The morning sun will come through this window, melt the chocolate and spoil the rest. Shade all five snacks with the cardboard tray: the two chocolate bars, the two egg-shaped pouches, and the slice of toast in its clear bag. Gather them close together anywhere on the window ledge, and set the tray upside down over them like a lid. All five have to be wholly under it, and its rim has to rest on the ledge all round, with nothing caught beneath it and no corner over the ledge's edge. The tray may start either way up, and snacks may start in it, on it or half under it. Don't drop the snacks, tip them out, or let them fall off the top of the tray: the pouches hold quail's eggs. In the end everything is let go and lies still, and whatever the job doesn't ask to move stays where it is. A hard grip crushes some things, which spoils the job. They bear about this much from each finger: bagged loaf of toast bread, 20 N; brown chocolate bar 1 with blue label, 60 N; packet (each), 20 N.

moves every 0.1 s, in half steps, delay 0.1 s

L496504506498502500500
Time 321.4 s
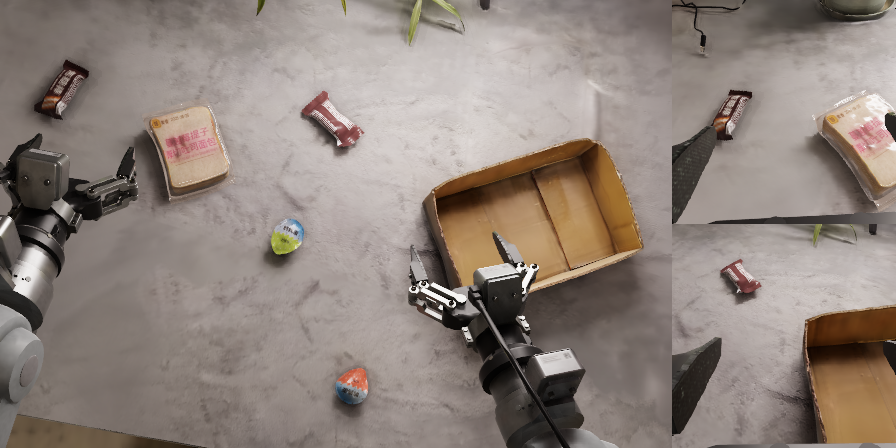C577 R552679288486557581599500517101e582626137 L443681317508558581599501489100e417635164

L491508511496504500500
L480516525492508503492
L470526538490512505492
L461530549488516505485e435472576
L459536551484518505489e431464585
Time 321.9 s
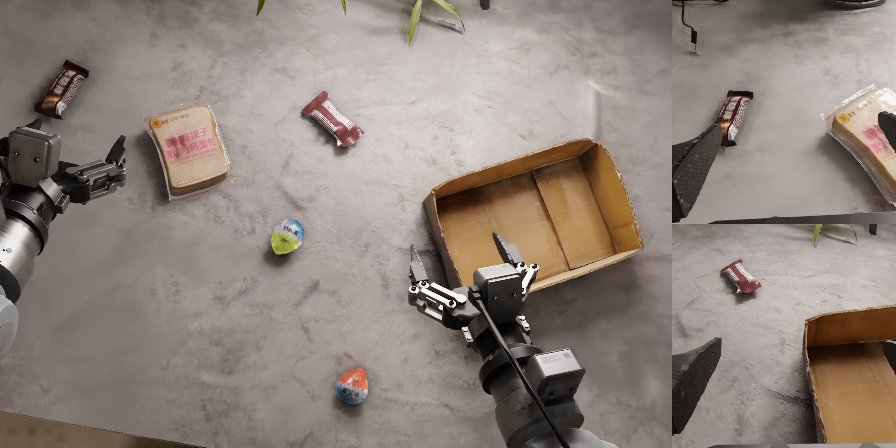C577 R552679288486557581599500517101e582626137 L441685322514562577598501481093e411633173

L453536553484518507485
L459534553484516507490
L455536551484516507486
L457536553486516505490e468454592
L466522532492508505494e476466560
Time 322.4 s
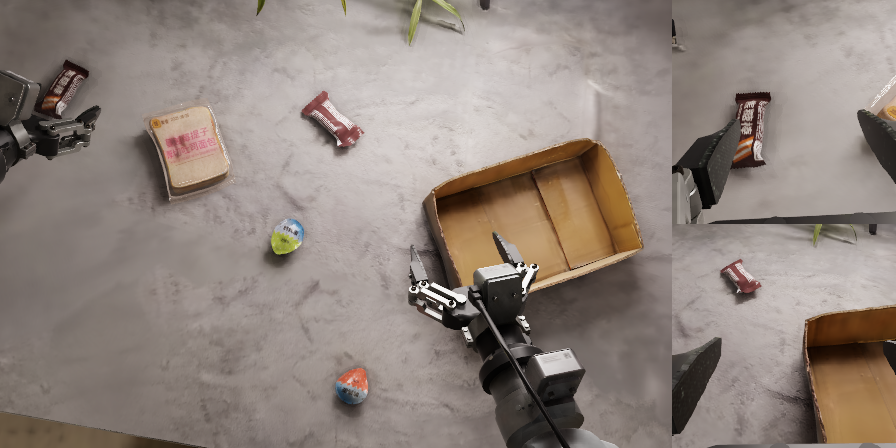C577 R552679288486557581599500517101e582626137 L433693333523572565594501466074e401625192

L470522526492508505491
L480526525490510503492
L470522534490508505494
L485512521496506502500
L489514513498502502500
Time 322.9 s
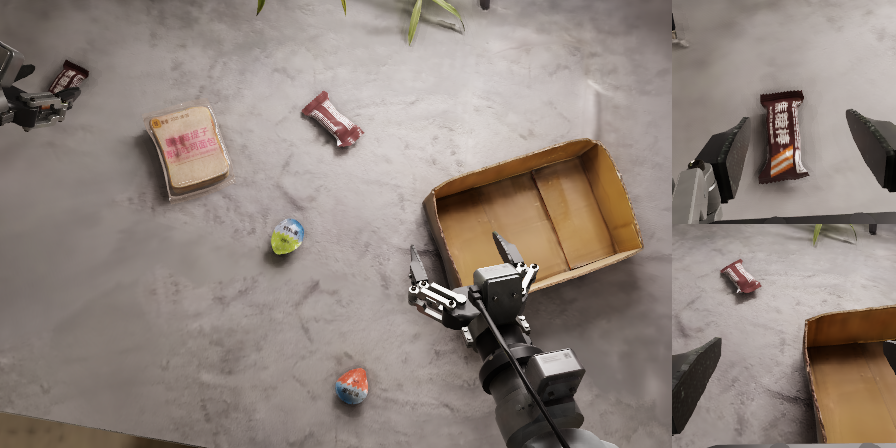C577 R552679288486557581599500517101e582626137 L426699342527578557590501457061e398618208

L492522507496502502500
L495518508496504500500e500484528
L495514510e498484524
L488514507498502502500
L492512503
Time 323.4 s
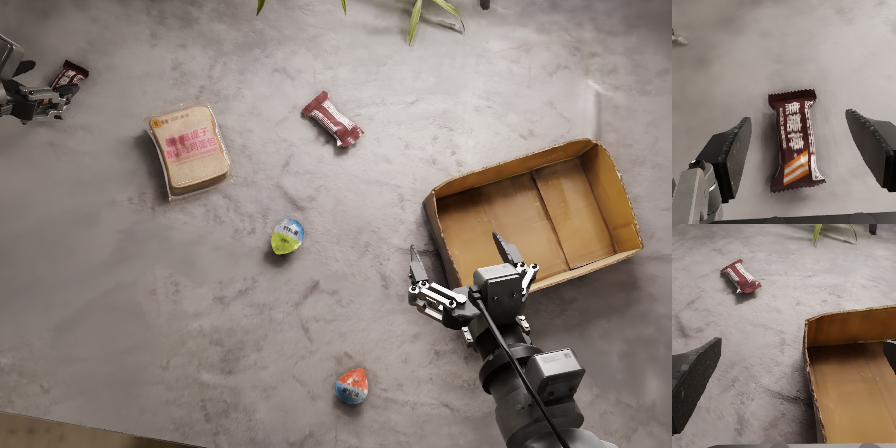C577 R552679288486557581599500517101e582626137 L425703344527579555589500455061e399615213

L500510502
L500512502
L500512502
L500508500
hold
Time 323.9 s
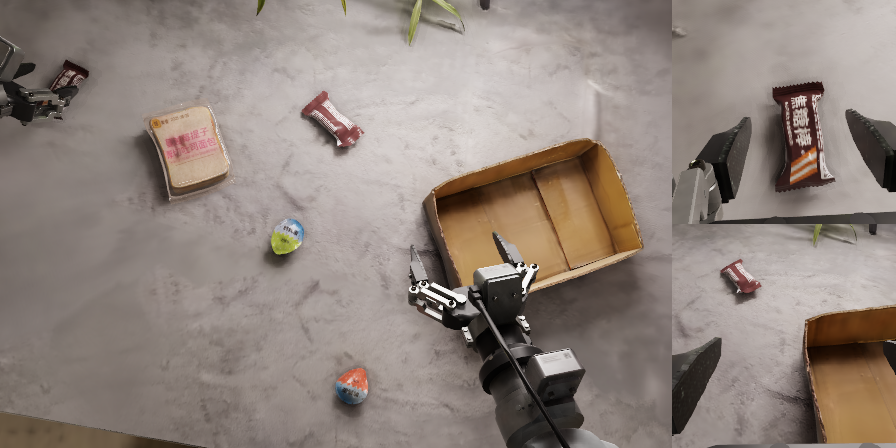C577 R552679288486557581599500517101e582626137 L424706344527580554589500455061e400615215

hold
hold
L506510502
L508520501
L506528500
L500530500
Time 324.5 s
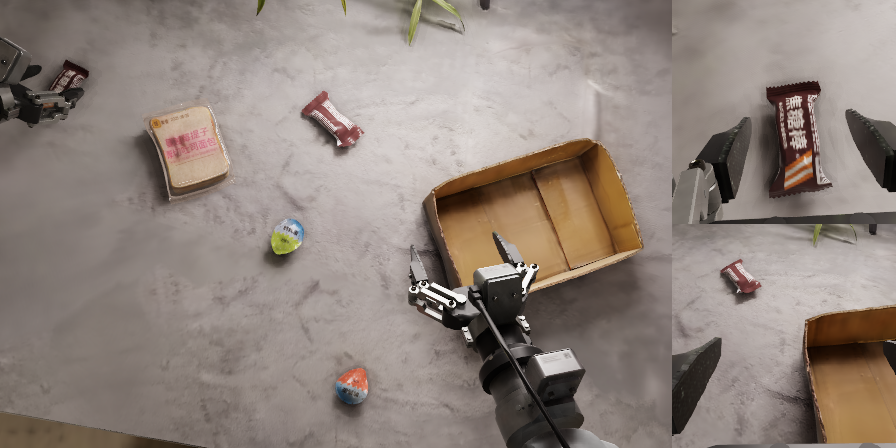C577 R552679288486557581599500517101e582626137 L425708345528579554589500455061e401616216

L498526500
L498522498
L498512500498500500494
L498506500498500500494
L498500502500500500488
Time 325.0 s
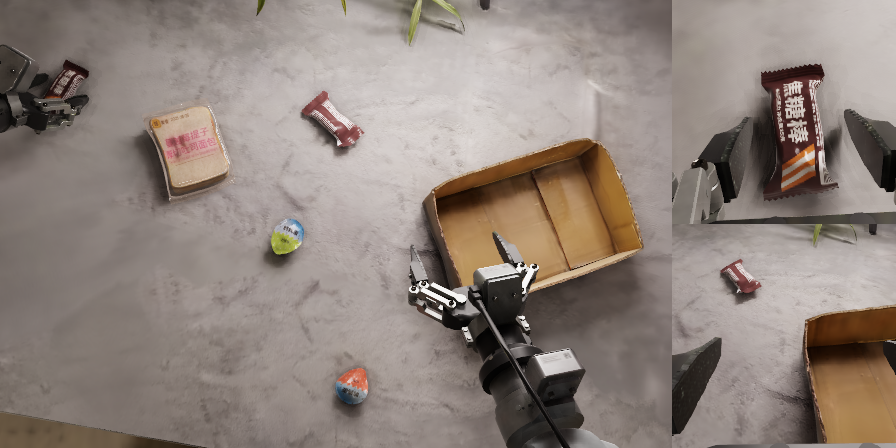C577 R552679288486557581599500517101e582626137 L425714344527580554589500455058e404616218

L500500500500500500488
L500500500500502500488
L500500498500502500488
L500500500500500500488
L500500500500500500488
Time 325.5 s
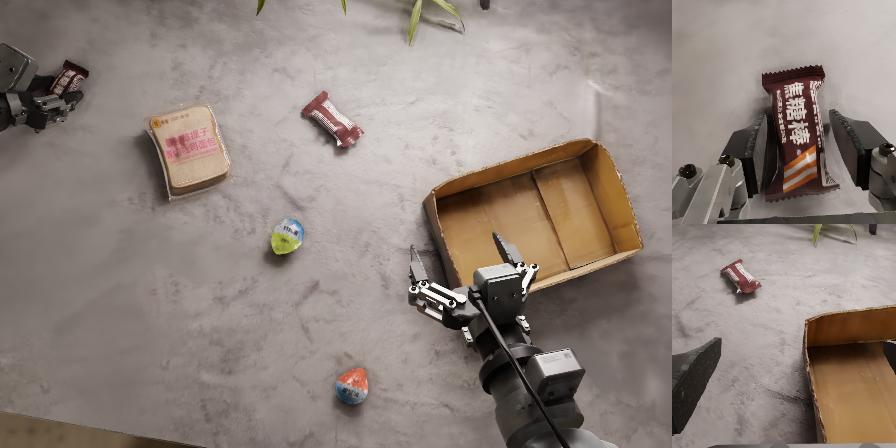C577 R552679288486557581599500517101e582626137 L425714345528580553589500454039e404616218

L498500500500500500488
L500500500500500500488
L500500498500500500488
L500500500500500500488
L498500500500500500494
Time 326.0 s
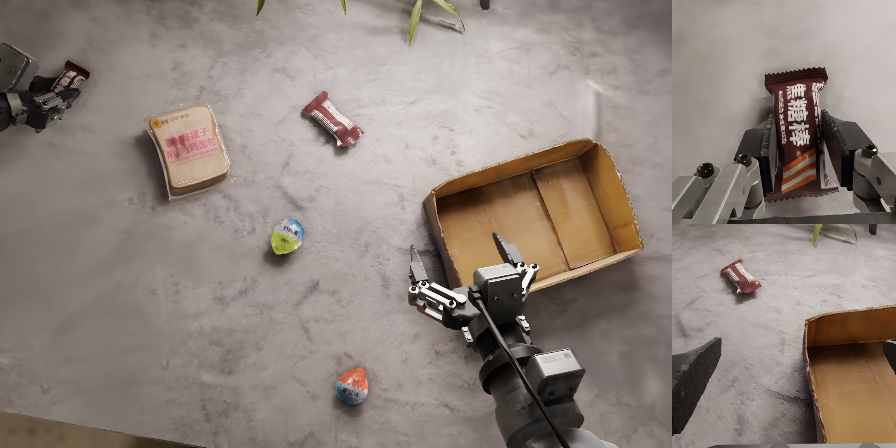C577 R552679288486557581599500517101e582626137 L425713345528580554589500454028e404616218

L498500500500500500494
L498486500500500500494
L500470500500500500504
L502460502
L504458504
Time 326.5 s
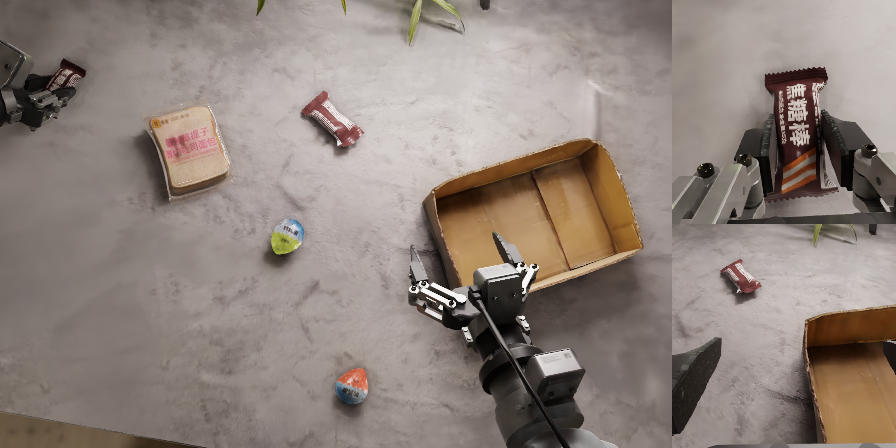C577 R552679288486557581599500517101e582626137 L425710344528580553589500454028e402616217

L502474502
L502488502
hold
hold
hold
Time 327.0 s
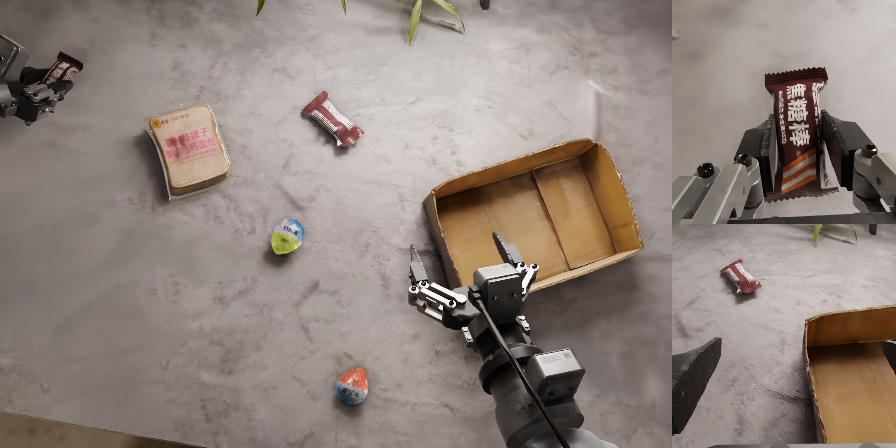C577 R552679288486557581599500517101e582626137 L425706344528580553589500454028e400615216

hold
L502490500
L504482498500496500500
L519474489500490500500
L535470480500486500500
L554478468502482500500
L564486464502478498500
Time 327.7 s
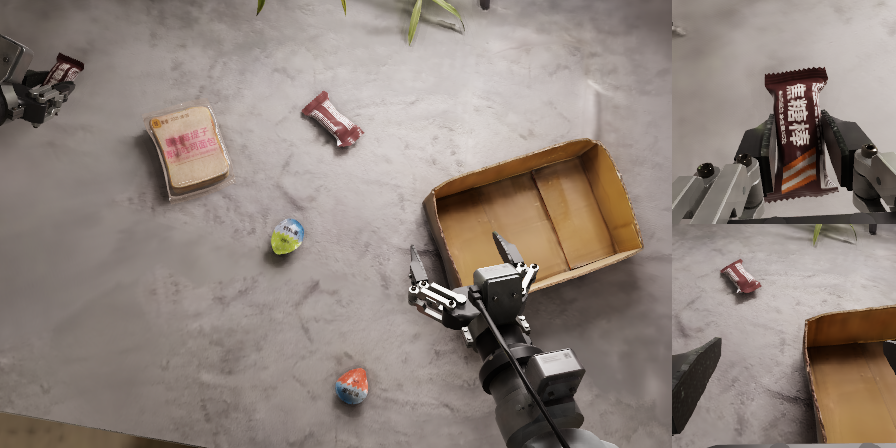C577 R552679288486557581599500517101e582626137 L427701342521580555593501463028e400618210

L575494457502476496500e525540450
L573492459502474498500e513524461
L569494455500476500500
L575496455500478498500
L573498455502476498500
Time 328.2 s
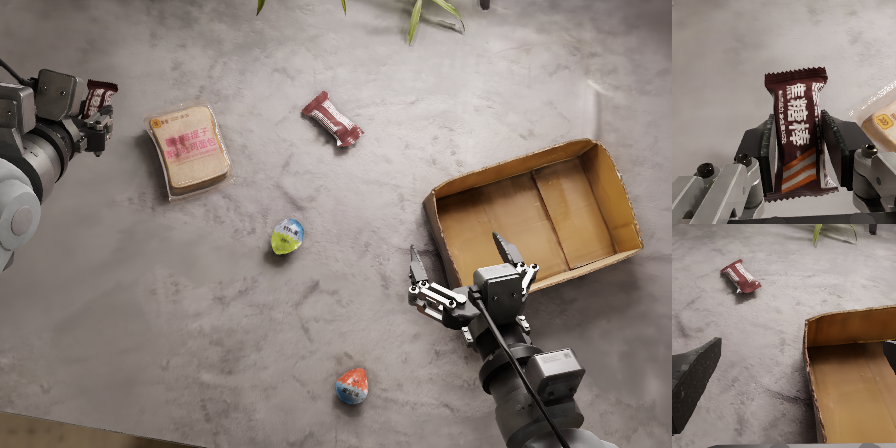C577 R552679288486557581599500517101e582626137 L441700331507580560599501487028e405626199

L569496457502474498500
L571494457500474496500e549528481
L567494459500474498500e542520491
L568494461502476500500
L575496457500476498500
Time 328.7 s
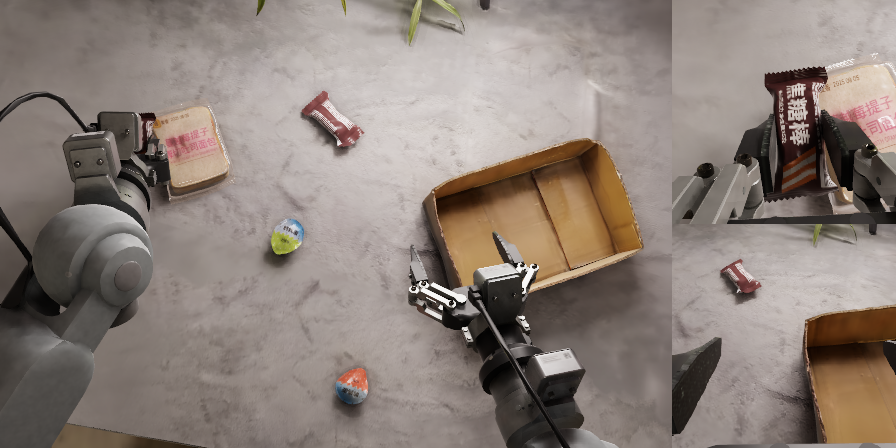C577 R552679288486557581599500517101e582626137 L455699321491580560599501513028e419634193

L567498455500474498500e558518494
L565496460502474498500e548512503
L567496459500476500500
L571496459500474498500
L565504458500476498500e557506508
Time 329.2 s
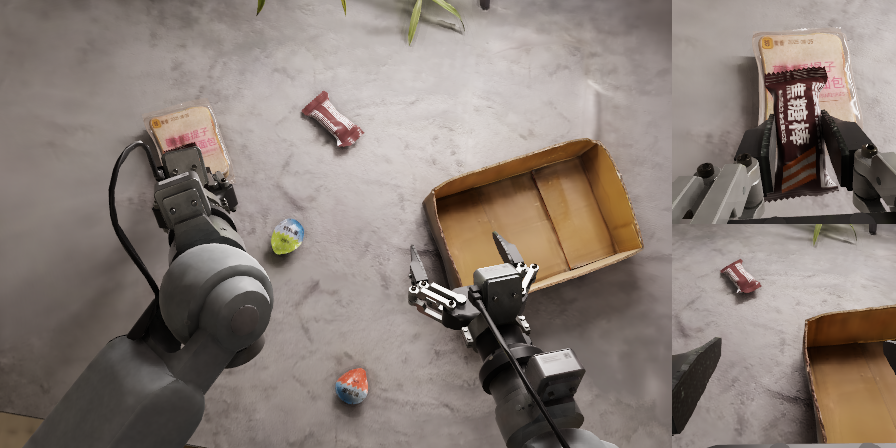C577 R552679288486557581599500517101e582626137 L470698310477579556593501537028e435639191

L559508458498476498500e545502515
L544522473500484500500
L537534486502490500500
L513530489
L508528495e489496517
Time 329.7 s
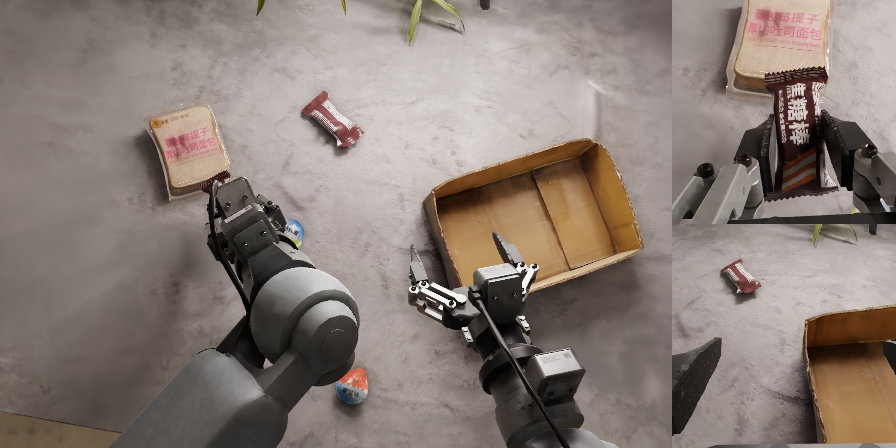C577 R552679288486557581599500517101e582626137 L480702302469580552586500552028e446640192

L502530502e480494523
L498528504
L500522502
L500518500
L502514502e487494519
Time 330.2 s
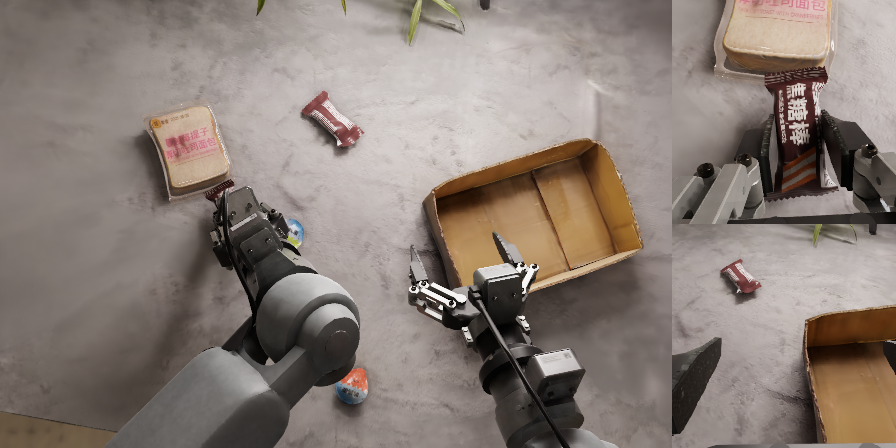C577 R552679288486557581599500517101e582626137 L481709302469580551585500552028e444639195

L502514502e483494523
L498512506
L500510504
L502508502
L504506502e489494517
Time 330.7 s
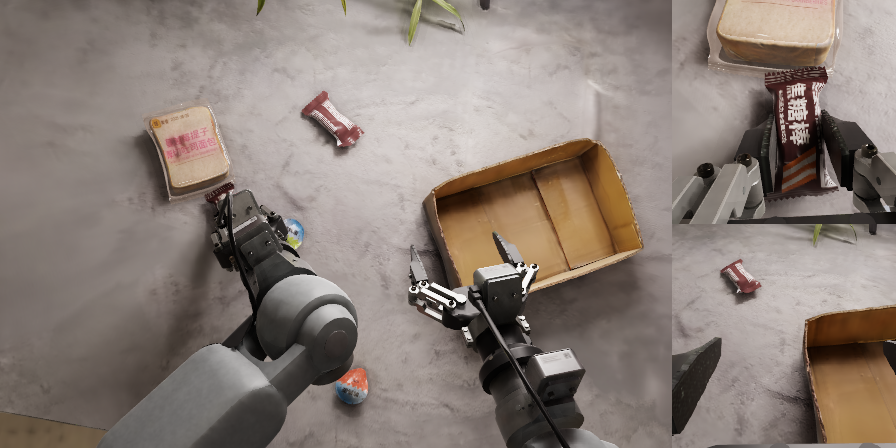C577 R552679288486557581599500517101e582626137 L481713302468580551585500552028e443639198

L504504502500500500514e489494517
L498498504500502502513
L500500502500500500510
hold
hold
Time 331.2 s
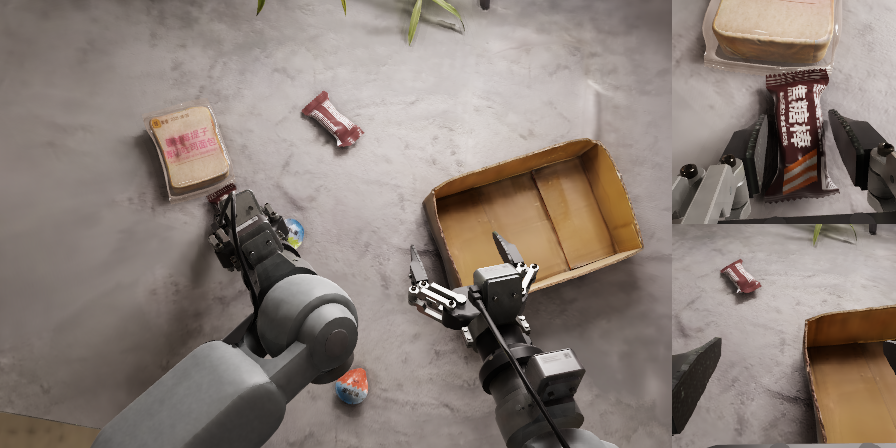C577 R552679288486557581599500517101e582626137 L481713302468580551585500552040e441638200

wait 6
R496504494 L500486500
R493508488498498500500 L500474500
R482518471494492498495e524486492 L490454499500504500500
R477524459492490497495e531480490 L478442495
R470530448490488497491 L459450491500508498500
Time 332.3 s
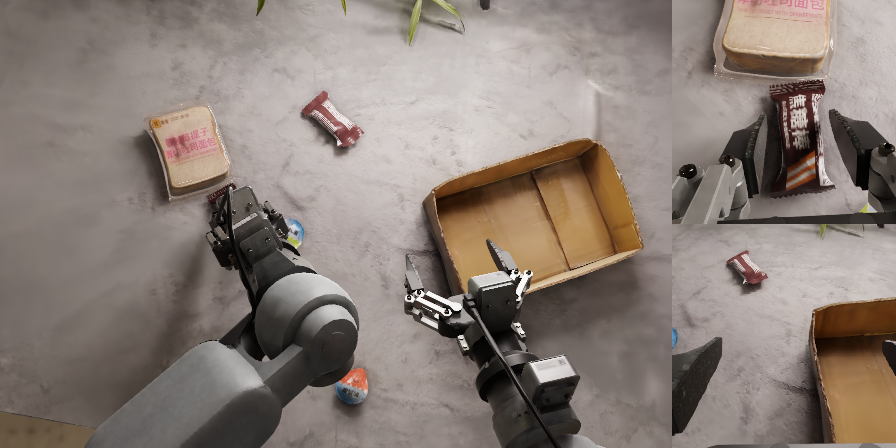C577 R550681285485559579598499520099e584624136 L480707301469580551586501551040e438638199

R464532444490486497494 L449464483500512498500e420490477
R466532442490486497492 L432472478500514500500e412486470
R466532442490486497494 L436474478500516500500
R466532444490486497492 L434478476500514500500
R464532444488488497494 L434478478500514500500
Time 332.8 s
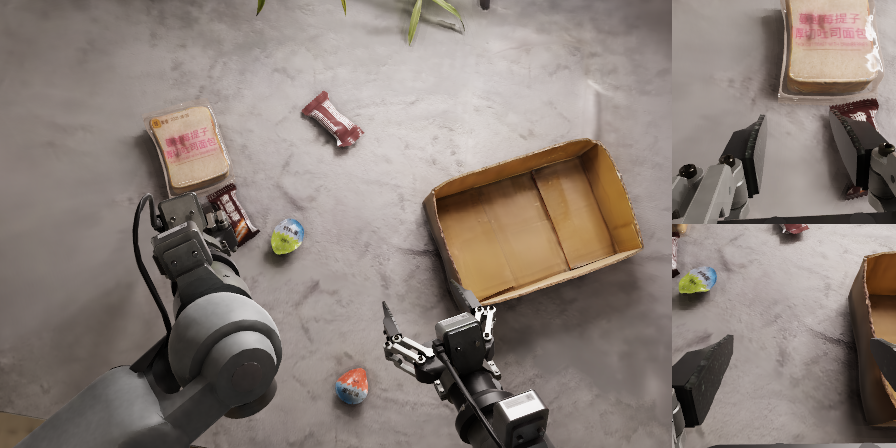C577 R542689271478567571595498531087e590619132 L466699297476581554591500541040e419635193

R466532442488488497492 L434478478500514500500
R464530442490486497494e530482500 L432478478500514500500e431472450
R466532442490486497492e532482504 L432478478498514500500e432466448
R466532444490486497494 L432480476498514500500
R470532446490488497492 L435478480500512500500
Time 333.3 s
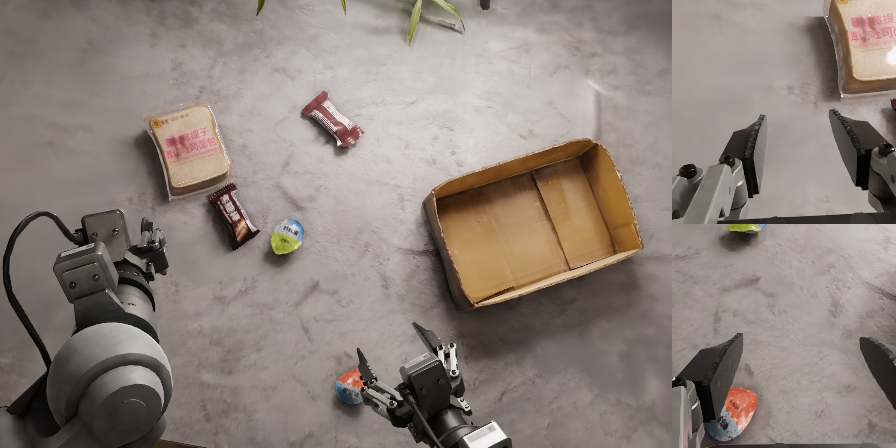C577 R534697258473574562591499542076e595615132 L450695292483581556596500528040e401627183

R475528452490490497494 L445482480500510500500
R479524461492492497500 L457486485500510500500
R482518469494492498495 L465490486498508500500
R486516473496494498500e514494507 L469490490498506500500
R491514479496496498500 L475490492
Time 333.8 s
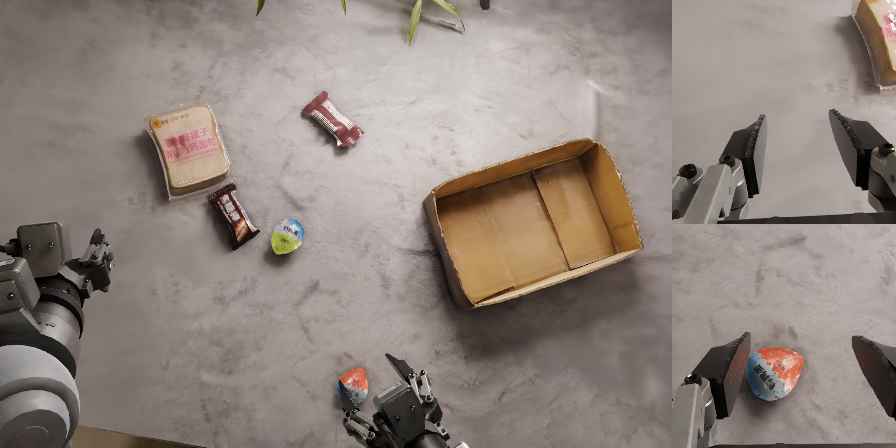C577 R528703248470578555587500549067e597614132 L439691288489582556598500520040e387616177

R491512483496496498500 L480494493500504502500
R493510486 L484496493
R495508488498496500500 L486496495500504500500e478474501
R495508488e513498509 L486496495e478474501
R495508488498498498500 L484494495500504502500
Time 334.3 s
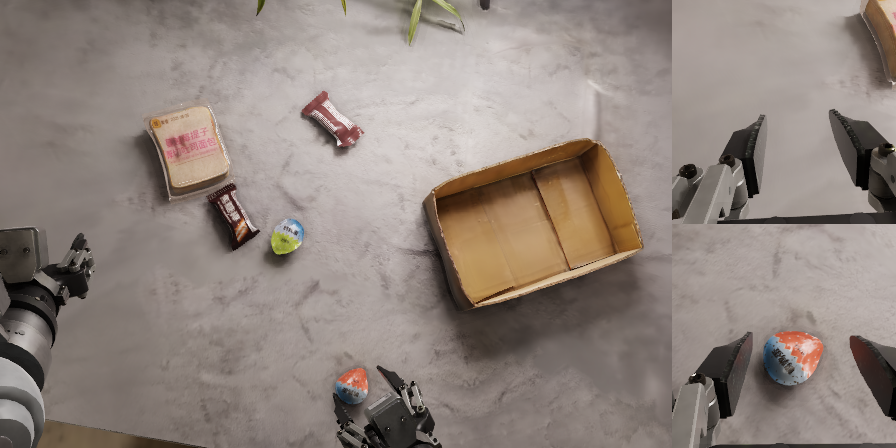C577 R526705245469579552586500551066e598614132 L435690287491582556599500517040e382611176

R493508488 L488494495
R496504494 L494498496
hold
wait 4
R500506502500488500500
R498512502500476500500
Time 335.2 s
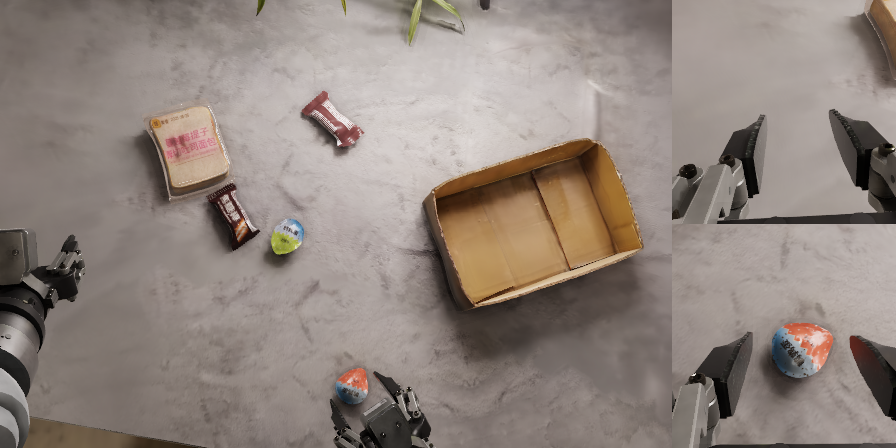C577 R525706242468580550585500553066e600613134 L433689286491582557599500516040e380608175

R506524506500482498500
R504532504500490500500
R500532500
R504530500
R500516500500500498495
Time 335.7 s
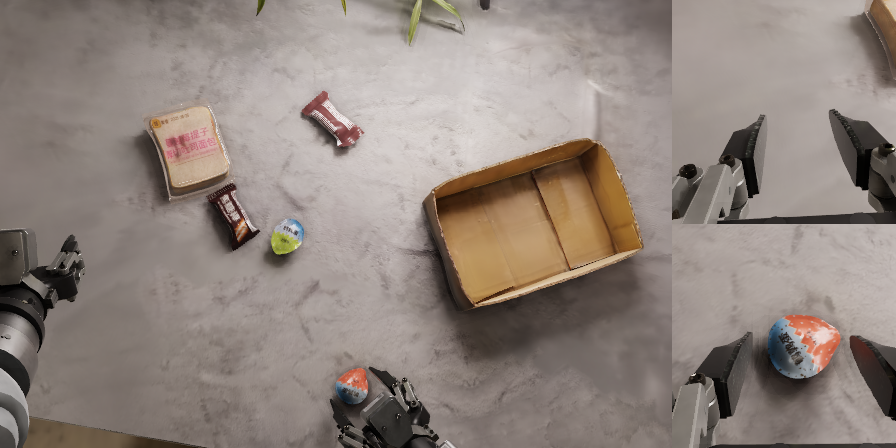C577 R525712243462580547578500562066e604614140 L433689286491582557599500515040e380608175

R500506500500500500495
R500500500500500500491e509498507
R502500500498500500491e509498507
R500500500500498500491
R500498502500500500491
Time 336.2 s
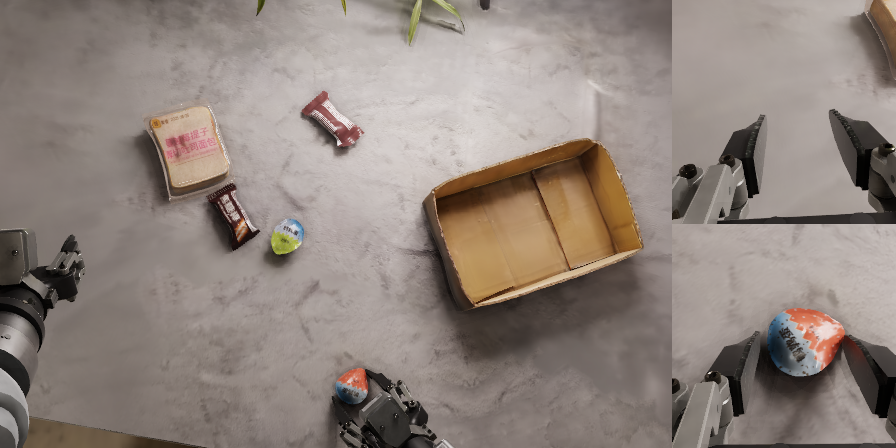C577 R525714243463580547578500562055e605614141 L433689286491582557599500515040e380608175

R500500502500500500491
R500500500500500500491
R500500500500500500491
R500500500500500500491
R500500500500500500491
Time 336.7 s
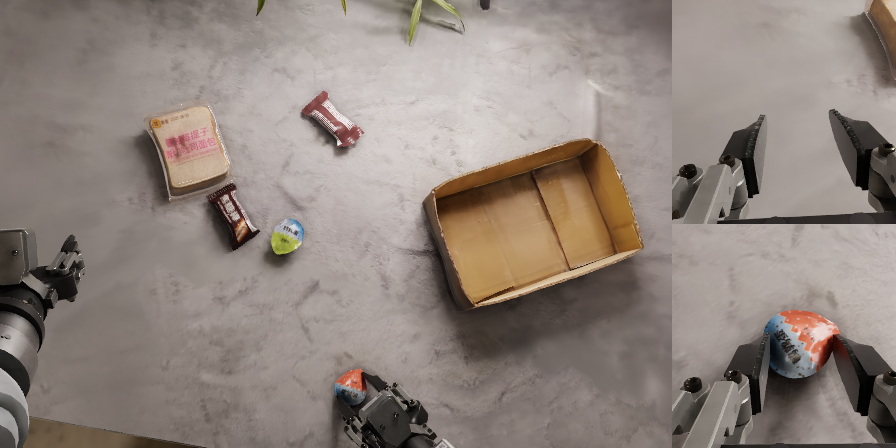C577 R525714243463580547578500562041e605615141 L433689286491582557599500515040e380608175

R500500500500500500491
R500500500500500500491
R500500500500500500495
R500500500500500500495
R500484500500500500495
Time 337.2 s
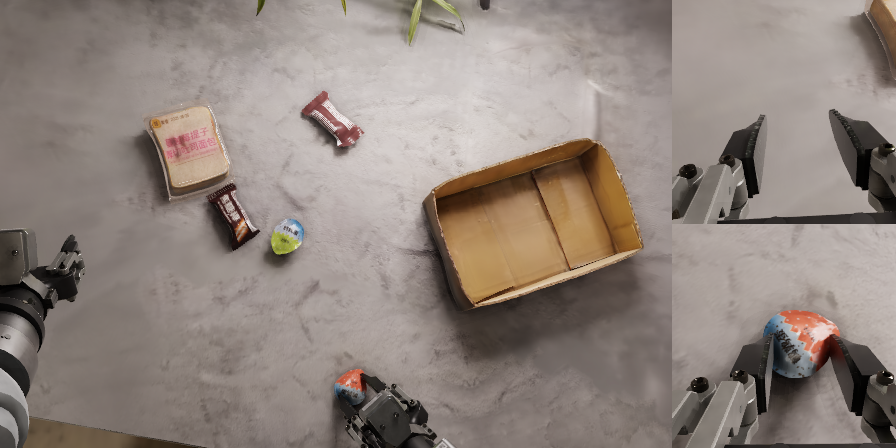C577 R525714243463580547578500562038e605614141 L433689286491582557599500515040e380608175

R500470500500500500506
R500460500
R500460502
R500474502
R500490502
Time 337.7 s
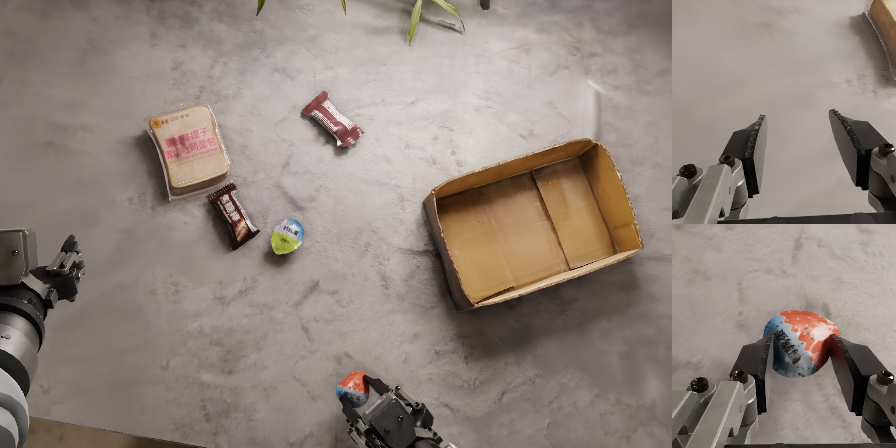C577 R525707243463580546578500562038e607612140 L433689286491582557599500515040e380608175

hold
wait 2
R496498506
R493498513
R478496530
R468496538
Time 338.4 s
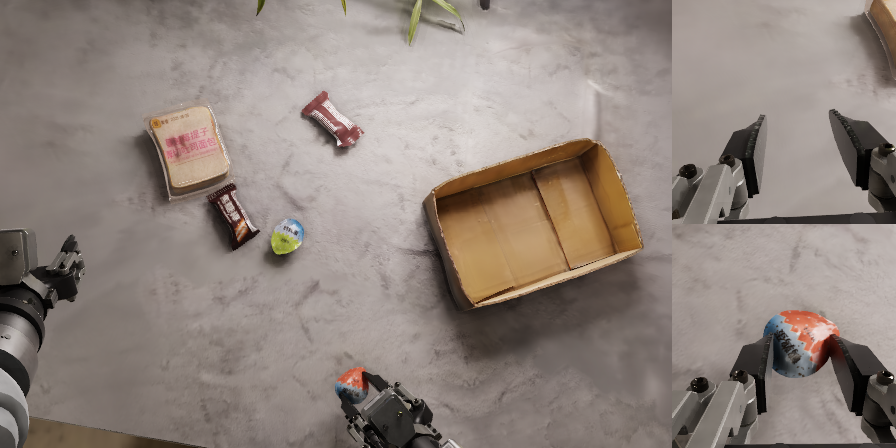C577 R524706245463580547578500562038e606614141 L433689286491582557599500515040e380608175

R461496549
R459496553e479542549
R458496557e480540555
R458496557
R458496555
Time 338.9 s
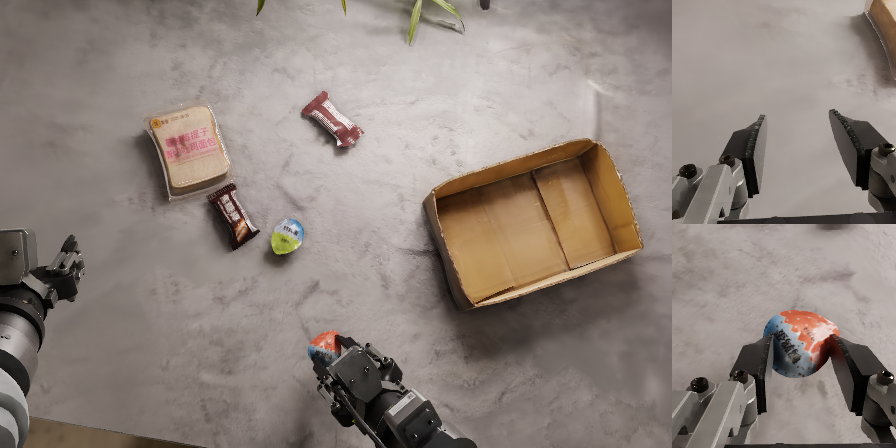C577 R515705257463580547578500562038e601623152 L433689286491582557599500515040e380608175

R458496555
R458496557
R458496557e532504620
R462498557e528498622
R458496557
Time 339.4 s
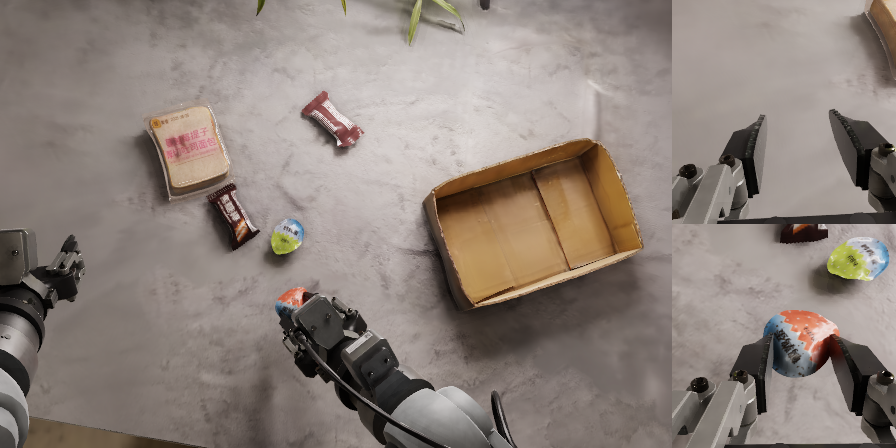C577 R504704271463580546579501561038e598629171 L433689286491582557599500515040e380608175

R458496555
R460496555e488500589
R476498534e500492564
R482508529
R482520525
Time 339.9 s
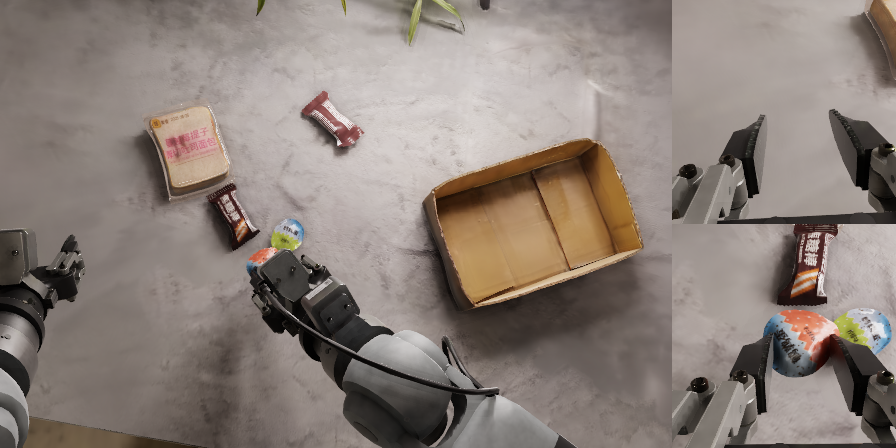C577 R496703282463580547578500562038e598629191 L433689286491582557599500515040e380608175

R485514521
R493518511e505488538
R494526504e511484541
R500526506
R500518504
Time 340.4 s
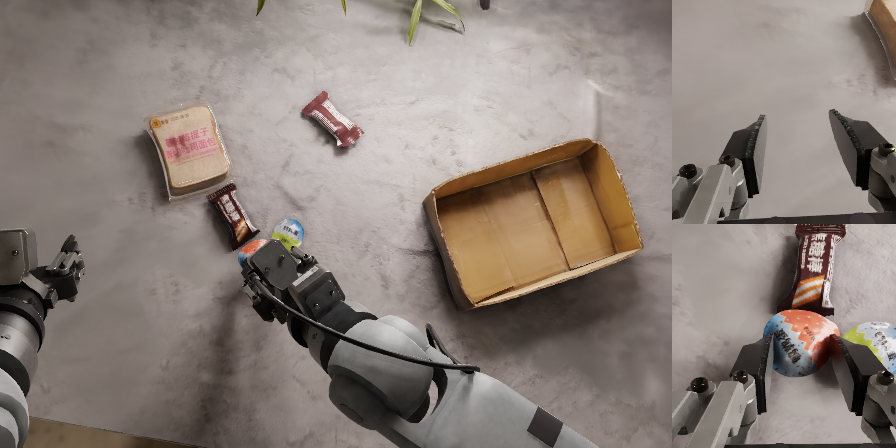C577 R493708285462580547578500562038e597628199 L433689286491582557599500515040e380608175

R498514502
R496514500e506488526
R498516500e510484531
R504516502
R502514502
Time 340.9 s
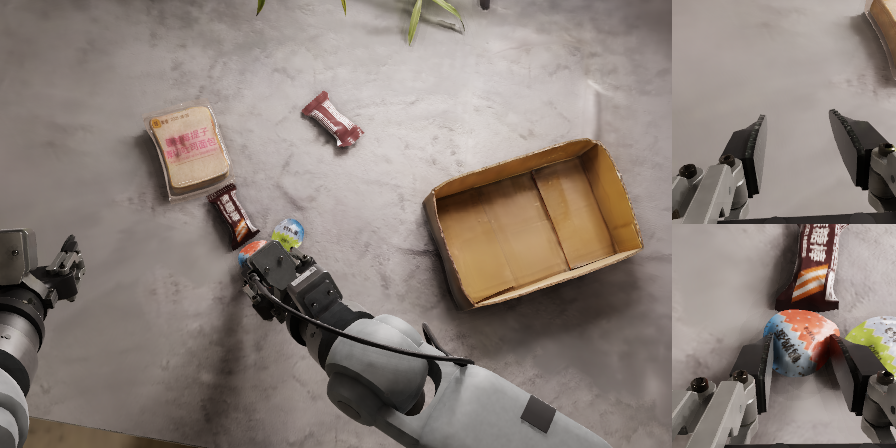C577 R493712286462580547578500562038e597626203 L433689286491582557599500515040e380608175

R500512500
R498506502500500500514e503492516
R498502500500500500513e505492516
R502500504502498500509
hold
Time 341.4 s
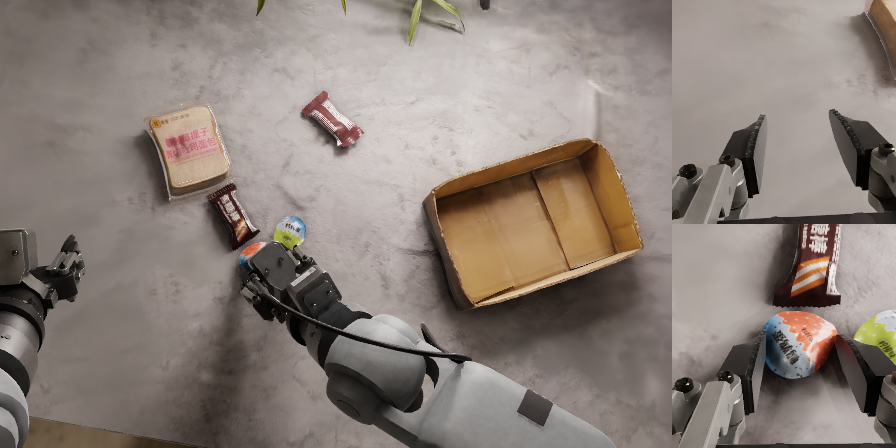C577 R493713286463580547578500562048e598625205 L433689286491582557599500515040e380608175

hold
hold
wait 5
R500486500
R500474500
R503454510
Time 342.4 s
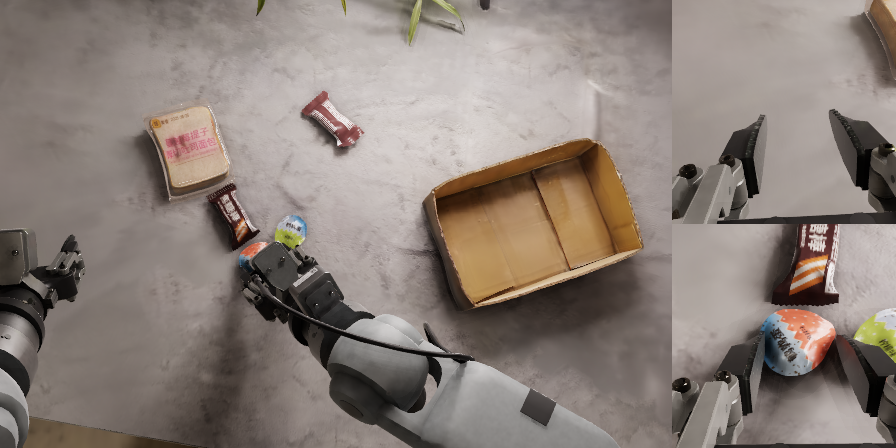C577 R493712286463580547578500563049e599624206 L433689286491582557599500515040e380608175

R505444520e522472531
R515454541500498500500e523462547
R522470555502494500500
R530486562502494498500
R538496566500494498500
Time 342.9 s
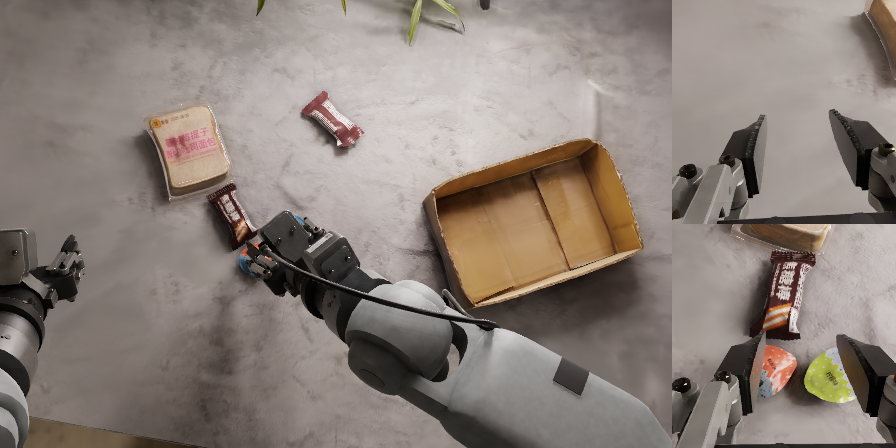C577 R496703294461580545576501565049e603618213 L433689286491582557599500515040e380608175

R537498568e511460549
R541498569502496498500e509458549
R536498566502494498500
R539498568500496498500
R539498568500496498505
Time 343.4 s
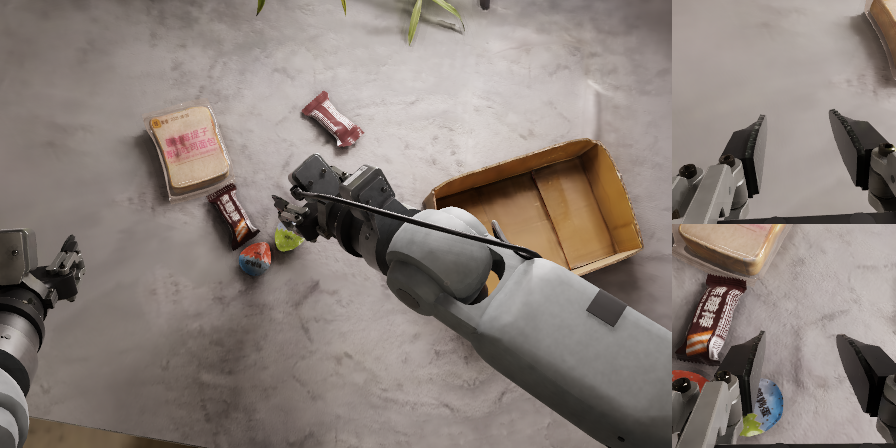C577 R504702310458580543573501569049e604610223 L433689286491582557599500515040e380608175

R537498570502496498505
R537498568502496498500
R534498564500496500500e491470541
R523498543e494474530
R522502537
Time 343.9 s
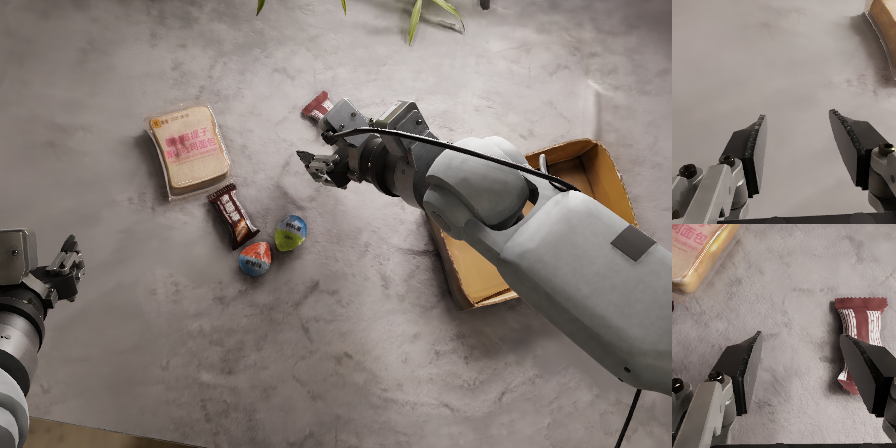C577 R512701325457580541570501572054e602605231 L433689286491582557599500515040e380608175

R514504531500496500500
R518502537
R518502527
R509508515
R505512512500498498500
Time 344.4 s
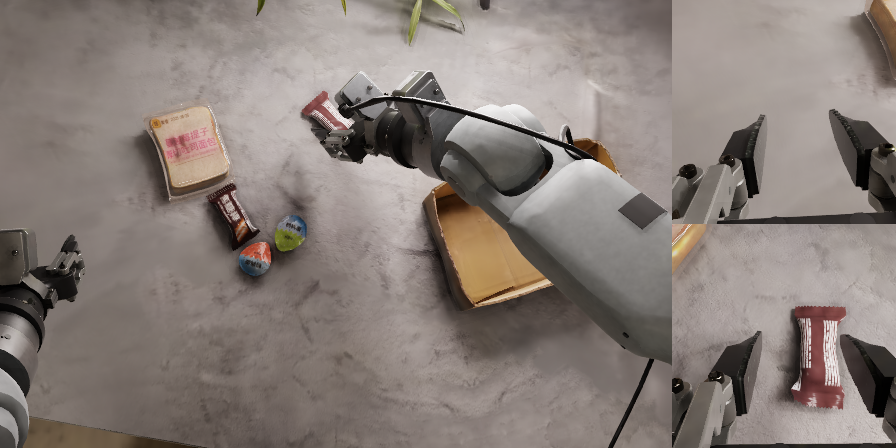C577 R516702332456580541568500573054e600602235 L433689286491582557599500515040e380608175

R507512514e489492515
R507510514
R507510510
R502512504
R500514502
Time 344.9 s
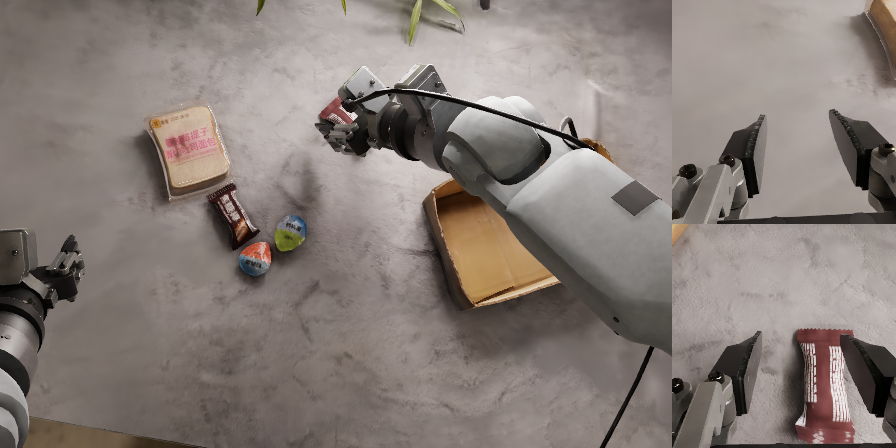C577 R517704335456580541568500573054e598602237 L433689286491582557599500515040e380608175

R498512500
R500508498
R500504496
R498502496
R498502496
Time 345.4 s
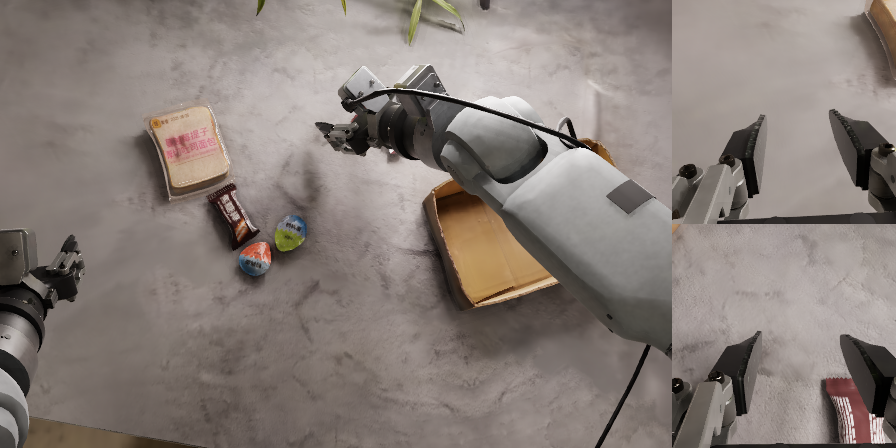C577 R517706336456580541568499573054e597602238 L433689286491582557599500515040e380608175

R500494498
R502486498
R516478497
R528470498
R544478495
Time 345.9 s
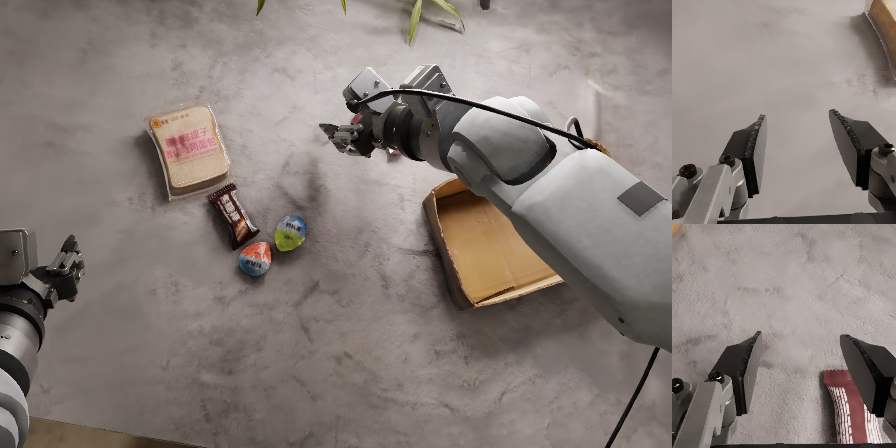C577 R520703335457581541568499573054e599601237 L433689286491582557599500515040e380608175

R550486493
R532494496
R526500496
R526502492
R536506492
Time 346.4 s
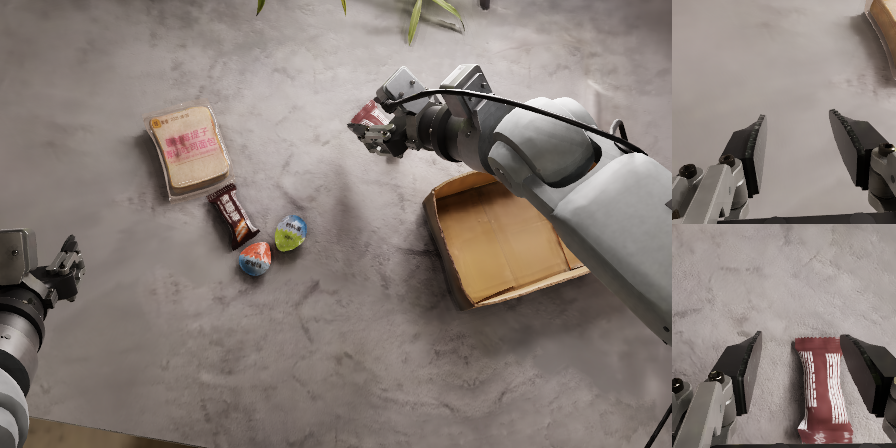C577 R529701334456580541568500573054e605598234 L433689286491582557599500515040e380608175

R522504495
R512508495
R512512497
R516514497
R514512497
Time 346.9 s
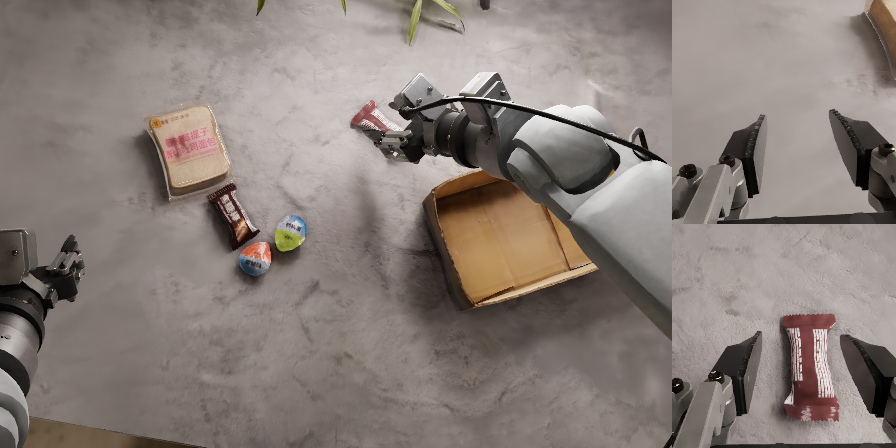C577 R534703333456580541568500574054e607597232 L433689286491582557599500515040e380608175

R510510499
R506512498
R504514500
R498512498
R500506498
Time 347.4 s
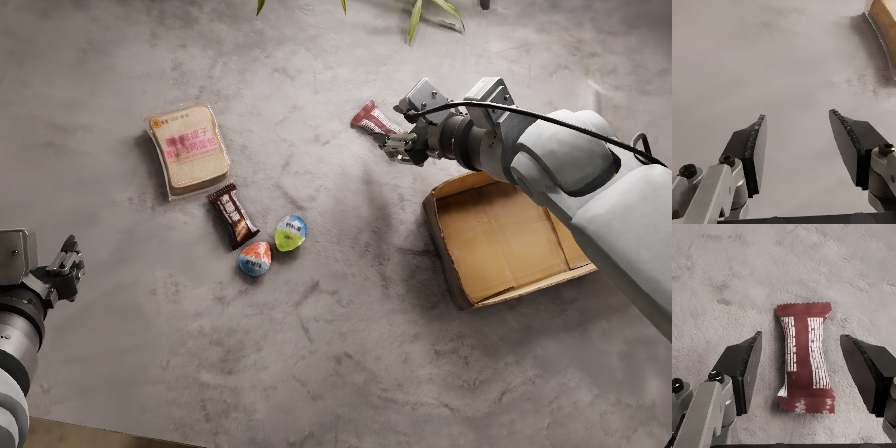C577 R535705333456580541568500573054e607598232 L433689286491582557599500515040e380608175

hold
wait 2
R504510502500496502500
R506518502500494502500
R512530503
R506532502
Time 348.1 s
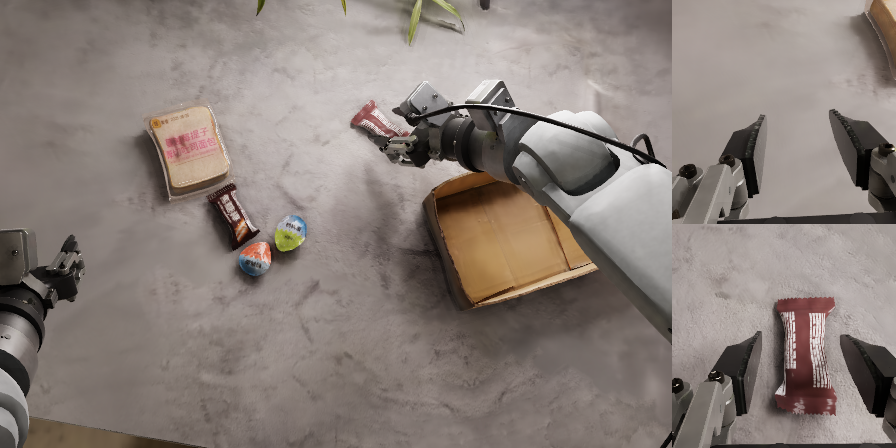C577 R536708333454580540566500575054e605599233 L433689286491582557599500515040e380608175

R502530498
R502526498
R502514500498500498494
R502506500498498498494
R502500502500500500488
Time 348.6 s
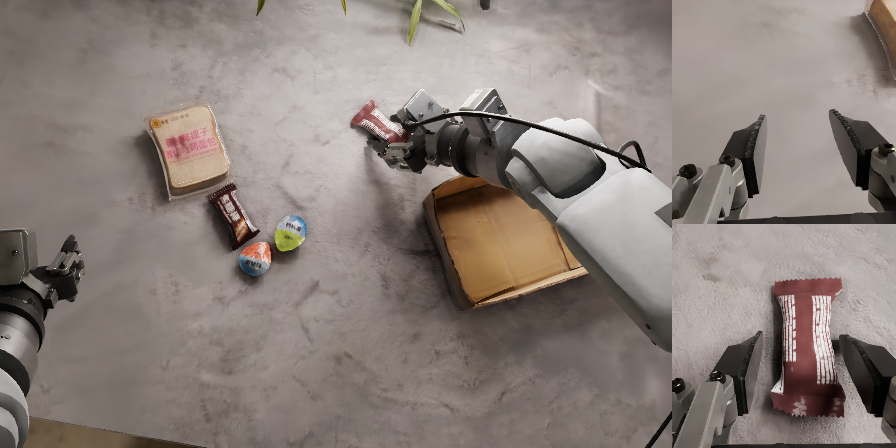C577 R536714333455580539566500575051e602602234 L433689286491582557599500515040e380608175

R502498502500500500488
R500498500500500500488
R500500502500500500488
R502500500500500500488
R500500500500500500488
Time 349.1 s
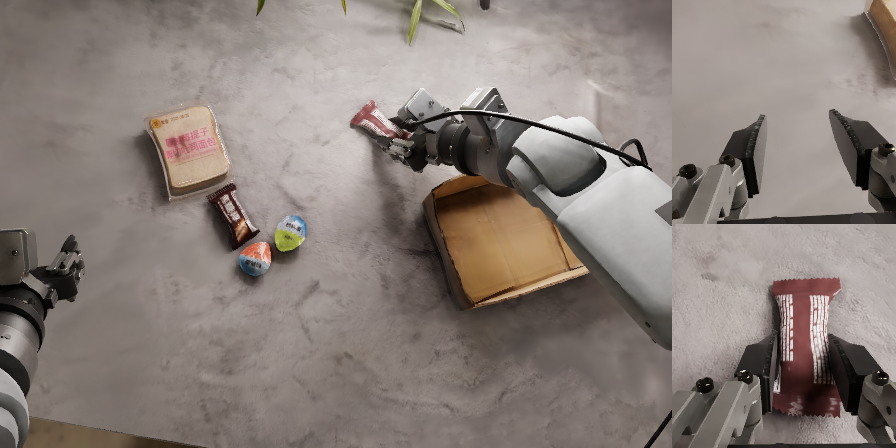C577 R536714333455580539565500576034e602602234 L433689286491582557599500515040e380608175

R500500500500500500488
R500500500500500500494
R500500500500500500494
R500484500500500500494
R500470500500500500504
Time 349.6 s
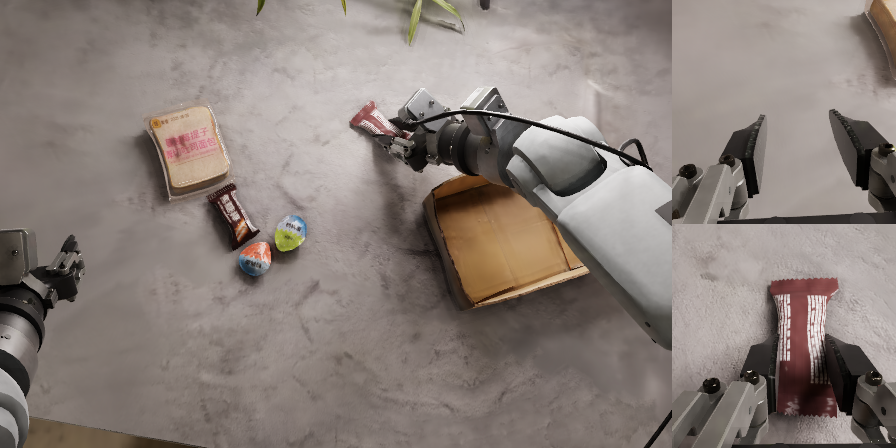C577 R537713333455581539565500576030e602601234 L433689286491582557599500515040e380608175

R498458504
R494456504
R494472502
R494488502
R496498500
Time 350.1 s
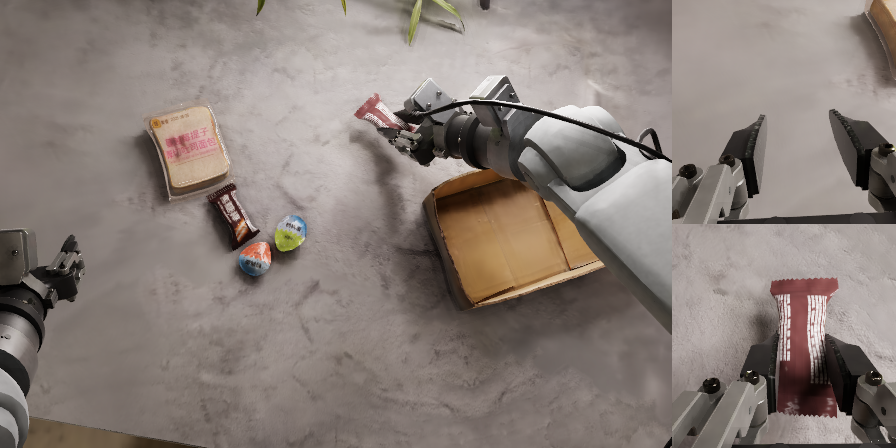C577 R537706333455581539565500576030e606598233 L433689286491582557599500515040e380608175

hold
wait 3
R492498499
R486498495500504500500
R467496482500508500500
R454496471500508502500
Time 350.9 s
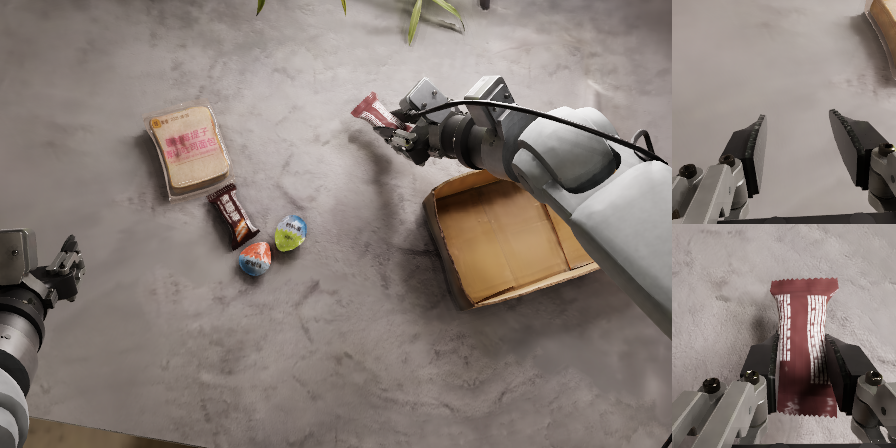C577 R535706333457581540568500574030e606599233 L433689286491582557599500515040e380608175

R439496464500508502500
R437496462500510500500
R429492461500510502500
R427492461498510504500
R429494461498512502500
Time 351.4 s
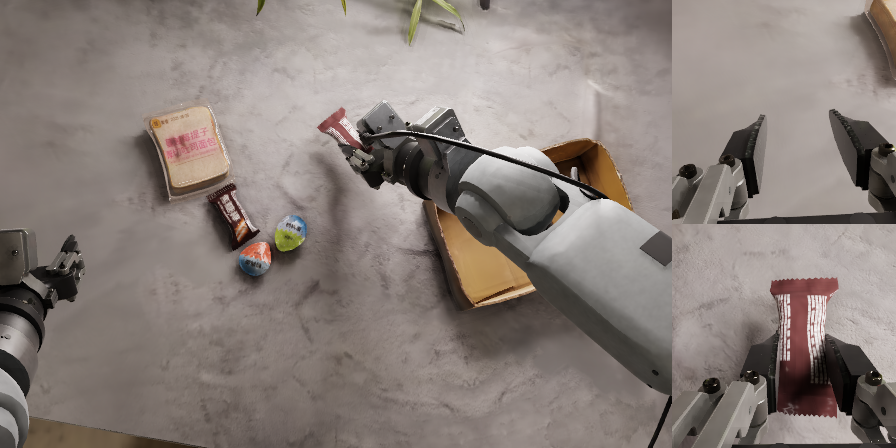C577 R522705325461580545575499566030e606603229 L433689286491582557599500515040e380608175

R433494462500512502500
R429492459500510502500
R433494460500510502500
R429492461500510502500
R433496460498512502500
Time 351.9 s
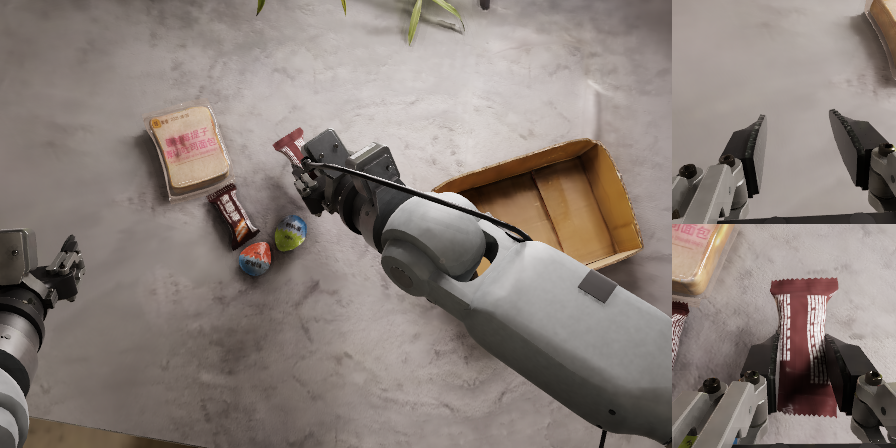C577 R507704316467580549582499557030e601610226 L433689286491582557599500515040e380608175

R456496475498506502500e483506509
R467506480500504502500e485500513
R473510488502506498500
R471512482
R485520489500502500500
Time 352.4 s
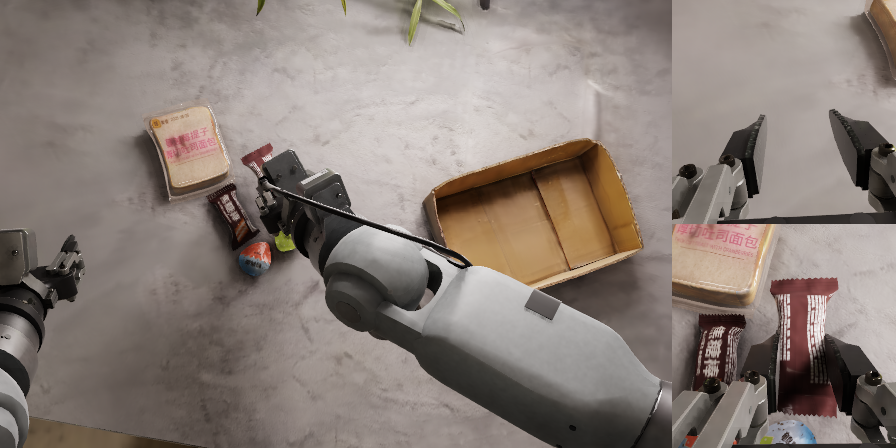C577 R496704310469580551586500551030e596614227 L433689286491582557599500515040e380608175

R498528496
R496532494e491500509
R498522496e495494512
R502514502
R502514504
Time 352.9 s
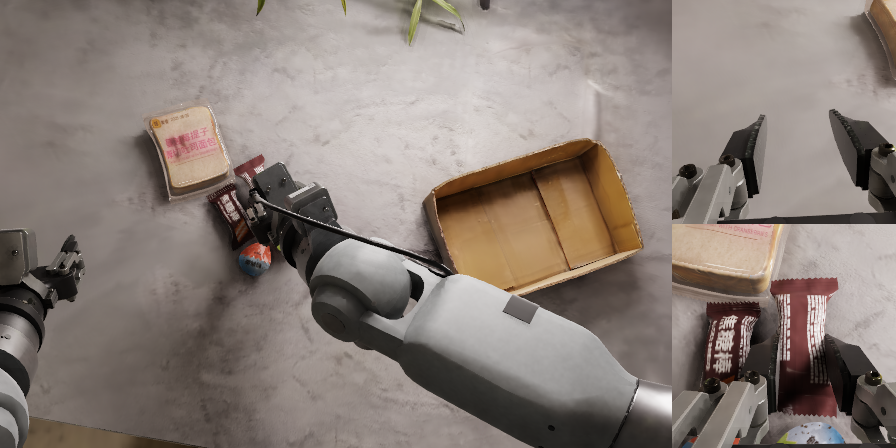C577 R494709309470580551586500550030e593615228 L433689286491582557599500515040e380608175

R502516502
R500518500
R500512498
R502512498
R502510500
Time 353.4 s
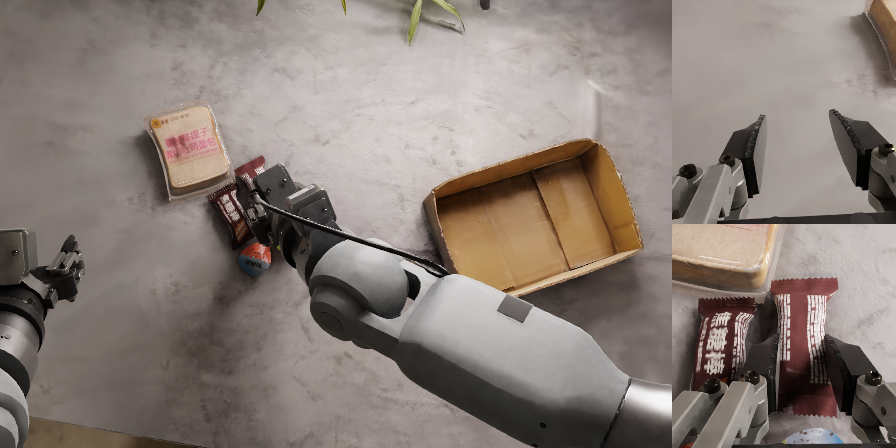C577 R494712309470580552586500550030e592615228 L433689286491582557599500515040e380608175

R502510500500500500514e499494508
R500506500500500500513e499494508
R500500502500500500510
hold
hold
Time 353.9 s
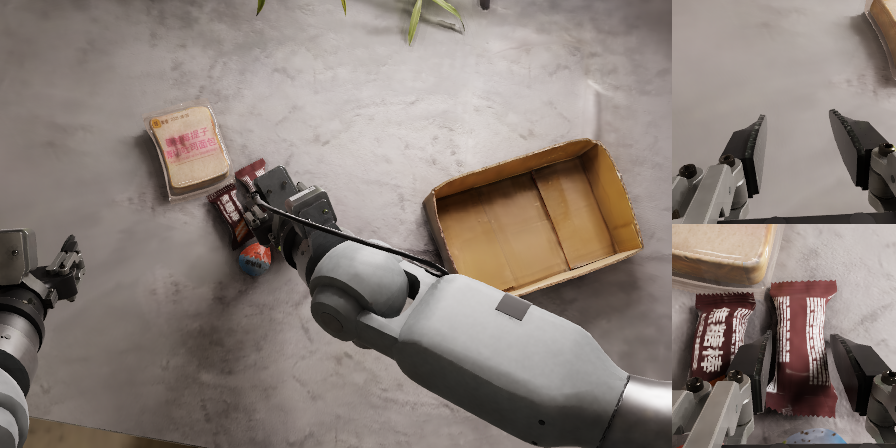C577 R494713309470580551586500550041e592615229 L433689286491582557599500515040e380608175

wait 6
R500490500
R500478500
R492458505
R485446509500502500500
R467448518502506500514
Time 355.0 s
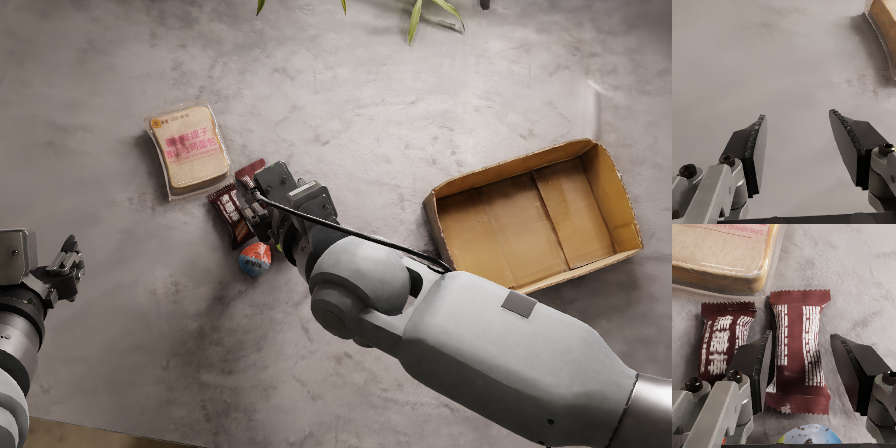C577 R494708310471581551587500550042e592614230 L433689286491582557599500515040e380608175

R455458523502508502514
R441470524500510502522
R446478532500512500515e442502532
R446482534500510500522e438498534
R450484537500510498516
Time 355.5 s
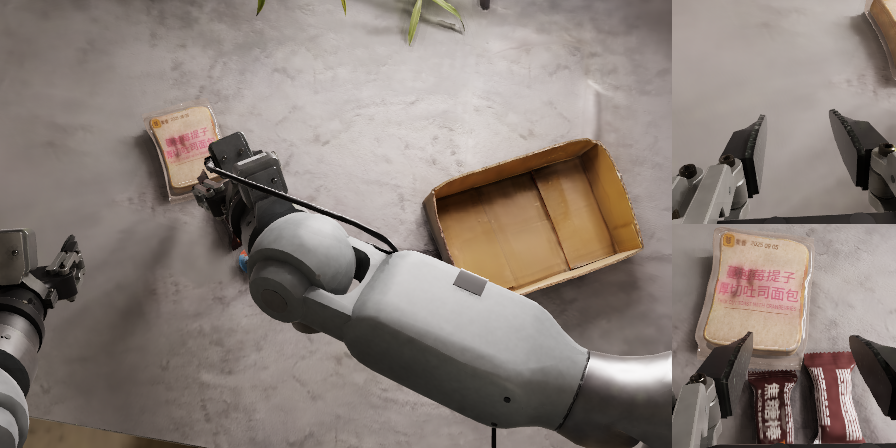C577 R482700316475580554591501542068e582615234 L433689286491582557599500515040e380608175

R450488533500512500522
R452488531500512500515
R475496522500508500509
R481508517500506500509e471490518
R485520517500506498507e467488518
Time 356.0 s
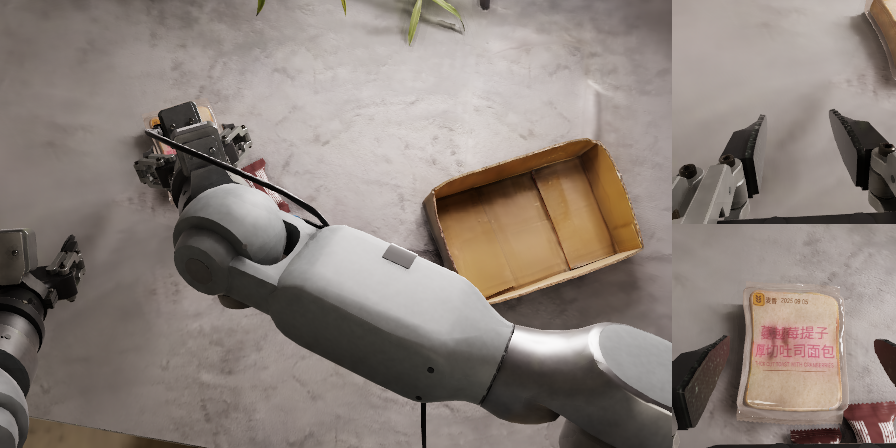C577 R471697323479580556594501534093e568616239 L433689286491582557599500515040e380608175

R485512511500502498505
R498518504
R502522504
R500522500
R500520498
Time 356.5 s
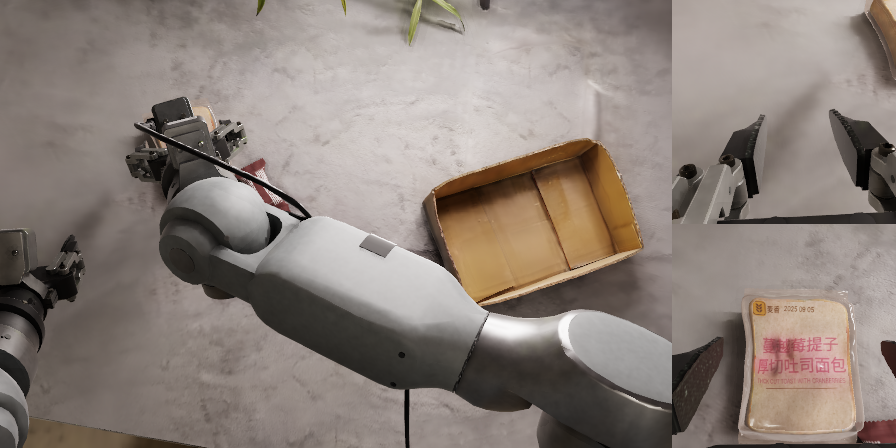C577 R469701325481580556595500532099e563615241 L433689286491582557599500515040e380608175

R502520498
R500514498
R500512496
R500514498e496496504
R502514496e496496504
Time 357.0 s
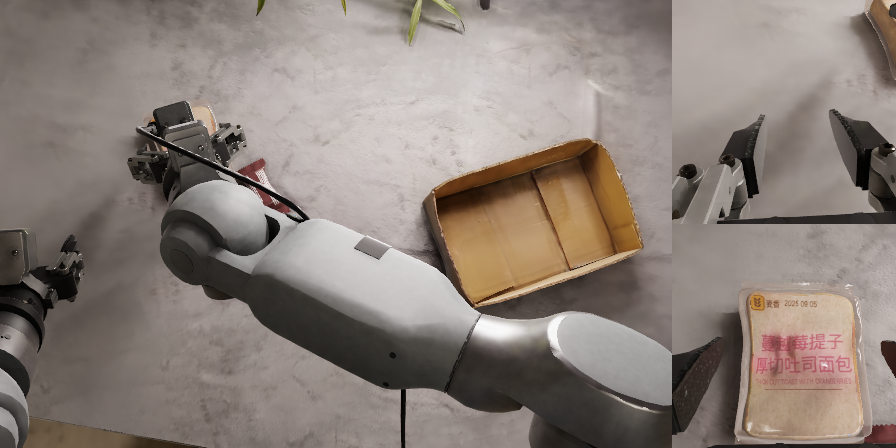C577 R468704325481580556595501532099e562616241 L433689286491582557599500515040e380608175

R502508500
hold
hold
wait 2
R504508496500508500500
R506518496500518500500
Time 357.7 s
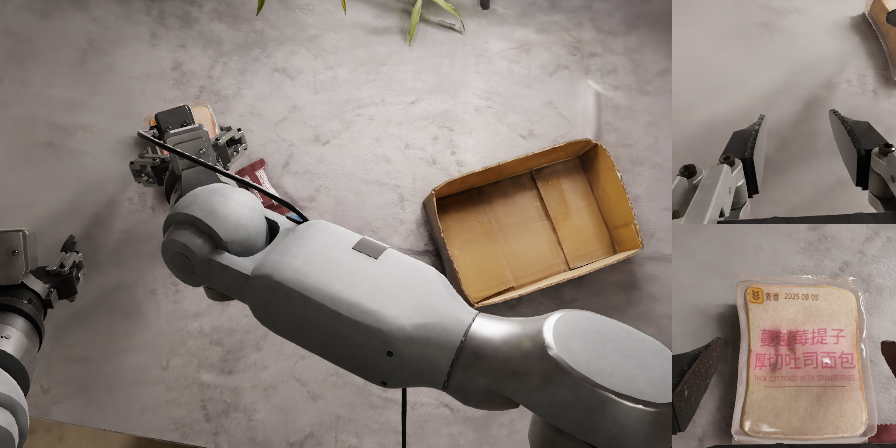C577 R469706325481580557595500531099e561615241 L433689286491582557599500515040e380608175

R503532492500512500500
R502538494
R508536499
R504530498
R502518498500502500495
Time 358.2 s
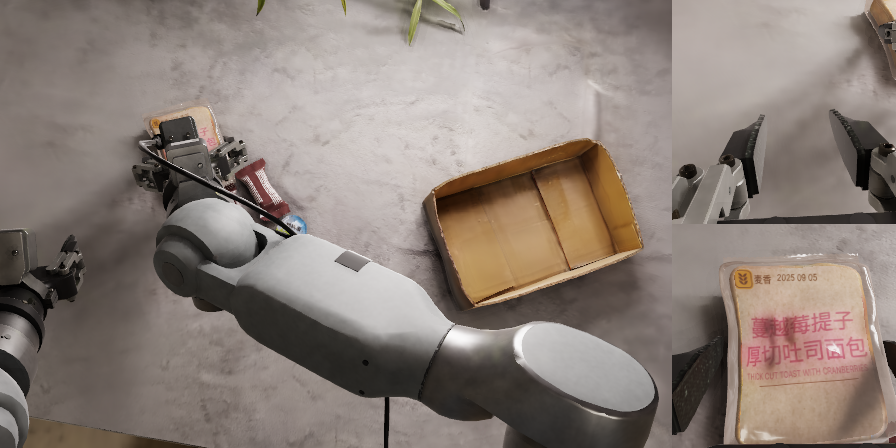C577 R469712324485580558597500525099e557618239 L433689286491582557599500515040e380608175

R504508498498502500495
R502502498498500500490
R502502500500500500490
R502500500500500500490
R502500500500500498490
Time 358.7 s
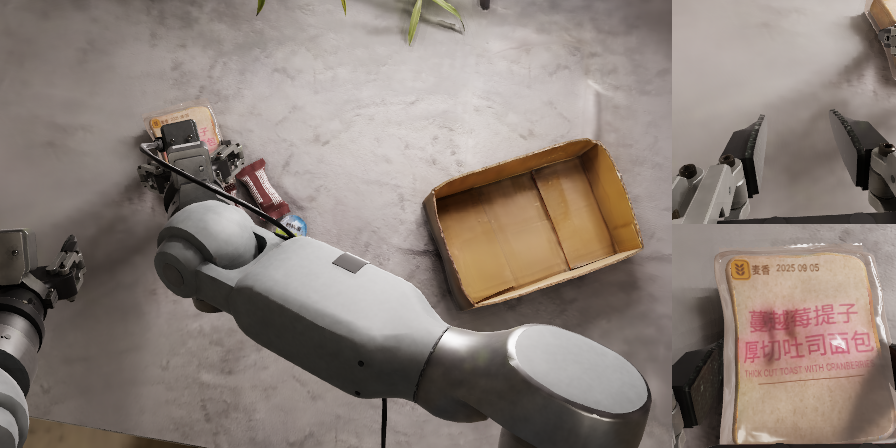C577 R469714324485580558597501524087e556618238 L433689286491582557599500515040e380608175

R502502500500500498490
R498500498500500500490
R500500500500500500490
R500500500500500500495
R500500500500500500495
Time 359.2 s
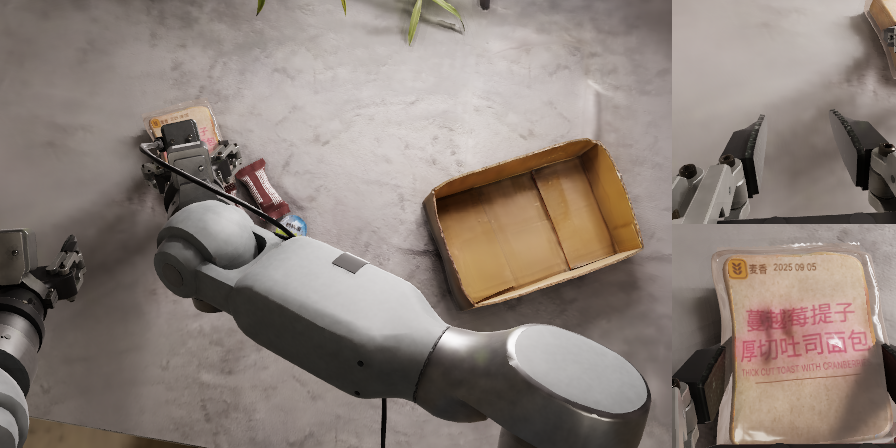C577 R469714324486580558597500524081e556618238 L433689286491582557599500515040e380608175

R500486500500500500495
R500470500500500500505
R498460502
R494456502
R496472500
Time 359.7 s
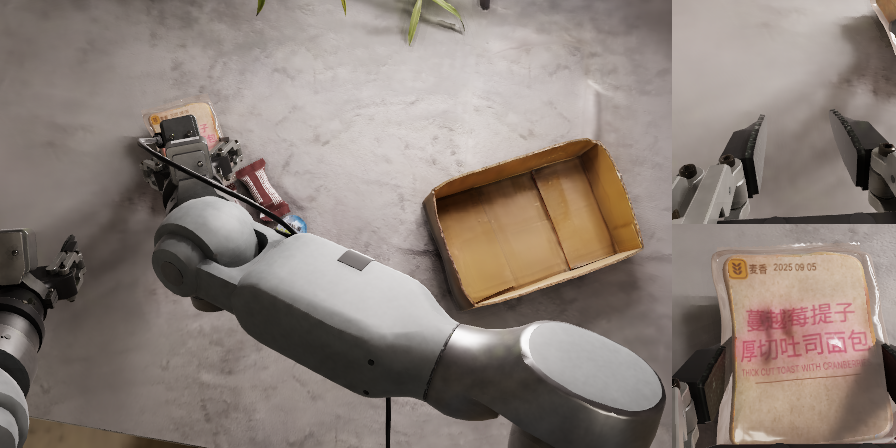C577 R470709324486580558597500524081e558618239 L433689286491582557599500515040e380608175

R496488500
hold
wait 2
R502490500
R504482500
R518474497500496500500
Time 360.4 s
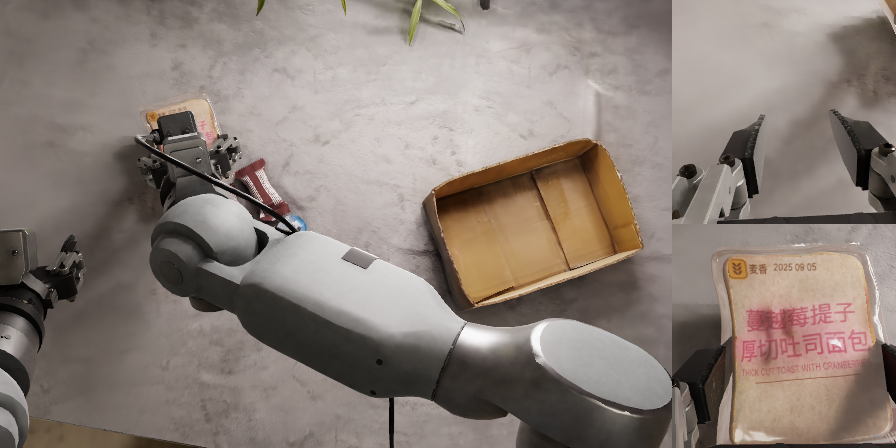C577 R470706324486580558597500524081e561617240 L433689286491582557599500515040e380608175

R532472494500492502500
R552482493502490502500
R557492486500488500500
R561500482500488500500
R561498484500488500500
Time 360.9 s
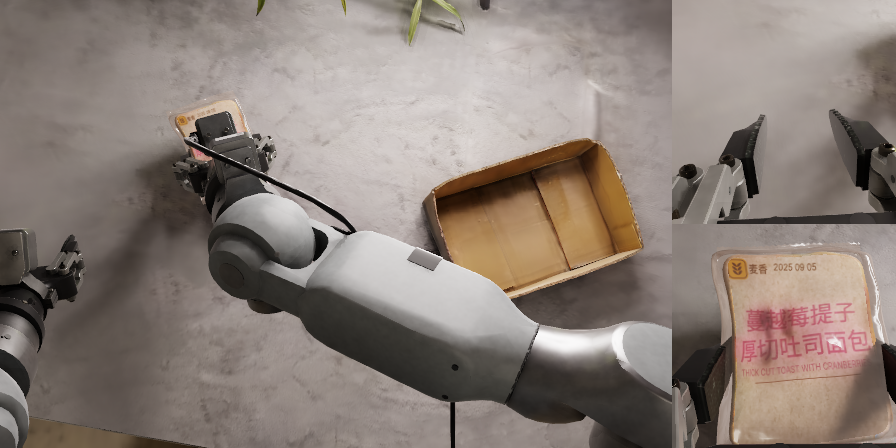C577 R482703322481581556595500531081e575614239 L433689286491582557599500515040e380608175

R563500484500488500500
R563498484502488500500
R565500484502488500500
R563500482500488500500
R563500484500488500500
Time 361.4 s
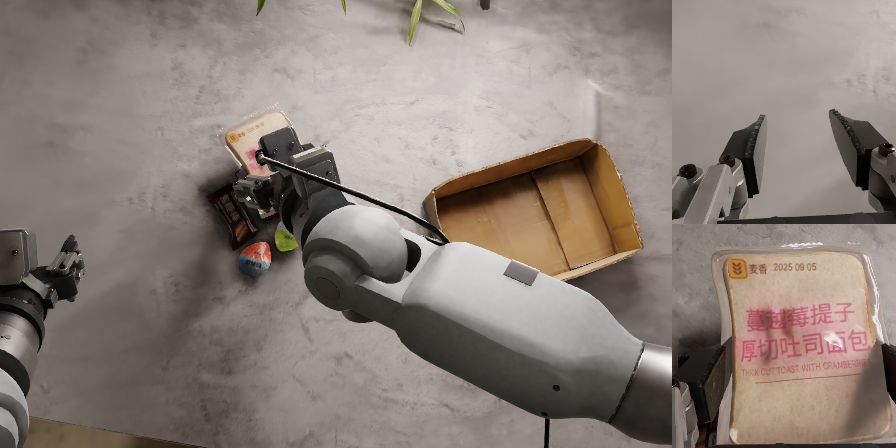C577 R499703318476580554591500541081e593608235 L433689286491582557599500515040e380608175

R563500486500488500500
R538500491500494500500
R532506494500494500500e523494482
R527512490500492502500
R536516494
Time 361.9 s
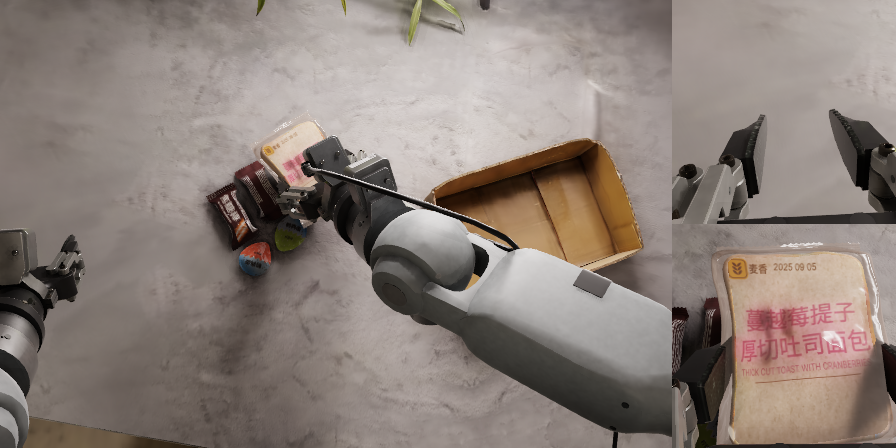C577 R510704315470580552587501549081e603604231 L433689286491582557599500515040e380608175

R518520497
R506526498502498500500
R508530495
R506520498
R502516500
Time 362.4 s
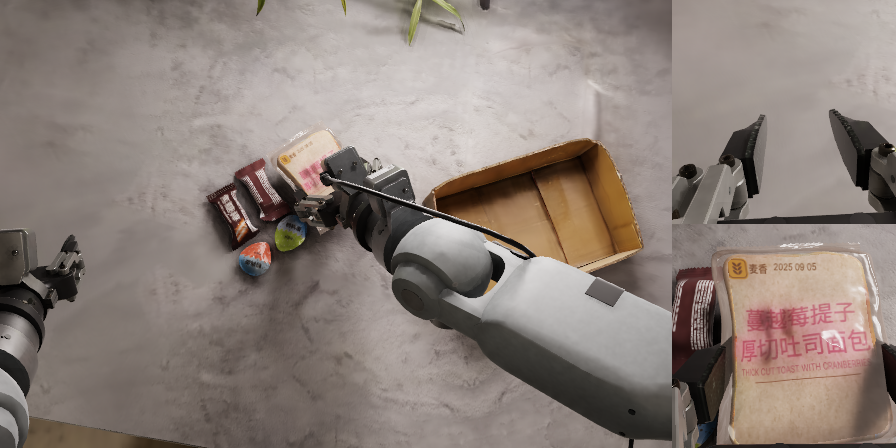C577 R515709314470580552587500550081e605604229 L433689286491582557599500515040e380608175

R500516500
R500518498
R500518498
R500512500
R500512500
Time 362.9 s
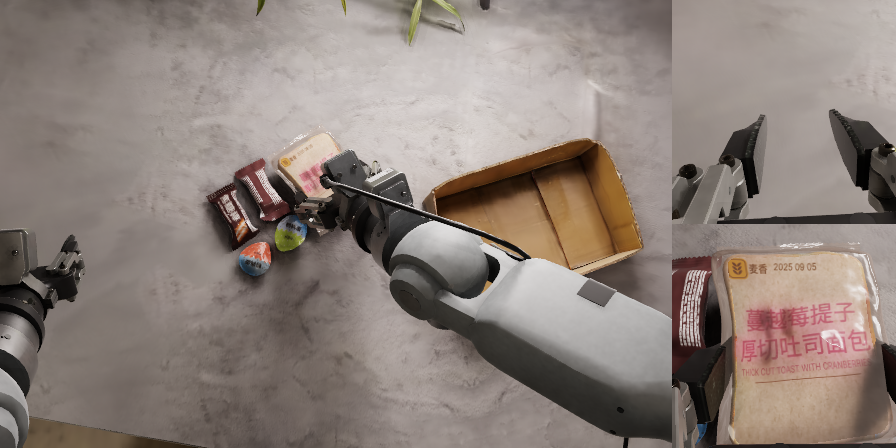C577 R515712314470580552587500550081e604605229 L433689286491582557599500515040e380608175

R500510500
R498508498500500500514
R500504498500500500513
R498502500500498500510
hold
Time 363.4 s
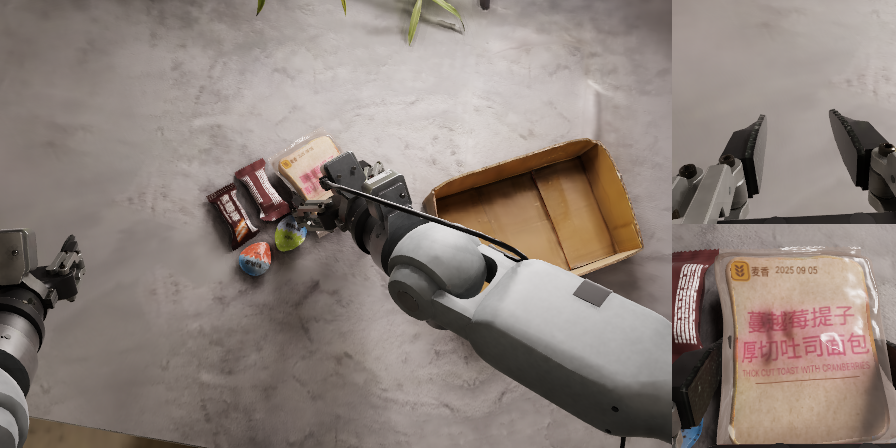C577 R515713314470580552587500550092e603606229 L433689286491582557599500515040e380608175

hold
hold
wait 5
R500486500 L504498500502504502500
R500474500 L508496499504508504500
R504450500 L518494499509514507500
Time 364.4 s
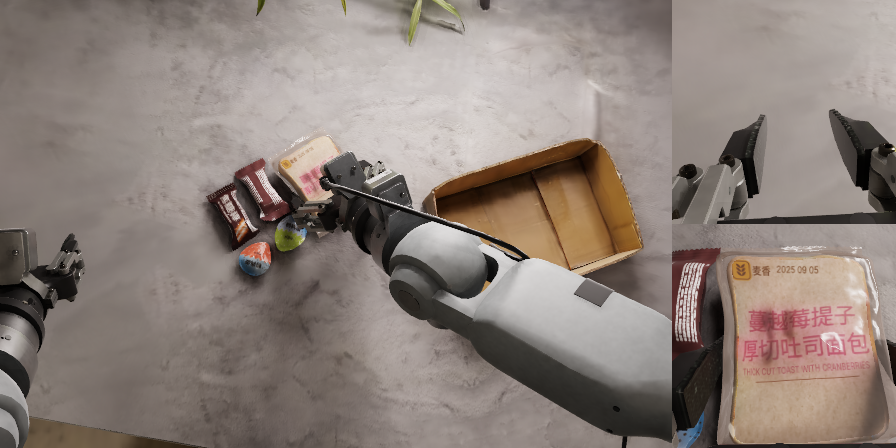C577 R515713314470580552586500551093e603606229 L433689286491581558599501515040e380608175

R506430500 L524492498513518509500
R502444502 L520496493508514505500
R514456501500502504500 L522494493509518509507
R534460494 L530488498515524515507
R558468498500504502493 L540490495517528515508
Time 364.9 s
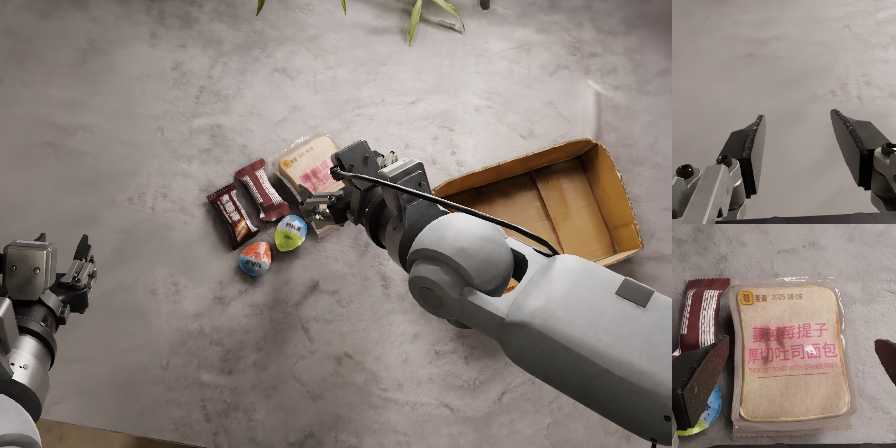C577 R517702314470580552587501550093e609600228 L437686287493575566600508501042e378606175

R560478498500504502493 L538490493517528515505
R568488495500504502492 L536490494517528515506
R568488495500504504495 L538490493517528515500
R570490493500506502493 L534490496517528515506
R568490494500506502495e531484460 L532490496517528515505
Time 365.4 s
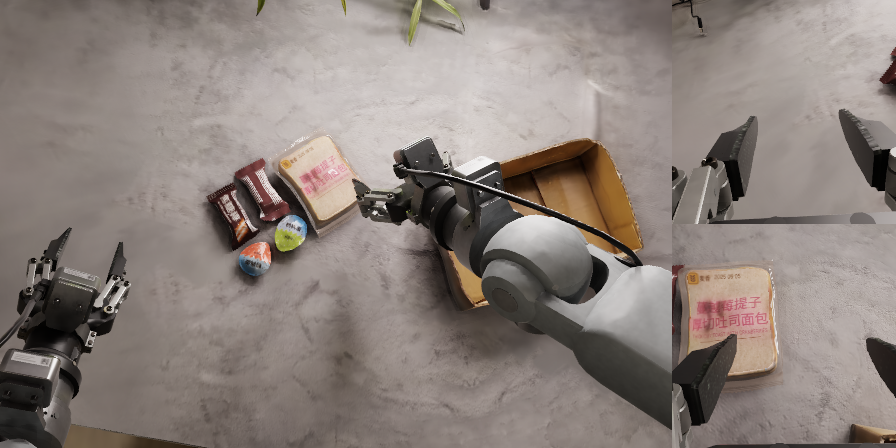C577 R533696314470579553588502547084e619593221 L447681287502561579595525479053e376603175

R564488494498504504493e529484460 L532490498517528515506
R570490495498504504495 L534490496517528517505
R572490497500504502493 L532490498519528517506
R572490497500506502495 L532490498519528515500
R572490497500506502494 L530492498517528517506
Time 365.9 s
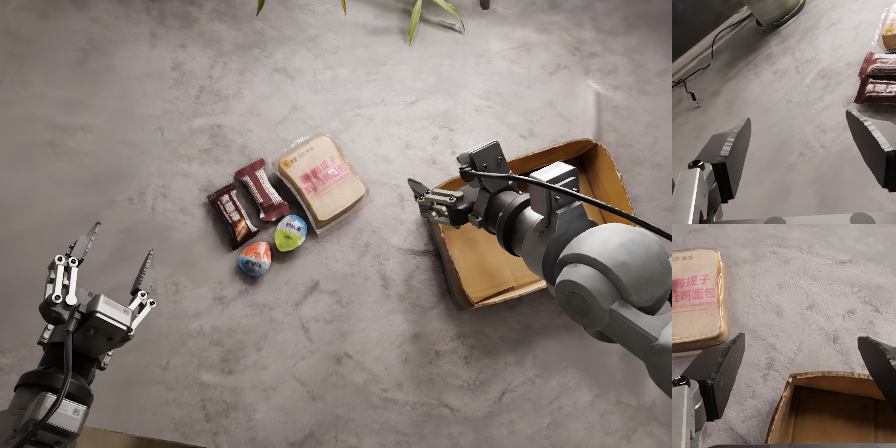C577 R552693312470579554590505543074e627587212 L458676287518546587580545460062e375601176

R574490497 L530490498517528517505
R574492497500506502493 L530488498517528515506
R576492499500506502495 L530490498517526515500
R574492497500506502493 L530488500519526517506
R576490499500506500495e514484469 L532488500519528517505
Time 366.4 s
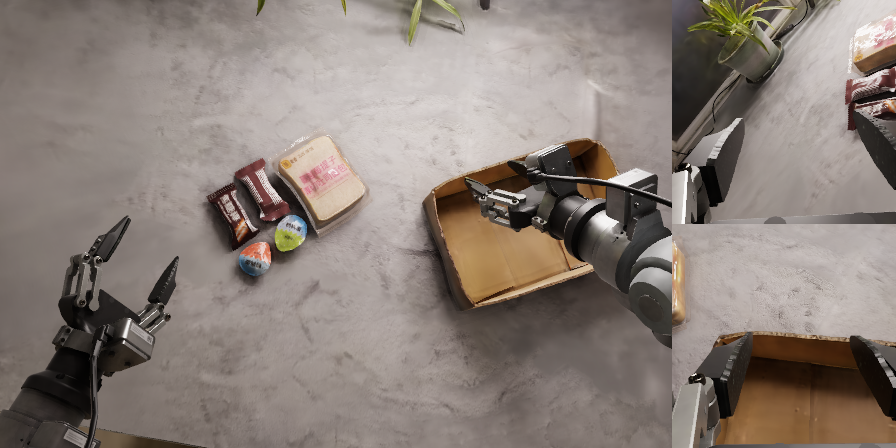C577 R570691312470578555591507540065e632580205 L467672286534535587560563451070e373598179

R574492497500506502493e514486469 L530490500519528517506
R576492497500506502495 L530490500519528517500
R578492495498506502493 L530490500517528517506
R576490499500506502495 L528488502517526515505
R576490499500506500493 L528486502519526515506e501500508
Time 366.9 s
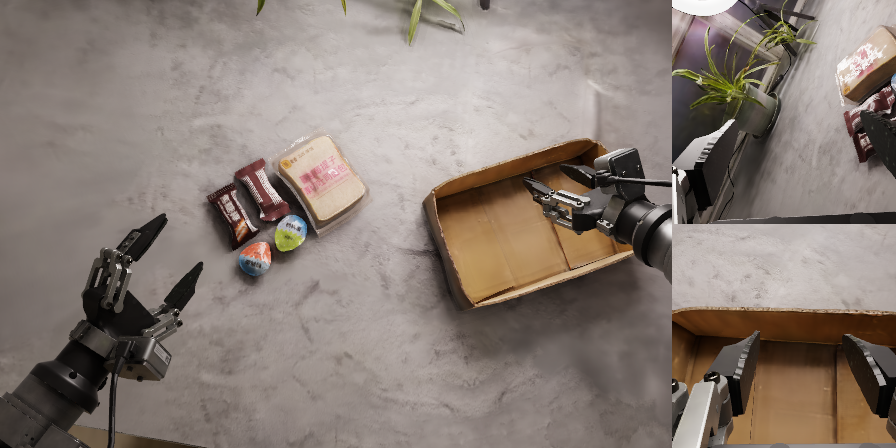C577 R587689311470577556593510536056e636576199 L477669285552527581536579451078e373597183

R576492497500506500495 L530488500519528517500
R576490499500506502493 L530486504519526517506
R578490497 L532484504519526515505
R578490497500506502494 L534484502519528515507
R578490499500506502500 L532486502519528517500
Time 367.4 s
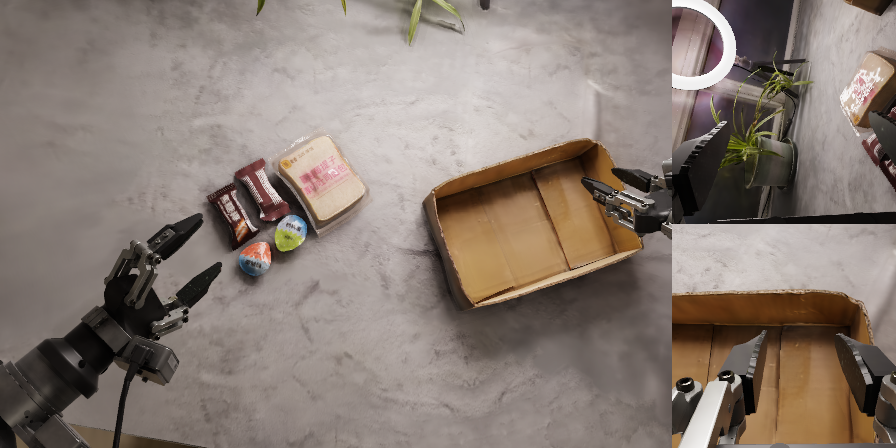C577 R603686310471577557594511533047e637572195 L485665284567522571514590459086e373596186

R548496499 L518490505511516509500
R540506501 L518490505511516507500
R536516500500504502500 L530490498517524513500
R532514498 L518492503511514509500
R516522497 L516492503509512507507
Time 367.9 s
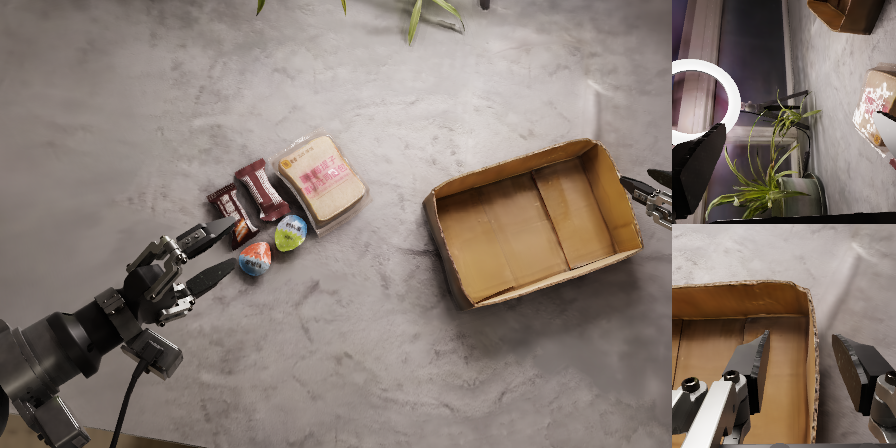C577 R617687310472576558595513530044e637572195 L492662283578522559495596471090e373595191

R504528500 L520492499511516509507
R504532496e494526502 L518490505511516507505
R506524496e496520498 L514494503508510505500
R504514498 L512496501506510506500
R504510500 L516494499506512506500
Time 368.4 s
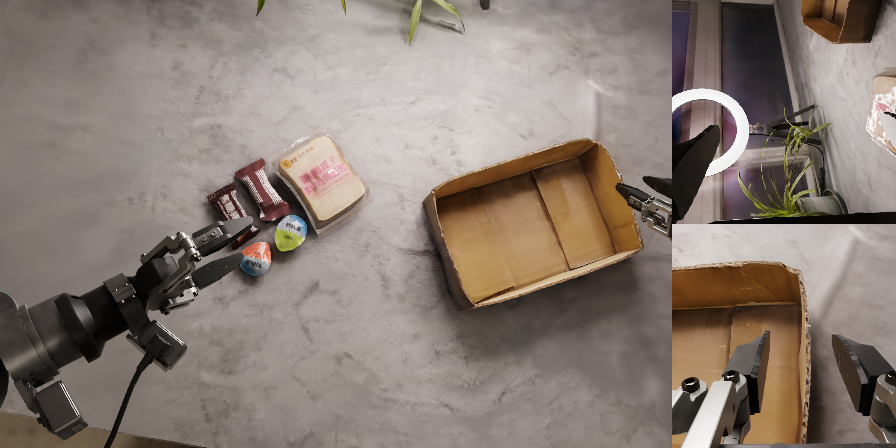C577 R618693309472577558595513530044e636576196 L496661283583523551486597480097e374595194

R502508500 L514492503509512507500
R500510500 L514494501509510507500
R500506500 L508496501504506504500
R500504498 L510498499504506502500
L510498499504508504500
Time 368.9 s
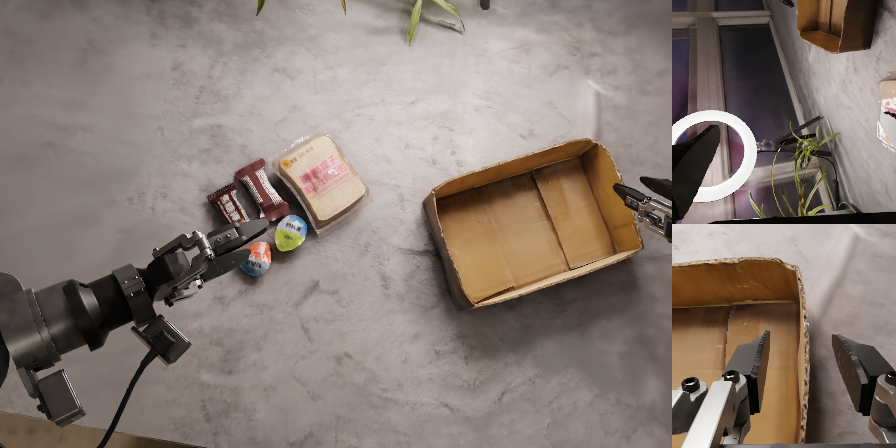C577 R618694310472576558595513530044e636577197 L499660283586524545479597487097e374595197

L506498500
hold
hold
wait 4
R500514500
R500528498
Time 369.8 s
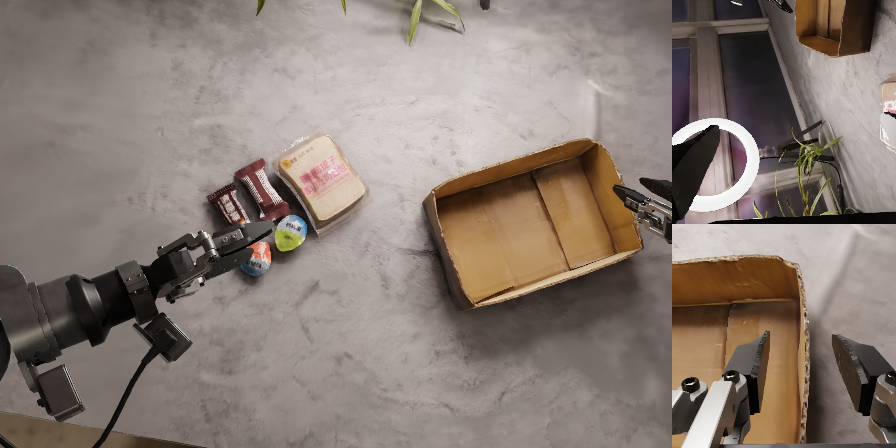C577 R618695309472577558595513529044e636577196 L500659283587525543478597489097e375595198

R498542496
R500548496
R502544498
R504538498
R504522500
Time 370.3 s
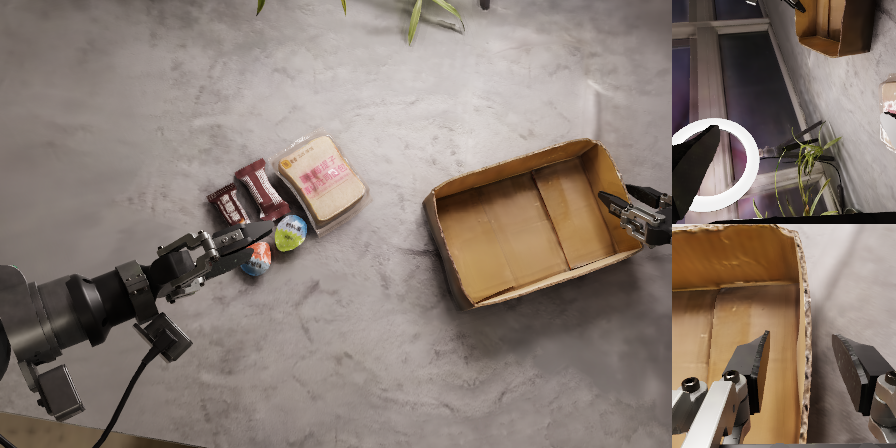C577 R618704309472576558595513530044e633583200 L500659283587525543478597489097e375595198

R502510498500498500460
R500502500500498500460
R500502500500500500468
R498502500500500500488
R500500500500500500494
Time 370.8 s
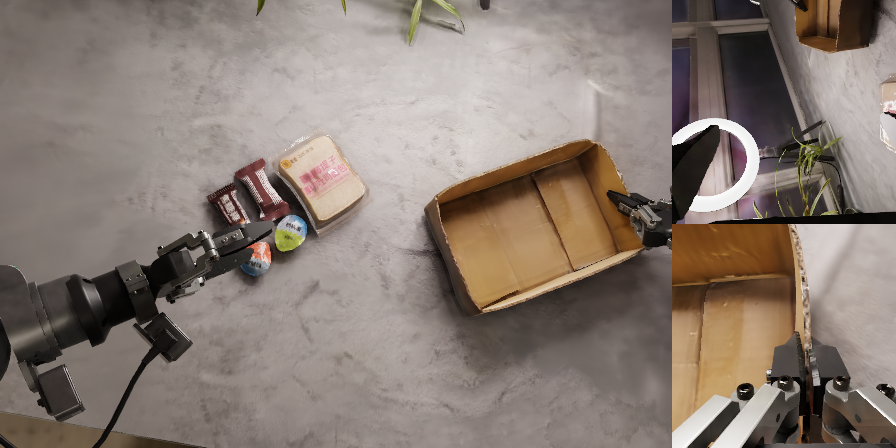C577 R618706309471576558594513530006e632585200 L500659283587525543478597489097e375595198

R500500500500500500495
R500500500500500500495
R500488500
R500476500
R498466500
R494464502
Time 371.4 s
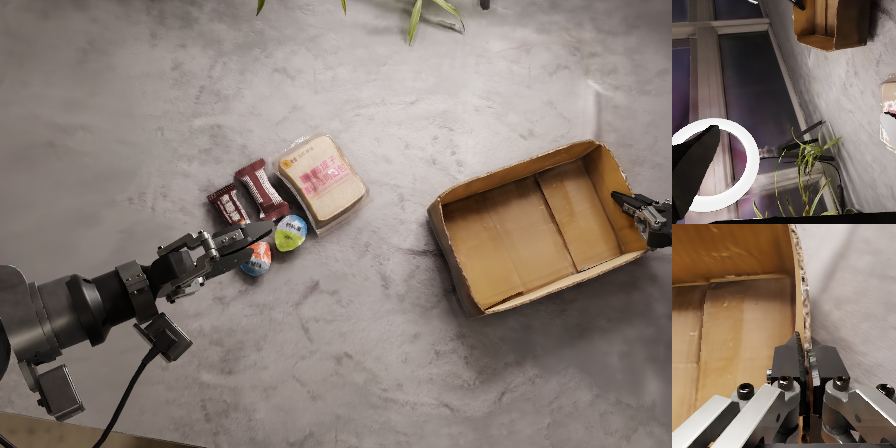C577 R619704309472577557595512530006e633584200 L500659283587525543478597489097e375595198

R494476504
R494488504
R496494504
R496494504
R498494504
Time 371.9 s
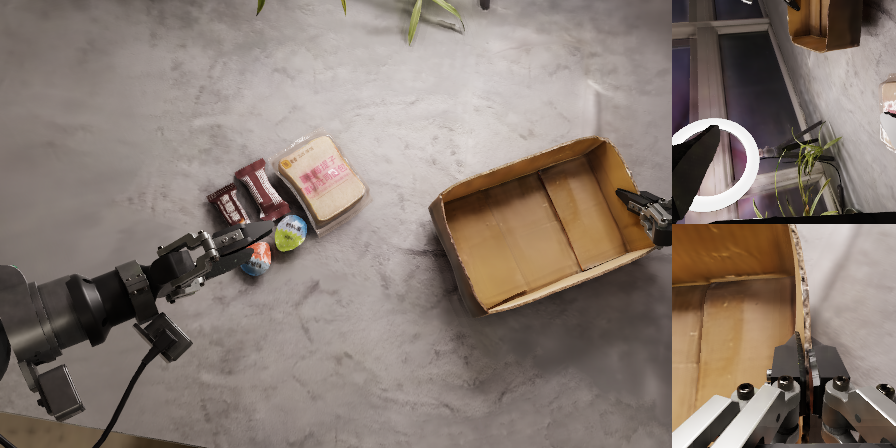C577 R618701309472577558595512530006e634581198 L500659283587525543478597489097e375595198

R498496502
R498496502
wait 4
R500488500
R500474500
R492452503
R482440503
R458448507498498504495
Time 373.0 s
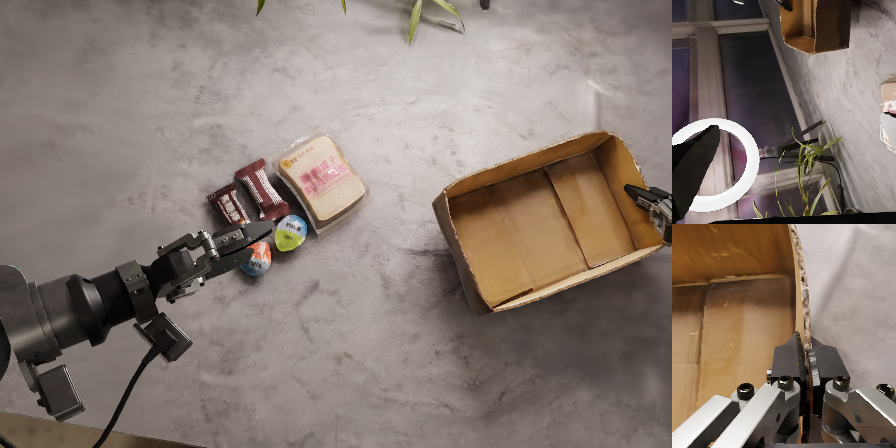C577 R618694309472577558595512530006e636577196 L500659283587525543478597489097e375595198

R440462508498496506495
R429474511499496508495
R430482509497496508495
R428484509496496506495
R425484511498496506495
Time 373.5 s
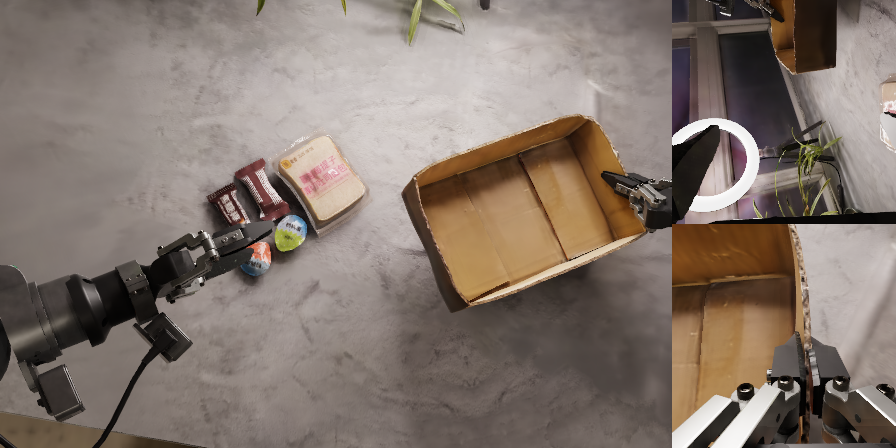C577 R604686311467577555593518531006e637574196 L500659283587525543478597489097e375595198

R423484511499496508495
R424486509497496508495
R428484509497496508495
R427482511499496508495e492524507
R429484511498496506495e490526507
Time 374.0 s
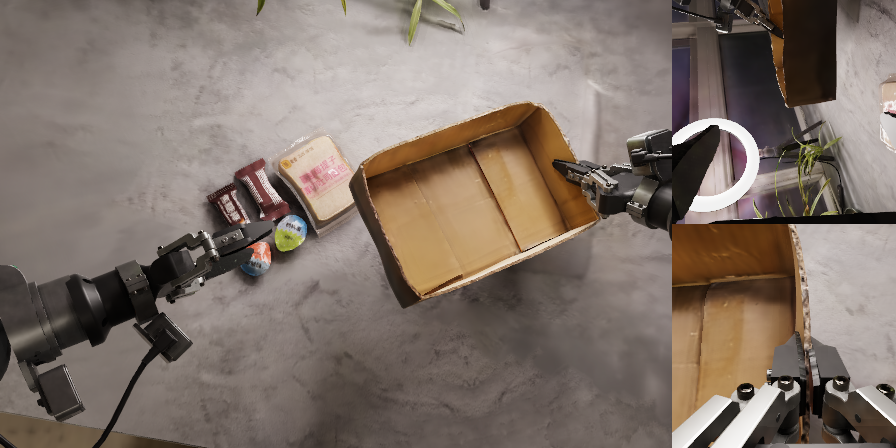C577 R586682313460576551591525533006e635576198 L500659283587525543478597489097e375595198

R426488507497496508495
R432488506497496508495
R442488508498498506495
R454488507
R460492505498498504495
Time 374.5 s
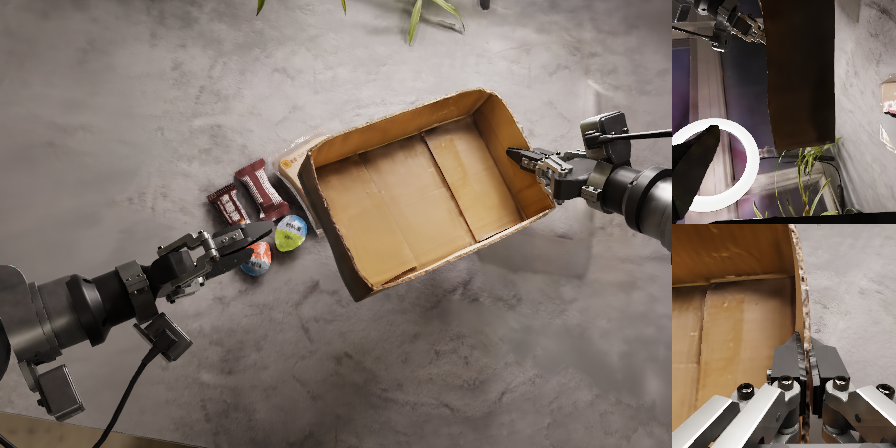C577 R570679315455575549589531535006e633581201 L500659283587525543478597489097e375595198

R466494504
R474494506
R480496503500498502495
R480496501
R486498501
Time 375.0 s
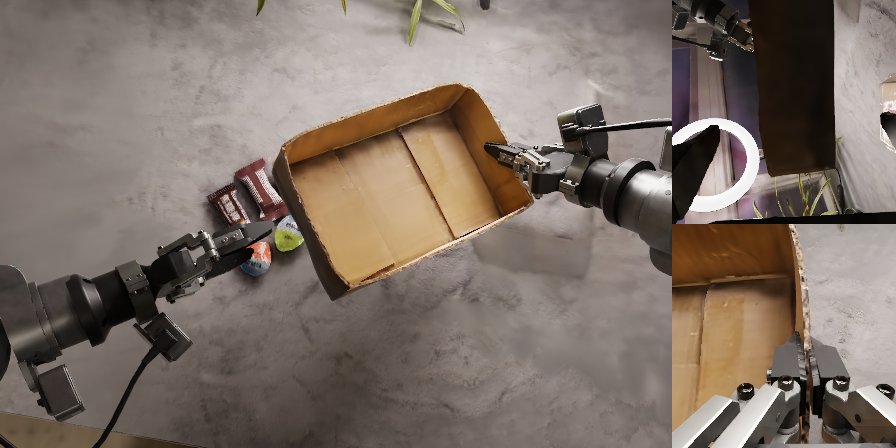C577 R563678315452574547587533536006e632583203 L500659283587525543478597489097e375595198

R488498503
R482498503498498502495
R484498503
R494498502
Re502492504
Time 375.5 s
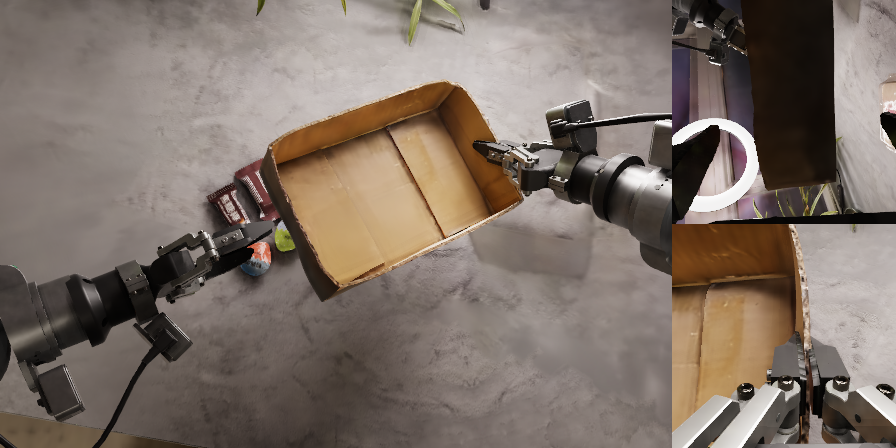C577 R560677316451574546586535536006e632584204 L500659283587525543478597489097e375595198

hold
hold
hold
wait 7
L510504505
L519508509502500498500
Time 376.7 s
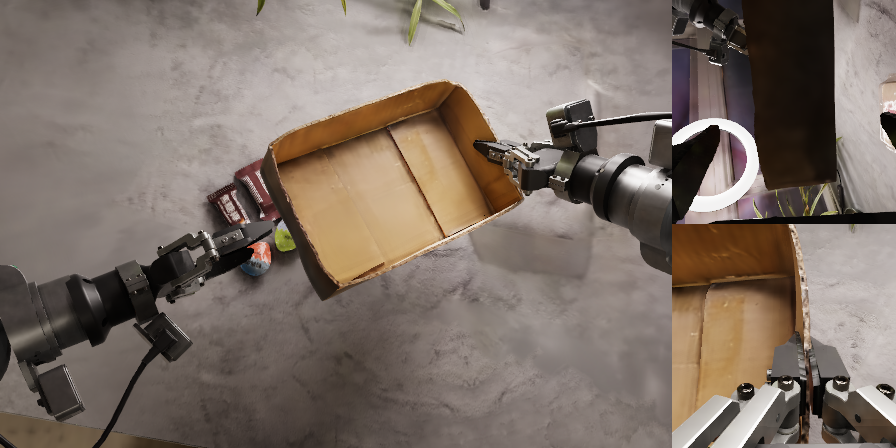C577 R560677316451574546587535536006e632583204 L500660283587525543478597489097e375595198

L529510514
L529512518
L521508513
L517506513
L517506513
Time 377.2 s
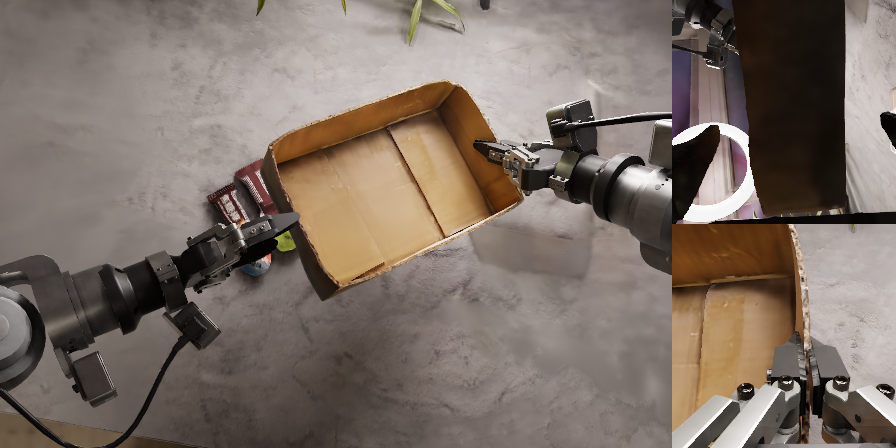C577 R560677316451574546587535536006e632583204 L507661286587523543479597490097e379600201

L519504511
L513504509
L508504505
L509504507
L511504507
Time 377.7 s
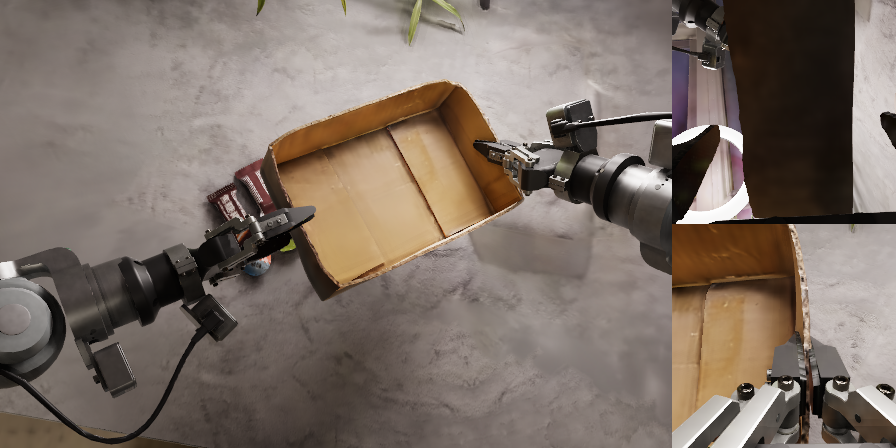C577 R560677316451574546587535536006e632583204 L510662287587523543479597490097e381602203

L513504509
L509504507
L504502504500498500460
L500502502500498500460
L500500500500500500460
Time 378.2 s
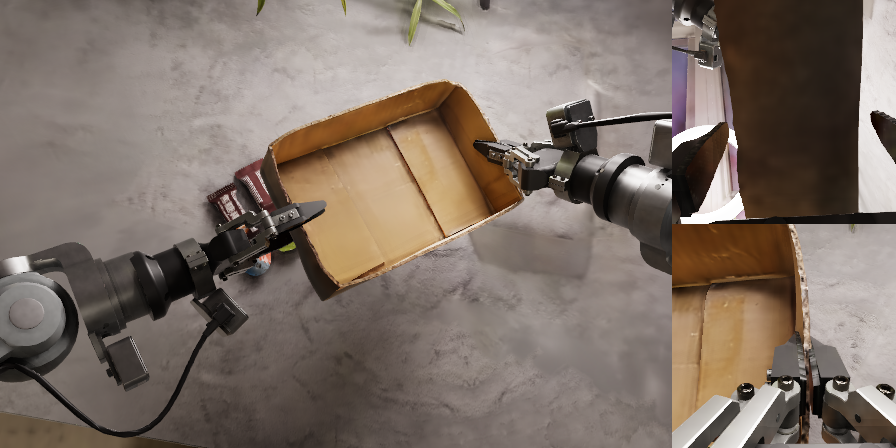C577 R560677316451574546587535536006e632583204 L512663289587523543479597490078e383604205

L500500500498500500460
L500500500498500500460
L500500500500500500460
L500500500500500500460
hold
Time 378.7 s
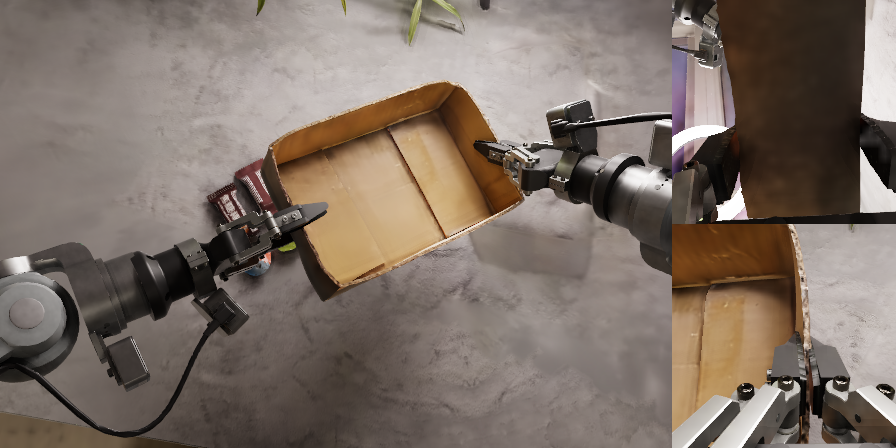C577 R560677316451574546587534536006e632583204 L513663289587523543479597490064e383604205

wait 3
R498500500500500500525
R498500500500500500525
R500500500500500500520
R500502500500500500506
hold
hold
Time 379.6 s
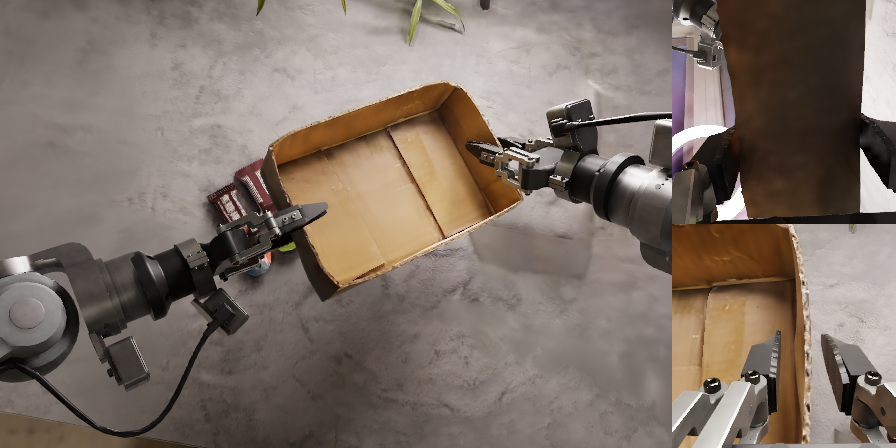C577 R560677316451574547587535536029e632582204 L513663289587524543479597490064e383604205

hold
R504490500
R506478502
R513448507
R515426509
R529414510
R537416508
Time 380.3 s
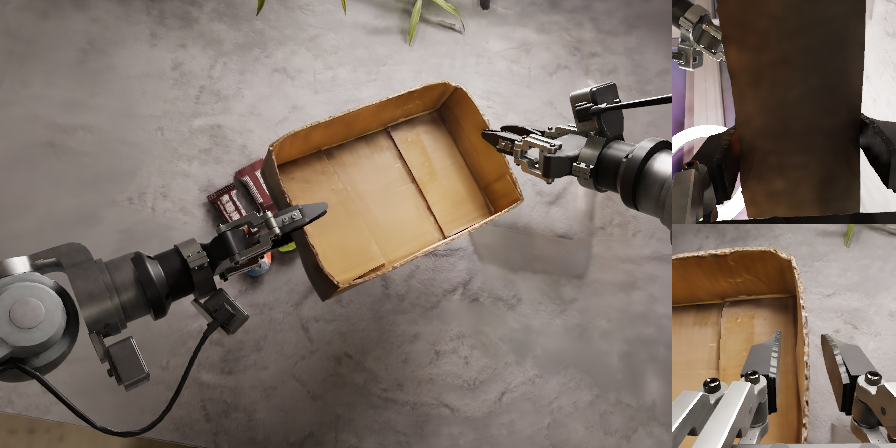C577 R563667317451574546587535536029e634578202 L513663289587524543479597490064e383604205

R550420505
R556420504
R546442503
R532462504
R516486501
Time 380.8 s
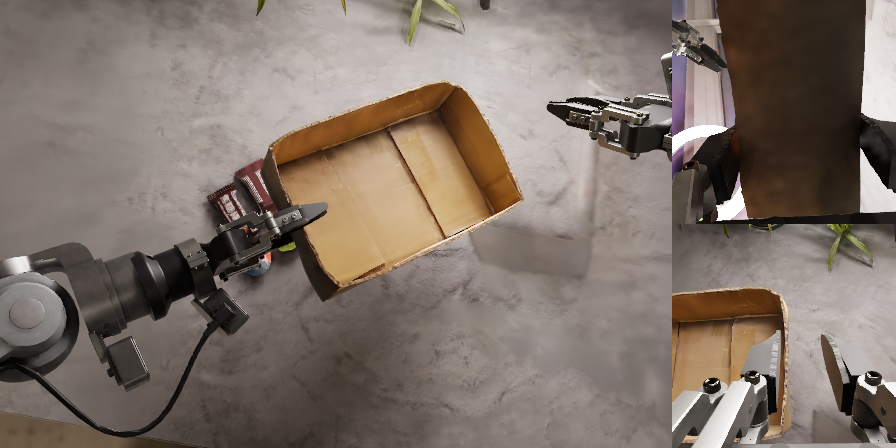C577 R574649318451574546586535536029e637570197 L513663289587524543479597490064e383604205

R510494501
hold
hold
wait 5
L500500500481494489490
L500500500461490481490
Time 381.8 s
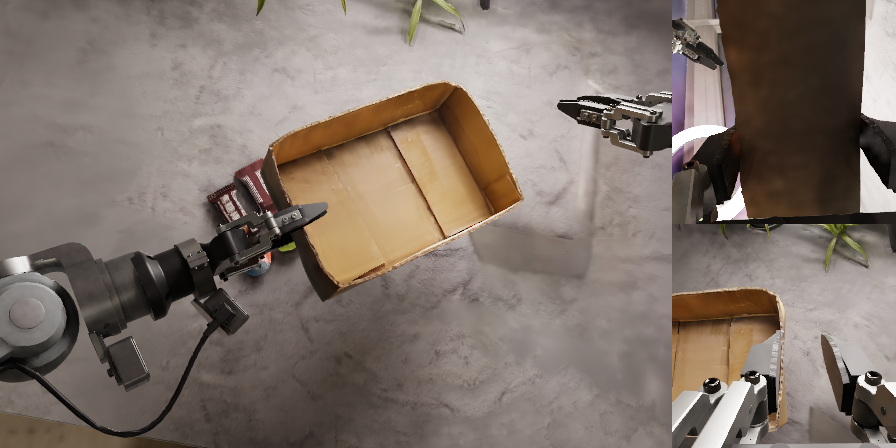C577 R575648318451574547587534536029e638569197 L513663289587523544481597487064e383604205

L500504498438484470490
L498500502421478461490
L500502498411476456490
L500500500409476454490
L502500498409476454490
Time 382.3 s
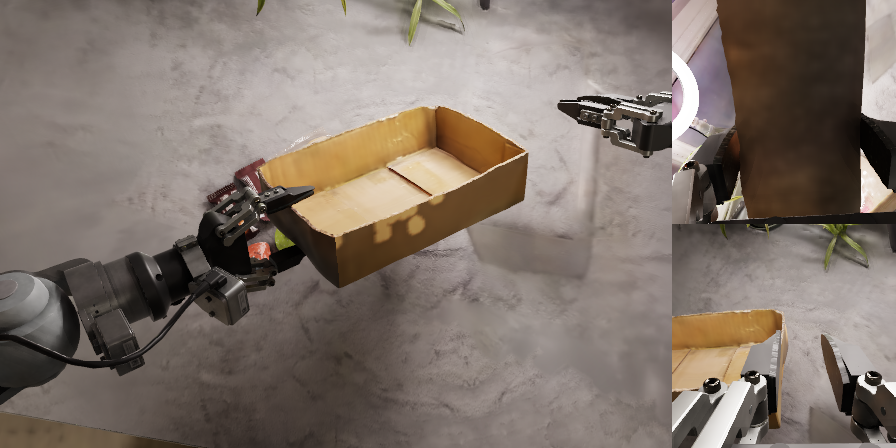C577 R575648318451574547587534536029e638569197 L512662290587523544519566427064e384606202

L500502500409476454490
L502500498407476454490e508522475
L502500498407476454490e510526471
L504494498409476452490
L504496498409476452490
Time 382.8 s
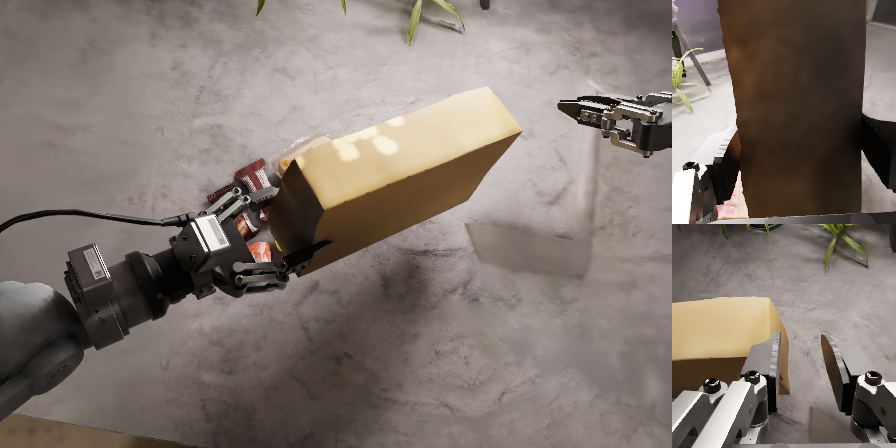C577 R575648318451574547587534536029e638569197 L511663291587524544549474417064e385610197

L504496498409476452490
L504496496409476452490
L502496498415478456490
L502494498421480459490e520528467
L502494500440484468490e518524471
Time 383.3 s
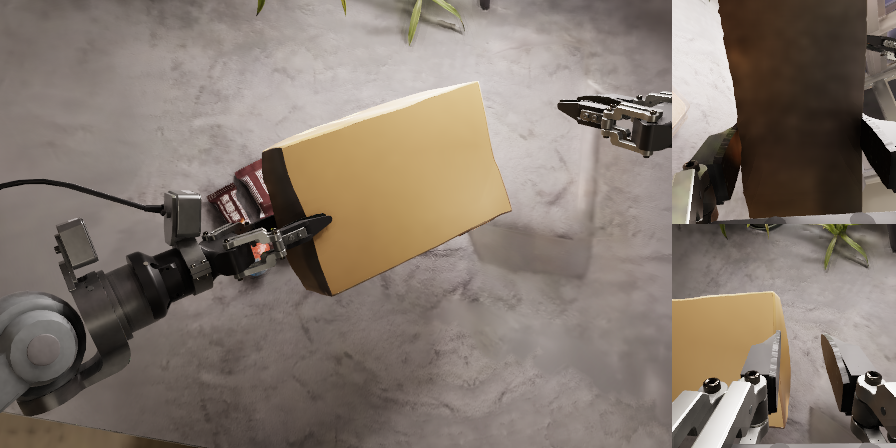C577 R575648318451574547587534536029e638569197 L511664291587524543534408483064e388615192

L502492500456486475490
L494500500477492487490
L488502501
L470512504500496500490
L452522507500492500490
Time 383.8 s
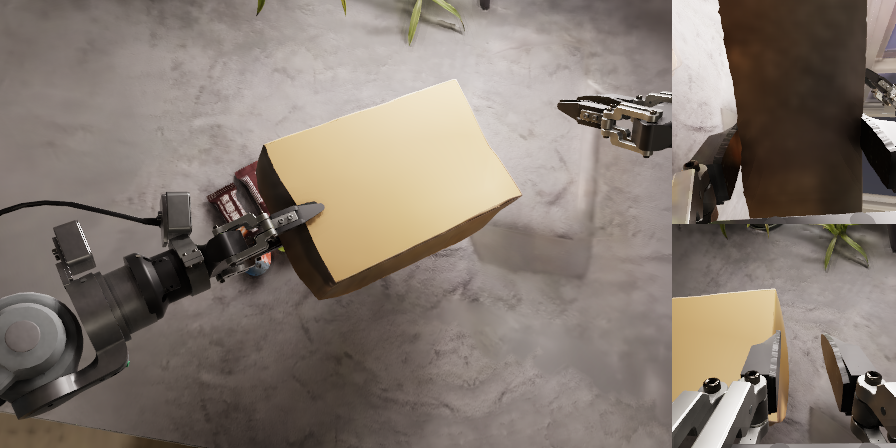C577 R575648318451574547587534536029e638569197 L510665291587523544521403511064e390618187

L444530508500492500490
L440532508500492502490
L438532508500490502490
L438532508500490500490
L462520505
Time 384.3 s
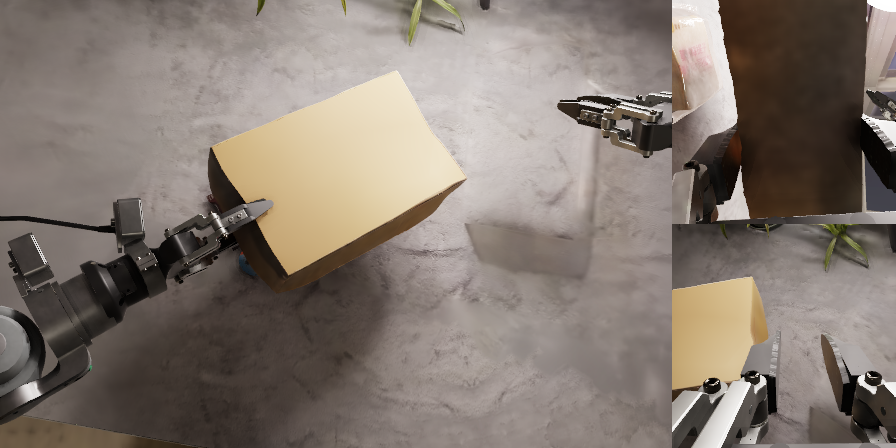C577 R575648318451574547587534536029e638569197 L496672293583524551520403512064e387615184

L468520504500496502490
L468518504502496500490
L464522504
L476524504500496500490
L486522503
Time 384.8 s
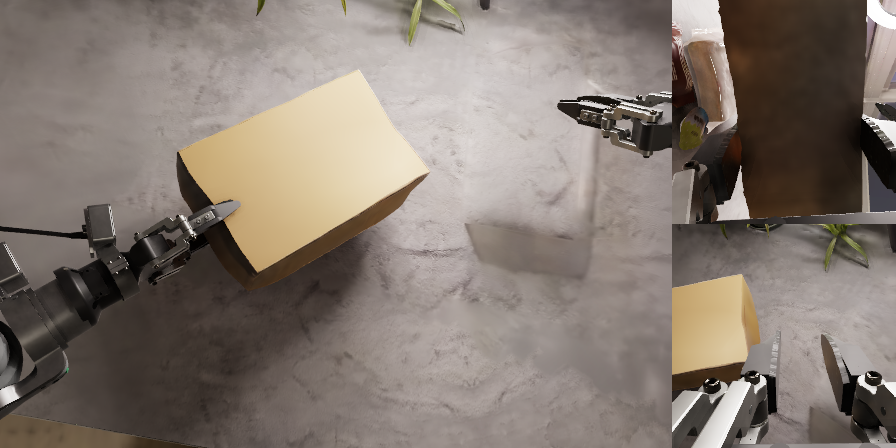C577 R575648318451574547587534536029e638569197 L487678294581524554520403513064e386615182

L492520501
L494514500
L496512500
L498506500
L500508500
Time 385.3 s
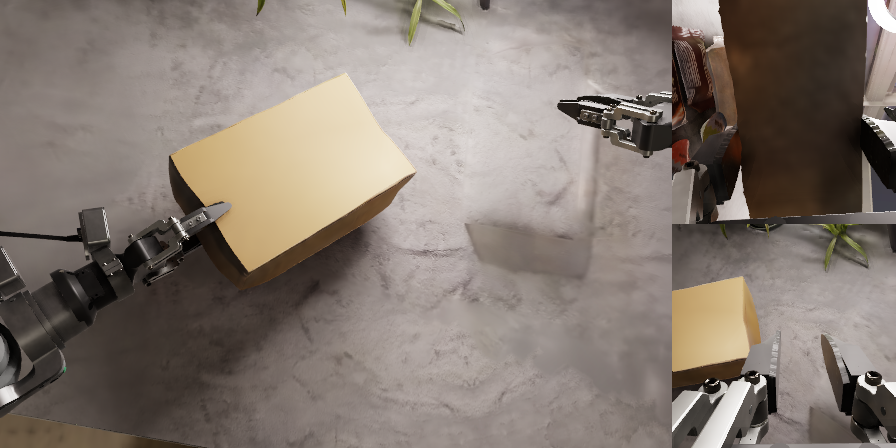C577 R575648318451574547587534536029e638569197 L485682294580524555520403513064e387616182

L502510500
L502510500
hold
hold
L504496500
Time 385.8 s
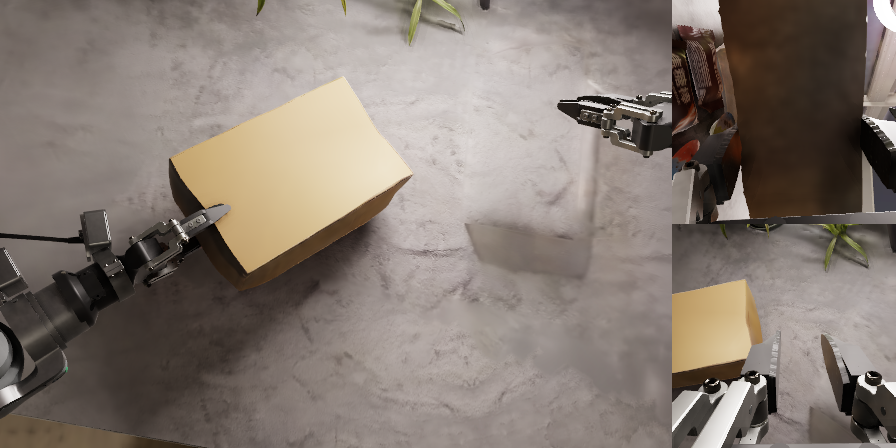C577 R575648318451574547587534536029e638569197 L485685294580524555520403513064e388617183

L504496500
hold
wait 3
L500504504
L500508506
L501518508
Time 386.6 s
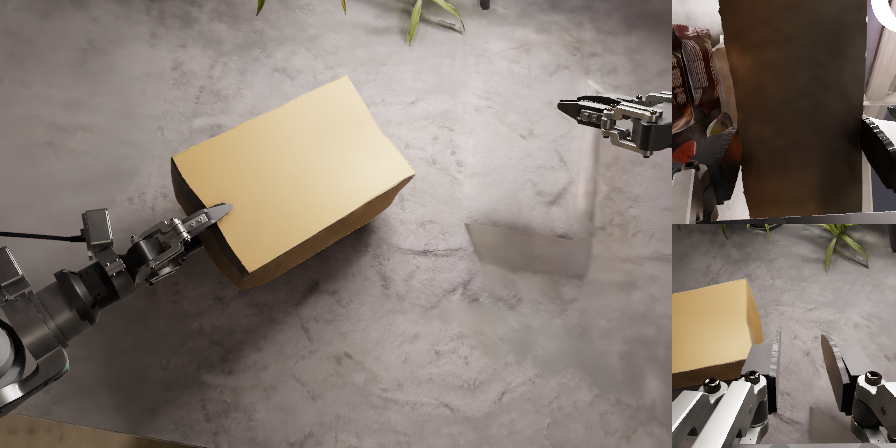C577 R575648318451574547587534536029e638569197 L485684295580524555520403513064e388617183

L500528506
L498534502
L496536500
L496528500
L498522500
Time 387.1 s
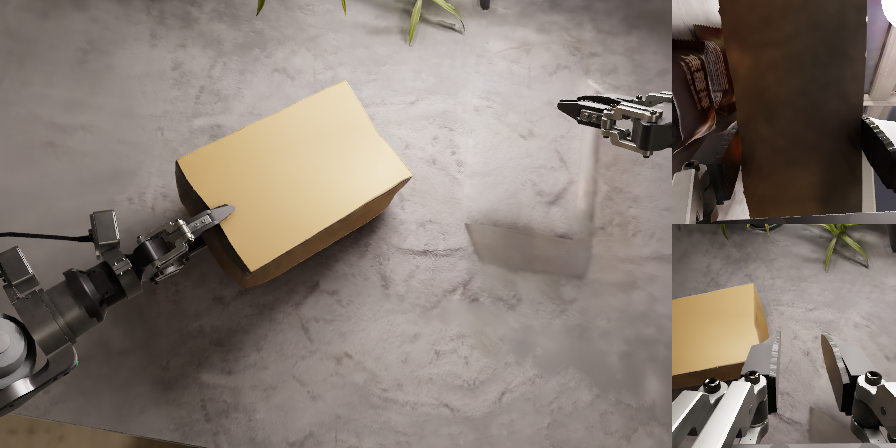C577 R575648318451574547587534536029e638569197 L486691295580523555520403513064e392620185

L498510502498498500514
L500504502498498500505
L500500500500500502515
L500500502500500502510e495494508
L500502502500500500519
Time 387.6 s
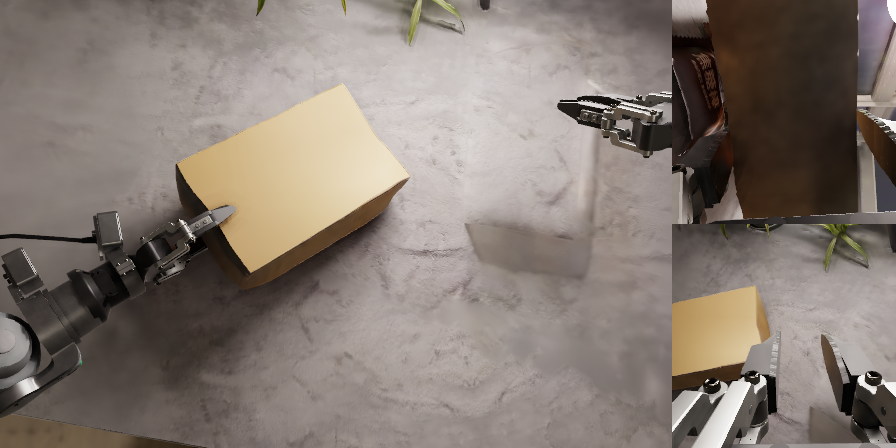C577 R575648318451574547587534536029e638569197 L486693296580524555520403513075e393621185

L498504500500500500514
L496512500496500504513
L498516500495500508507
L500518500493500511500
L498524500493500513500
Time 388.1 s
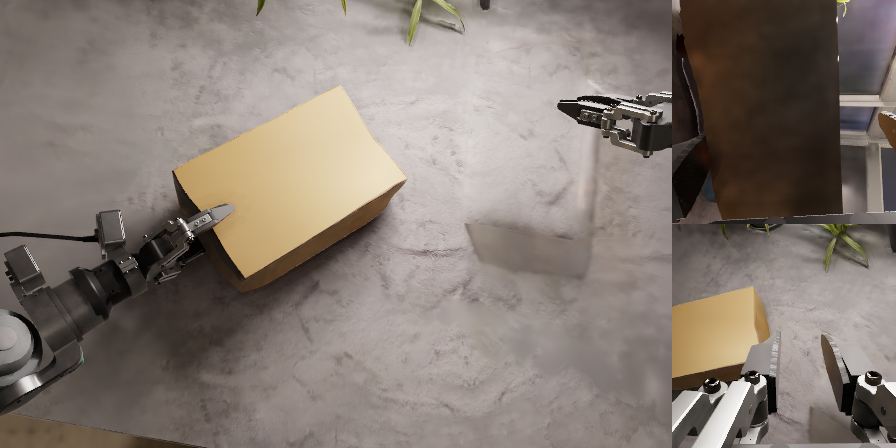C577 R575648318451574547587534536029e638569197 L486695296579528554523404516095e392620187

L498524500491500515500
L496524500491498513500
L498512502497500508500
L498512500496500506500
L498514500495500508500
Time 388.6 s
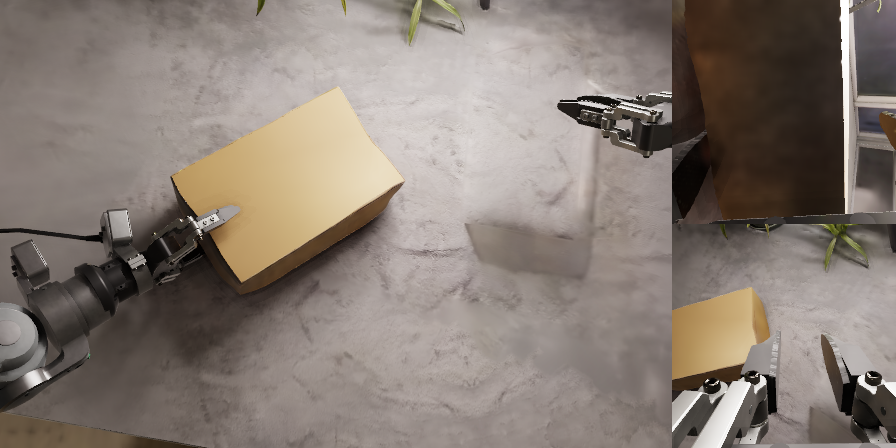C577 R575648318451574547587534536029e638569197 L486701296576539552533408522096e392619188

L498514500495500508500
L498510500496500506500
L498510500496498504500
L498512500496498506500
L500508500
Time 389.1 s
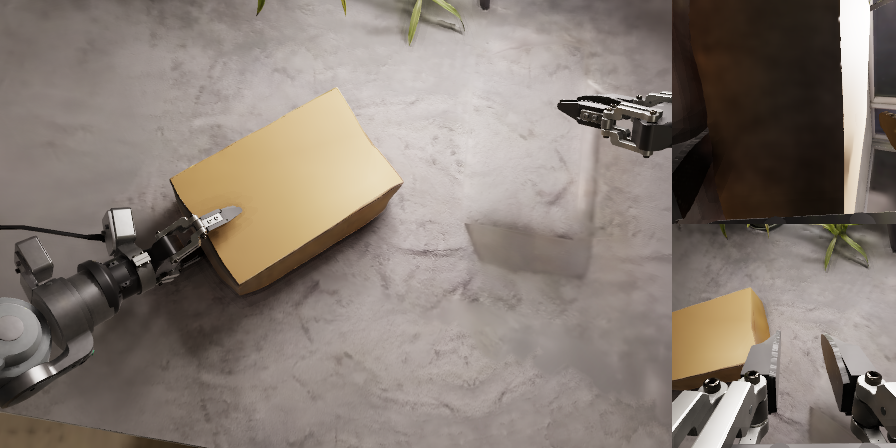C577 R575648318451574547587534536029e638569197 L485704296573546550538411526096e392619188

hold
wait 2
L496500498
L492500495
L483502489
L475502484
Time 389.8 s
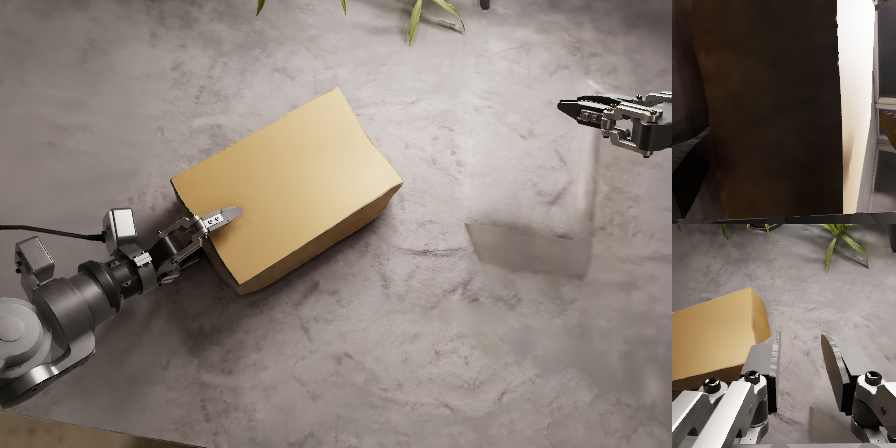C577 R575648318451574547587534536029e638569197 L485704295573547550539412526096e391619188

L473502482
L475502484
L473496482
L468490478
L460476473
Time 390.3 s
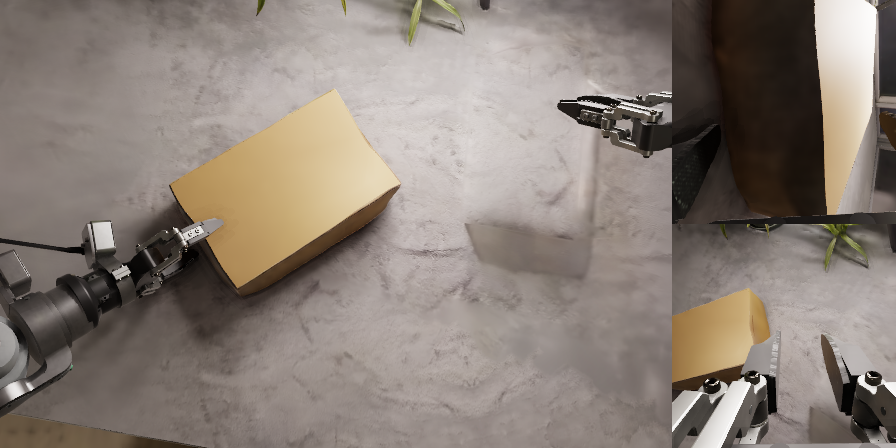C577 R575648318451574547587534536029e638569197 L479704291573547550539412526096e387615185

L458464469
L464436474
L473416480
L483422487
L489442489
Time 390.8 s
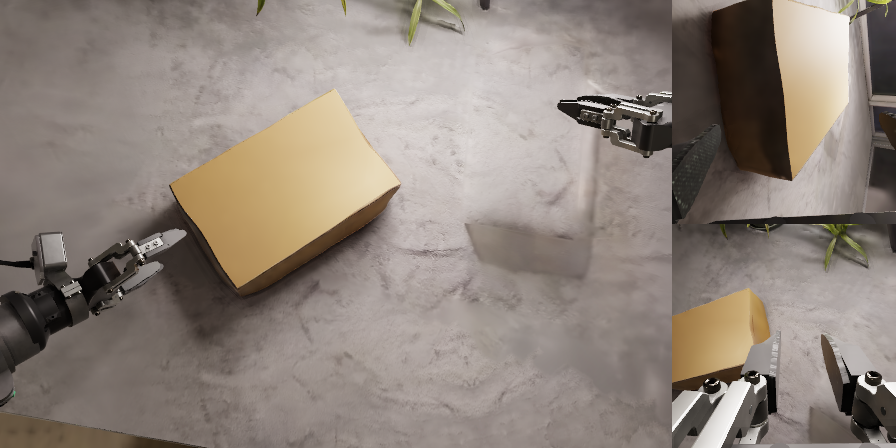C577 R575648318451574547587534536029e638569197 L470692286572547550539412527096e378605179

L497472492
L498492498
hold
L496502498
L498502498
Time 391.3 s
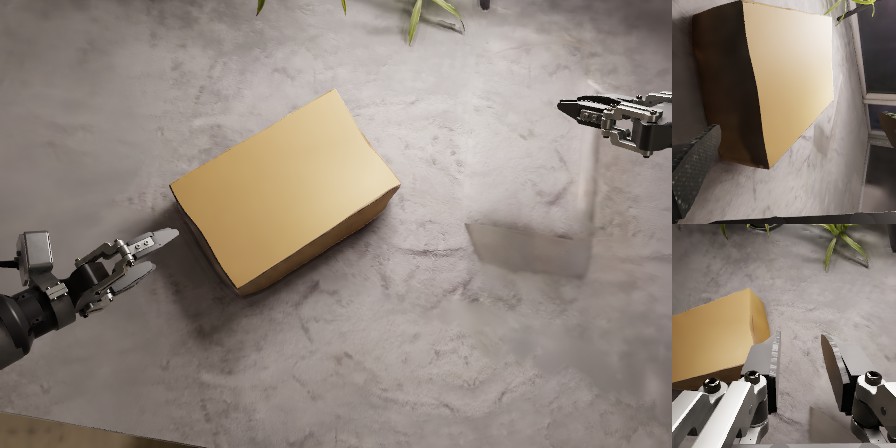C577 R575648318451574547587534536029e638569197 L469684285573547550539412526096e374600178

L498502498
hold
hold
hold
hold
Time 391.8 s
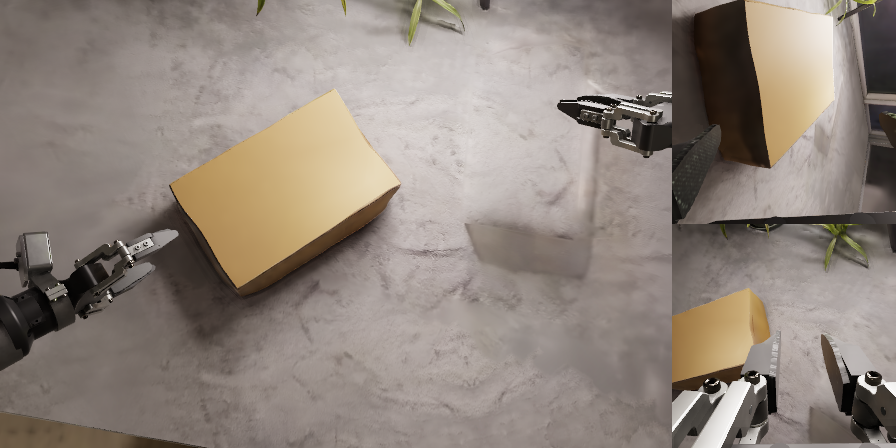C577 R575648318451574547587534536029e638569197 L469684284573547550539412526096e374600178

hold
hold
hold
hold
hold
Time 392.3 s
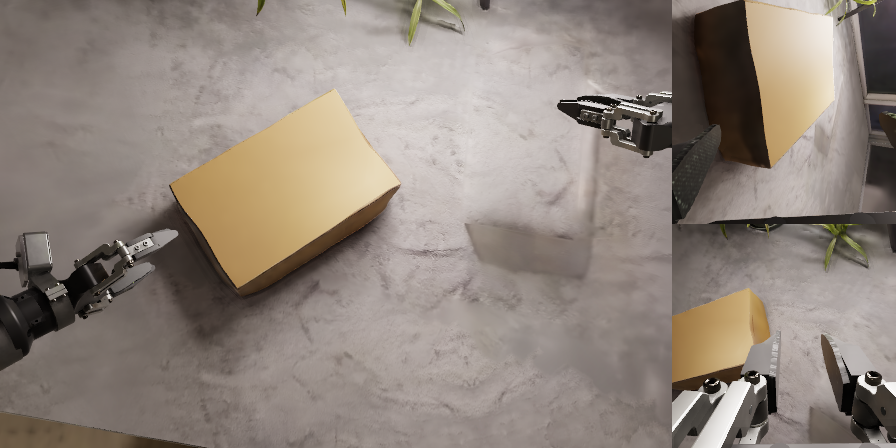C577 R575648318451574547587534536030e638569197 L469684284573547550539412526096e374600178

done
